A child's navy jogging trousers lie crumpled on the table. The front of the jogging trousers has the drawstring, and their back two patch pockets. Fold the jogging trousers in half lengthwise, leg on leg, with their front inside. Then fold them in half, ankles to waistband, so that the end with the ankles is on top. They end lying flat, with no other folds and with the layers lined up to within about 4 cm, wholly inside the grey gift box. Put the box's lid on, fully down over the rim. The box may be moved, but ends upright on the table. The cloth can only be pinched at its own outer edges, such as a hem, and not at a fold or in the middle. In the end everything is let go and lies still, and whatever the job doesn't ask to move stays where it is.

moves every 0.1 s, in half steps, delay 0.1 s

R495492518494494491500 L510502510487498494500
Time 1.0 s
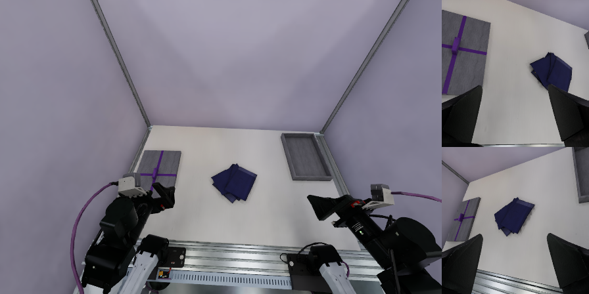C551 R578630309475520595587548513087 L449645323510526596593464500088

R491484535488490482500 L518504520475494488500
R477470579476478464489 L537510538453488480490
R470458615469468450489 L541500550442476475490
R465468643470462441486 L553500561439462475485
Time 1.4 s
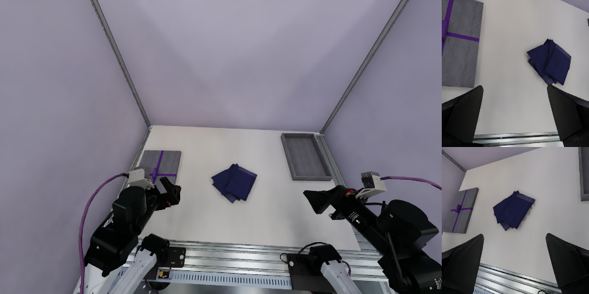C551 R574627318468534588590540517077 L456650327513548587592461508079

R461488650471458439493 L564508563439456480491
R449514635476452443490 L579524561445450492486
R444520621482448449494 L586534561451444501491
R441534615486448454490 L588548553465442512488
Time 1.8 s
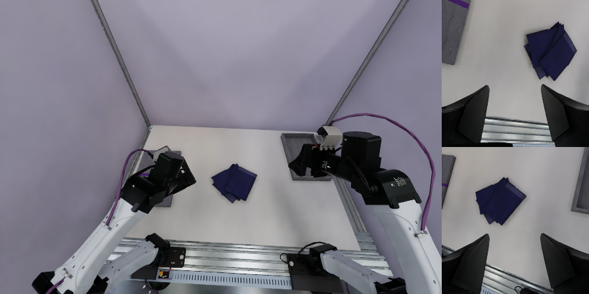C551 R566631345465561571594520529066 L472657338502577564588468536064

R442542610488448458494 L587558543476444520493
R437568595487448462491 L577566526495448528489
R436588582486448464495 L571572520506454533492
R438606562487448467492 L569578516514458536488
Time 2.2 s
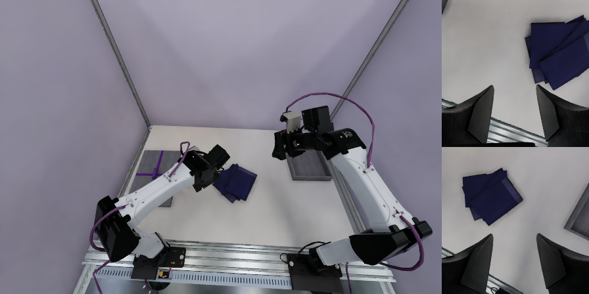C551 R556644363463576553586507550055 L490673342480585550583487555051

R438610555489448470495 L570578519518460537493
R439610553491448474492 L565574522520464535491
R439608558491448477495 L559570523521470534495
R434608564493448478492 L537558523519476525495
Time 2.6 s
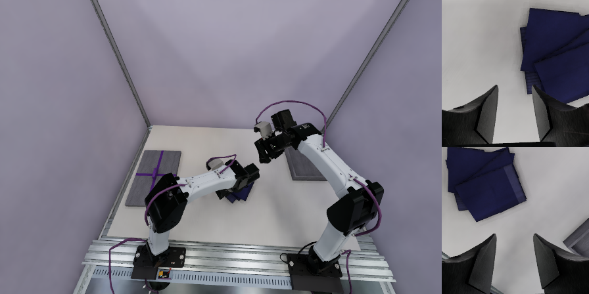C551 R547666370465588533573503568047 L505692343459579547575500566040

R432610565492448480495 L521546522518484517500
R436612558492452483493 L504522519514490512500
R445610549491456482500 L500504522514494507500
R461594536492466487500 L500488522514498505500
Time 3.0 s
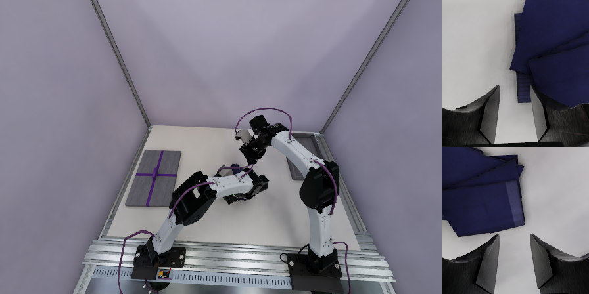C551 R537688381468593520556502583039 L509702343452575545571503570039

R470580530496476492500 L499482519514500505500
R484552516499486494500 L498478518511500505500
R488528514503490499500 L494478515510500507500
R487502515506494502500 L494478515510500507500
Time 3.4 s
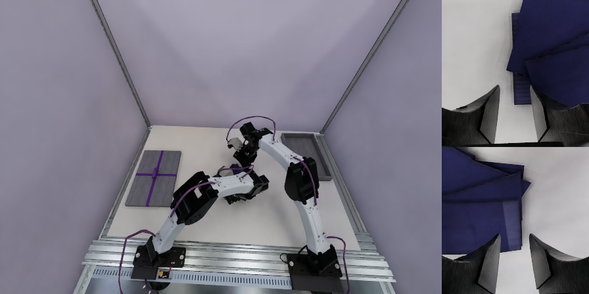C551 R535701383471595512549504587038 L509703344452575546570502571039

R488494514508494503500 L494478515510502507500
R489492509506496502500 L492480512507502507500
R490492508506496502500 L490484508504500508500
R491494506504496501500 L492490502501500506500
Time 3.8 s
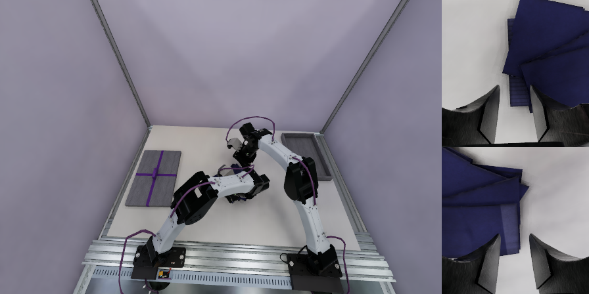C551 R534701385470594514549502587038 L509701346451572549571499571039

R492494504 L494494498
R495494504 L495500497
R497494505 L498502496
R498494506 L499502497
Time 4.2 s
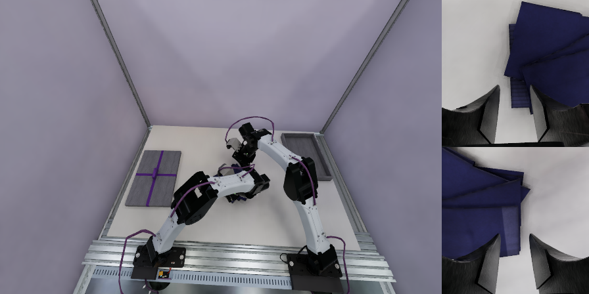C551 R533701385470594514547502588038 L509700346450571550571500571039

R499496504
hold
hold
R503502499
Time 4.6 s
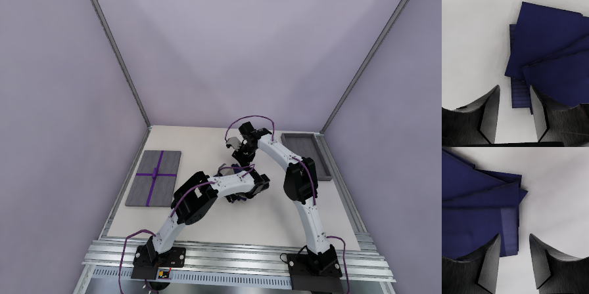C551 R533700385470594515547501588038 L509700346450571550571500571039

R503502499
R501502498
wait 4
R502516497497498501491 L499520494498500499491
R503534495497496501491 L498538492498498499491
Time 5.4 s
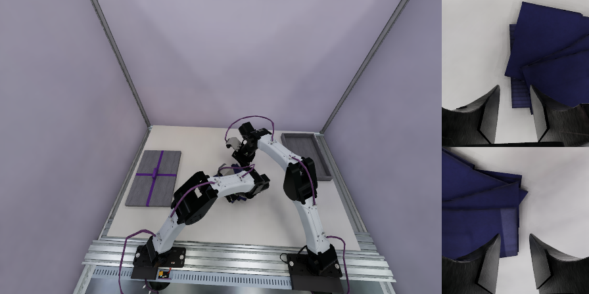C551 R533700385470594515547501588036 L509700346450571550571500571036

R505550496497496501492 L498556492500498500491
R505566493 L497566493
R502554497 L501556496
R497538501 L504538498
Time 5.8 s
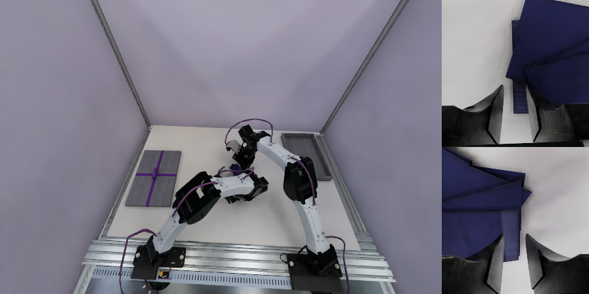C551 R534706384471595513546502589028 L507707345448570549570502571028

R497522505502500504494 L506520499501500496494
R497514501502500504494 L504514498499500497494
R499514497 L501512496
R501510496 L498512496
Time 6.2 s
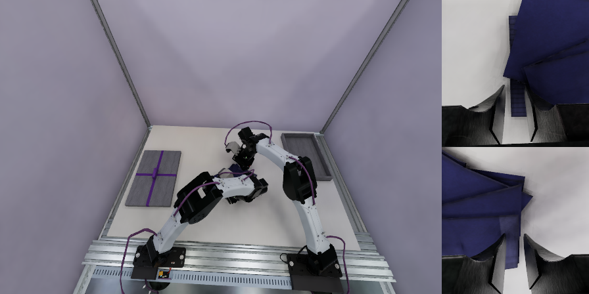C551 R533708385470594514546501589023 L508708346449571549570500571023

R499506497 L496512495
R501504496 L496510495
R498500496499498502477 L498508496498500499478
R499496494499498502477 L502504497498500499478
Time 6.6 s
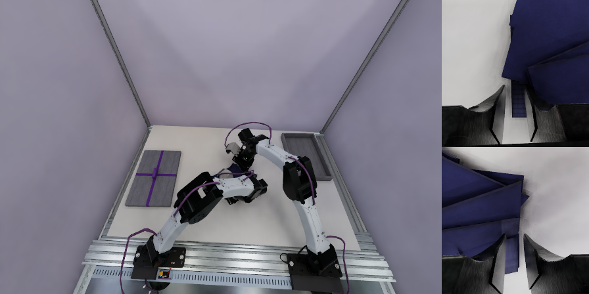C551 R533710385470594515546501589013 L508709346449571550570500571014

R499494494499498502487 L501504496498500499487
R501494496497500501488 L501502496498500499490
R499494497500500500488 L501502496498500499490
R499492497500500500488 L501502496498500499490
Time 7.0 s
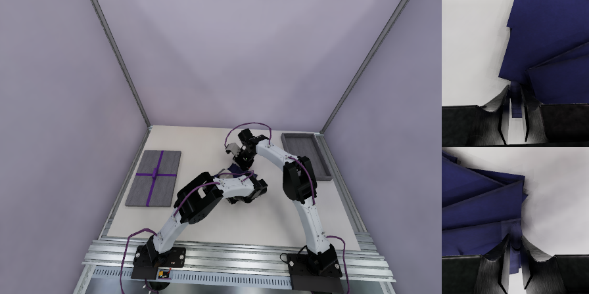C551 R533710385469594514545501589012 L508709346449571550570500571012

R501492498
R501494498
R501494498
R501494498
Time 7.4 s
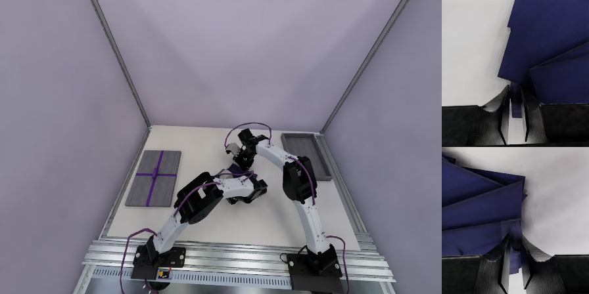C551 R533710385469594514545501589012 L508709345449570549570501571012

R501494498
R501494498
R501494498
R500496500
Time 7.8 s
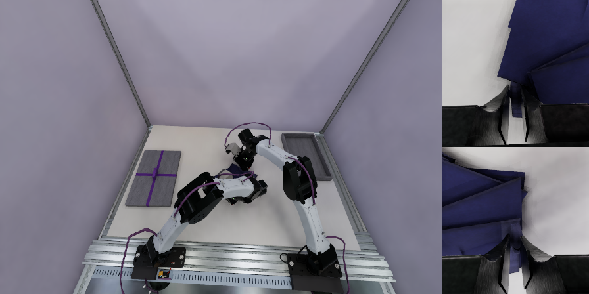C551 R533710384469594514545502589012 L508710345449571549570501571012

L503498502
hold
hold
hold
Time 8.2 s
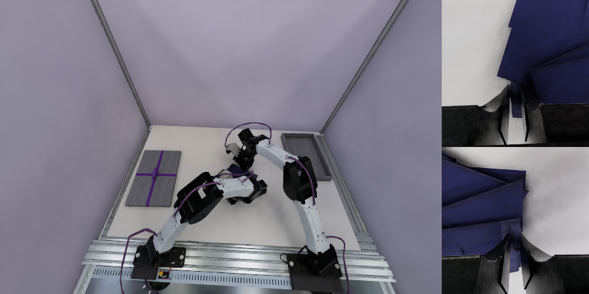C551 R533710384469594514545502589012 L508710345449571549570501571012

hold
hold
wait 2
R509482501502508501490 L494492505501504498490
R517464500503516499490 L484484509501510498490
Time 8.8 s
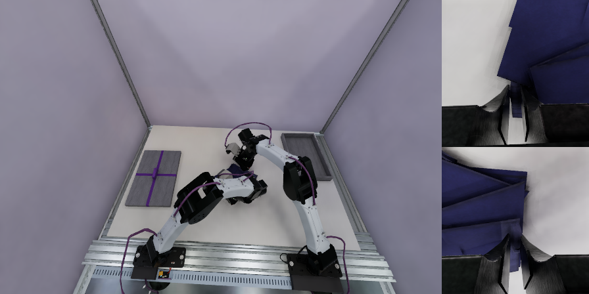C551 R533709384469594514545502589012 L508710345449571549570501571012

R530438499506526499490 L467472513500520500490
R542416502508536498490 L453460519499526502490
R555406501508544496490 L444448529502530504490
R564406502508550496490 L441438540505534503490
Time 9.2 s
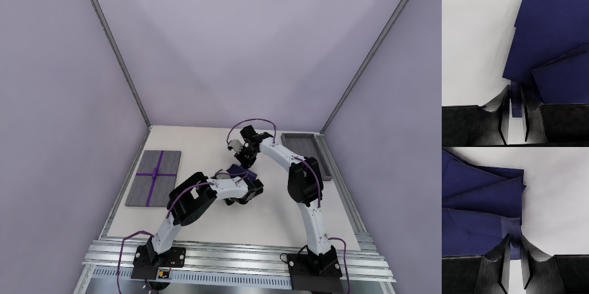C551 R535698383470593521554499584012 L503708345456574552577501564012

R569412501506552495490 L439434540507536505490
R570416500505554493490 L437436542507538507490
R574424498505556493490 L435438543506538509490
R576424499505556493490 L433440541505540511490
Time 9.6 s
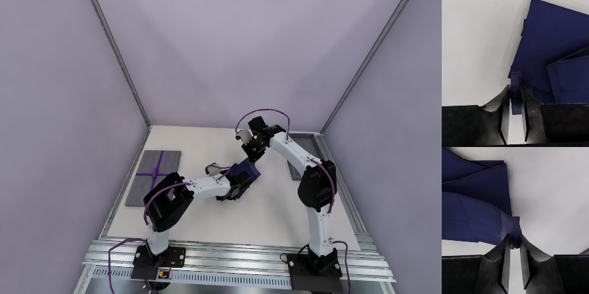C551 R543683382476592530571496570012 L495700348467575558586499551012

R588434502509560497490 L423442545504542512490
R597444503513562499490 L414442548503546514490
R618462501517570500490 L398438554500552514490
R631480500519576501490 L387436559499558516490
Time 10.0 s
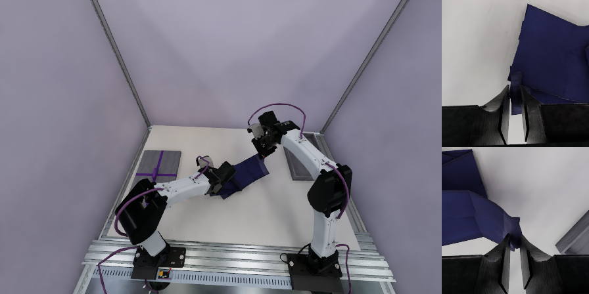C551 R556673379485591538587494549012 L482693353478576561594501534012

R624492507521574502490 L393440558498558518490
R611494518523570501490 L405446554498558518490
R583494528522556500490 L434462540499550516490
R562496530520544499490 L454472529498540513490
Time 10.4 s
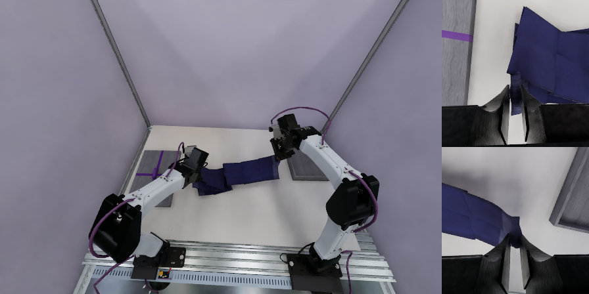C551 R572672375497589545598493520012 L466686360489578562599505512012

R537500530516528499490 L478478519503528509490
R524502529511520498490 L490478515505516506490
R518502527509514497490 L493478517509508504490
R517500528509512497490 L490478518509502504490
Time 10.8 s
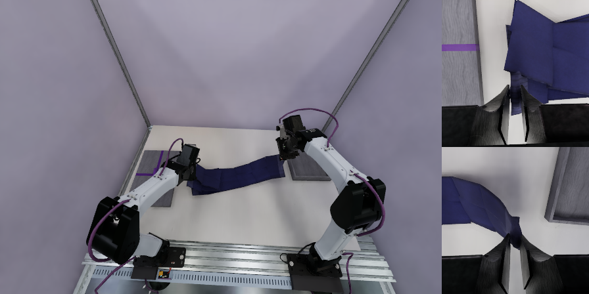C551 R575671376500588548599493512012 L465686360495580560600507499012

R518500527509510497490 L490476518512498503490
R518500527508510496490 L488476518512496503490
R516502523507508497490 L488478518511496502490
R510504517504506498490 L488482514508496503490
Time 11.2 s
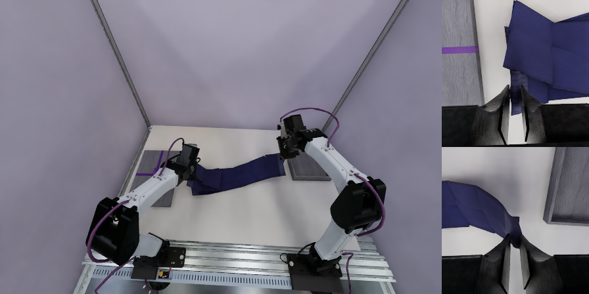C551 R576671378503586550599492508012 L465685361496578562600507498012

R504506512 L490488510505496503490
R501508506 L494492508
R501510503 L498492506
R499510502 L501492506
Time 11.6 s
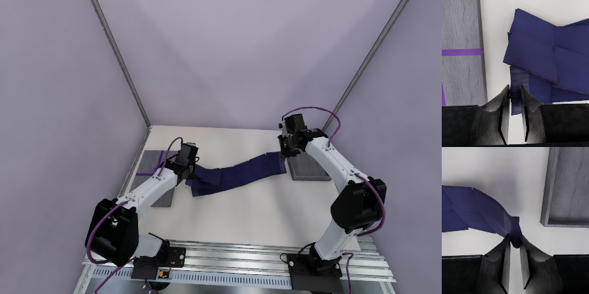C551 R577670379504585552599492506012 L463684362494577563600509499012

R498510499 L502494504
R498506499 L504494505
L502494504
L503496502
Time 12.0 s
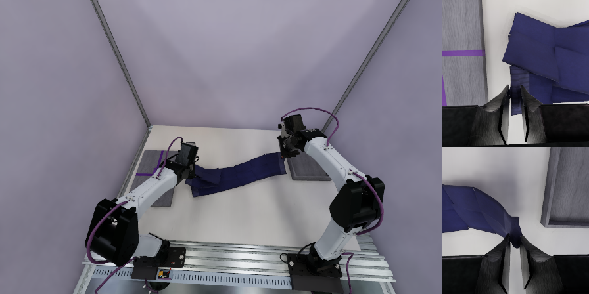C551 R577672379504586551599492506012 L463683363493577564600509500012

hold
hold
L501504498
L501504498
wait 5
R504498501512500501490 L496484502494500501490
R509498504523502501490 L494466505488502504490
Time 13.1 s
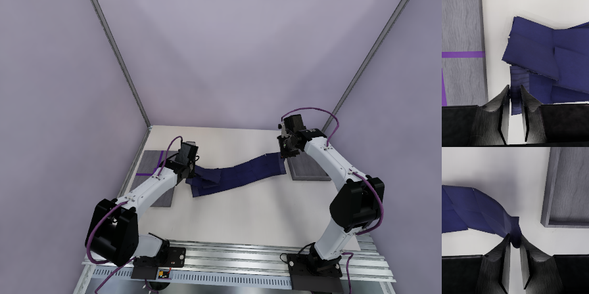C551 R577672379504586551599492506011 L463683363493576564600509500012

R520498506547504506490 L487428513477504506490
R530484516569506509490 L479408513466506511490
R536466532590508510490 L473402504455508513490
R535448551603508509490 L470408487445510516490
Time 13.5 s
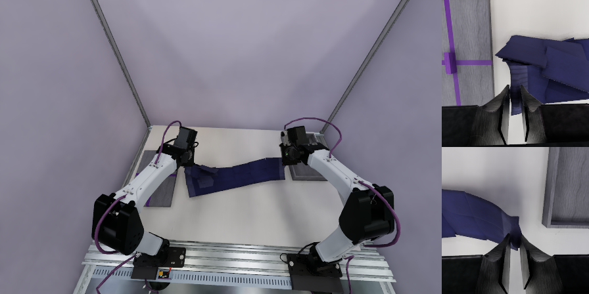C551 R581679374503577564600494503011 L463664372492578562600510500012

R528442562601506508490 L470430472441512515490
R526440561595506507490 L468446461441512515490
R520436555579506505490 L473474450445510513490
R516434545567504505490 L476490447453508512490
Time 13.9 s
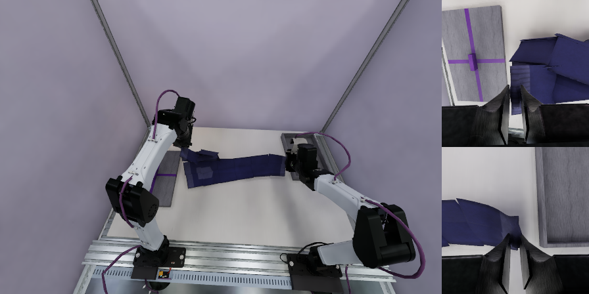C551 R585680378503551586600498498011 L460648377490586550599515495012

R510430536550502501490 L483508447461506507490
R506438526537502499490 L487516452469506506490
R506452516526500498490 L492518463477504501490
R504466508518502498490 L492516473483502500490
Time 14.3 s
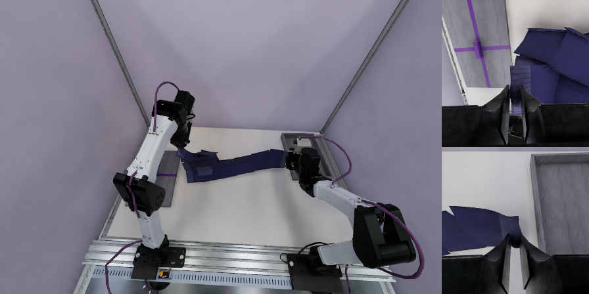C551 R586675382503536593600500497011 L459647372488590541598517492012

R505474503514502497490 L495514479487502501490
R506478502511502498490 L495514482487502501490
R506480499511500498490 L497512486490502500490
R506484499508500498490 L498512492493502500490
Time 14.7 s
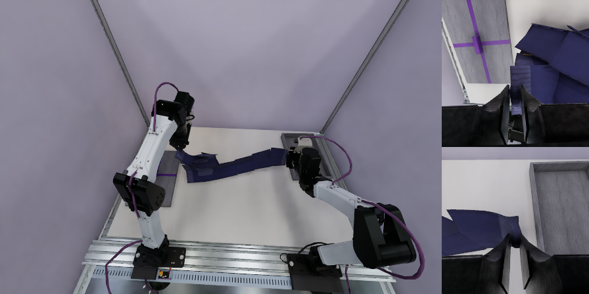C551 R586673383503532595600500497011 L458648370488592537598517490012

R503492499 L498510496
L499508497
L501508498
R501506498 L501508498
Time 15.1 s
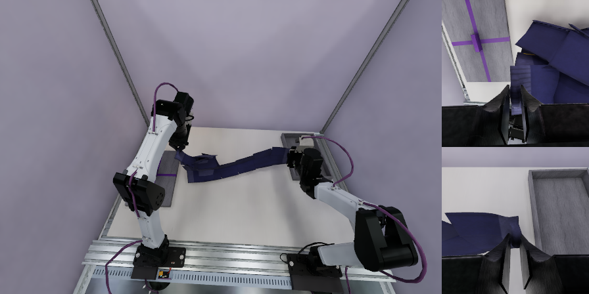C551 R586671383503529596600500497011 L458648370488592536598517490012

R501506498 L501506498
R501508498
R501506498
R500506500
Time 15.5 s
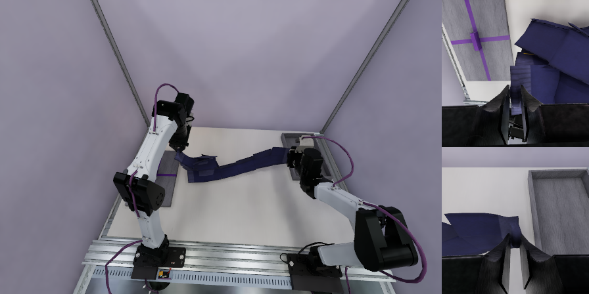C551 R586671383503529596600500497011 L458649370488593535598517489012

R498506499
R498506499 L501498503
R498506499 L501498503
R498506499 L501498503
R498506499 L501496503
R498504499 L501496503
R498504499
R498504499
R503502507 L498488513507500500490
R504498515 L496482527513500499490
R511490534 L491464552523500499490
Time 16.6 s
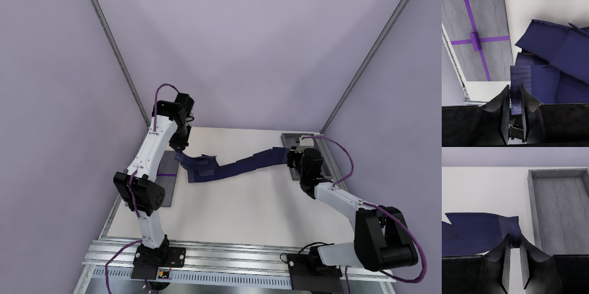C551 R587671383504530595600499496011 L458649370488593536598517489012

R517478550 L487446576536500498490
R516462565504498501490 L482432594543500498490
R514454568507498500490 L480430600547500498490
R510458560507496500490 L482436594544500499490
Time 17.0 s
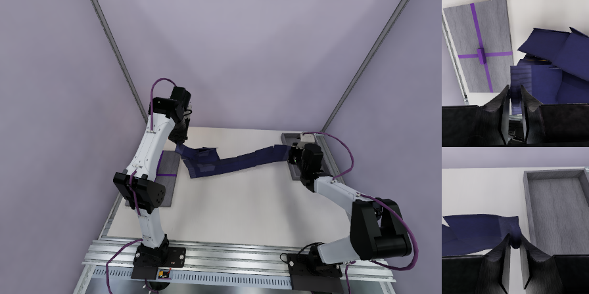C551 R590670390506531595600500494011 L457642380490586550598516492012

R507466553504494501490 L482442587540500501490
R505472539503494499490 L486452570533500501490
R503476531 L488458557526500501490
R498480521 L490468539519500501490
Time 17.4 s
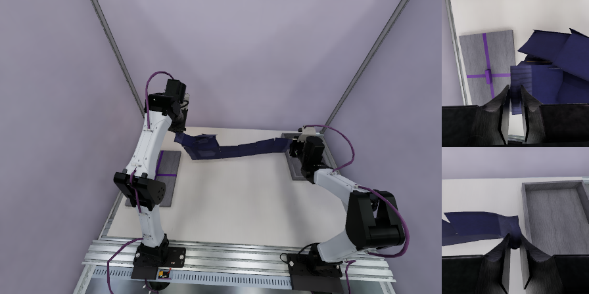C551 R592668396505530595600500495011 L455638389492579561598516493012

R497482515 L490472529516498501490
R497484512 L491478523512498501490
R498482513 L492480519511498502490
R498480513 L491480516509498501490
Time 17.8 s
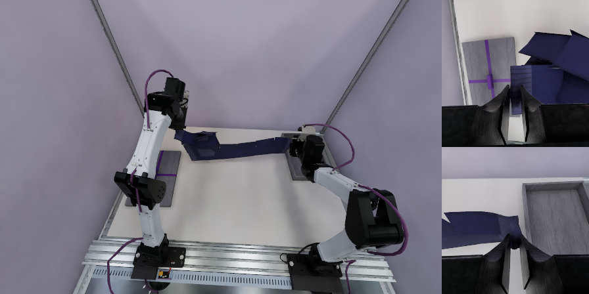C551 R592668396505531595600500495011 L455637391492577563598516493012

R498480513 L491482516509498501490
R499482512 L491484513509498501490
R497490508 L492490509506498502490
L495494507
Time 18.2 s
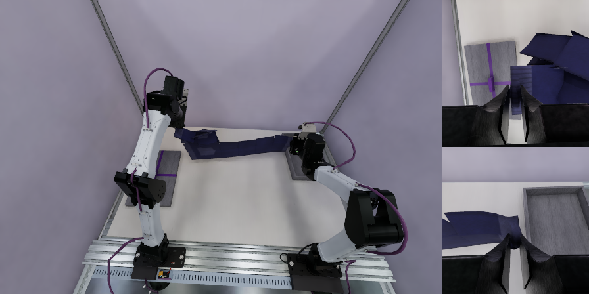C551 R592665397504529596600500496011 L455635392491575565598516494012

L499496502
hold
hold
hold
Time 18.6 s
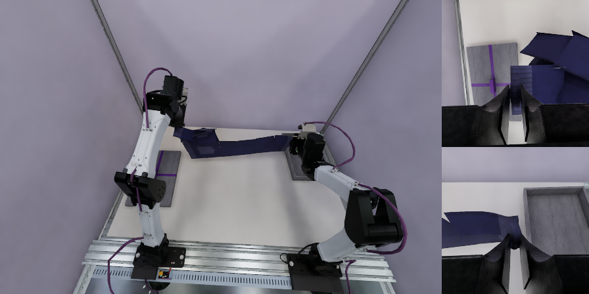C551 R592666398503529596600500497011 L454635393491575566598517495012

hold
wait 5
R499508487 L501514484493500500490
R498520474 L500528468487498501490
R497540452 L500556440476496500490
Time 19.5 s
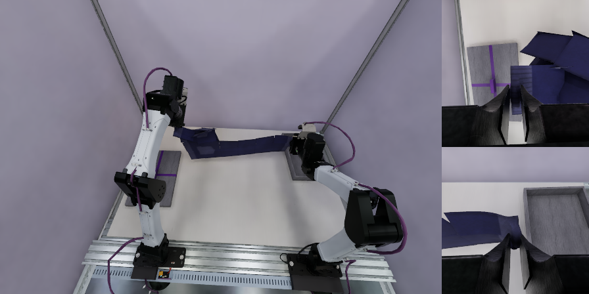C551 R592666397503529596600500497011 L454635392490575565598517495012

R494558431 L499578412466494501490
R491552424 L500580393465494498490
R490536430512502501490 L502572390471492497490
R491522438516502501490 L505572390475494495490
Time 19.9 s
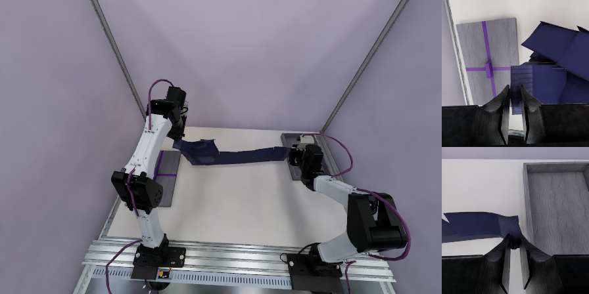C551 R592679386503535594600499497011 L452649381487586549598518494012

R490522440516502501490 L509576395480494494490
R492522444515504503490 L510584400483496493490
R491522446515504503490 L512590404484496491490
R489522449513504502490 L516592409491496489490
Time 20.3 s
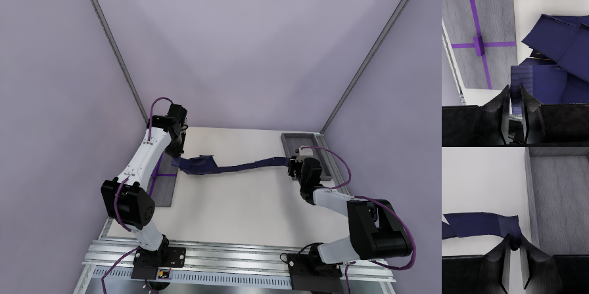C551 R590687377503534594600498498011 L451662366486591540598518495012

R489524452513504502490 L518594413496498485490
R489522456514504505490 L521596413501500484490
R488522458514504505490 L521594415507500483490
R487526462512504503490 L525598425515502481490
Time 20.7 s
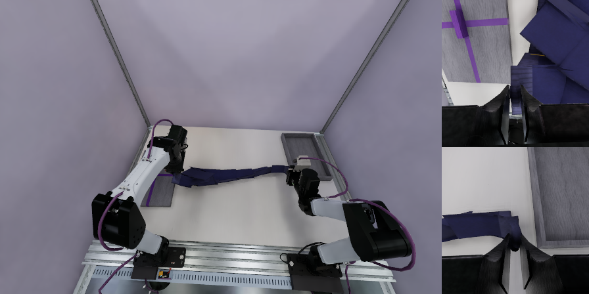C551 R588693370503532595600498498011 L451676352488592538599515495012

R488534465509504504490 L526602430521502480490
R487536469507506505490 L526608438529502479490
R488534472508506506490 L527610446535502478490
R487526477509506504490 L528604456537502477490
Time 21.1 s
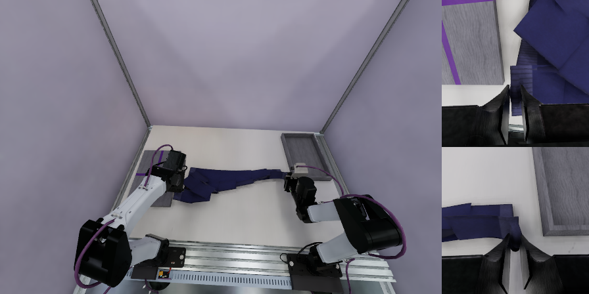C551 R586700365503532595600497498011 L452692341494587549599510495012

R489522478509504504490 L528594466537502477490
R494512481509504504490 L525568481531500480490
R496502485510504507490 L522550489525500485490
R497496486508504506490 L517526497515500489490
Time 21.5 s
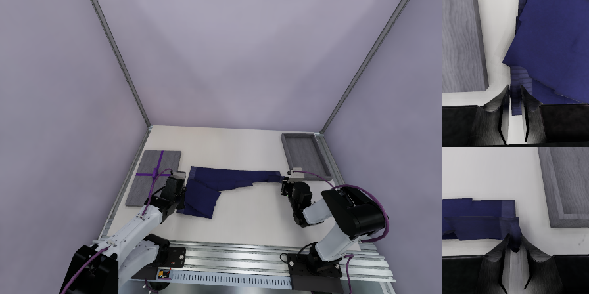C551 R585704364503530595600497497011 L455704336502578563600502495012

R497496486505504506490 L511520495507498493490
R497498486504504505490 L504518491
R499502484 L503522485
R500504483 L501524481
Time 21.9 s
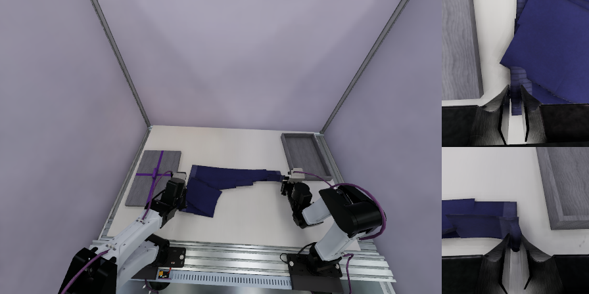C551 R584703364504528596600498497011 L456703338503575566600501495012

R500506483 L500526478494500498490
R500506486 L499524480494500498490
R500502493 L500514486
L503506492
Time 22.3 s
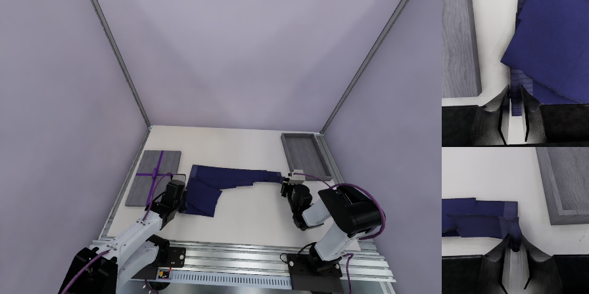C551 R584703362505529596600499495011 L456706335502576565600500496012

L502502497
L502502497
L502504497
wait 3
R500502500500498500514 L501502498500502500514
R500502500500498500506 L501502498499502502506
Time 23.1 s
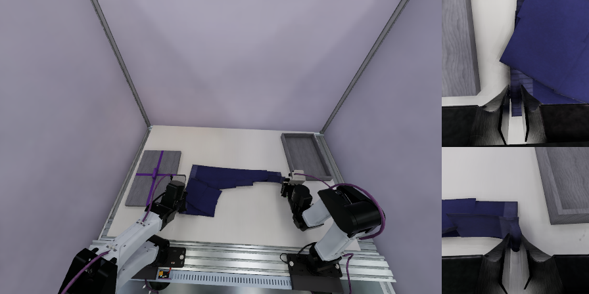C551 R584703362505528596600500495012 L456706335503576565600500496012

R500500500500498500505 L501500498499502502505
hold
hold
hold
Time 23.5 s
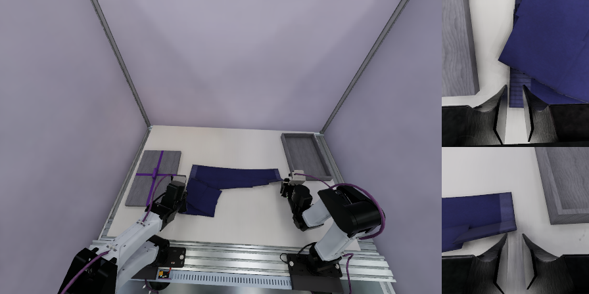C551 R584703362505528596600500495017 L456706335503576564600500495018

hold
R498502499498498499516 L499498502500500500515
R500502500498500499516 L497496501500500500515
R500498483498500499512 L498478492500500500511
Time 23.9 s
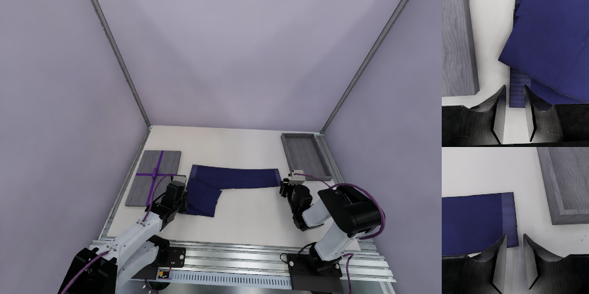C551 R584703362503528596600500496032 L456706335503576564600500495032

R500492468 L499460480
R501486450 L499424473497496498500
R498478446 L500390476493492495500
R499478451 L497406486475474488500
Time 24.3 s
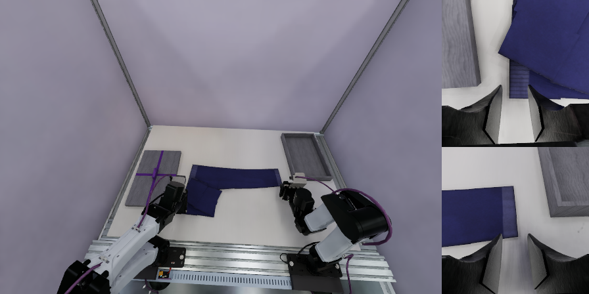C551 R583701356502527596600500498033 L457698333505576565600498494032

R504486459498506499500 L493442488454458483500
R508488467494508498500 L491486484438448477500
R509492470492508497500 L492506483429442473500
R507490476489508498500 L500500483432442468500
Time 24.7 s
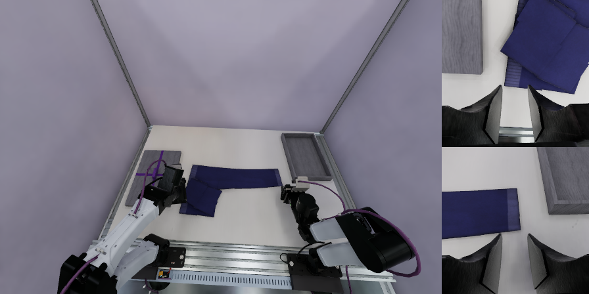C551 R582695352501523597600501499033 L456692334500589546598492516032

R506494477489508498500 L505482489439440465500
R506496480485508497500 L509480494440440467500
R506490485485506497500 L510482490438440467500
R502474489488504497500 L510482485436440466500
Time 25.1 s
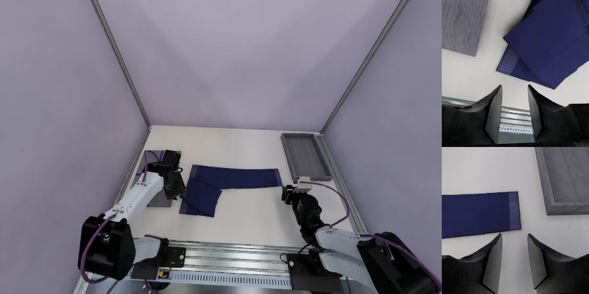C551 R582691349501524597600500499033 L456690336504598519588487545032

R499460494489502498500 L510480485434438465500
R488454497485484494500 L513484487434438465500
R482454495478468490500 L517486490432438465500
R471464497473444486500 L518510495444452472500
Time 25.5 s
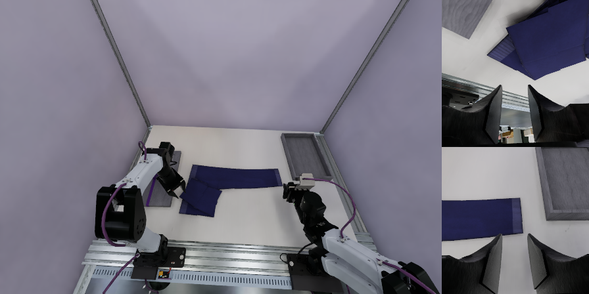C551 R580681349496524597600501504033 L457691338517598494570492571032

R466478496468428483500 L519530501457464478500
R456490494465414481500 L517532500473476486500
R442492489465404481500 L512524503485484490500
R436486488468400483500 L507510505493488495500
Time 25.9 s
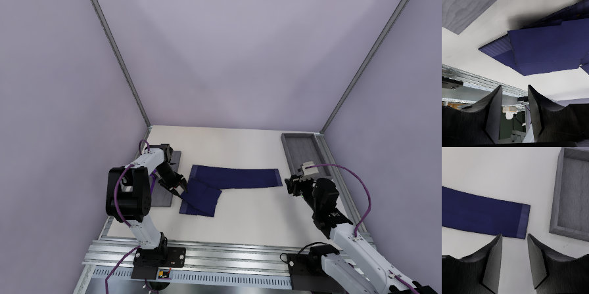C551 R577675353466538586592496539033 L459697340526595482560499580032

R436478483470398487500 L504502498495490497500
R441476477473402489500 L503498492492492497500
R448472474475408490500 L501498488491494496500
R458482466480426494500 L502498487491494496500
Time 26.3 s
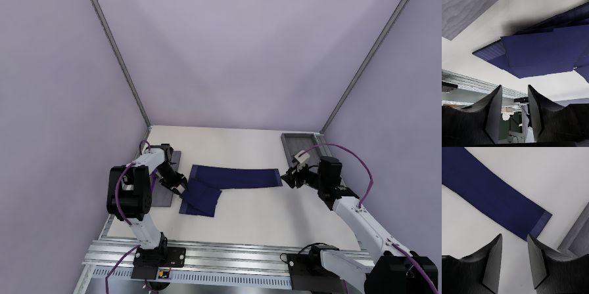C551 R571671355440549563571496571033 L459697341526595483559498581032

R467490463481442496500 L502498487491494496500
R479500459486464500500 L500498486491494496500
R488500465489478502500 L499498487491496499500
R494496474491488503500 L499498487491498499500
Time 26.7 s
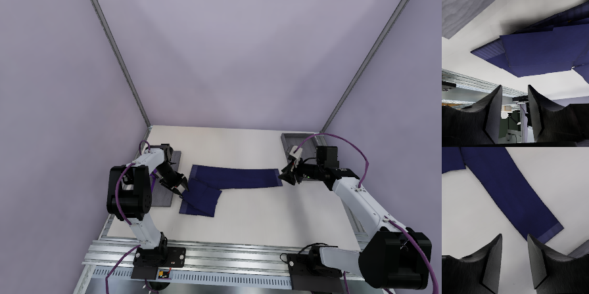C551 R567670353429554546554498584033 L459697341528594483557498582032

R496492481493492503500 L501498488493498500500
R497490486495494504500 L500498493
R498488489495496504500 L499498497
R498490492497498505500
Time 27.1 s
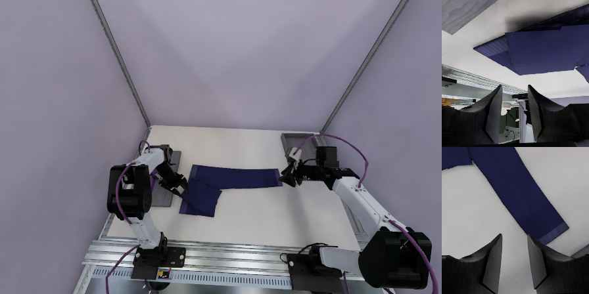C551 R567670351428555543551500586033 L460697339528594480557501582032

R499494494
R499500494
hold
hold
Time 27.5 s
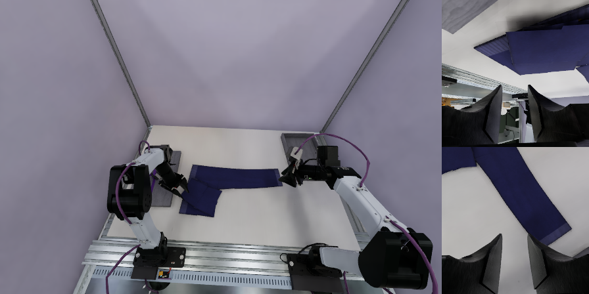C551 R567669350427554542551502586033 L460697339528594479557501582032

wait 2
L498516499502498501500
L499532497503496499500
L498552496503494499495
L499564502504492501495
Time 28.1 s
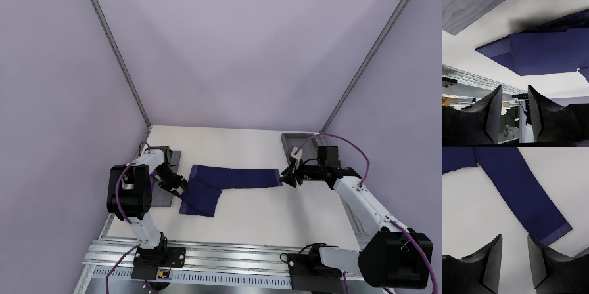C551 R567669350427554542551502586033 L459700337528593478556503583031

L499558512507494500500
L501552516507496500500
L502534518507498500500
L501520516507500500500
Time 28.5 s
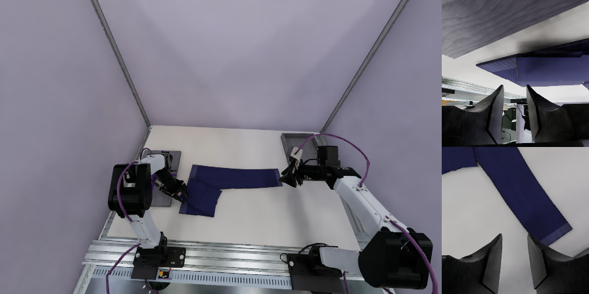C551 R567669350427554542551502586033 L459707337529594479554503584028

L501512513506500499493
L502508508503500499493
L501508506503500499495
L501508506
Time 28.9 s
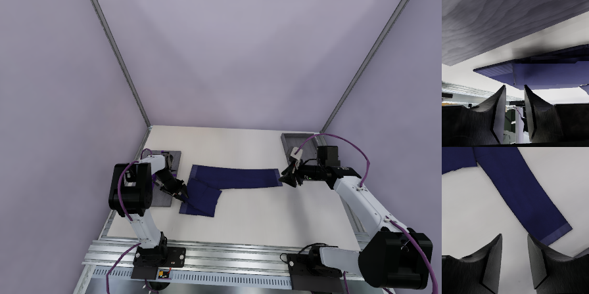C551 R567669350427554542551502586033 L459707338528594480553502584022

L501506506
L501506503
L500504500500500500479
L501502498500500500479
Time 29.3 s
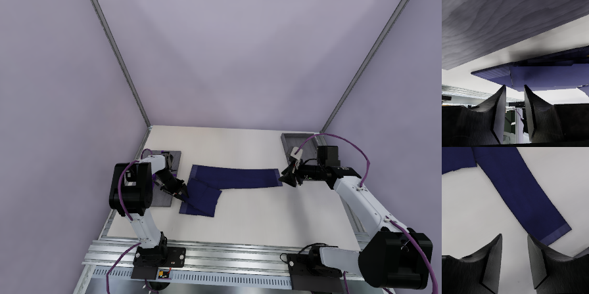C551 R567669351427554542551501586033 L459708339529594481553500585012

L501500498500500500488
L501500498500500500490
L501498498500500500490
L500498500500500500490
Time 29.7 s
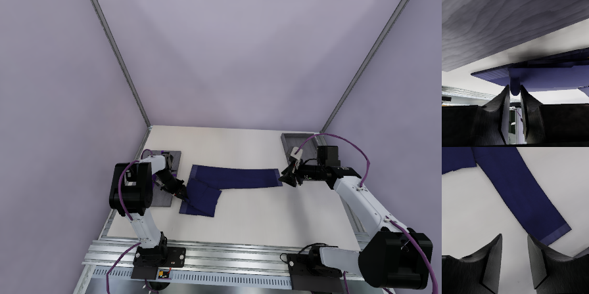C551 R567669351427554542551501586033 L459708339529594481553500585012

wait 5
L502478497502498494490
L505458496505496486490
L507422493510492475490
L510388490515490467490
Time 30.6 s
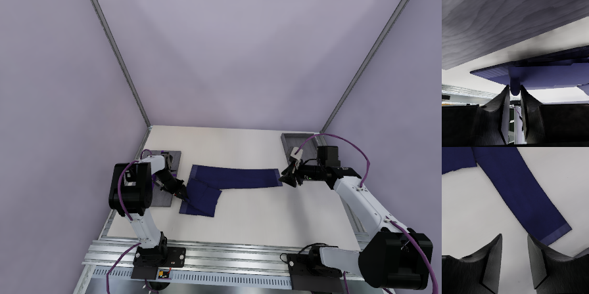C551 R567669350427554542551502586033 L460706338533593483551498586012

L520368485517488461490
L531362483517486458490
L544364482513484456490
L551364482512480455490
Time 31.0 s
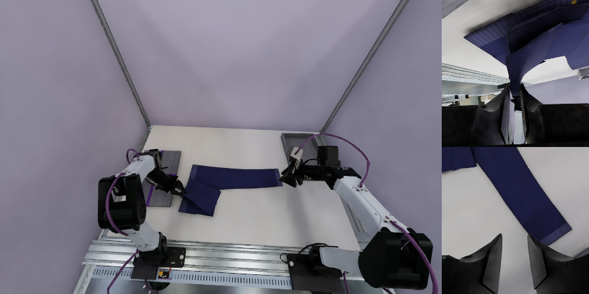C551 R567669350427554542551502586033 L462689336550587494541483589012

L551368486510480456490
L550374491511478459490
L539398495508482467490
L530418501506484473490
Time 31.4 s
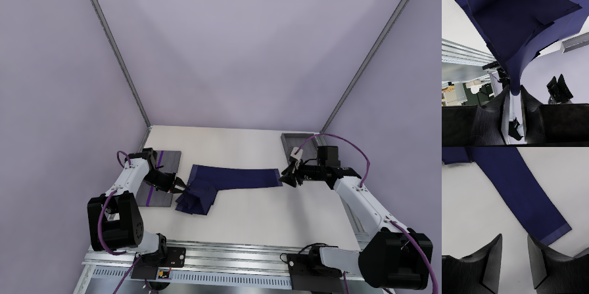C551 R567669350427554542551502586033 L468674334564577503529472592012

L518442505505490482490
L512458508503494488490
L506466509506498492490
L506470509507498493490
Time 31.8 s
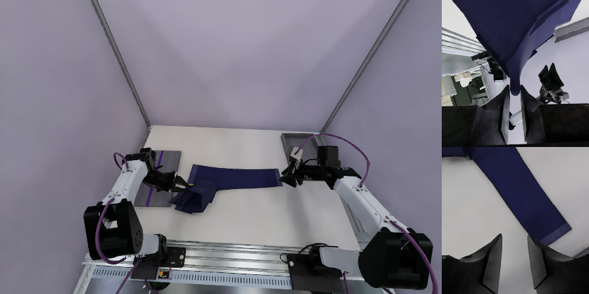C551 R567669350427554542551502586033 L470670333568573504524472593012

L505470511509498494490
L504472512509498494490
L503474509509500497490
L501482506507500497490
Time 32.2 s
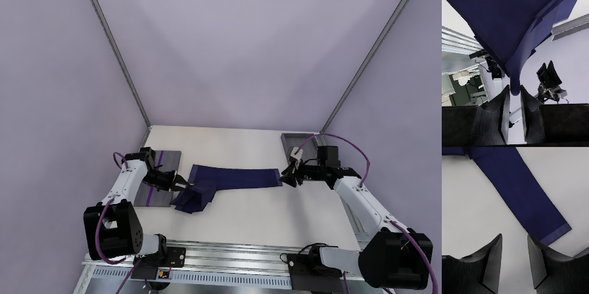C551 R567669350427554542551502586033 L470668334569572506523470593011

L501490503
hold
hold
hold
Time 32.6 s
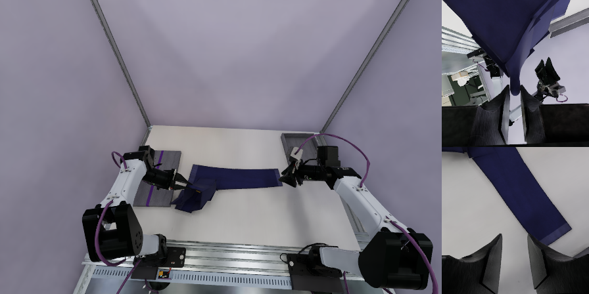C551 R567669350427554542551502586033 L471666334570571507522468592011

hold
L508504498512496511490
L517508497526494522490
L534514492550486544490
L547528488565480561490
L548540497574474572490
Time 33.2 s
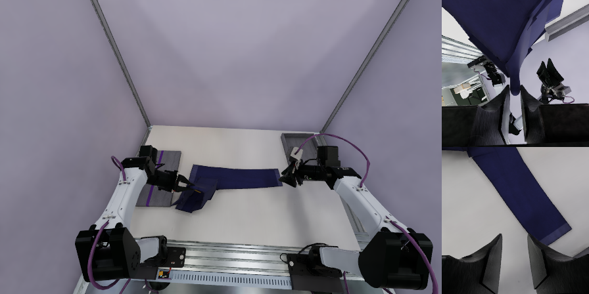C551 R567669350427554542551502586033 L477664329560577522528454584011

L539538524582466575490
L533540551584466579490
L530538566589468583490
L529532575594472586490
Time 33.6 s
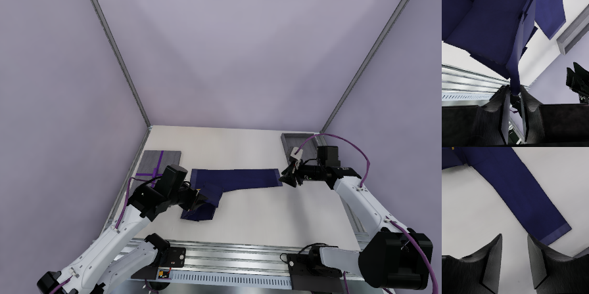C551 R567669350427554542551502586033 L488667322537579548550439562011

L532522570602480592490
L535506565600494598490
L538488562595504601490
L541462564588512601490
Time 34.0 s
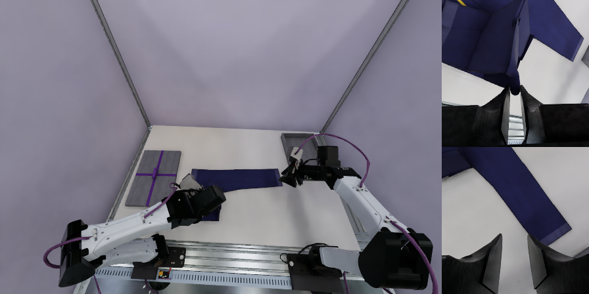C551 R567669350427554542551502586033 L497677324507570571580453537011

L543446561579518597490
L551466549565526603490
L564492537553532611490
L576520527541534613490
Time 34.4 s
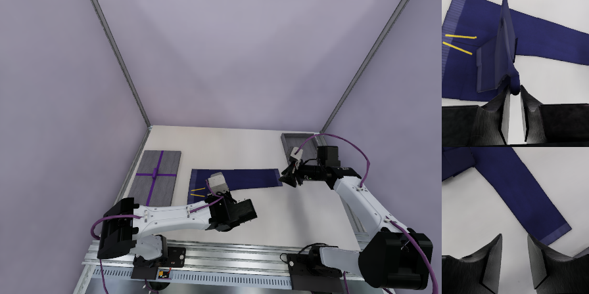C551 R567669350427554542551502586033 L509676329493550586598487515011

L578534524534534610490
L571546520528532604490
L566552516523530598490
L554556513523522591490
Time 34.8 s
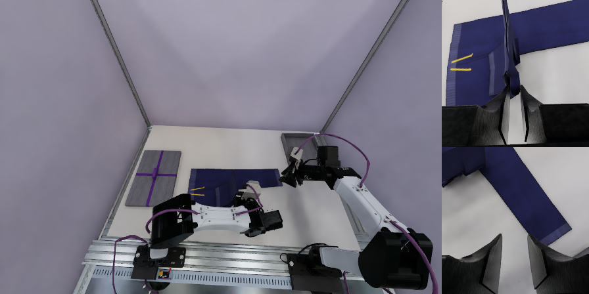C551 R567669350427554542551502586033 L523687331487542590594533498011

L541558511522516588490
L520540509524512572490
L504522508525510559490
L494492505523510540490
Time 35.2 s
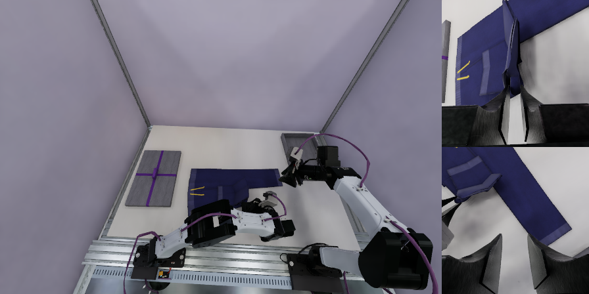C551 R567669350427554542551502586033 L529701331479537590578562493011

L497472508524510526490
L500470507523510516490
L503474507524510511490
L505476506523510509490
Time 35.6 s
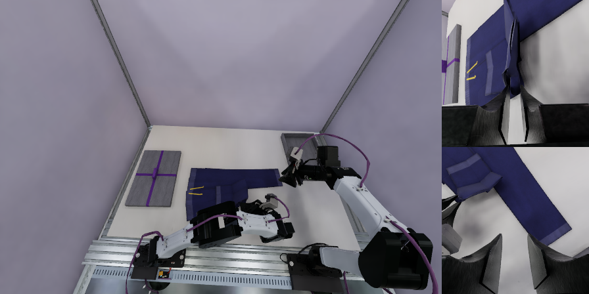C551 R567669350427554542551502586033 L528700332477535591573568493011

L507476507523510509490
L507480507522510507490
L504484508518508505490
L502488508514504505490
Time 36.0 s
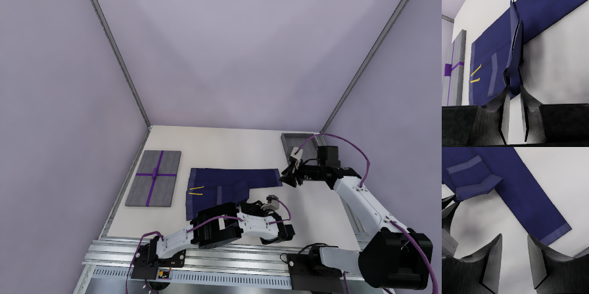C551 R567669350427554542551502586033 L529698331479529593571570494011

L499492509509502504490
L498498506506502502490
hold
hold
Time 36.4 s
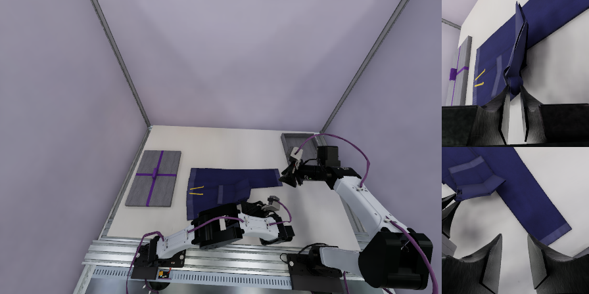C551 R567669350427554542551502586033 L529697332480525595570571496011

hold
L497502498
hold
hold
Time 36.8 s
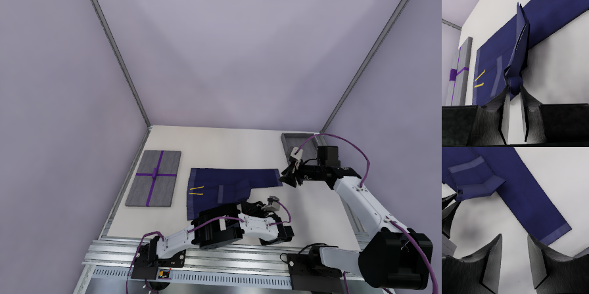C551 R567669350427554542551502586033 L529698332480524595570571497011

hold
hold
L500496500
hold
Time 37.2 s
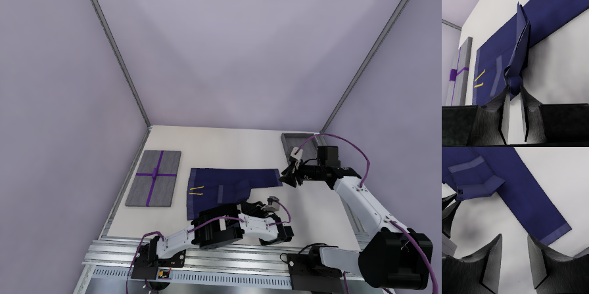C551 R567669350427554542551502586033 L529698332480524595570571496011

L500496500498498499514
L501496498498500499508
L501496498498500499506
L501496498
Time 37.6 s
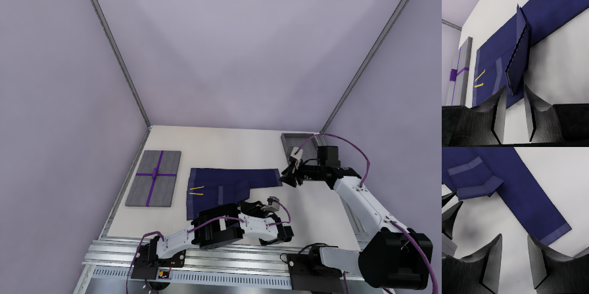C551 R567669350427554542551502586033 L529698332480524595570572496019

L500496500
L500496500
L501496498
L502496494498498499512
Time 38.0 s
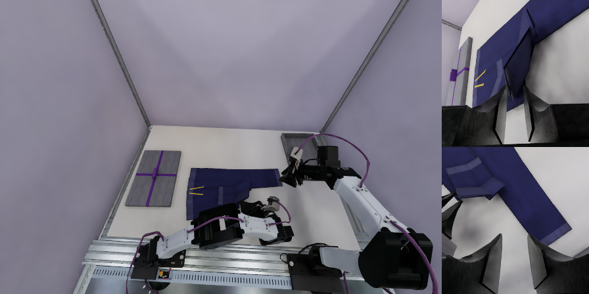C551 R567669350427554542551502586033 L529698332480524595570571496019

L502498489500500500512
L506492466498498499509
L515488442
L491488460491488492500
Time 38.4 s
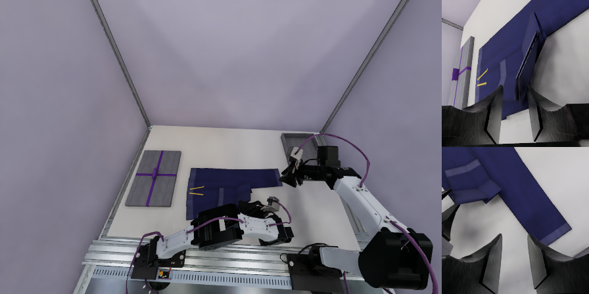C551 R567669350427554542551502586033 L530694329481525595571570496030

L452506489483478493500
L410520526473466494505
L389514553467458487505
L391504561465456476506
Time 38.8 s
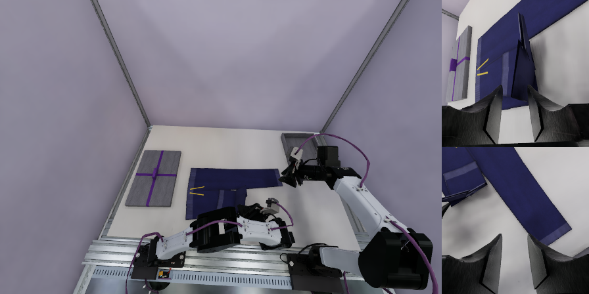C551 R567669350427554542551502586033 L521694329472533590573568498034

L401506556464458471500
L409516544464464471500
L415528536464470471500
R488504499497504498500 L416534527465474469500
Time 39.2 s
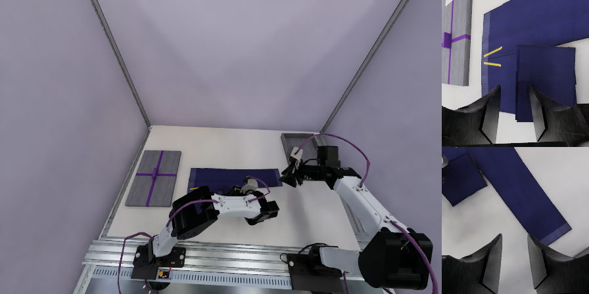C551 R567669350427554542551502586033 L504691338460551576583556506037

R478506500494510498500 L420532525467476463500
R435520499485530494500 L427530522471480458500
R396530499478548493500 L430530520473482455500
R367538503473568489500 L435530516477488455500
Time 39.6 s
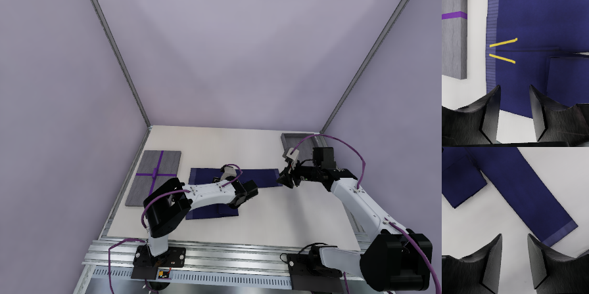C551 R558673348432560542556506583033 L488692341460568562590542511037

R365538517472586488500 L442532514481492453500
R372540529470602487500 L448532513487496452500
R375544538470608487500 L452530513492498448500
R370530545475612488500 L457530514499502448500
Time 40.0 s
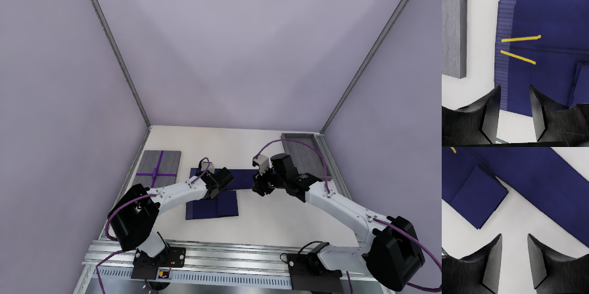C551 R534683344453576545579513561033 L474695341472579554596523517037

R370524537479612488500 L460530516506506448500
R379534524477606487500 L465530515515510450500
R391548510477598484500 L470528519521514451500
R430564503481576485500 L483522522522516457500
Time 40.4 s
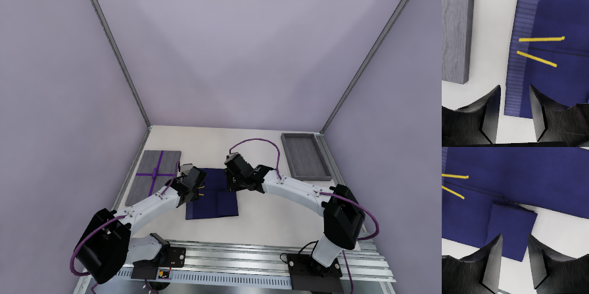C551 R508689348478584549597513520033 L462699340488582557598500520037

R461574497489556485500 L495514528522516464500
R495562494496536488500 L513504531517516475500
R501542503502522489500 L522502527511514483500
R497514508508514496500 L523500523508512488500
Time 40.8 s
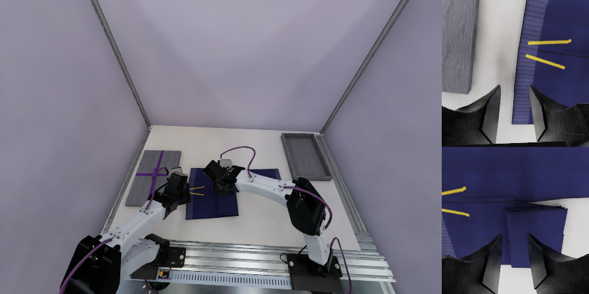C551 R503700346493589545600509499033 L459701340500578563598487516037

R496502509508508496500 L518502520506508492500
R498498511508506496500 L513504516503504492500
R498498511508504496500 L509504516502502494500
R498498511509504494500 L507506515
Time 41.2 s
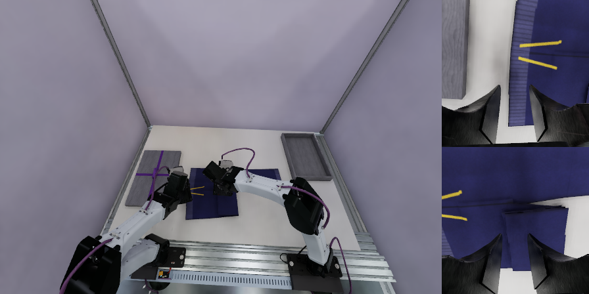C551 R503701346493589545599509496033 L461700342504577564598484513037

R496498509509502494500 L506506509
R497498508508502496500 L504502505
R498498503
hold
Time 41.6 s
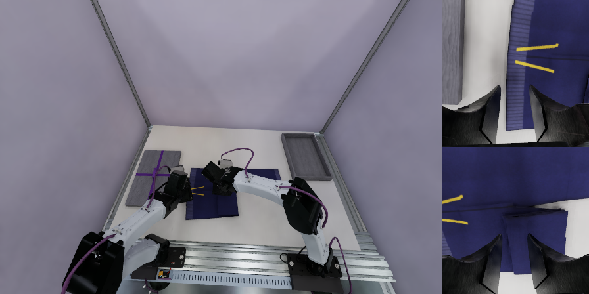C551 R503701347495588548600508496033 L462701343506576564598482512037

hold
hold
hold
hold
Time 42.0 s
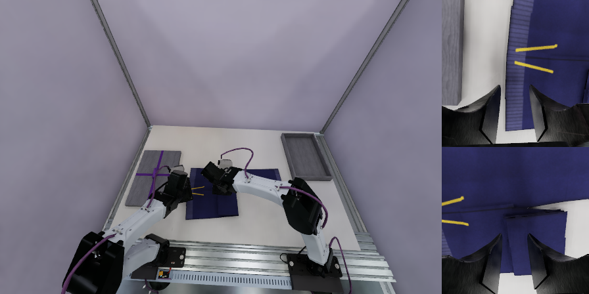C551 R503700348496587549600507495033 L462700343506576564598482512037

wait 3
R515494493 L491490513498514506500
R527484489 L485478526497526512500
R540472477495488494500 L474458548494550520500
R552458463493474488500 L478430572495570525500
R540450459489452480500 L485416586499586523500
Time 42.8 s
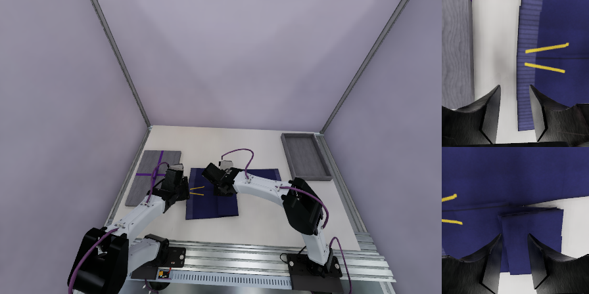C551 R506701346498588547600503498033 L456699348507580559600490501037

R528452456485436475500 L490420583497598522500
R516466455481424468500 L500438568495604518500
R507474454478416465500 L507448561494606513500
R503480453476414464500 L513452555493606507500
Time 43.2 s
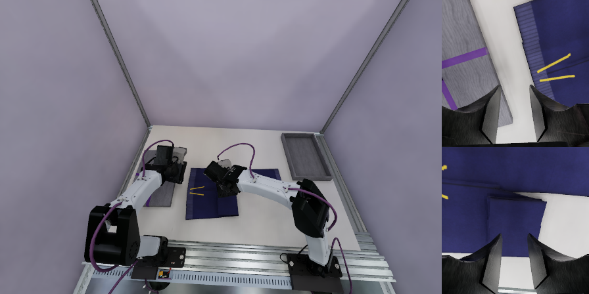C551 R509694342496591542596492526033 L452689362522583552592500461037

R503494449474412460500 L517452553493608503500
R508502445472412456500 L519452550494602501500
R510502446471412454500 L521454541493598500500
R512496447472412456500 L520464521492580497500
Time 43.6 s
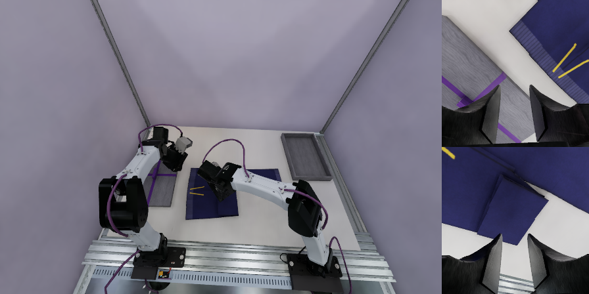C551 R507692337499594533577480561033 L452684375538585536566502425037

R513492449472412456500 L520470506493562495500
R516492448472412456500 L517480485493540493500
R515490450472412456500 L518480481493524493500
R515498450470414455500 L517480485496514492500
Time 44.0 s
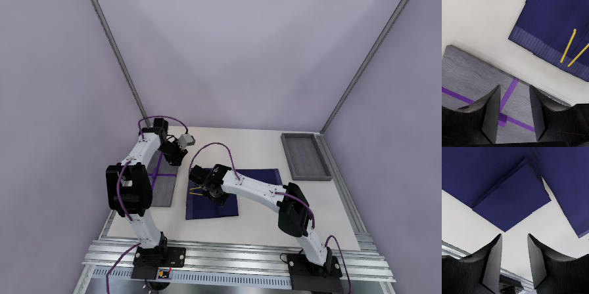C551 R506691332506597525542475587033 L452682376544587524546501411037

R517504446470414455500 L517480492498510492500
R517530446474432463500 L517480497498506492500
R517552446479448471500 L516480499498506492500
R515554457484470482500 L514482500498504492500
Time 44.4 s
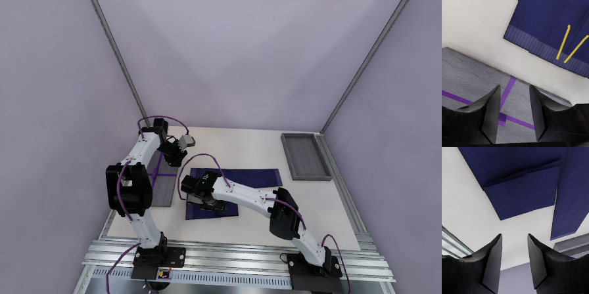C551 R506693325516597521506478597033 L453681376545586522544500410037

R513554467486482488500 L511490498499502494500
R504536483491490496500 L508498496
R501524488491494499500 L502502497
R504516491493496500500
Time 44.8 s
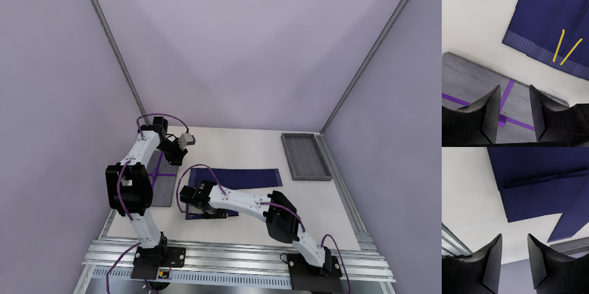C551 R507698322519596520499480598033 L454680375548585521543498410037

R505516489491496499500
R505514489491496499500
R508514488491496499500
R507512490491498499500
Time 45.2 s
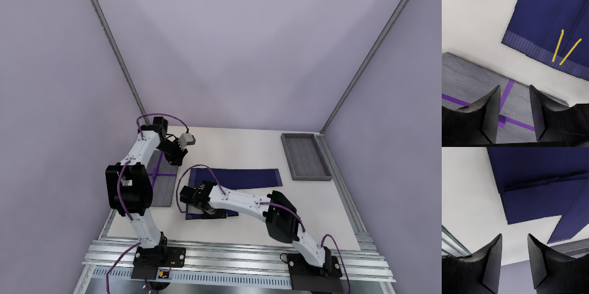C551 R507699322519596519498481598033 L454680375548585521543498410037

R506506492494498498500
hold
hold
hold
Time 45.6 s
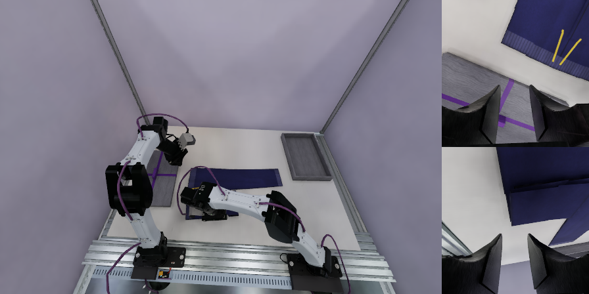C551 R507700321519597516496484599033 L454680375548585521543498410037

hold
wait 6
R503512507502502501494
R505526513502502501494
R505540513
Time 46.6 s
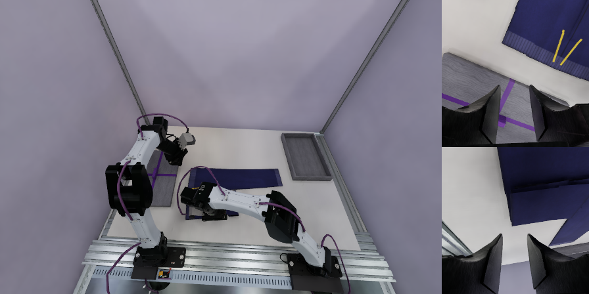C551 R508701321519597516496485599028 L454680376548585521543499410037

R503548514
R498538513
R495530511
R496522509502502501494
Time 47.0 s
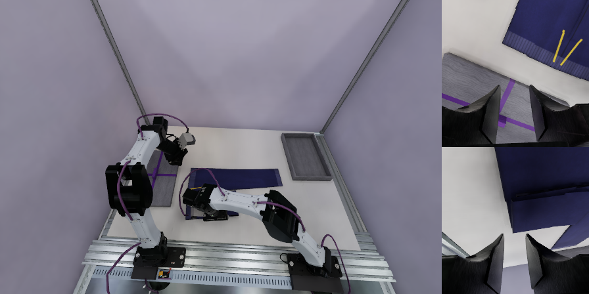C551 R508705321519597516497484599028 L454680376548585522543499410037

R497518508502502501494
R500516507
R500516507
R503516507
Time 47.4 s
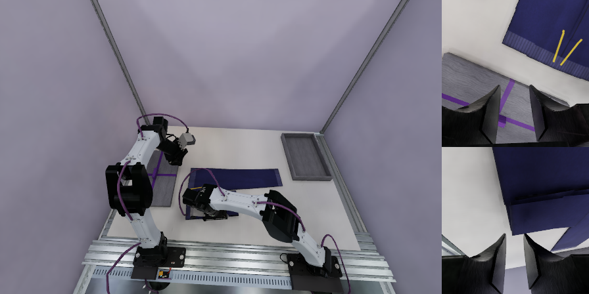C551 R508705322518597516497484599023 L454680376548585521543499410037

R504516505
R505514503499500497477
R503508502499500497477
R499502502500500500488
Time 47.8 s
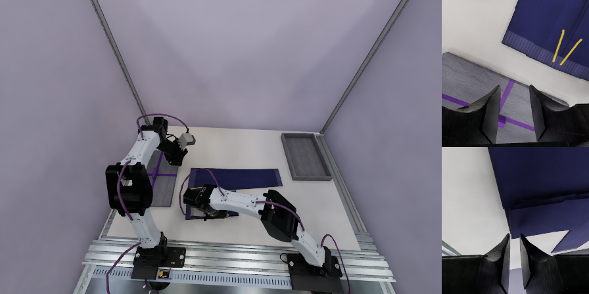C551 R508707322519597516498484599000 L454680375548585521543499410037

hold
R499496502
R499496502
R499496502
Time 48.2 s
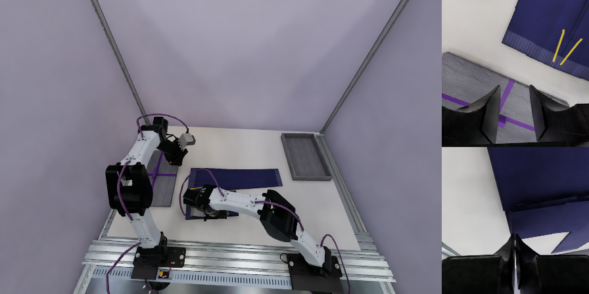C551 R508708322519597516498484599000 L454680375548585521543499410037

R500496500
R500496500
R500496500
R500496500
R500496500
hold
R500496500
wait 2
R499496502
R499496502
R499496502
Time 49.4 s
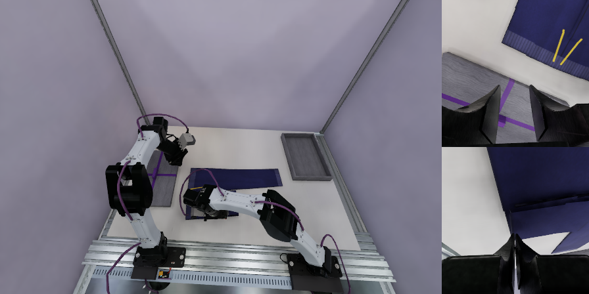C551 R508708322519597516498484599000 L454680375548585521543499410037

R499496502
R497496501
R497496501
R497496501
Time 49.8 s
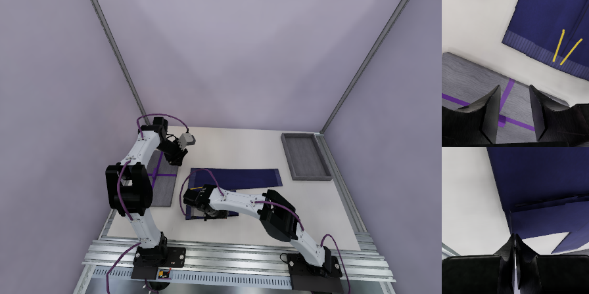C551 R508708322519597516498484599000 L454680375548585521543499410037

R500496500
R499496502500500500515
R499496502500500500515
R497496501500500500514
R498496499
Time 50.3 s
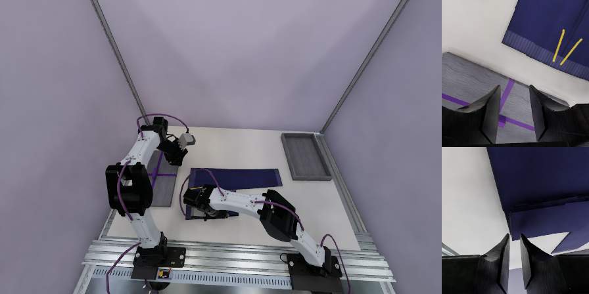C551 R508708322519597516498484599014 L454680375548585521543499410037

R498496499
R498496499
R498496499
R498498499500500500513
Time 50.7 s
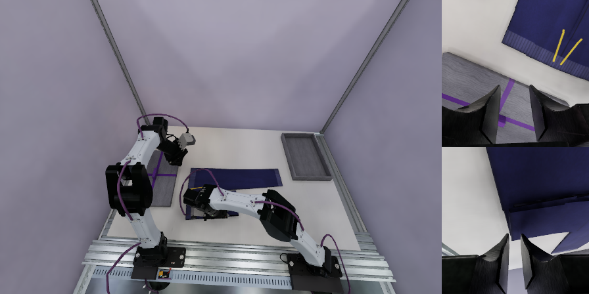C551 R508707322519597516498484599015 L454680375548585521543499410037

R500500500500500500513
R501506498500500500509
R501512498
R501512498500500500495
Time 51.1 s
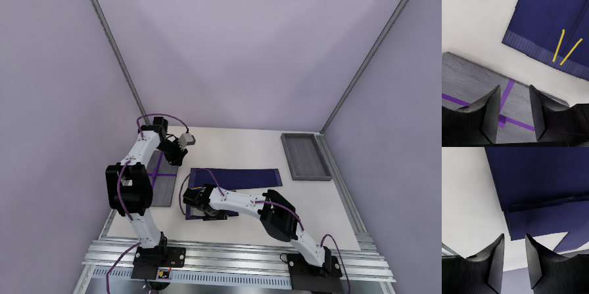C551 R508707322518597516498484599027 L454680375548585521543499410037

R504510498499500497495
R504510498
R504510498
R504510498
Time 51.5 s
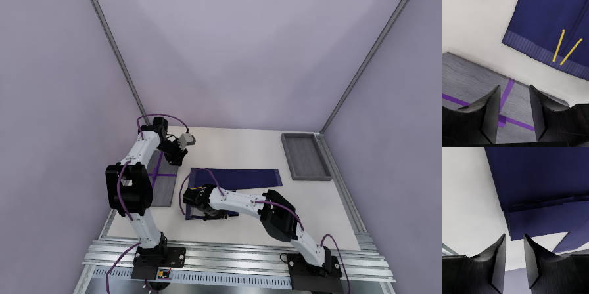C551 R508707322518597516498484599023 L454680375548585521543499410037

R504510498
R504510498499500497477
R504510498501500498477
R504510498501500498487
R504510498499500497490
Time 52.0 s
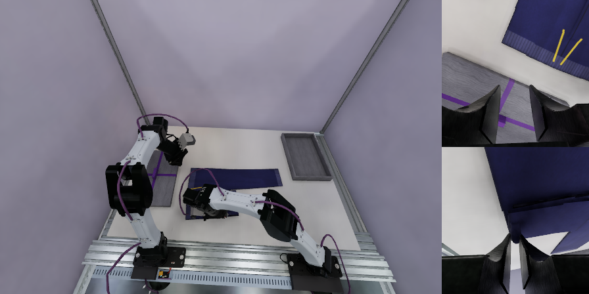C551 R508708322519597516498484599010 L454680375548585521543499410037

R501508498500500500490
R498506499500500500490
R498504499
hold
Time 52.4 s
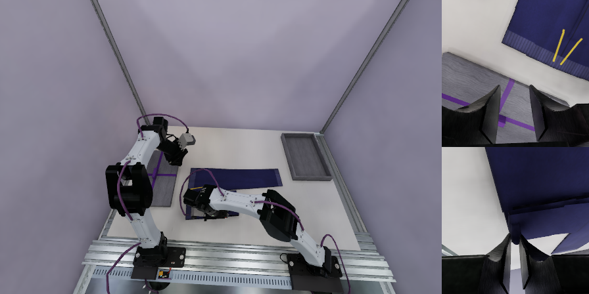C551 R508708322519597516498484599010 L454680375548585521543499410037

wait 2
R500500500502500504490
R501498498506502509490
R503492499510502517490
R498476499515504527490
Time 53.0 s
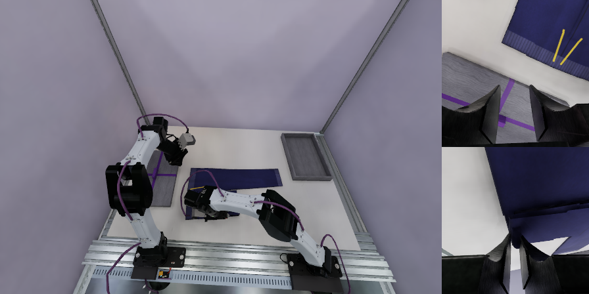C551 R511710322520596517497483599010 L454680375548585521543499410037

R486464503520506538490
R482460505524508543490
R477458509526508547490
R477460509528508548490
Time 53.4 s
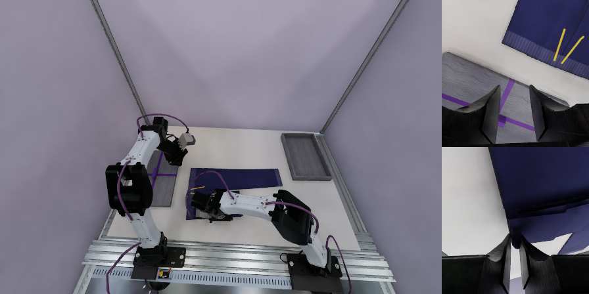C551 R513708321508597524502476597010 L454680375548585521543499410037

R474458509529508549490
R473458511530510552490
R473458511532510553490
R473456511530512555490
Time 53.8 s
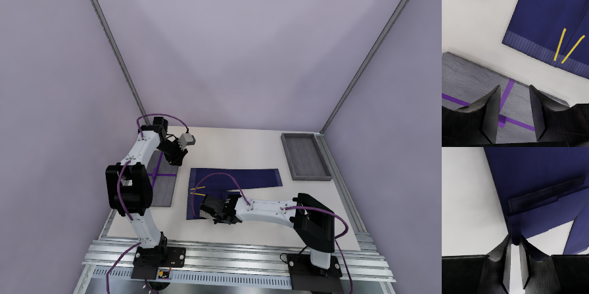C551 R515705320492593535510466593010 L454680375548585521543499410037

R474452514533514559490
R474450514532518563490
R477450516535524570490
R479446517536528575490
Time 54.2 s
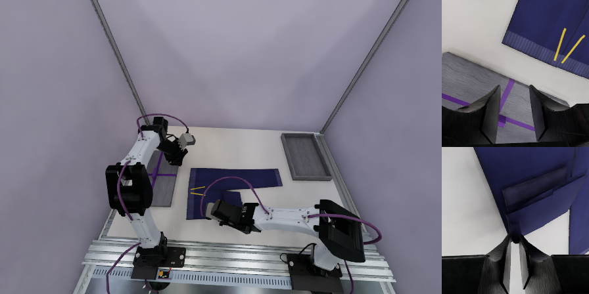C551 R518702320473582550526457586010 L454680375548585521543499410037

R482442519539536585490
R484434520542540594491
R488430521542552601491
R491426523540560608491
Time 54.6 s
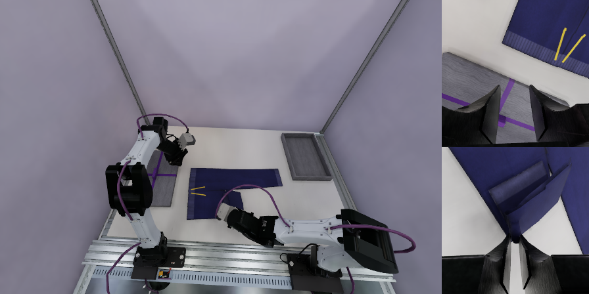C551 R522701319460564566550455574010 L454680375548585521543499410037

R493424524535570611491
R500426524531576614491
R509428523525578616491
R517436521519580617491
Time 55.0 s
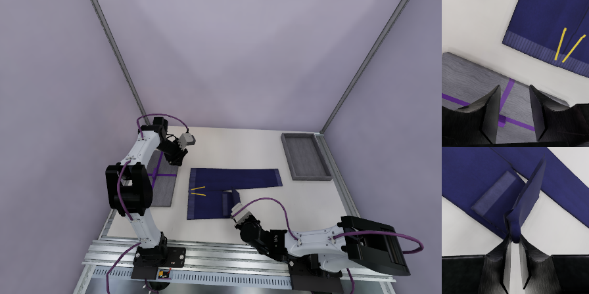C551 R524696320462536585583473548010 L454680375548585521543499410037

R528450519510574620491
R533458515503570623491
R536472510495560625491
R536480508490552624491
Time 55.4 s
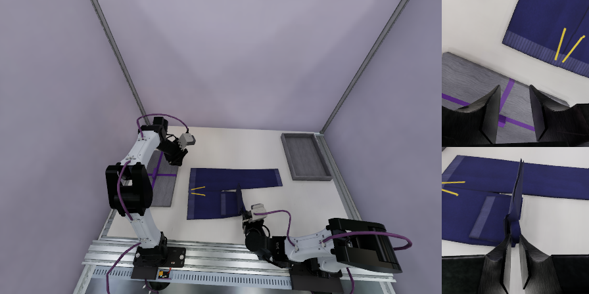C551 R529693322479519596597518518010 L454680375548585521543499410037

R530490506490536617491
R525494505493524609491
R515490506498516588491
R504486505500510570491
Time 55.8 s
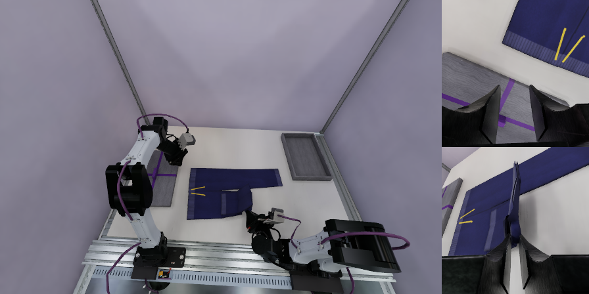C551 R535696321484517597581558503010 L454680375548585521543499410037

R493474507503508553491
R493472507503506538491
R494476508502506526491
R500482507503506517491
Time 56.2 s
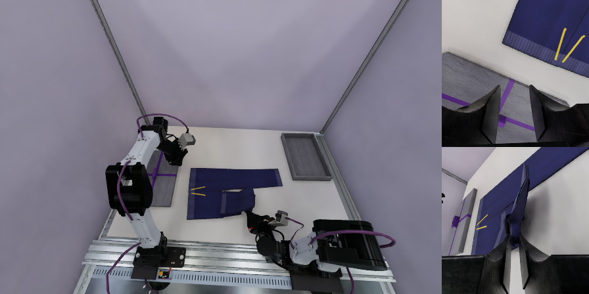C551 R534695321483514597569572502010 L454680375548585521543499410037

R503488507502504511491
R503488507503504509491
R503494507501504506491
R504496505
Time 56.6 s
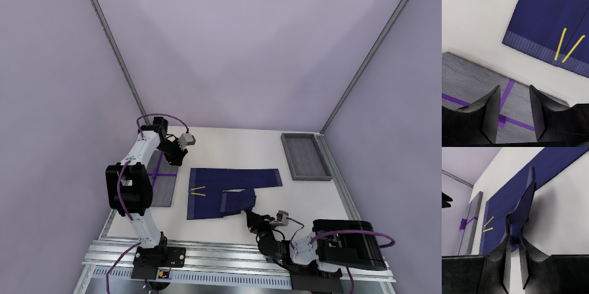C551 R534693322483512598566575502010 L454680375548585521543499410037

R502498504
hold
hold
hold
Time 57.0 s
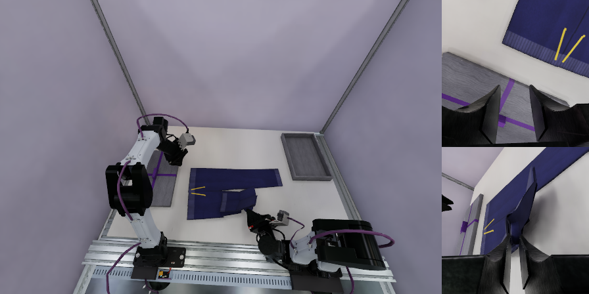C551 R534693322484512598565576501010 L454680375548585521543499410037

hold
R498500499501500498514 L514510507502510508500
L528522516504520519500
R498500499500500500513 L549540531507536536500
L566552545511550551500
R496500499500498500512 L568562561517556557500
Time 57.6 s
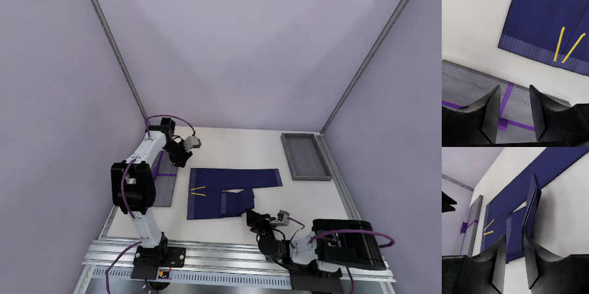C551 R534693322485512598565576501023 L461686375540591513530501405037

R496500499500498500512 L564560573523556559500
R504500491500498500509 L542560570524540546500
R511498481 L528560565521526534500
R524496468 L509544554518512520500
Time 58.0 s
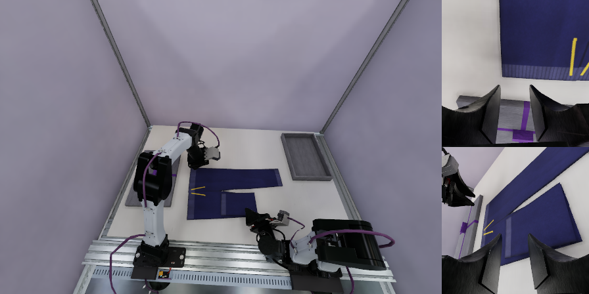C551 R535693322485512598565576501035 L473698380521597509503509400037

R538496458 L500532546514504512500
R547498459 L500516536513504506500
R551502465500504490500 L501506527509502504500
R546496478500504486500 L499502519508502503500
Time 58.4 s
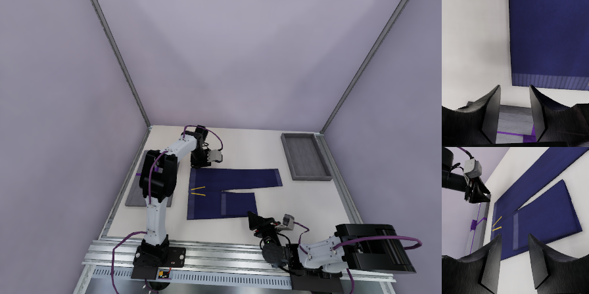C551 R537688316482511598559580502035 L473702384518597513501513401037

R541488489500504483500 L498502513505502503500
R521466502497504479500 L498504513
R501448506494500474500 L498504511
R450466519479490449500 L499504509
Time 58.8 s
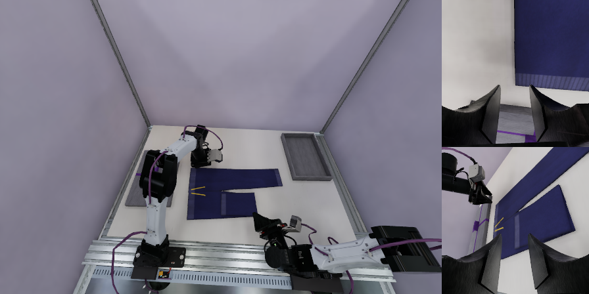C551 R539680315483511598560580501035 L473702385517597515501515401037

R411500531463482424500 L500502507
R377550545442468400500 L501500506
R364590547426458392500 L501498506
R387616549411452400500 L502496504
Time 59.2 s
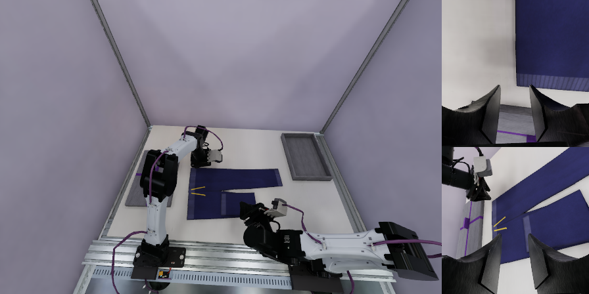C551 R521677325487534593583556491035 L472703386516598515500515401037

R406618545403452415500 L502496504
R438620530405456433500 L502494504
R463620516411460446500 L502496504
R490600490428466460500 L502496504
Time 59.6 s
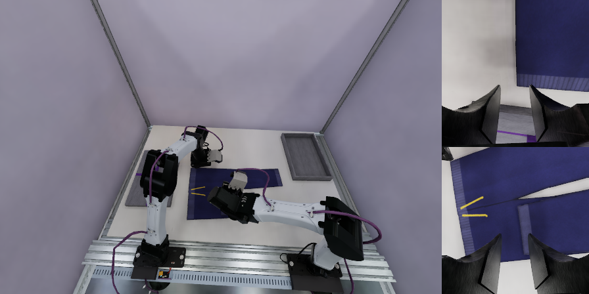C551 R506691338493572569597521488035 L472703386516598515500515401037

R496572481444474472500 L502496504
R501540474462480484500 L501496503
R500518476477486491500
R501510481485490494500
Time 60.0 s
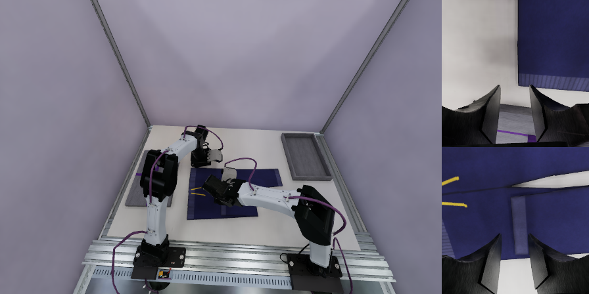C551 R505699337496585553599509493035 L473703386516597515500516401037

R502508487489494498500
R498506492491496499500
R497506493493496500500
R499506494494496498500
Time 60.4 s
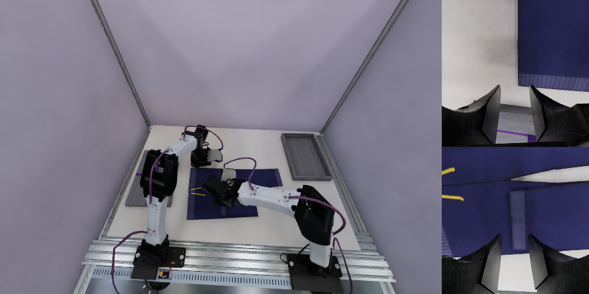C551 R506700336496586550600508495035 L473703386516597515500516401037

R499504497
R500504500
hold
hold
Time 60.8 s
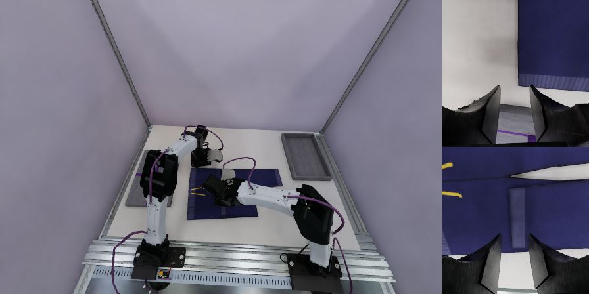C551 R506700335496587548600507496035 L473703386516597515500516401037

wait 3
R494514498
R491530496
R488548497
R486558495503498502500
R489552495
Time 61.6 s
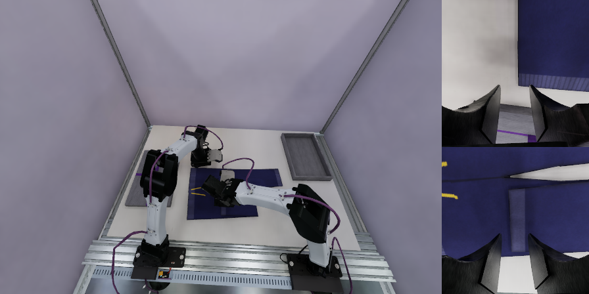C551 R505705336497588548600506496035 L473703386516597515500516401037

R493544493
R493526495
R492516494
R495512494
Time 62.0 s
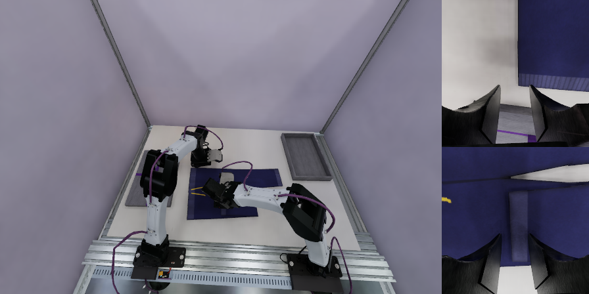C551 R504709336496588548600507496035 L473703386516597515500516401037

R498512492
R501514491
R501514491502500501465
R501512491500500500465
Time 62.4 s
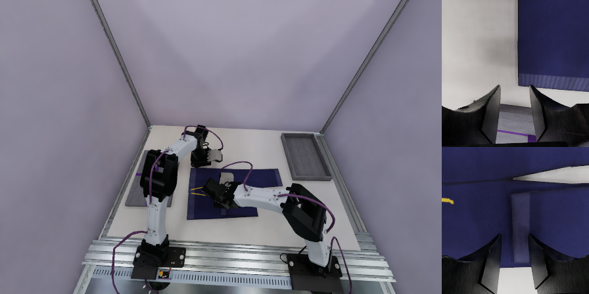C551 R505710336496587548600507496022 L473703386516597515500516401037

R499504494502500501478
R501502496500500500489
R503502495500500500489
R502502497498500499489
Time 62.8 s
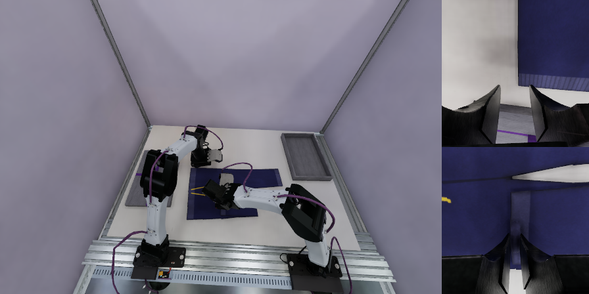C551 R504710336495587549600507497011 L473703386516597515500516401037

R502502497
R502502497
R503502495
R502502497
R502502497
R502502497
R502502497
R502502497
R502502497
R502502497
R502502497
R502502497
R502502497
R508486496499500504490
R512472496500502507490
R521450497500502514490
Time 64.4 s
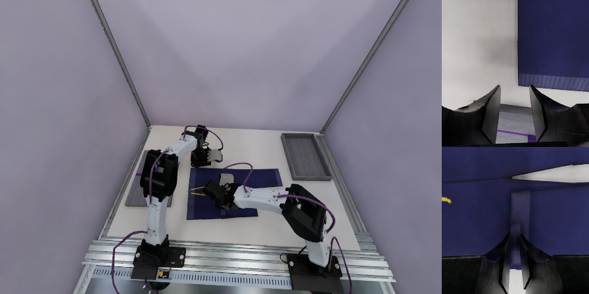C551 R505710335495587549600508497012 L473703386516597515500516401037

R526428501501502520490
R524404507505502525490
R520386521509504530490
R520378528509504533490
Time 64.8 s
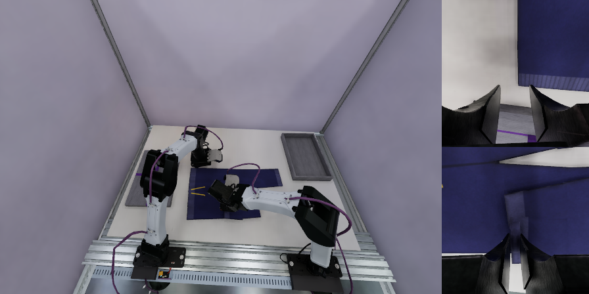C551 R509703332489588546599514496012 L473703386516597515500516401037

R522384525510502531490
R531394521509500530490
R541400518510500528490
R559410516510498531490
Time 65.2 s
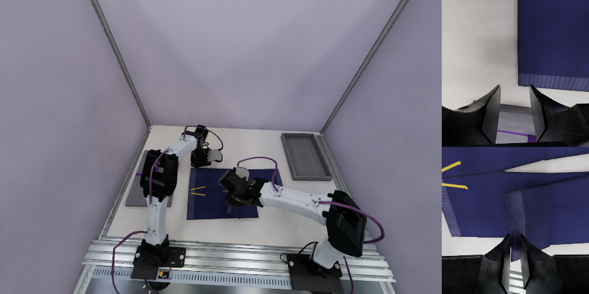C551 R514690333479586547596527494012 L473703386516597515500516401037

R574416516510498531490
R592418514511496537490
R597414518513494541490
R605418516517492543490
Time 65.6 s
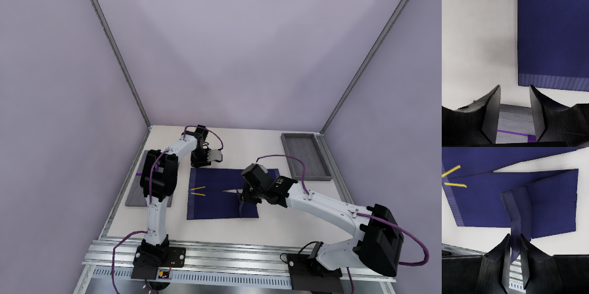C551 R531682332469584545591539489012 L473703386516597515500516401037

R605422516518490544490
R605454513519486540490
R606482512520484535490
R604510508517480531490
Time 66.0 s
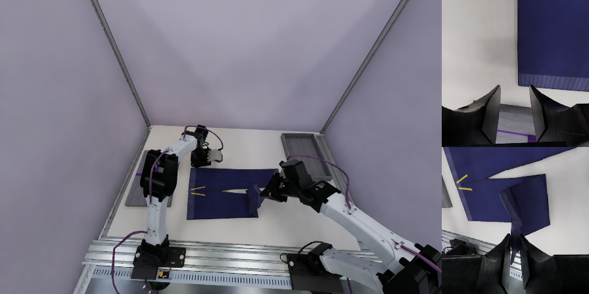C551 R552677332457577548582555485012 L473703386516597515500516401037

R603516509521478529490
R595518514527476528490
R591522516532476527490
R574536516532474524490
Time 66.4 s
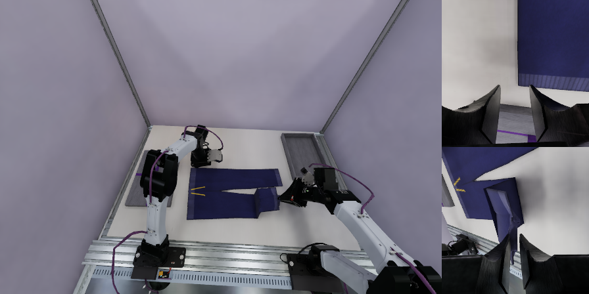C551 R570685331447571546572566481012 L473703386516597515500515401037

R564546517533476523490
R554552520534476521490
R555556523536480518490
R554554527538482516490
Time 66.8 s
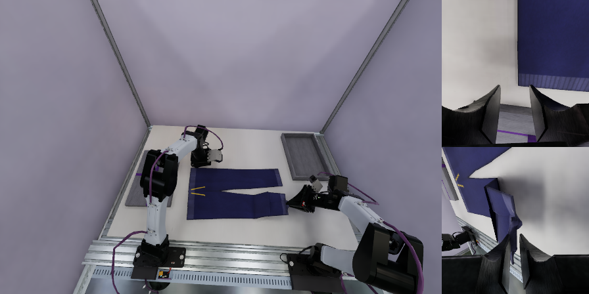C551 R580697329435563543562576482012 L473703386516597515500515401037

R554552527538486512490
R544534528539488507490
R537518530538490502490
R530498535537492496490
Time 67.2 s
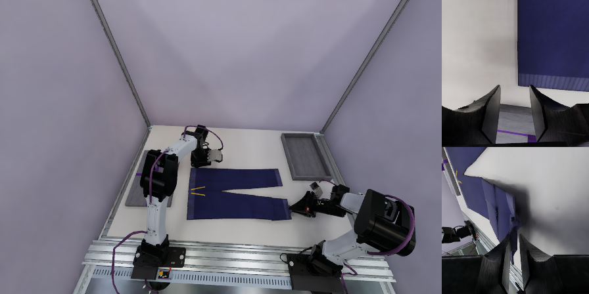C551 R584707328428555542555582486012 L473703386516597515500515401037

R526488537535494495490
R525482539531496494490
R523482537528498495490
R522482535525500495490
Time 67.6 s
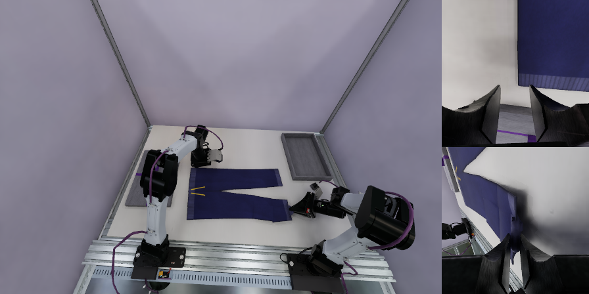C551 R585707329427553543555583491012 L473703386516597515500515401037

R522484532522500496490
R519486530519500496490
R513490521514500497490
R505494511508500498490
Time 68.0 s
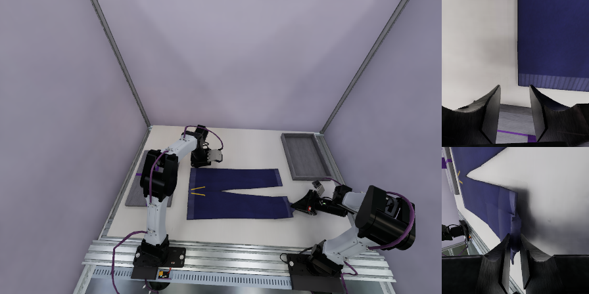C551 R588706333428550548557582498012 L473703386516597515500515401037

hold
hold
hold
R498500496
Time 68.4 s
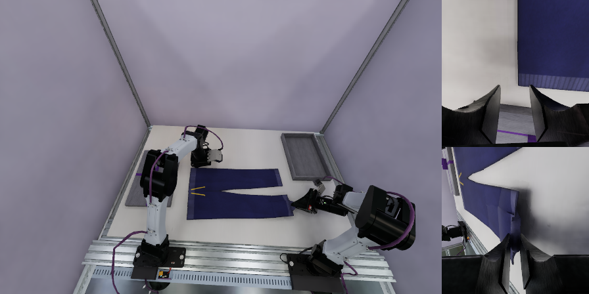C551 R588705333428550549557582500012 L473703386516597515500515401037

R498500496
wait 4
R498500496
R498502496
R498502496
R499504497
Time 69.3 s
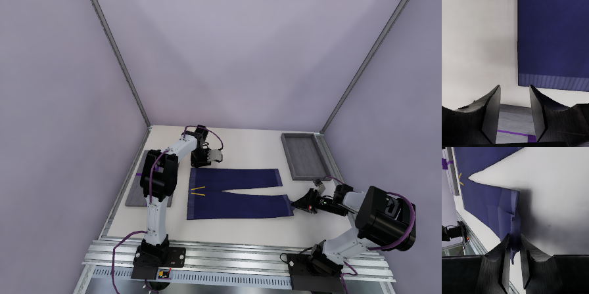C551 R588705333428550549557582500012 L473703386516597515500515401037

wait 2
R499502497497500501518
R499502497497500501518
R499502497497500501516
hold
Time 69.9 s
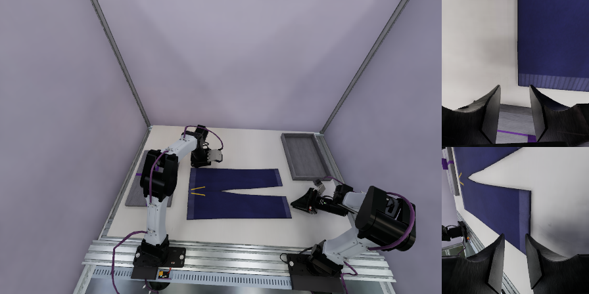C551 R588705333428550549557582500028 L473703386516597515500515401037

hold
hold
hold
R506496495497500501505
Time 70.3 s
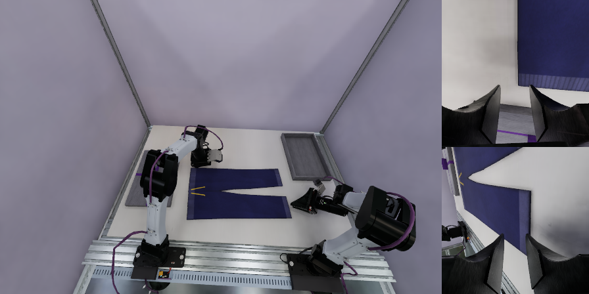C551 R588705333428550549557582500028 L473703386516597515500515401037

R510492492497500501505
R527458489
R543426490
R535402519509484487500
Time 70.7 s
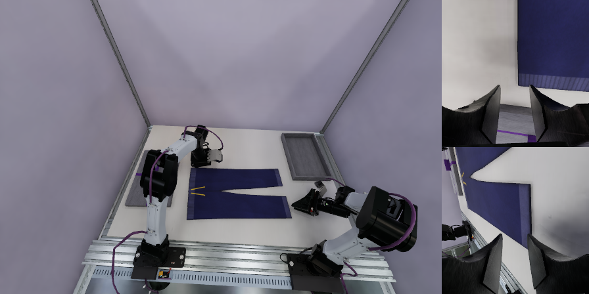C551 R591702331428550549555584495033 L473703386516597515500515401037

R513392541515472479500
R481426552518454466500
R463460554521440459500
R460492555523436453500
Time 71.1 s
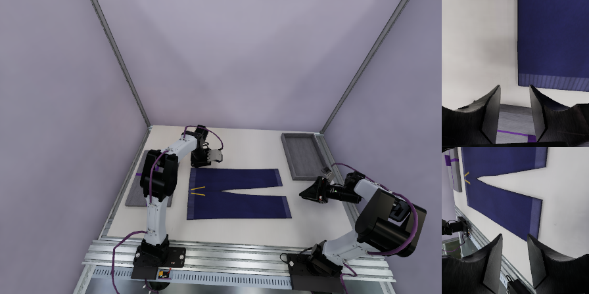C551 R592688340428555542565575514033 L473703386516597515500515401037

R468506561523434448500
R475514565526434445500
R478514567528432444500
R480512569531432444500
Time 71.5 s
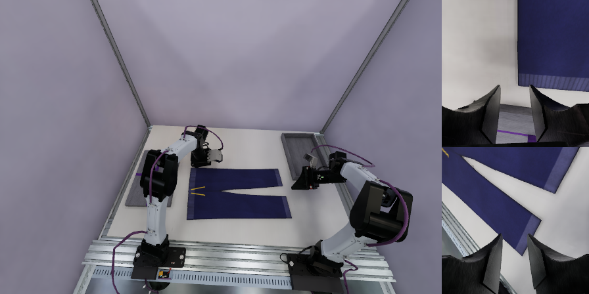C551 R586689350431567526570556544033 L473703386516597515500515401037

R480512569532432442500
R481512570531430441500
R480510571531430441500
R484510574531430441500
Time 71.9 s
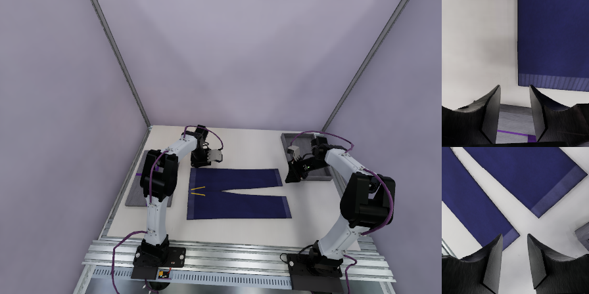C551 R580690361443581515561530573033 L473703386516597515500515401037

R485510572531430441500
R485508572531428441500
R484506576531428441500
R482512580532428439505
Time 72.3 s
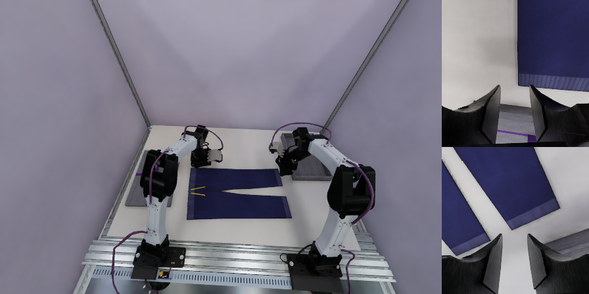C551 R576692371460591511537505593033 L473703386516597515500515401037

R482516582532428439505
R486536573526442452500
R490554568520458463500
R496550555516474477500
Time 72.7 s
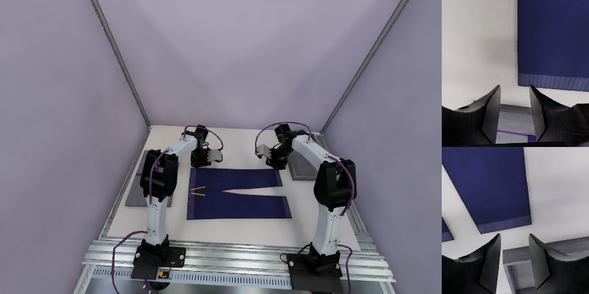C551 R572698379478597510507491599037 L473703386516597515500515401037

R497538551515484486500
R493514542516490491500
R492498536516492494500
R491492530513494495500
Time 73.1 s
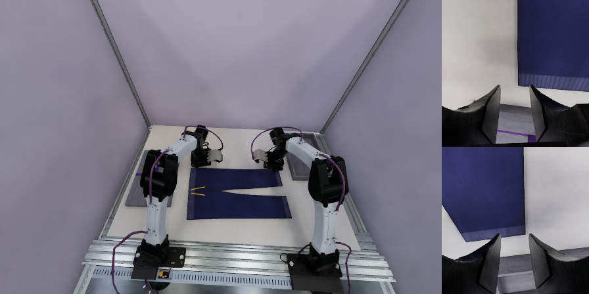C551 R573704382482598511503489599037 L473703386516597515500515401037

R493494524511494495500
R493494522509494497500
R493494522509494497500
R492494519508496498500
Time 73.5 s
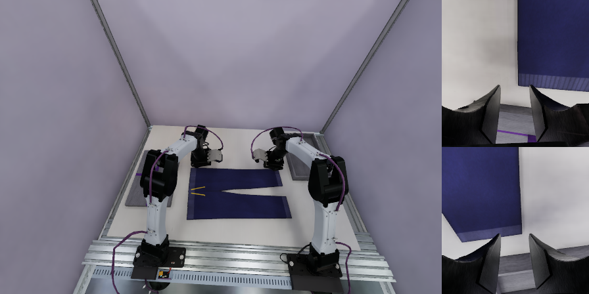C551 R573703383483598512502488599037 L473703386516597515500515401037

R491494516507496497500
R493496510
R495498507
hold
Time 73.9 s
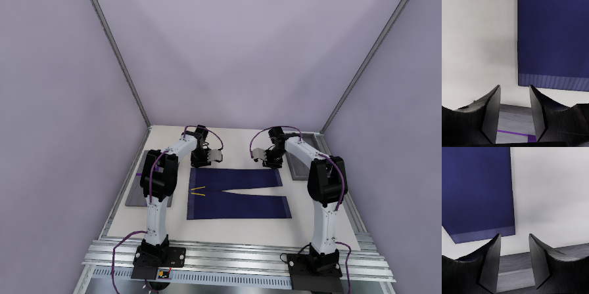C551 R572703385483597515500484599037 L473703386516597515500515401037

hold
hold
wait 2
R503518499499498502494 L501518498500500500495
R505536503499494502494 L503536499500498500495
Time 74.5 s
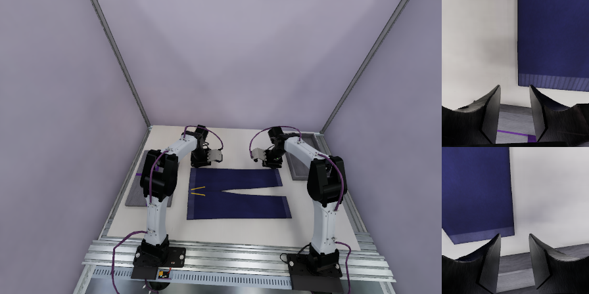C551 R572703386484597515500484599036 L473703386516597515500515401036

R505554503499494502494 L501554498500498500495
R504568498497494501500 L501568498
R504558491 L502560501
R504542491 L502550504
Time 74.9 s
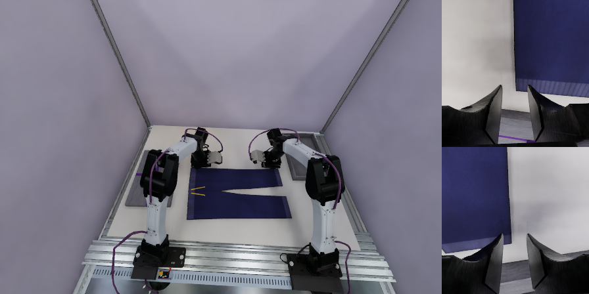C551 R571710387484598515496484599031 L472708386516597515500516401032

R503522492499500502494 L502536504500498500493
R503514492499500502494 L503528502500498500493
R505514489497500501495 L501526498497498501495
R505512486 L499526497
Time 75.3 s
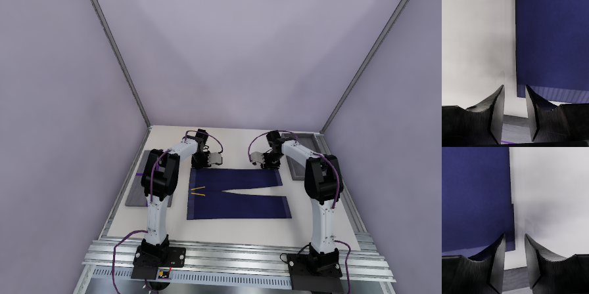C551 R571711388483597516496483598025 L473709387517597517500517401025

R505512486 L501526496
R506512485 L501526496
R505510486496500502476 L501524496497498501475
R504506491496500502476 L499516497498498499475
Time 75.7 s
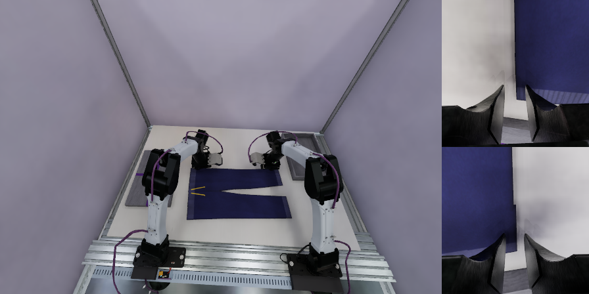C551 R571712387484597515496484599014 L473711386516597515501516401015

R503504495499500502486 L501506498500500500486
R504504491496502502489 L501504498500500500490
R504504491496502502489 L501504498500500500490
R504504491496502502489 L501504498500500500490
R504504491 L501504498
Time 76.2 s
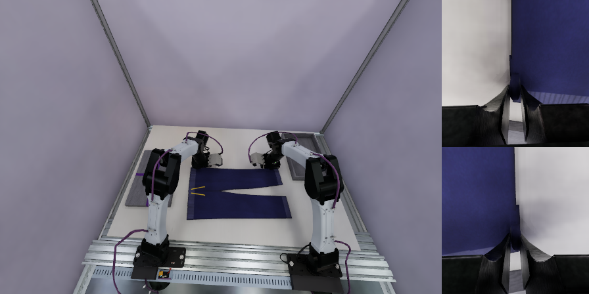C551 R571712387483597516495483598012 L473712386516597516501516401011

R504504491 L501504498
R502504489 L501504498
R501504491 L501504498
R501504491 L501504498
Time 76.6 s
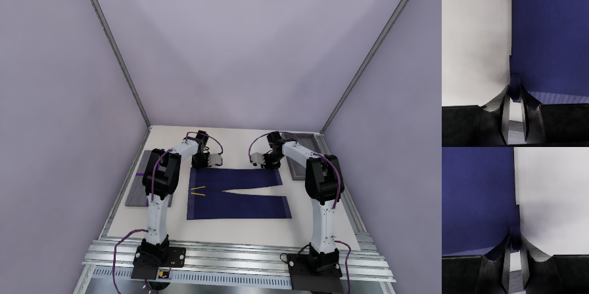C551 R571712387482597516496483598011 L473712386516597516501516401012

R501504491 L501504498
R501504491 L501504498
R501504491 L501504498
R501504491 L501504498
R502502494 L501504498
R502502494 L501504498
R502502494 L499504497
R501502496 L501504498
R501502496 L501504498
R501502496 L501504498
R501502496 L501504498
R501502496
R501502496 L501504498
R501502496 L501504498
R504486491501500498490 L499486494503500499490
R506468487506500499490 L496466492507500500490
R510442482510500500490 L492438487512500501490
R512418486517500500490 L490412483514500500490
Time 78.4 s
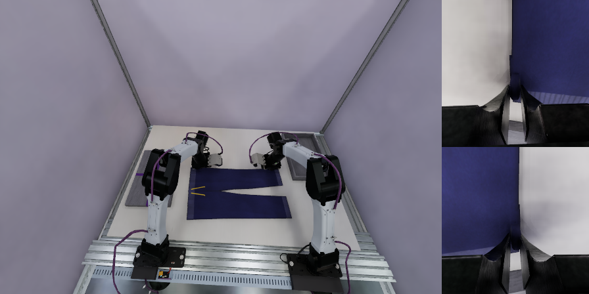C551 R573712382483598512496487599011 L473711386517597517501517402012

R511390502528500502490 L486384481519500501490
R507366524541500504490 L484362484523500501490
R506356526545500504490 L481358475522500503490
R506360519544498503490 L479366464519498504490
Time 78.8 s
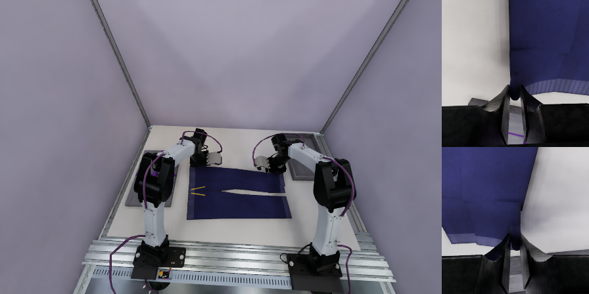C551 R575702375483598513497486599011 L472697384519595525501526403012

R506372502539498500490 L478376444513498506490
R507380490534498499490 L476380433508498506490
R509388470532498500490 L478384408505498506490
R506394453532498500490 L479388386505498506490
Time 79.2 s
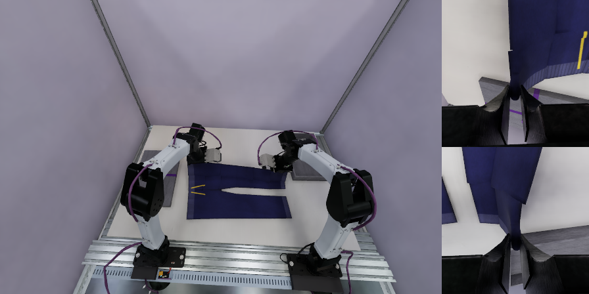C551 R577689367482597519497481598011 L472682376519593531501531405012

R503412449532498500490 L479408374503496507490
R499428456530498499490 L483426377503496507490
R495444482527498499490 L481450404501494506490
R492456502527498499490 L478468429498494506490
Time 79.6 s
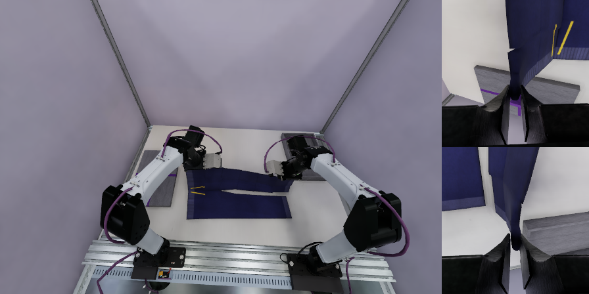C551 R579682352482596521498479598011 L472671359520592532500533406012

R489462524527498499490 L478478461500494507490
R490464536527498499490 L477482480500494507490
R488458545529498500490 L479482488503494507490
R488456550529498500490 L481480492504496505490
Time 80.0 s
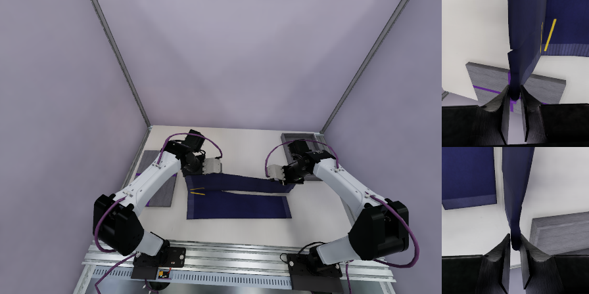C551 R579683349482597519499480598011 L472671355519593530501531405012

R488456550529496500490 L483480493504496505490
R488456550529496500490 L483480493504498505490
R488458550529496500490 L486480493505498503490
R489460548528498502490 L489482498
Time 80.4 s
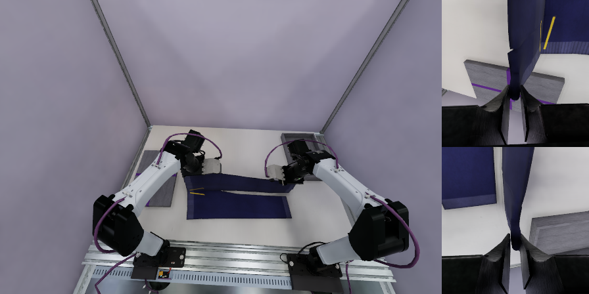C551 R579682350483596521498478598011 L470670354517594531502531405012

R492466543525498503490 L496486499
R495478533518498502490 L499494502
R496492519509500501490
R498498511 L502500504
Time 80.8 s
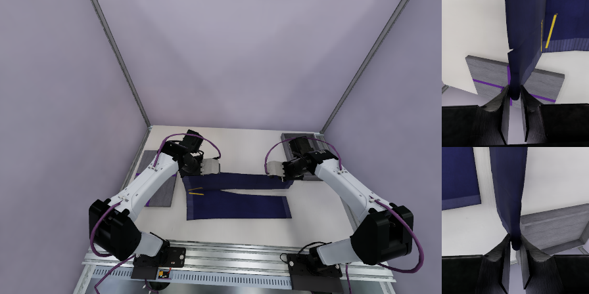C551 R578677355482593531498468595011 L469668353516593532502532405012

R499502504 L502498504
R500504500 L502498504
R499506497 L504498505
R501508496 L504498505
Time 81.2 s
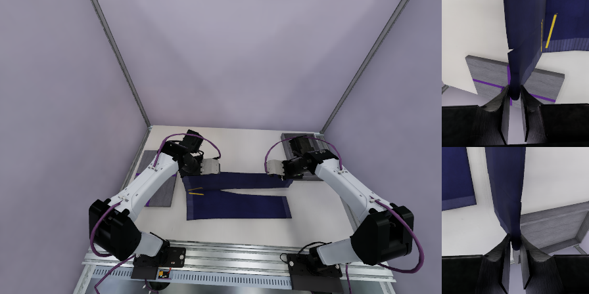C551 R578677356482593532498467594011 L469668353516593532502532405012

R499506497 L504498505
R499506497 L502498504
R501506496 L502498504
R501506496 L502498504
R499506497 L502498504
R499506497 L502498504
R499504497 L502500504
R501502496
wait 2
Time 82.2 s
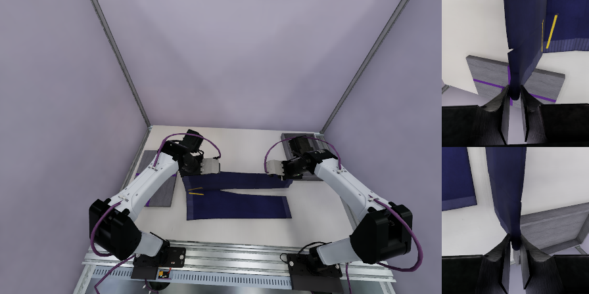C551 R578677356482593532498467594011 L470668354516593532502532405012

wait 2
R501510481503500499490 L501506481503500499490
R502518465504500501490 L503512461507500500490
R504536435512500501490 L503528422512500501490
R504540420521500502490 L499542388516498501490
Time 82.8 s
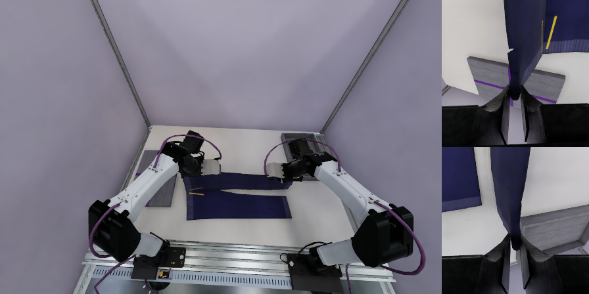C551 R578681350482594530496469595011 L471670350517592534499535406012

R504540423528502502490 L495552387522494500490
R502536436534504504490 L492560405526490498490
R501536452538506504490 L490572430528484498490
R500540457538508504490 L491580443530482499490
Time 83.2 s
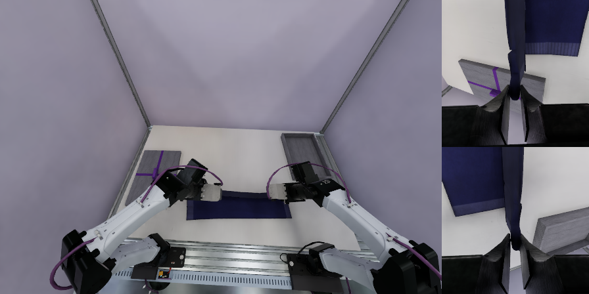C551 R579689335481590540494458591011 L472677331519588543495544411012

R498540457541508504490 L494584452536482498490
R497538462544510506490 L496580456539482495490
R494540462547512506490 L499580463545482494490
R494542462549514507490 L503580468551480493490
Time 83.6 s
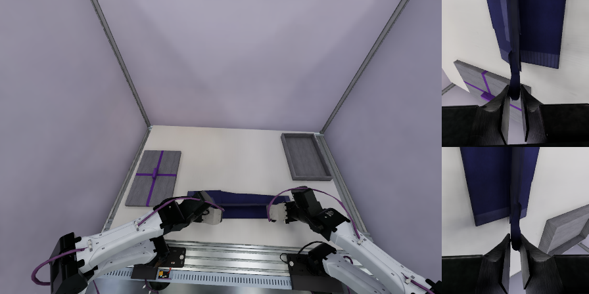C551 R577697324479581555491443581011 L473691321518582555491557418012

R491546467546516507490 L505580475554478491490
R493548471540520508490 L507576478557476488490
R500536486530524509490 L504556491550476483490
R504520498525526510490 L501536498542476478490
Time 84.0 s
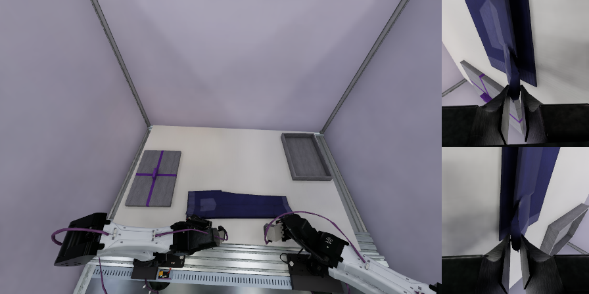C551 R573705316476570567486429569011 L476705314515569571485572432012

R510510507515526510490 L499510509531478473490
R513508509509522508490 L495498511521482476490
R512504508507516507490 L485496511515488486490
R508504506507512507490 L480498511510490492490
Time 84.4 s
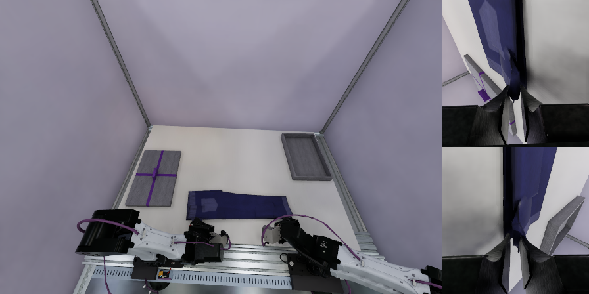C551 R574706317480566572493426567011 L478706314516561578497579439012

R507504505505510506490 L477500509509494497490
R505504506505508506490 L477500509508494498490
R504502505504506505490 L478500507507496500490
L487498505506496499490
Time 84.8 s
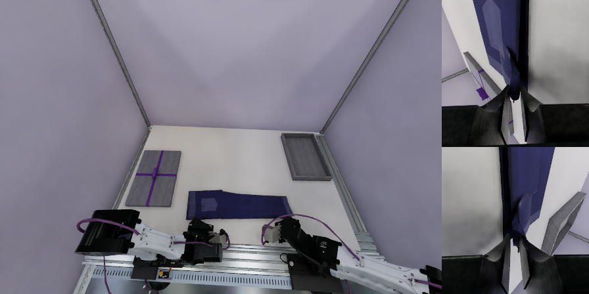C551 R574706317480565574496424565011 L476706315515559579500580441012

L493498503
L496500502
hold
hold
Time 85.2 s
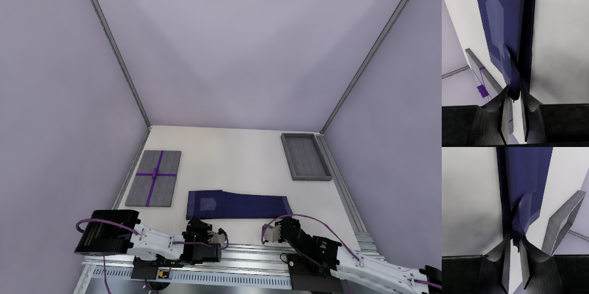C551 R574706317480564574498424565011 L475706315515557581501582442012

hold
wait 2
R501500498498500499514 L501500498499502502514
R501500498498500499506 L500500500499502502508
R500500500498500499505 L501500498499502502507
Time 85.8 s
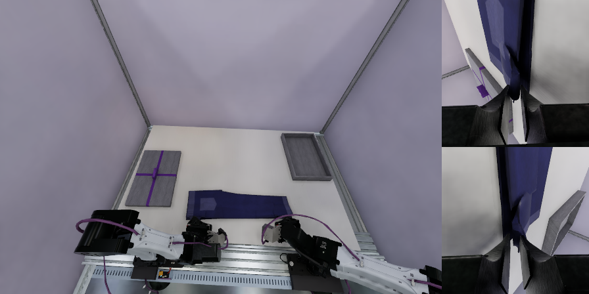C551 R574706317480564574498424565021 L475706315515557581501582442021

hold
hold
hold
hold
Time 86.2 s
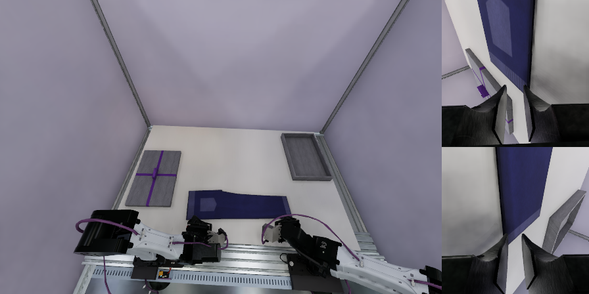C551 R574706317481564574498424565017 L475706315515557581501582442020

R498498499500500500514 L499500497499500502513
R499496497500500500514 L498498496499500502513
R501476484500500500511 L495476479496498499510
R506454470499500502500 L492454463494496498500
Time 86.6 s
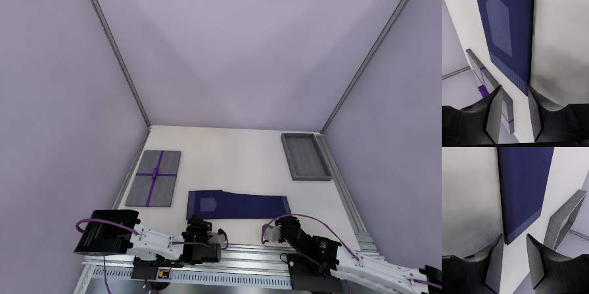C551 R575707317482565574497425566031 L475706315515557581499582442032

R507426468480514508500 L494430462471484490500
R515412471460530512500 L496418471448470481500
R529424496444546515500 L483426486434454477500
R529446510433548520500 L473440489428452475500
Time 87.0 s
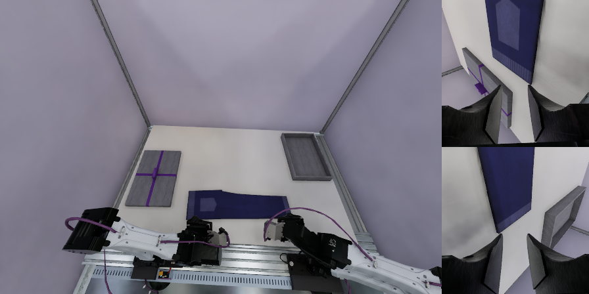C551 R574692316484570569511432572032 L477693312516567572516570431032

R533480551446546529500 L468472493443448471500
R523494586465538537500 L472492498460444463500
R515500619485534540500 L479502505478438454505
R503488648501532544500 L487502515491432446505
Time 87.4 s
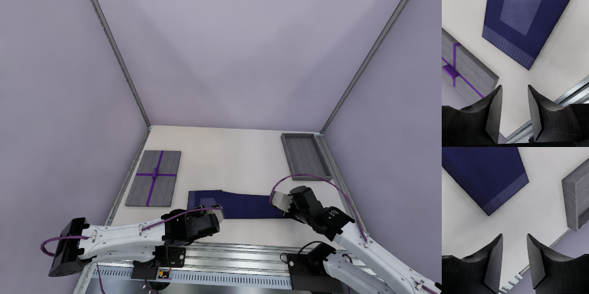C551 R586692325498586551547455576032 L471689314509579561547551428033

R495472674513534545500 L490502525496426442505
R499462686520538545500 L491506530500422440500
R505460688523544545505 L492508533503422439500
R512462685521548544505 L496508534506422438500
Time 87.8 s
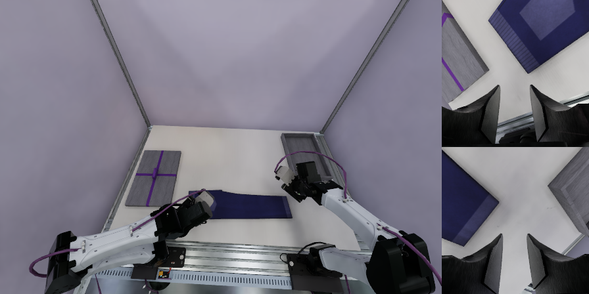C551 R590692350496586551570466563033 L467689318505576565580536453038

R515466680518552544500 L497510539507422437500
R519468675515554542500 L497512544508420435500
R521468672515556542500 L496536545508434445505
R523468668512558542500 L498556545507450454505
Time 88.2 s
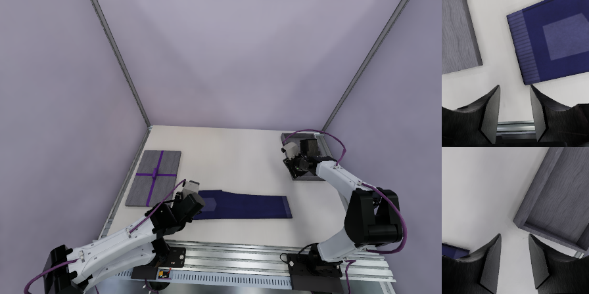C551 R595690377498583556590477538036 L463692323497573568598515489039

R524472659511558541500 L507556536505472467500
R524478649506558541500 L516542533505486475500
R518496616501546534500 L527516528507496478500
R513512591497536529500 L526504522505498482500
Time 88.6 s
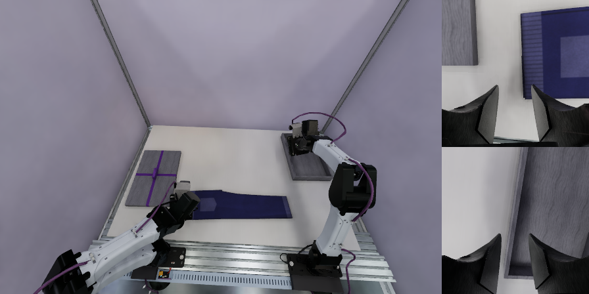C551 R601688404501579561599491509036 L461700326494573568600506501042

R503522548495522521500 L520498516505500486500
R499520526495512514500 L517498511502500489500
R493508507497504508500 L513500509501500491500
R491490506501500506500 L510502507500500493500
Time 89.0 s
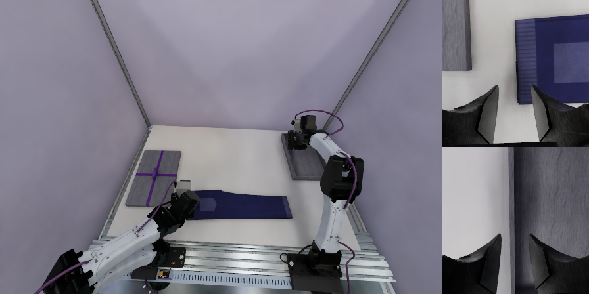C551 R603695410502581558600498499036 L462700328497571570600503501042

R493480507504498505500 L508502506
R493480507505498503500 L505502503
R493480507505498503500
R493480507505498503500
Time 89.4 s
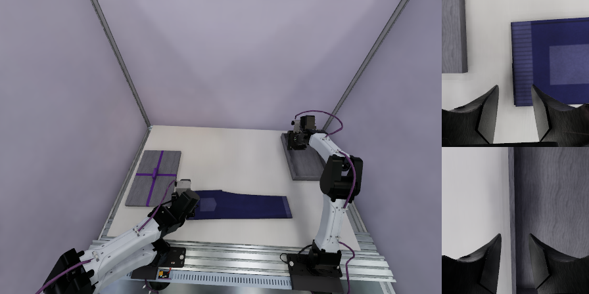C551 R603695410502581558600499499036 L463700328499571570600500501042

R493480507
R494484505
R496488502
R498492499
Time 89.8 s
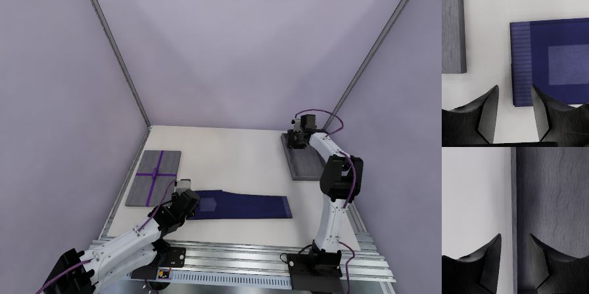C551 R602693411500581559600500499036 L464700328499571570600500501042

R498492499
R498494499
R498492499
R500494500
R500494500
R500494500
R500494500
R500494500
R500494500
R500494500
R501512496
R500530493
R500556490500502500500
R500578493
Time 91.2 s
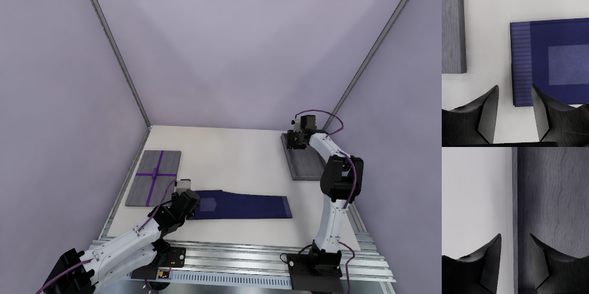C551 R602695410500581559600500500036 L464700328499571570600500501042

R500582500
R501578506
R502568511
R502564508
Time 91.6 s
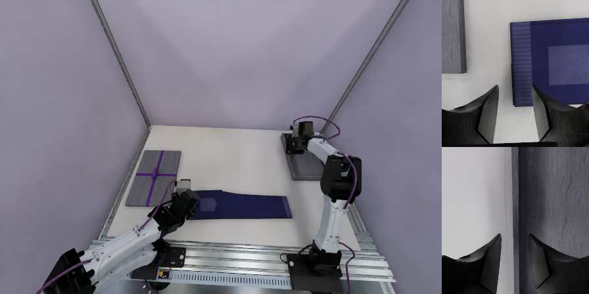C551 R602702409500580559600501499036 L464700328499571570600500501042

R501558506500502500488
R502558501496502499488
R501558496494502498491
R501558496493502500500
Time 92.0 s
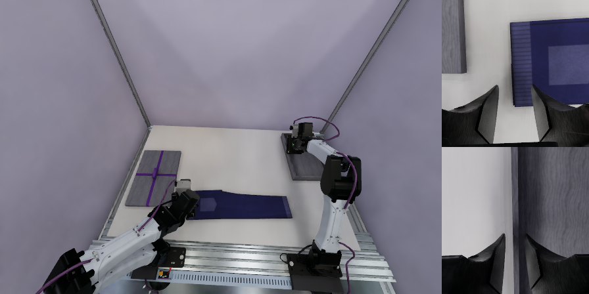C551 R602702410500579562600501499025 L464700328499571570600500501042

R502558494493502500500
R502560494493500500500
R501556491491500499475
R501538491494500498475
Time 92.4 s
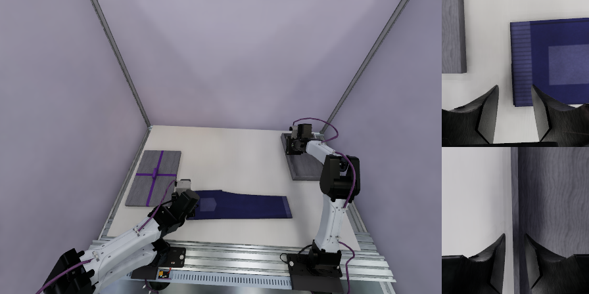C551 R602708410500580560600501499014 L463700328499572570600500501042

R501512498498500499486
R500506500500500500493
R500506500500500500493
R501506498500500500493
R500506500
R500506500
R500506500
R501506498
R501506498
R501506498
R500506500
R501506498
R500506500
R501506498
R501506498
R500506500
R500506500
R498486499
R497468498
R495438497
R492408497
R481380489500496500493
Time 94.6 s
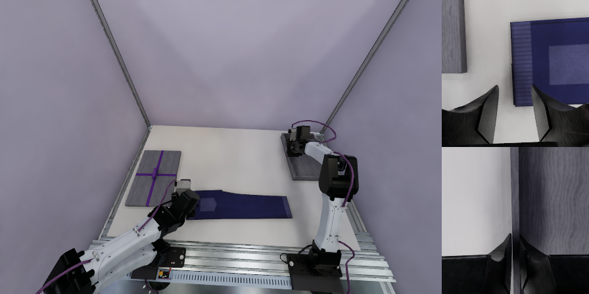C551 R602708409500581559600501499008 L463700328499572570600500501042

R470358484501494498493
R447358471506484499493
R422358461511474498493
R408364454517460500493
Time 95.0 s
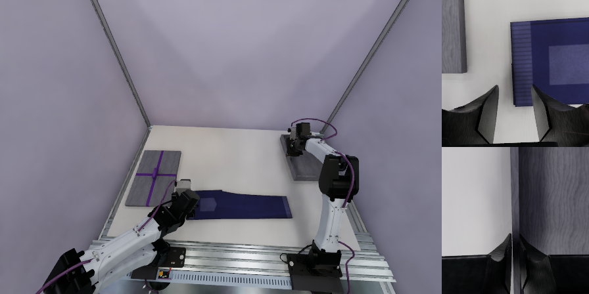C551 R597703404498585552600502501008 L463700328499572570600500501042

R405378447520448499493
R417396441520436499493
R426410438520428499493
R432416437522422500493
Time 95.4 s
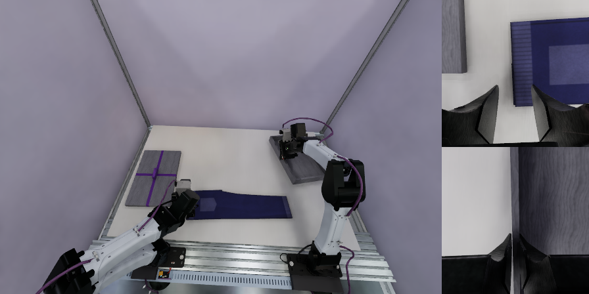C551 R583698392483585549597505525008 L463700328499572570600500501042

R431416438524416500493
R430416440526412501493
R426416442526410501493
R432420444525410503493
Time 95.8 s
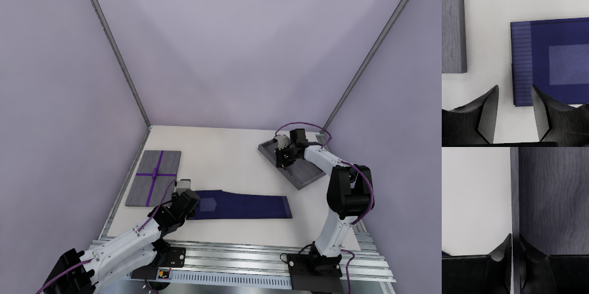C551 R575696380465585540582507556008 L463700328499572570600500501042

R436426444524408504493
R442432446523408506493
R448436445522408507493
R446438444520408509493
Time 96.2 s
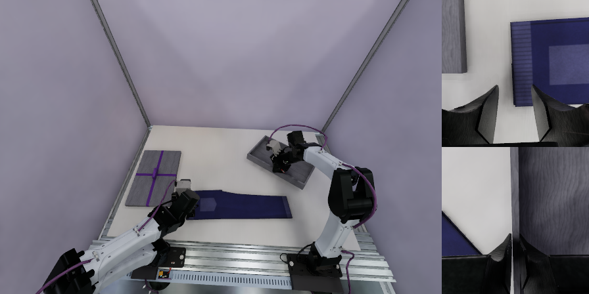C551 R569696372452584524556508583008 L463700328499572570600500501042

R442436446521408512493
R422440447520414514493
R403444451519420515493
R385458460519440515493
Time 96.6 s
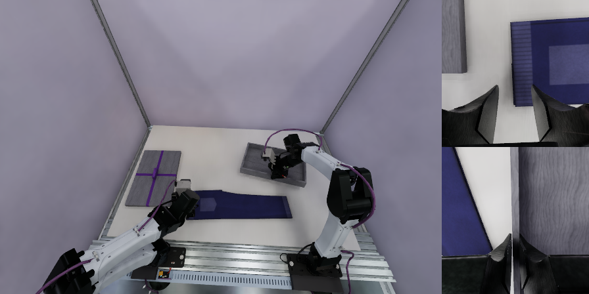C551 R562696362446584505523508597008 L463700328499572570600500501042

R376468466516460516493
R398492479515478517493
R425514490513488516493
R453518504513496516493
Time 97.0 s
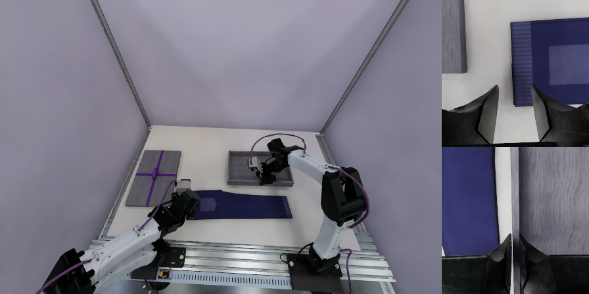C551 R548701354445583496505508600008 L463700328499572570600500501042

R470516523516498516493
R474514528514498515493
R476516520511496512493
R480514511507496512493
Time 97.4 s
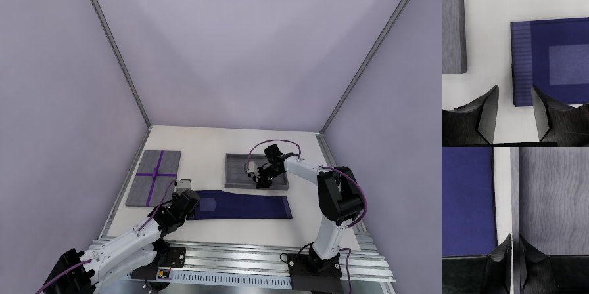C551 R546707356443582501505503600008 L463700328499572570600500501042

R485512504503496509493
R485504497500496507493
R487498494497498508493
R487498494497496508493
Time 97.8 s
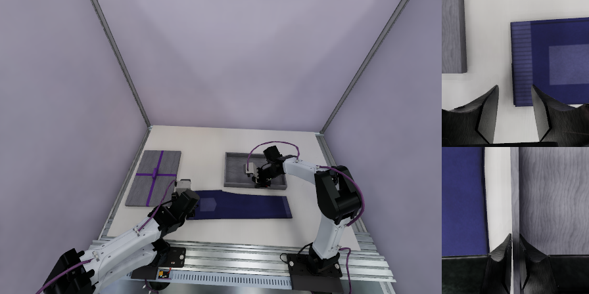C551 R546709357442581503505500600008 L463700328499572570600500501042

R487498494497496508493
R486498493497496508493
R487498494497496508493
R487498494497496508493
R487498494497496508493
R487498494497496508493
R486498493497496508493
R486498493497496508493
R487498494497496508493
R487498494497496508493
R486498493497496508514
R487498494497496508510
R487498494497496508509
R489492488495498507500
R492488487497498505500
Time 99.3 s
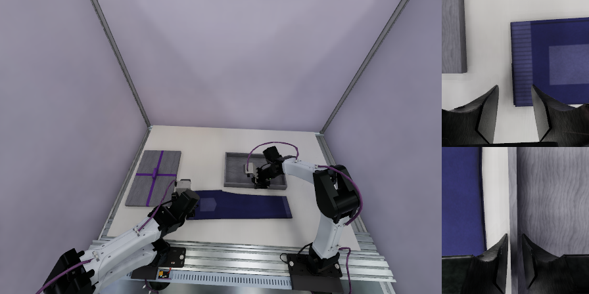C551 R545710358441580503505500600018 L463700328499572570600500501042

R495490489
R498488492499500502514
R501486496497500501514
R501458496498500499510
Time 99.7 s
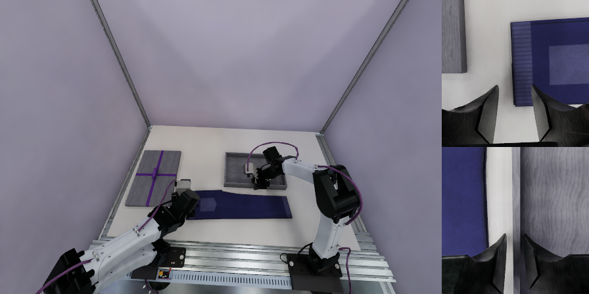C551 R544710357439579501504502600031 L463700328499572570600500501042

R502430497
R502394501503502499500
R503366509506506502500
R514380500508518503500
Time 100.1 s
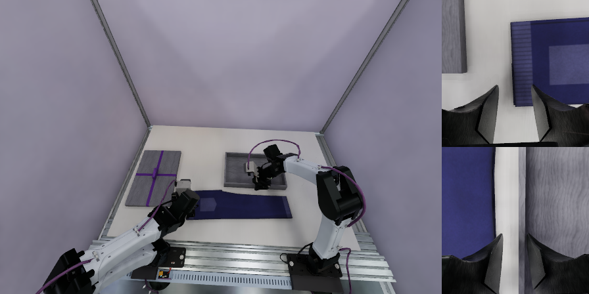C551 R544700357439579501505502600031 L463700328499572570600500501042

R527410485503530502500
R541452472501542503500
R553482468499552502500
R560498480503560499500
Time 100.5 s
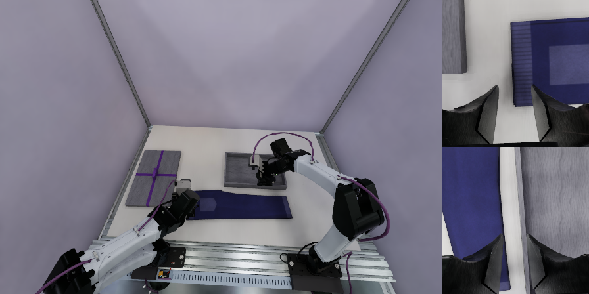C551 R547690351437577510518502598031 L463700328499572570600500501042

R559496495509566501500
R560490505514570500500
R562488508516574501500
R565488508518578502506
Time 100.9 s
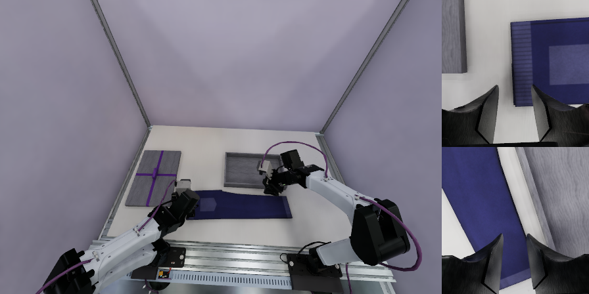C551 R555691344442577526544503590031 L463700328499572570600500501042

R570488507518582502506
R575490503517586504505
R580488504517590504500
R585488500517596504500
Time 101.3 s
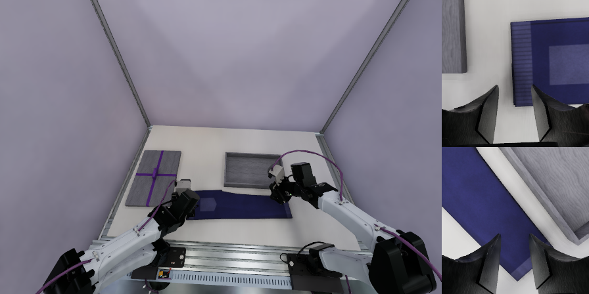C551 R563691338453575547572501570038 L463700328499572570600500501042

R590490496517600504500
R599496490517604504500
R603502483517608504500
R594526487515590503500
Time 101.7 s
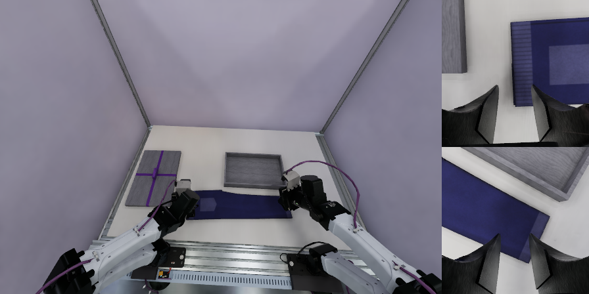C551 R574692333475571566594501534038 L463700328499572570600500501042

R587548487512572501500
R567552495507548497500
R550536508508534496500
R534502525515522496500
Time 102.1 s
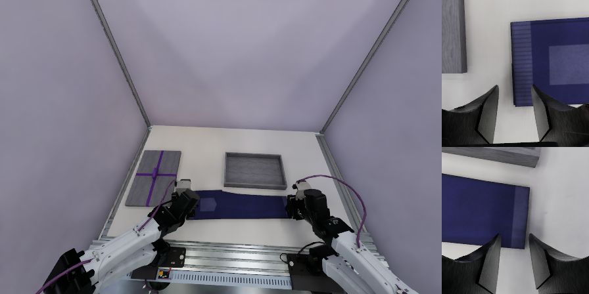C551 R583702327491572569599502511038 L463700328499572570600500501042

R525484531518518495500
R521480529515516496500
R521482526513514495500
R522482525513514495500
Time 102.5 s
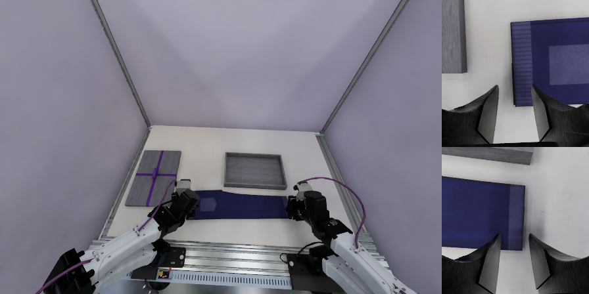C551 R583702328492570571600503509038 L463700328499572570600500501042

R522484525512514493500
R520486521511512495500
R515490513507510497500
R510494507504506498500
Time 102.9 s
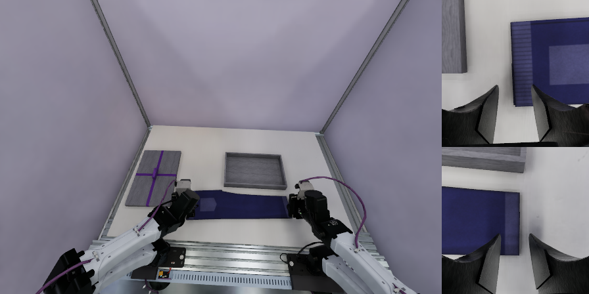C551 R585700330496567574600501505038 L463700328499572570600500501042

R505498503
hold
hold
hold
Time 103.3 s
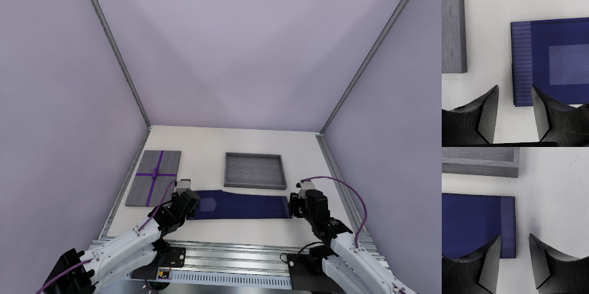C551 R586700331498566575600500503038 L463700328499572570600500501042

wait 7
R495518497 L503518499500498500500
R493536495498502499500 L503536499500496500500
R493554495 L503552499
R495560497500504500500 L508554503502496497500
R497538505506504502500 L513534509506496492500
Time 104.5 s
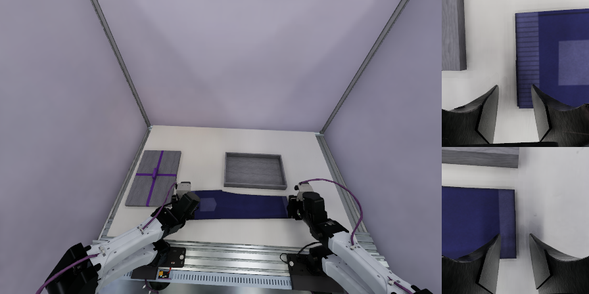C551 R586708329499570571600499502038 L461708326494575566600505503042

R495512514511504502500 L519512515510498490500
R494504508506502502500 L520508506507500490500
R494504501 L518508502503502492500
R494506498 L516508499500502493500
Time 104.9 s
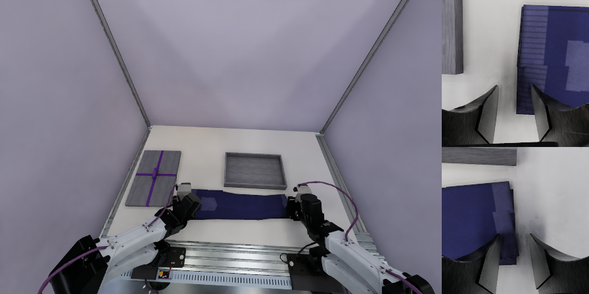C551 R586709331500567574600500500038 L462709329494571570600504505042

R495506497 L513508495498502492500
R495506497 L512508493497502493500
R496506495500498500462 L512508493497504493460
R496506495500498500462 L512508493497504493460
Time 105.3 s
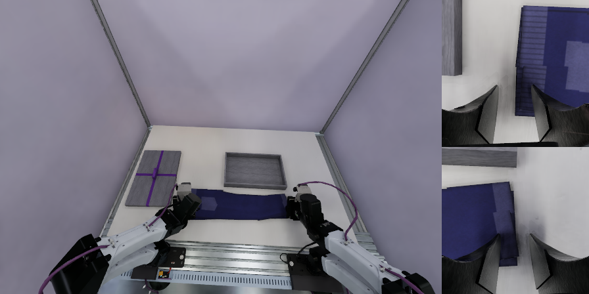C551 R586709331500566575600500500023 L462709329495571570600502506028

R499506494498498499477 L507508493498504496473
R502506494498500499489 L503508492496502499489
R502504494498500499489 L503506492496502499489
R502504494498500499489 L503506492496502499489
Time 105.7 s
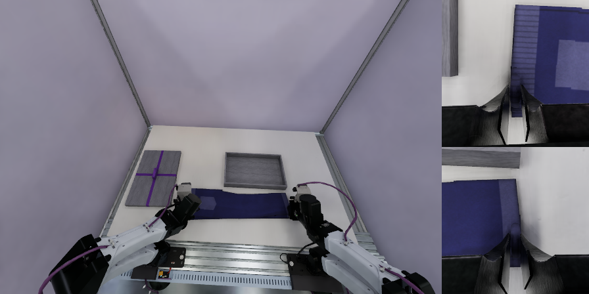C551 R585709331499565576600500501012 L463709329496570571600501505012

R502504494 L503504492
R500502493 L505500493
R490474493 L513474495
R480448494 L522448496
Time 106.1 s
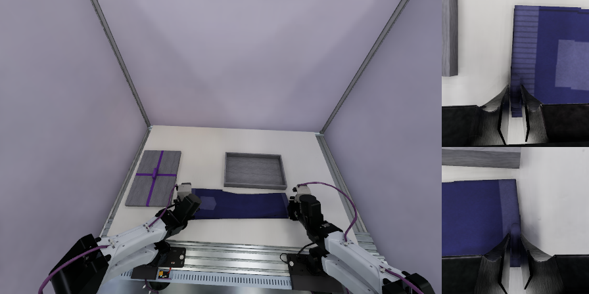C551 R585709331500565576600500501012 L463709329496570571600500505012

R470422494 L531420497
R469398506 L534394506
R477410509500506500490 L529398515506496499490
R481432504498506503490 L520414516508494498490
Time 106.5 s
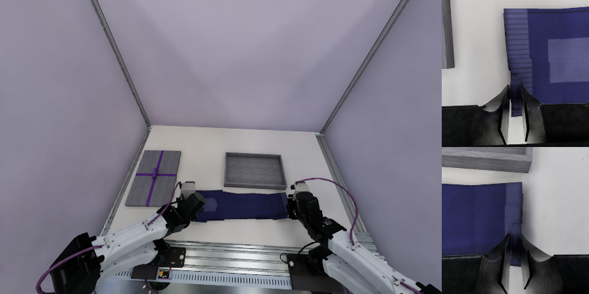C551 R580698331499566575600499503012 L469700327499574567600500501012

R493462500498506503490 L505444513507494500490
R500476500499506502490 L495460514508492503490
R501478506 L496462519511494502490
R499472512506504502490 L500460522512494501490
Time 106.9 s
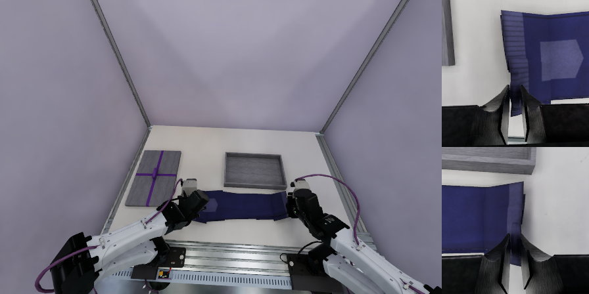C551 R579697329500569573600499502012 L469698326498575566600501502012

R497470515506502502490 L503460524512494501490
R496470517508502503490 L503458524513494499490
R496470517508502503490 L503462524513496499490
R498480513506502502490 L498474518510496500490
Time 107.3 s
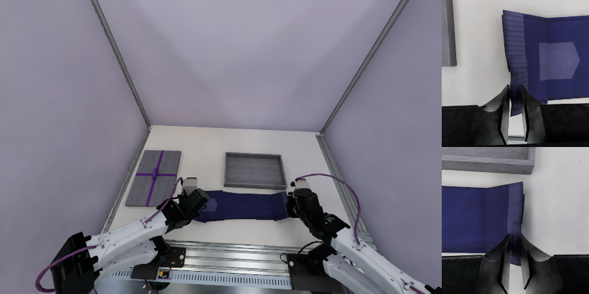C551 R579694330499568574600500501012 L470695328498574568600500503012

R500488507 L493488510506498502490
R502496504 L495492504
L498494503
hold
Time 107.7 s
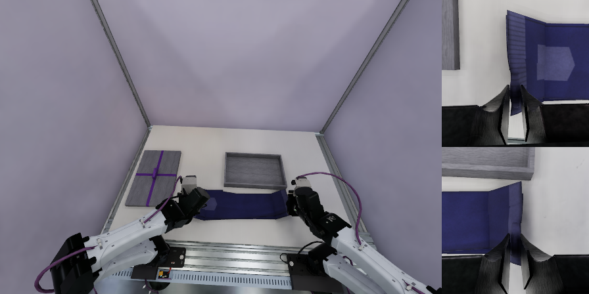C551 R579693330500567574600500501012 L470693328497572569600500504012

hold
hold
hold
R490482500 L512484501
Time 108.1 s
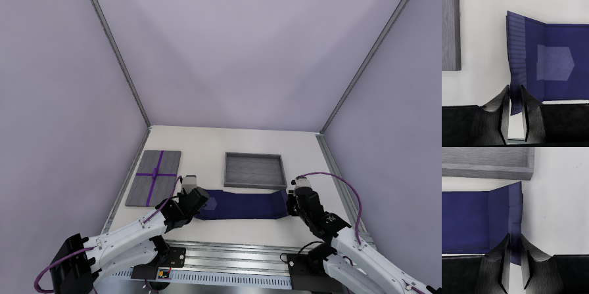C551 R579693330500567574600500501012 L470693329497572570600501504012

R478464500 L522466500
R457424500 L545426502
R442398497 L560400497
R448380491498504499490 L565382494501496503490
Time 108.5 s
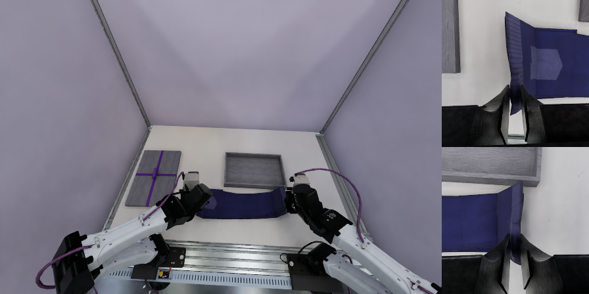C551 R571682332496565576600501504012 L477682330500571571600499501012

R461378486499508497490 L560378490501494506490
R492382480502512494490 L545380487504494508490
R513382477506512492490 L536380486508494510490
R528378480510514490490 L531380487512494511490
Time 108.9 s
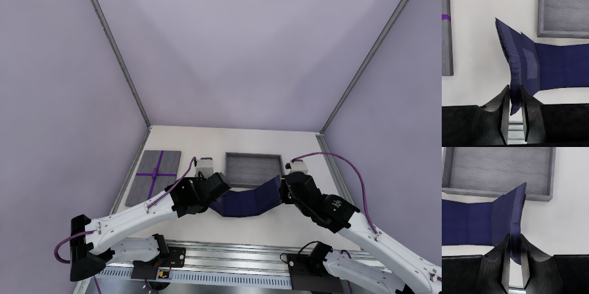C551 R563658332494560579600504504012 L490658330503567574600496499012

R532378481512512489490 L532376488517496511490
R536384498512510489490 L536384508518496512490
R539392514512510489490 L538390526517496514490
R549432555506510487490 L537436574513498513490
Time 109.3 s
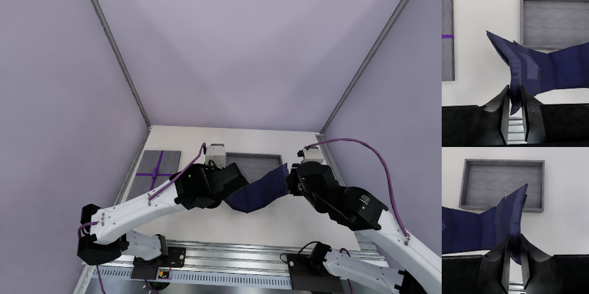C551 R564636332496552586600506501012 L500636331505560580600494497012

R558470593500508486490 L537476612507500515490
R557504619495504487490 L534514642501502516490
R533512632496492492490 L552520654500508507490
R517500638501484498490 L575520653500516500490
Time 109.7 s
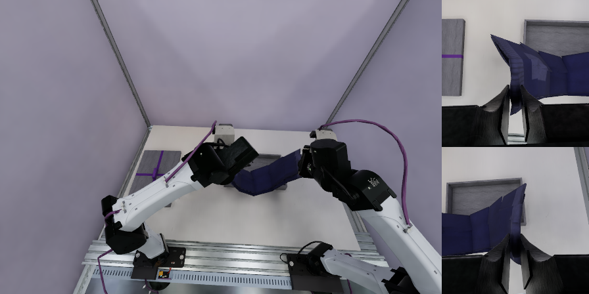C551 R576634348511555583599498488012 L503633350496557582600503502012

R516488639508484503490 L580518652501520496490
R516482629512484503490 L587534642500520493490
R514488621514486505490 L591554630498518492490
R504508583512486503490 L589598585496516492490
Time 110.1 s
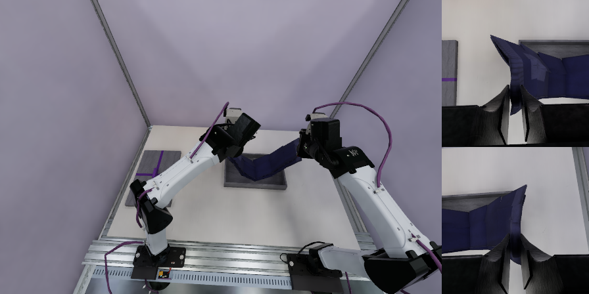C551 R582637369510556582599498489012 L513640374499558581600504498012

R497518551511488502490 L588628548496514492490
R490524525511488502490 L582648518494510491490
R491536513509490501490 L581660505494508491490
R494540505504492498490 L579666501491506489490
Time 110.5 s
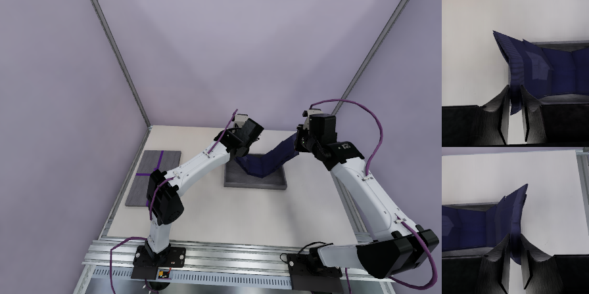C551 R581642374508555583600499491012 L519657378500561579600506495012

R494530501502492497490 L572676498486506488490
R493508500500494493490 L543676498481502489490
R489500498493494488490 L519674496476502489490
R489500498492496483490 L499656494479500495490
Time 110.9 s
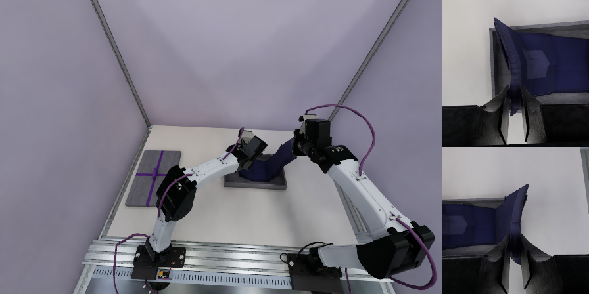C551 R582646374509557582600496492012 L525681377501567575599507493012

R487500498489496480490 L484640499484500499490
R491504496492496480490 L476620503489500505490
R496506492492498480490 L473612501494500508490
R500506493495498482490 L477594499496502509490
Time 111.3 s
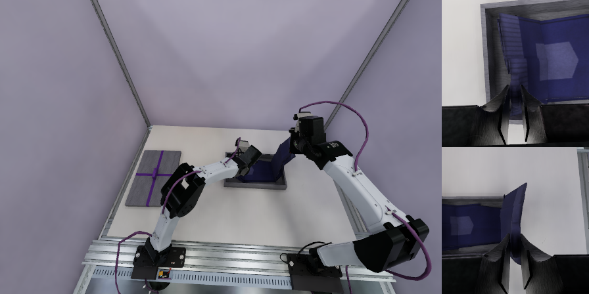C551 R579645374512559580599489493012 L521697377497571571599511494012

R500504493496498485490 L481578496496502509490
R501502496498498489490 L484554499498502506490
R502502497498498492490 L488540499
R501500498499498494490 L487534498
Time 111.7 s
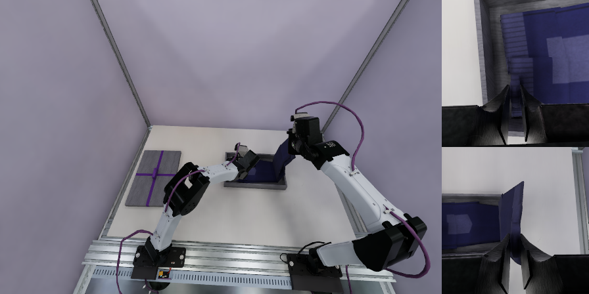C551 R579646374515559580598484493012 L520703377496571571599514492012

L486534495
L486534495
L485534494
L487530494
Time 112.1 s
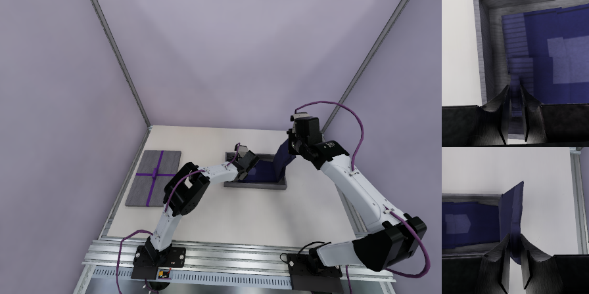C551 R579645374516559580598483493012 L519704377496570571599514492012

L492522497
L498512499
L501504498
hold
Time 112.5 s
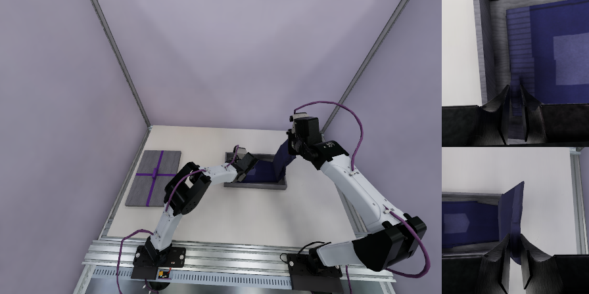C551 R579646374516559579598482494012 L518707377495571570599515492012

hold
hold
L499502497498500499514
L501500498498500499507
L501500498498500499506
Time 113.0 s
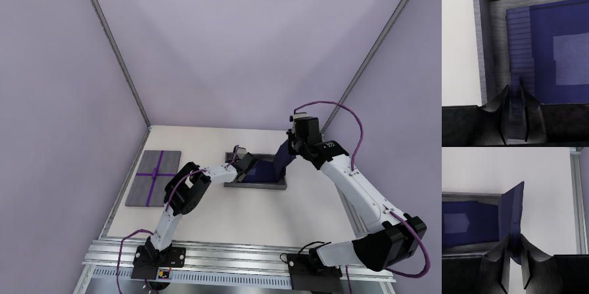C551 R579646374516559579598482494012 L518707377495571570599515492021

hold
hold
hold
hold
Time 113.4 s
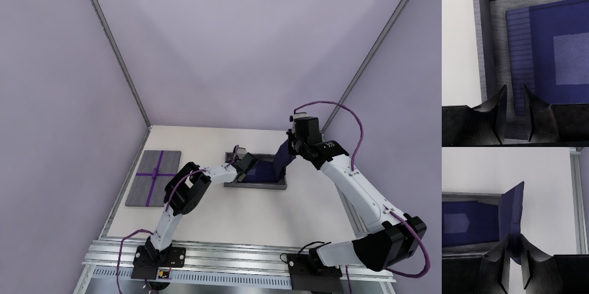C551 R579646374516559579598482494012 L518707377495571570599515492019

L501494498500500500510
L501488498500500500510
L501450496500500500507
L500412490
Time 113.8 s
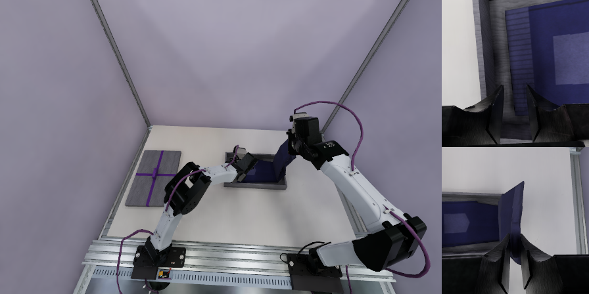C551 R579646374516559579598482494012 L518707377495572570599515492028

L501372488
L505336489506500495500
R488508499497500501490 L499334487511506488500
R476514500 L488354482512512486500
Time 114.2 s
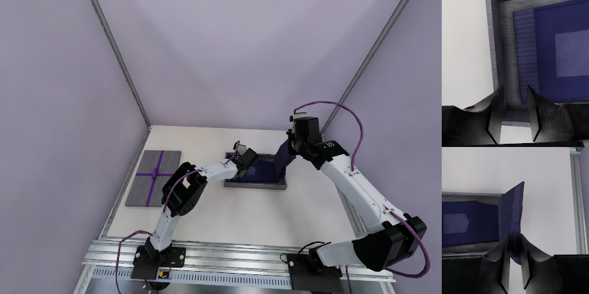C551 R579646374515559579598482494012 L517694376494572569598516492028

R437538503491502499490 L472394474511522488500
R406560506488504497490 L457430471510528490500
R388578508485508494490 L446454473511534488500
R389588507484510491490 L450454481516540484500
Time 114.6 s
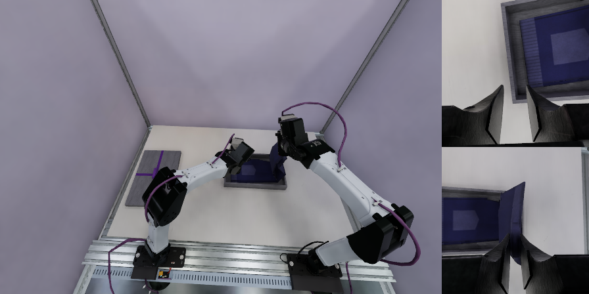C551 R564653375513563577598480499012 L510684370503571570598512483028

R407588504489514488490 L454440483521546476500
R418582502496516485490 L458428483526554472500
R428578502501514481490 L449420479533564467506
R429576505505514479490 L440418474535572463506
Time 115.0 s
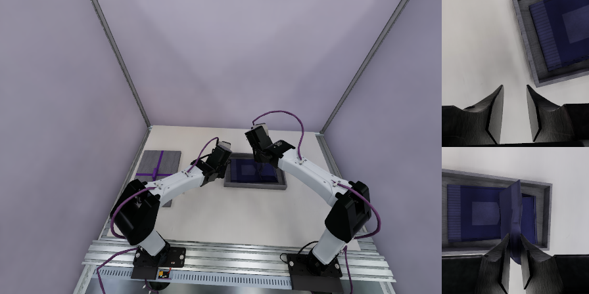C551 R546668375519567572596472500012 L496681366523567570594504466029

R434572508505512475490 L428416463539584461507
R436568512505512472490 L424412455541592461500
R441564513505510467490 L426412445544602460500
R447562510504510462490 L429416434546610461500
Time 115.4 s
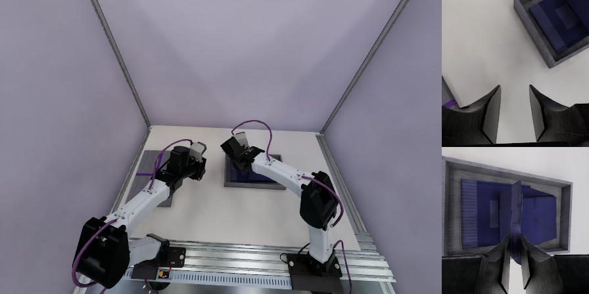C551 R531681377527564572592461500012 L475672362552551569582494443036

R455560506505508457490 L447430425541608465500
R459560503504508455490 L457442415535606466500
R470558499505506450490 L480440426531590468505
R476566493502504451490 L501436438530572470505
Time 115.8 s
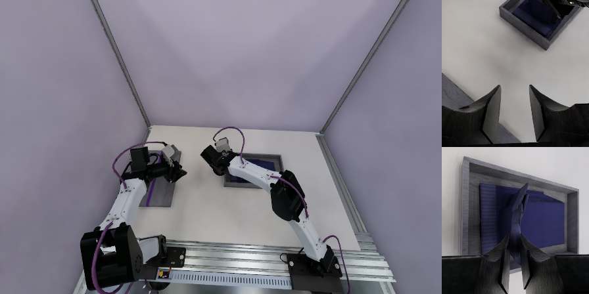C551 R519688381538554575583445497012 L460668357579537549555494417037

R492568487499502456490 L520444446524550473500
R500566483496502463490 L525452456517532478500
R513556485491504477490 L528458466512520482500
R520550485487504484490 L524458480510512485500
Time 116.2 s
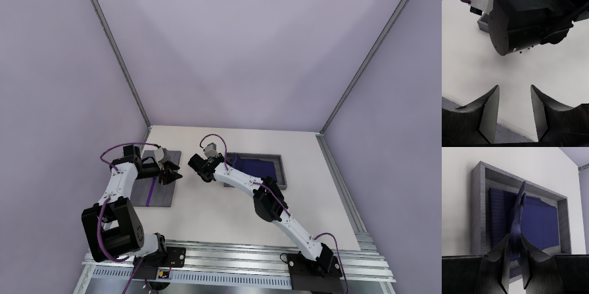C551 R513692380545541579573432494012 L460666351589530535538496407040

R526548486485504490490 L517460492509508487500
R526548486484504491490 L514462497509506487500
R526548486484504491490 L513466499506504487500
R526548486484504491490 L511478498502502489500
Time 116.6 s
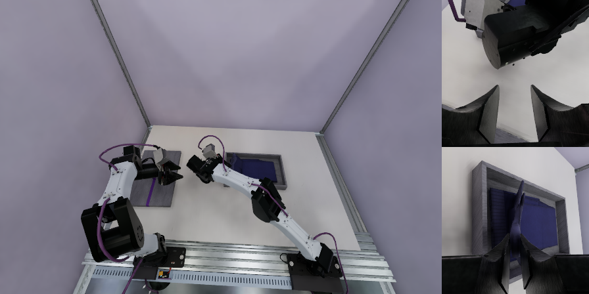C551 R513692380546541579572431494012 L461662351591525534535500406040

R525546488484504491490 L507490497499502494500
R519538494489504495490 L504496498
R510516500
R502496504
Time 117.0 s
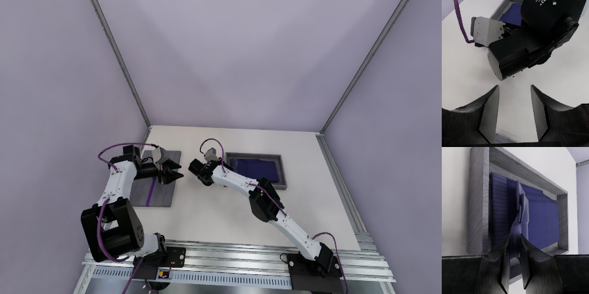C551 R517700378549545574569427499012 L462660350592523533534499406040

R499484504 L499504502
R497480505 L499504502
R497480505 L499504502
R497480505
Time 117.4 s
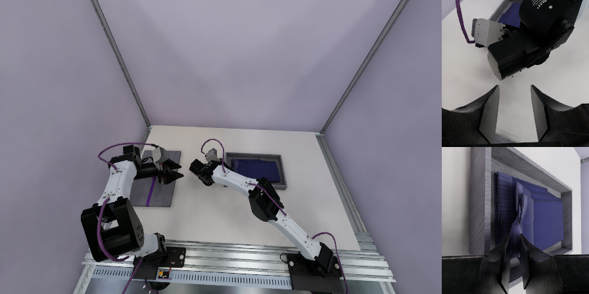C551 R517701378549546574569428499012 L462660350592523533534498406040

R497480505
R497480505
R498480503
R498480503
R498482503504500501514
R498482503
R498482503
R501486503503500499489
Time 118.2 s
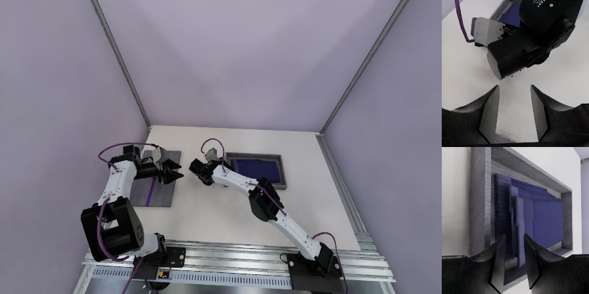C551 R516700378549546574570429498024 L462660350592523533534498406040

R502490501503500499488
R503492499501500498491
R501492498
R501494498
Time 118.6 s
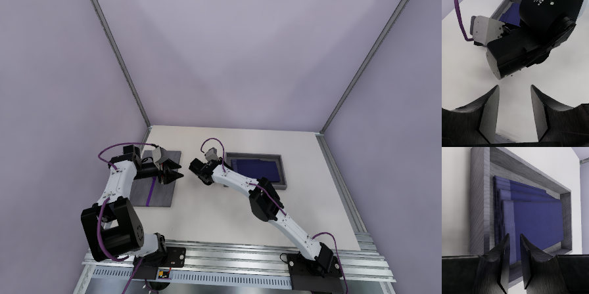C551 R516699379549545575570428497013 L462660350592523533534498406040

R500494500
R500496500502500501512 L487508508499488502500
R499496502502500501512 L474512516496478502500
R497494501502498504516 L449526533494456505500
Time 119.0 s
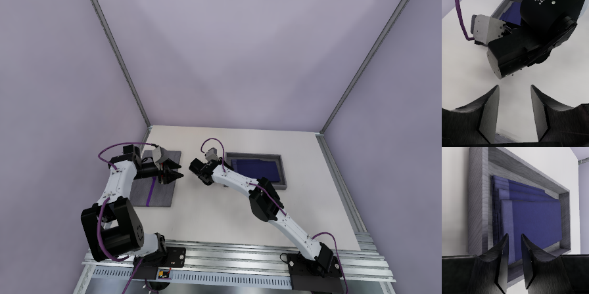C551 R517699379549545575569428497024 L461661352591523535536498407040

R496494499501498506508 L422536543490436508500
R491488499501498513505 L402544559487422508500
R484484499503500521500 L393542572489414509500
R479484495502498528500 L388542579489410509500
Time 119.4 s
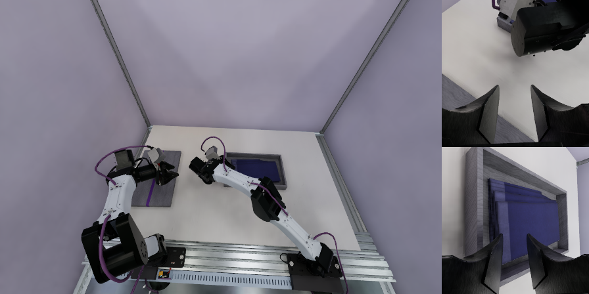C551 R517693379547544576572431496031 L449668358572532561566494425040

R476486493500498536500 L384542578489406509500
R477492491499498540500 L379536577493404510500
R475494495498498542500 L373534576495402511500
R485502497497498539500 L373540573495402511500
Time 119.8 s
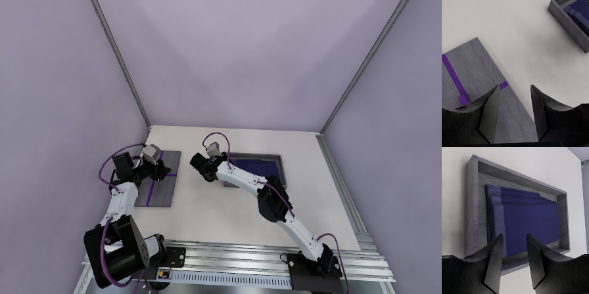C551 R516687377542548577579439495031 L437674366544540580588494454040

R493508500497500537500 L373550568493404510500
R504514501494500534500 L391560556496424509500
R508514503495500533500 L409562544500440507500
R513514502495500533500 L432546529505462506500
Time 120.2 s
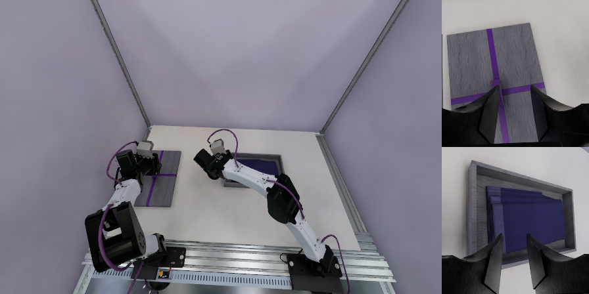C551 R519684377537552577585448495031 L422683375512549586599496488040

R513512502495498533500 L453530519510476507500
R516508501495498535500 L470508511513486506500
R518506502495498535500 L480496508514490505500
R522504503494498537500 L482494505512490503500
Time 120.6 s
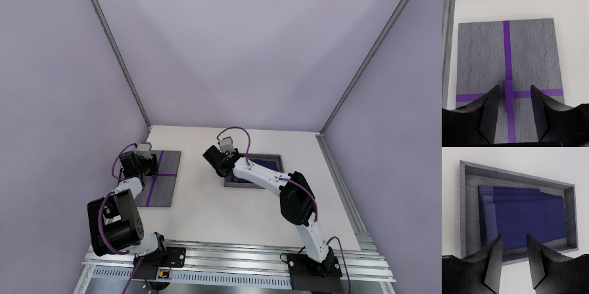C551 R525681376532557576590458493031 L418688377506549587600498495040

R524500504495496540500 L484498501509492501500
R532500500493494542500 L487502498506492502500
R538496497494492544500 L488502497506492502500
R541494489497488544500 L489502498506492502500
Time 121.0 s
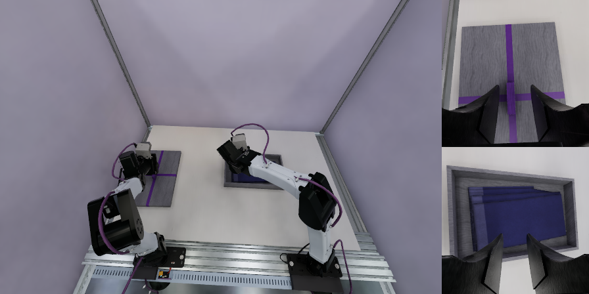C551 R535677375525561575596472491031 L418688378504548588600498496040

R540494484498482542500 L489496502506494502500
R535498470502474536500 L489490505506496502500
R530500463506468531500 L494488505
R531502451509460526500 L498494503
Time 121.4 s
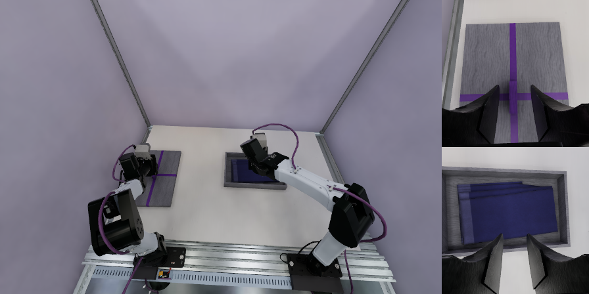C551 R548672369513563576599486494031 L416688378501546589600499499040

R533500448514456522500
R541496441517452521500
R545490438520448521500
R550486430523444520505
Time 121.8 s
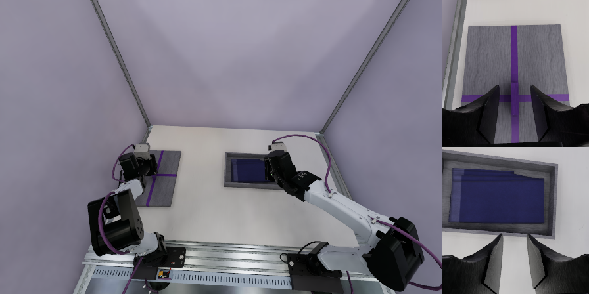C551 R562670356498558581600494507031 L416688378501545589600499499040

R556484422524438519505
R557484413525434517505
R556486407523428516500
R549496400518422512500
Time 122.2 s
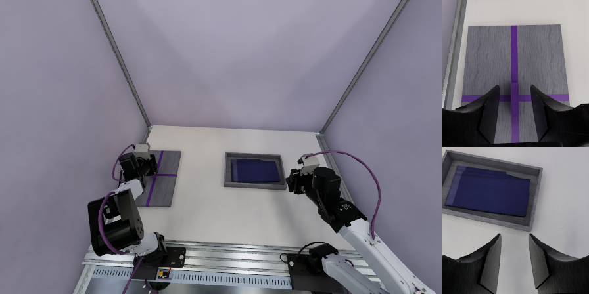C551 R582662343482541589598499520037 L416688378501545589600499499040

R538506395514416512500
R517518400508414513500
R513510400512414518500
R497486416519422522500
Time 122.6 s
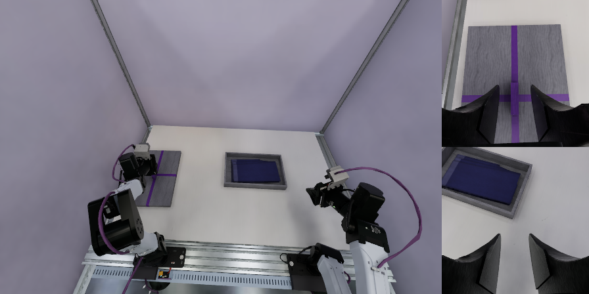C551 R596665330470544585594496535037 L416688378501545589600499499040

R481464439527432528500
R467458460533444530500
R463452477536460529500
R466452494534474525500
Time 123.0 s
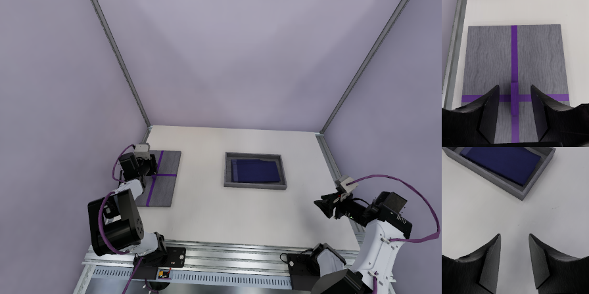C551 R598666322450543575584500555037 L416688378501546589600499499040

R465456505529482522500
R472462512524490521500
R482466516520496521500
R488470518517498524500
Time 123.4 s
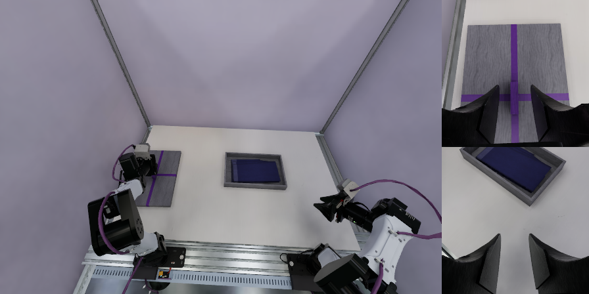C551 R595664320445539574579497561037 L416688377501546589600499499040

R488470518516498523500
R490472518514500522500
R494476515512500518500
R494478513511500512500
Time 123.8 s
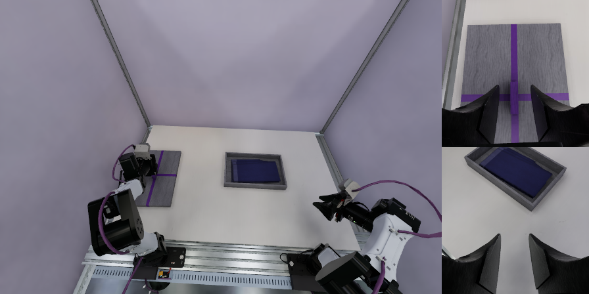C551 R594663321442534574579500561037 L416688377501546589600499499040

R496482509510500510500
R498488506505500506500
R498492503
hold
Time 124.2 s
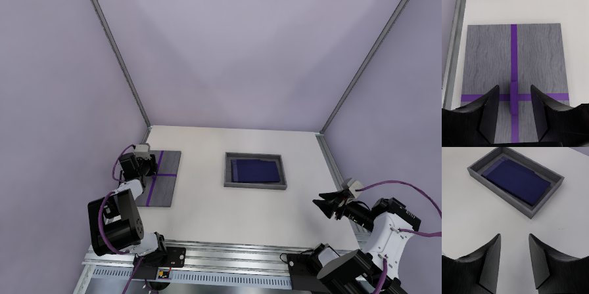C551 R594660323441528576579500561037 L416688377501546589600499499040

hold
hold
R501504498
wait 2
L499516504
L498534511
L497558512
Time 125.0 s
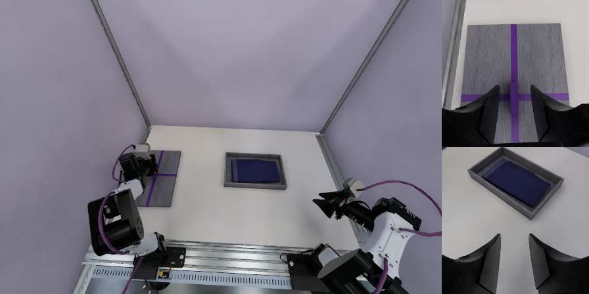C551 R594660323441528576579500561037 L416689378501546589600499499040

L495578514
L498578506
L501574498
L503554495
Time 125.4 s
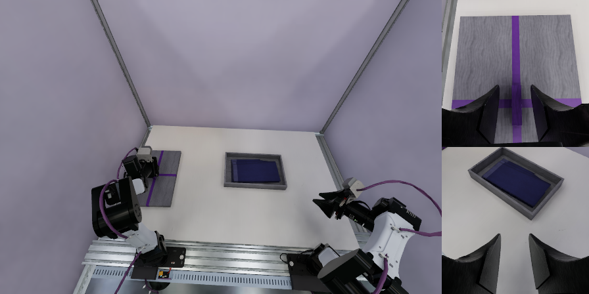C551 R594660323441528576579501561037 L415700380502548588600498499040

L502536497506502502500
L502522497506502502500
L503516492
L503516488
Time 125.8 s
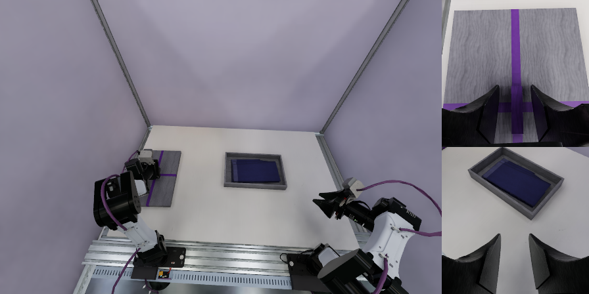C551 R594660323441528576579501561037 L415702381502545589600499498040

L503518485
L504522483
L502522482497500501460
L503520485497500501460
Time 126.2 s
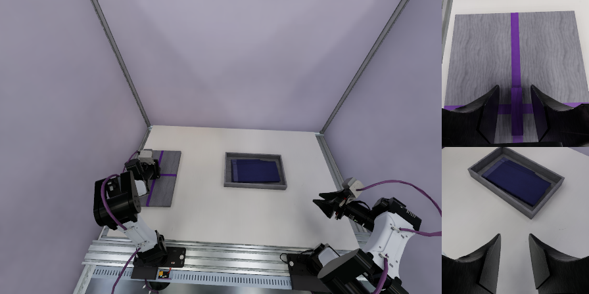C551 R594660323441529575579501562037 L416703381502545589600499498025

L500512490497500501475
L500510493498498499488
L499508494497498498487
L499508494497498498487
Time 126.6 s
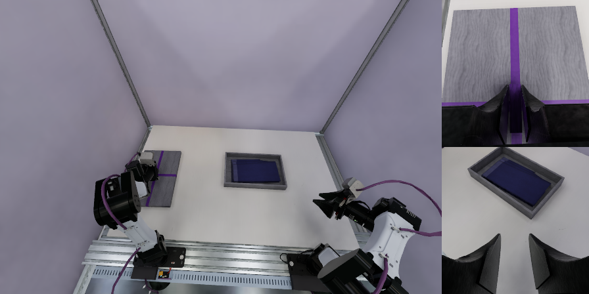C551 R594660323441529575579501562037 L416704380502544590600500498014

L501508496
L499508494
L499508494
L499508494
L501508496
L501508496
L501508496
L501508496
L501508496
L501508496
L501508496
L501508496
L501506496
L502488494
L505470496
L508444496
L511418498
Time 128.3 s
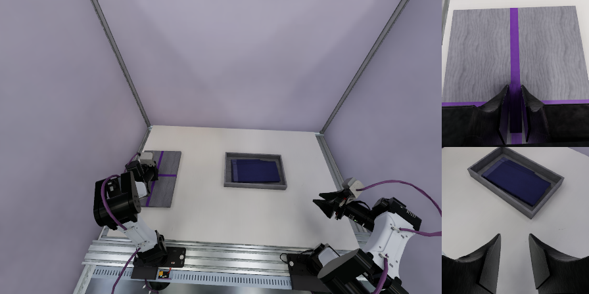C551 R594660323441529575579500562037 L416703379502547588600499498014

L514386507
L515358520511502502490
L550344534515510506490
L582336544523520509490
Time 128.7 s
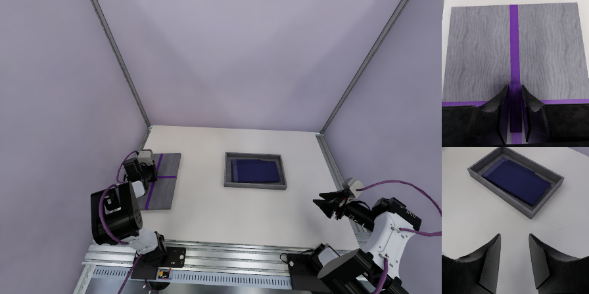C551 R594660323441529575579500562037 L418697374502556583600495501014

L621354549526530508490
L640376547527534506490
L645396546528540505490
L647402547531544504490
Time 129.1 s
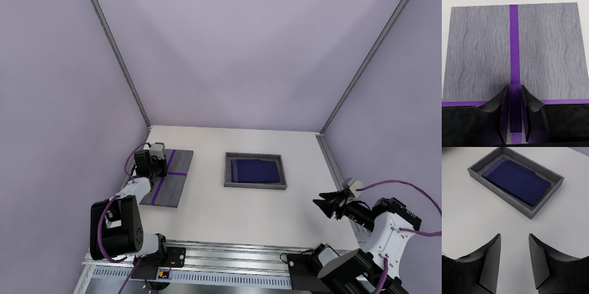C551 R594660323441529575579500562037 L439691374516558580599494484014

L649396551535552502490
L653390556539560500490
L661394559539568495490
L669402555538574494490
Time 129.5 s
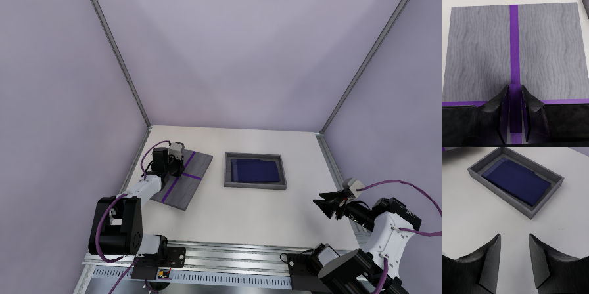C551 R594660323441529575579500562037 L460689375536558573592493461014

L676406547536578493490
L684406543537582492490
L686404540537582489490
L685406537538584487490
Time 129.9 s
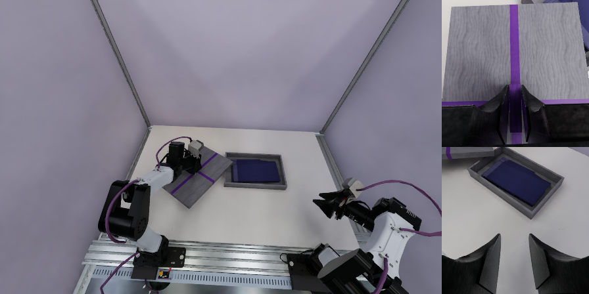C551 R594660323441529575579500562037 L483689377559558556574490433014

L687408531535584485490
L689412525534584482490
L689414518531584483490
L689418510530584481490
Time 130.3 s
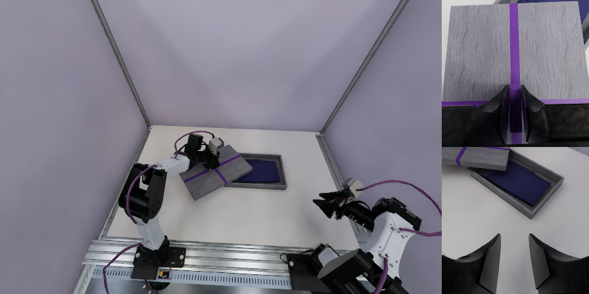C551 R594660323441529575579500562037 L507689380576555533546489412014

L689420508528578480490
L686422504526572479490
L683428499525562478490
L679432496522556479490
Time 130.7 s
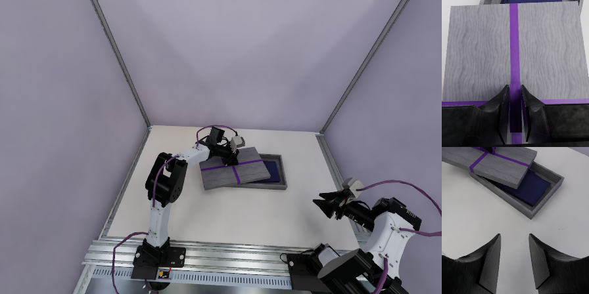C551 R594660323441529575579500562037 L531690382584554509518489402014

L654444494522546479490
L630454494519540479490
L584462490518530481490
L557466491515524481490
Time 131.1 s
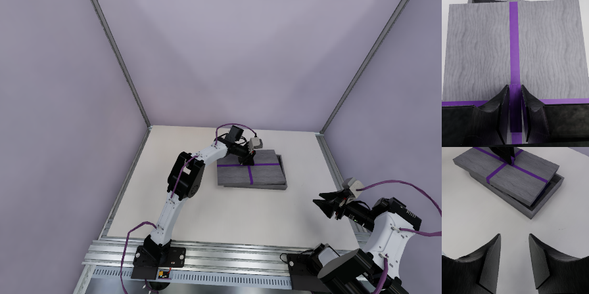C551 R594660323441529575579500562037 L549692383585552498502493400014

L539462485512518482490
L536460486510516482490
L536458486510516482490
L536458486510516482490
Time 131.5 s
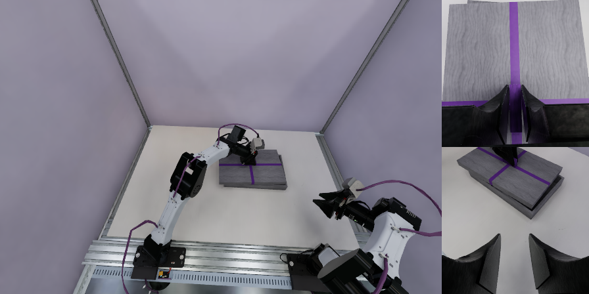C551 R594660323441529575579500562037 L549693383585552498501494400014

L536458486510516482490
L535460485510516482490
L531460490510514482490
L530460491509514484490
L526464494509510487490
L517468500510506490490
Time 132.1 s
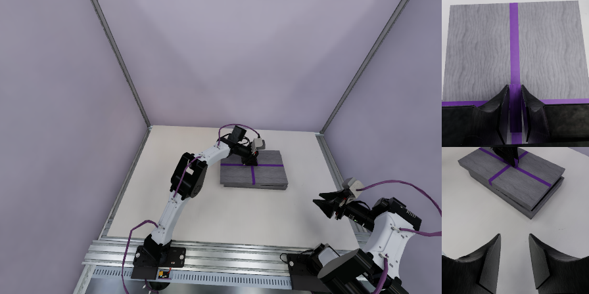C551 R594660323441529575579500562037 L552691380588548493495494400014

L509472508509502494490
L501478516508498496490
L496482517507496500490
L497486512506496499490
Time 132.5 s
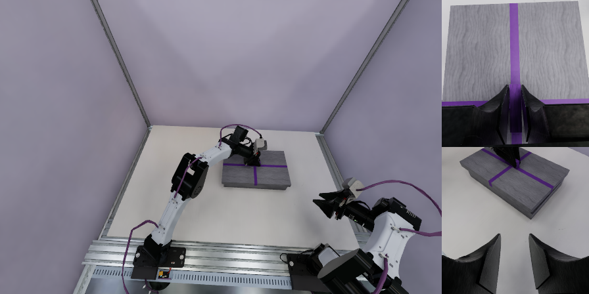C551 R594660323441529575579500562037 L554689379589545491492496400014

L496490509
L494494508
L495494507
L494496505
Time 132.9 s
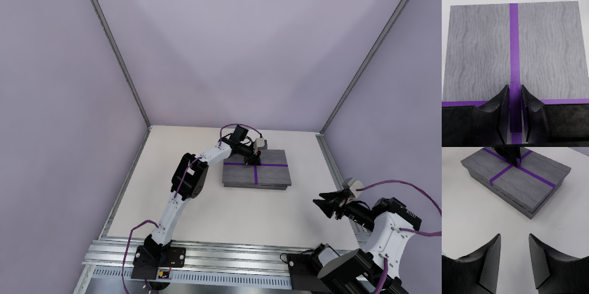C551 R594660323441529575579500562037 L555689380589545492492497400014

L494496505
L494496505
L495496504
L495494504
L496494502
L497494501
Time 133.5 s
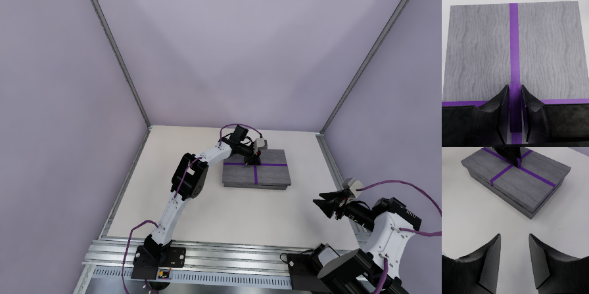C551 R594660323441529575579500562037 L555689380589545493493497400014

L497494501
L497494501
L497494501
L498494499
L499496497
L499496497
hold
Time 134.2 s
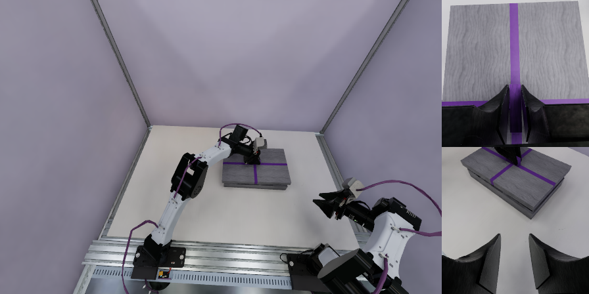C551 R594660323441529575579500562037 L554688381589545494494498400014

L499504497
L499508497
L499508497
L502516497501500506490
L507522497503500509490
L508526498504498512490
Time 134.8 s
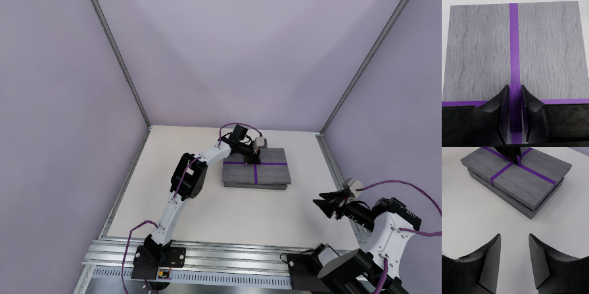C551 R594660323441529575579500562037 L554688381589545495494499400014

L511530495503500514490
L511524495502500511490
L513520495502502508490
L516516494501504506490
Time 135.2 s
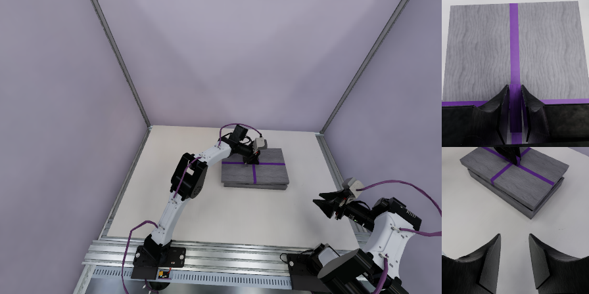C551 R594660323441529575579500562037 L553690382587549497497500400014

L516514494
L515512496
L515514496
L515518496
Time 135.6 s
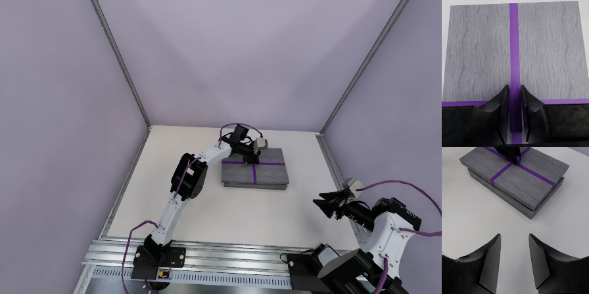C551 R594660323441529575579500562037 L554688382587549497496502400014

L509526494
L502532494495500504490
L495526497495500504490
L494512501
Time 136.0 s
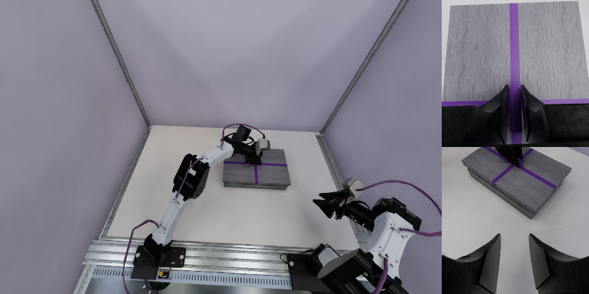C551 R594660323441529575579500562037 L556691381586550496494501400014

L496504499
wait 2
L499506497
L501512496
L501524496
L499534497
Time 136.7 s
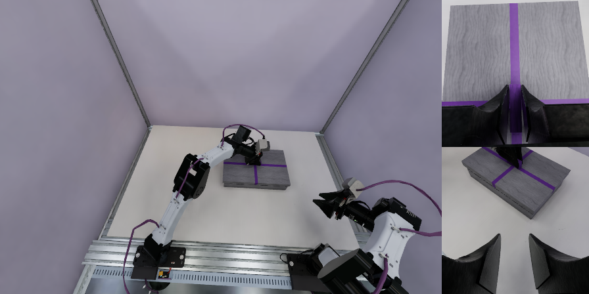C551 R594660323441529575579500562037 L555692381586551495494500400014

L500540500
L502540501
L503538502
L502538501
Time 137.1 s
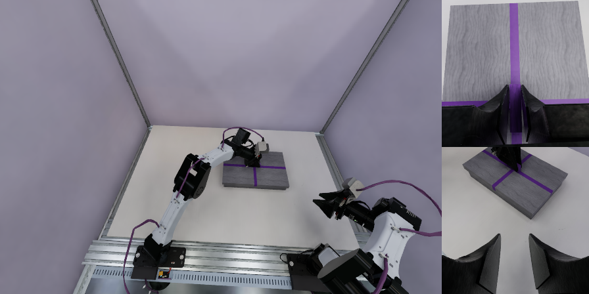C551 R594660323441529575579500562037 L555696381586551495494500400014

L503526502
L502516501
L502510501
L502510501
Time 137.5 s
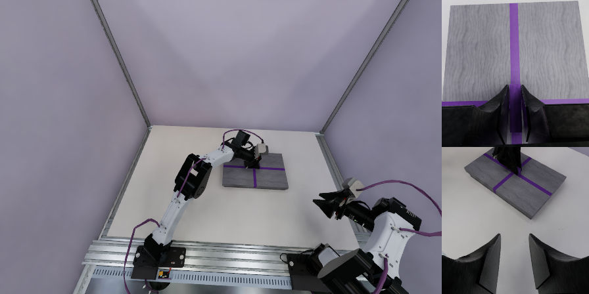C551 R594660323441529575579500562037 L555698381586551495494500400014

L500510500
L500510500
L500510500
L499508497
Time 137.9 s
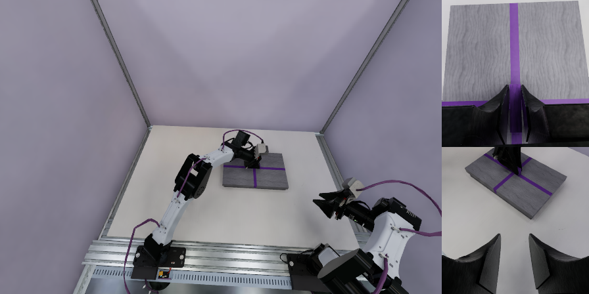C551 R594660323441529575579500562037 L555698381586550495494501400014

L499508497
L498508499
L498508499
L498506499
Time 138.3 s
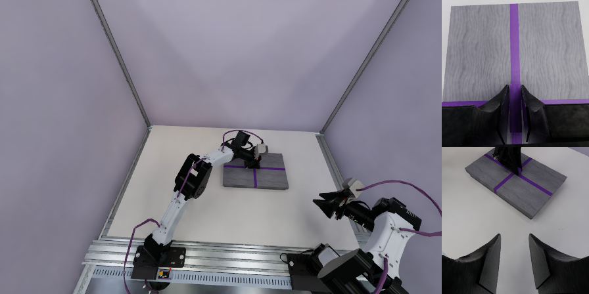C551 R594660323441529575579500562037 L556698381587550495495500400014

L498506499
L497506501
L497506501
L497506501
L498506499
L498506499
L498506499
L497506501499500502519
L497506501499500502519
L498506499499500502518
hold
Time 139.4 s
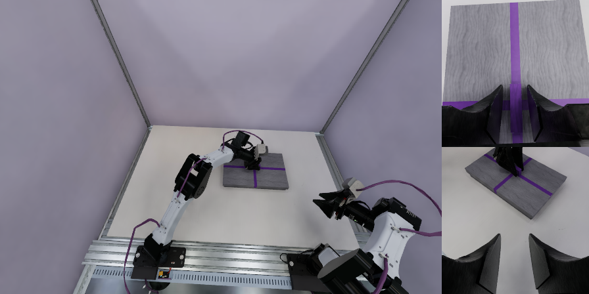C551 R594660323441529575579500562037 L555700381586550496494502400032

L499498497
L498496499
L499496497
L499490497497498501509
L499484497497498501509
L499454497497498501506
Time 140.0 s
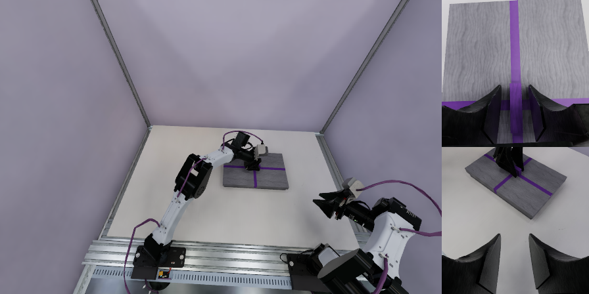C551 R594660323441529575579500561037 L555700381586550496494502400040

L499424497
L491402492
L488380489
L478372483503498495500
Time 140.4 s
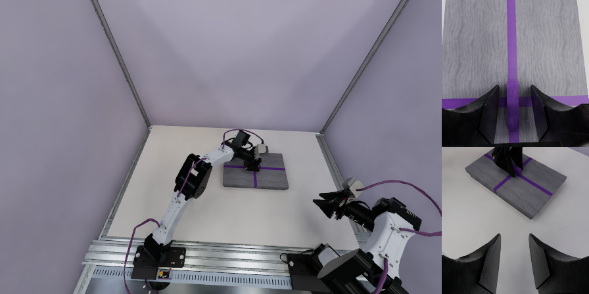C551 R594660323441529575579500561037 L554698379584553493494496400040

L473360476507500493500
L467356470510500490500
L460372463507500493500
L464402468505500493500
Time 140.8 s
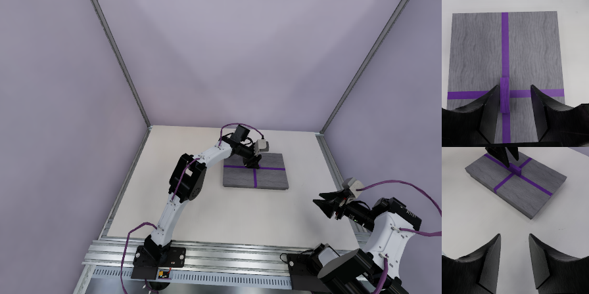C551 R594660323441529575579500561037 L551684375585552494494498400040

L470424477
L477446487
L482456495
L485456497
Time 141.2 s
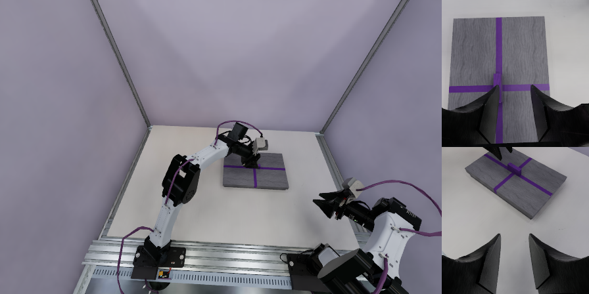C551 R594660323441529575579500561037 L549680372585553494494498400040

L486454500505500493500
L487454501505500493500
L487452501505500493500
L491452503505500493500
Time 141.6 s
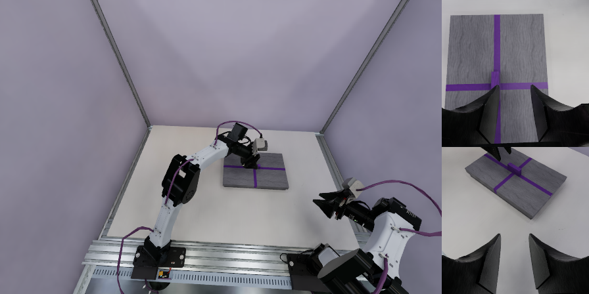C551 R594660323441529575579500561037 L547679372585553494495497400040

L494460501505500493500
L501478498
L505496496
L504508498
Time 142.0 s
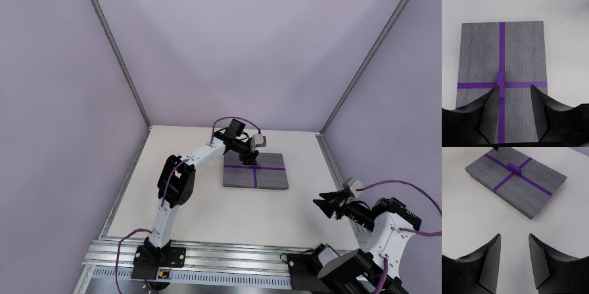C551 R594660323441529575579500561037 L546673372586550496495500400040

L504510498
L503510499
L503510499
L503510499
L503510499
L503508499
L504508501
L503506502
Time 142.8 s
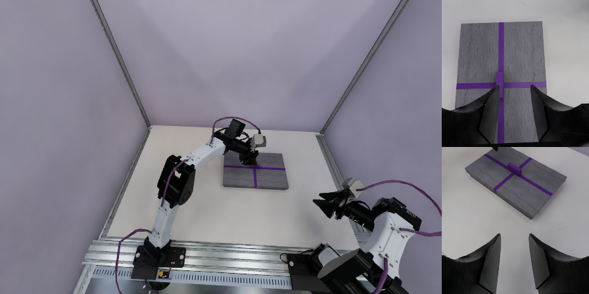C551 R594660323441529575579500561037 L546673372586550496495500400040

L504506501
L504506501
L503506499
L502506501
L500506500
L500506500
L500506500
L500506500
L500506500
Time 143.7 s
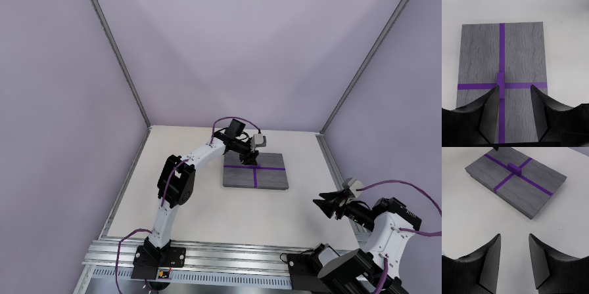C551 R594660323441529575579500561037 L546673373587550496495500400040

L500504500
hold
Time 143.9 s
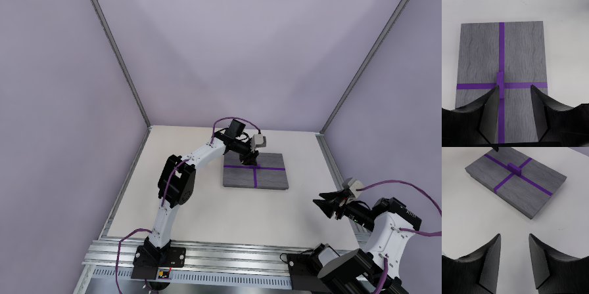C551 R594660323441529575579500561037 L547674373586550496495500400040

done
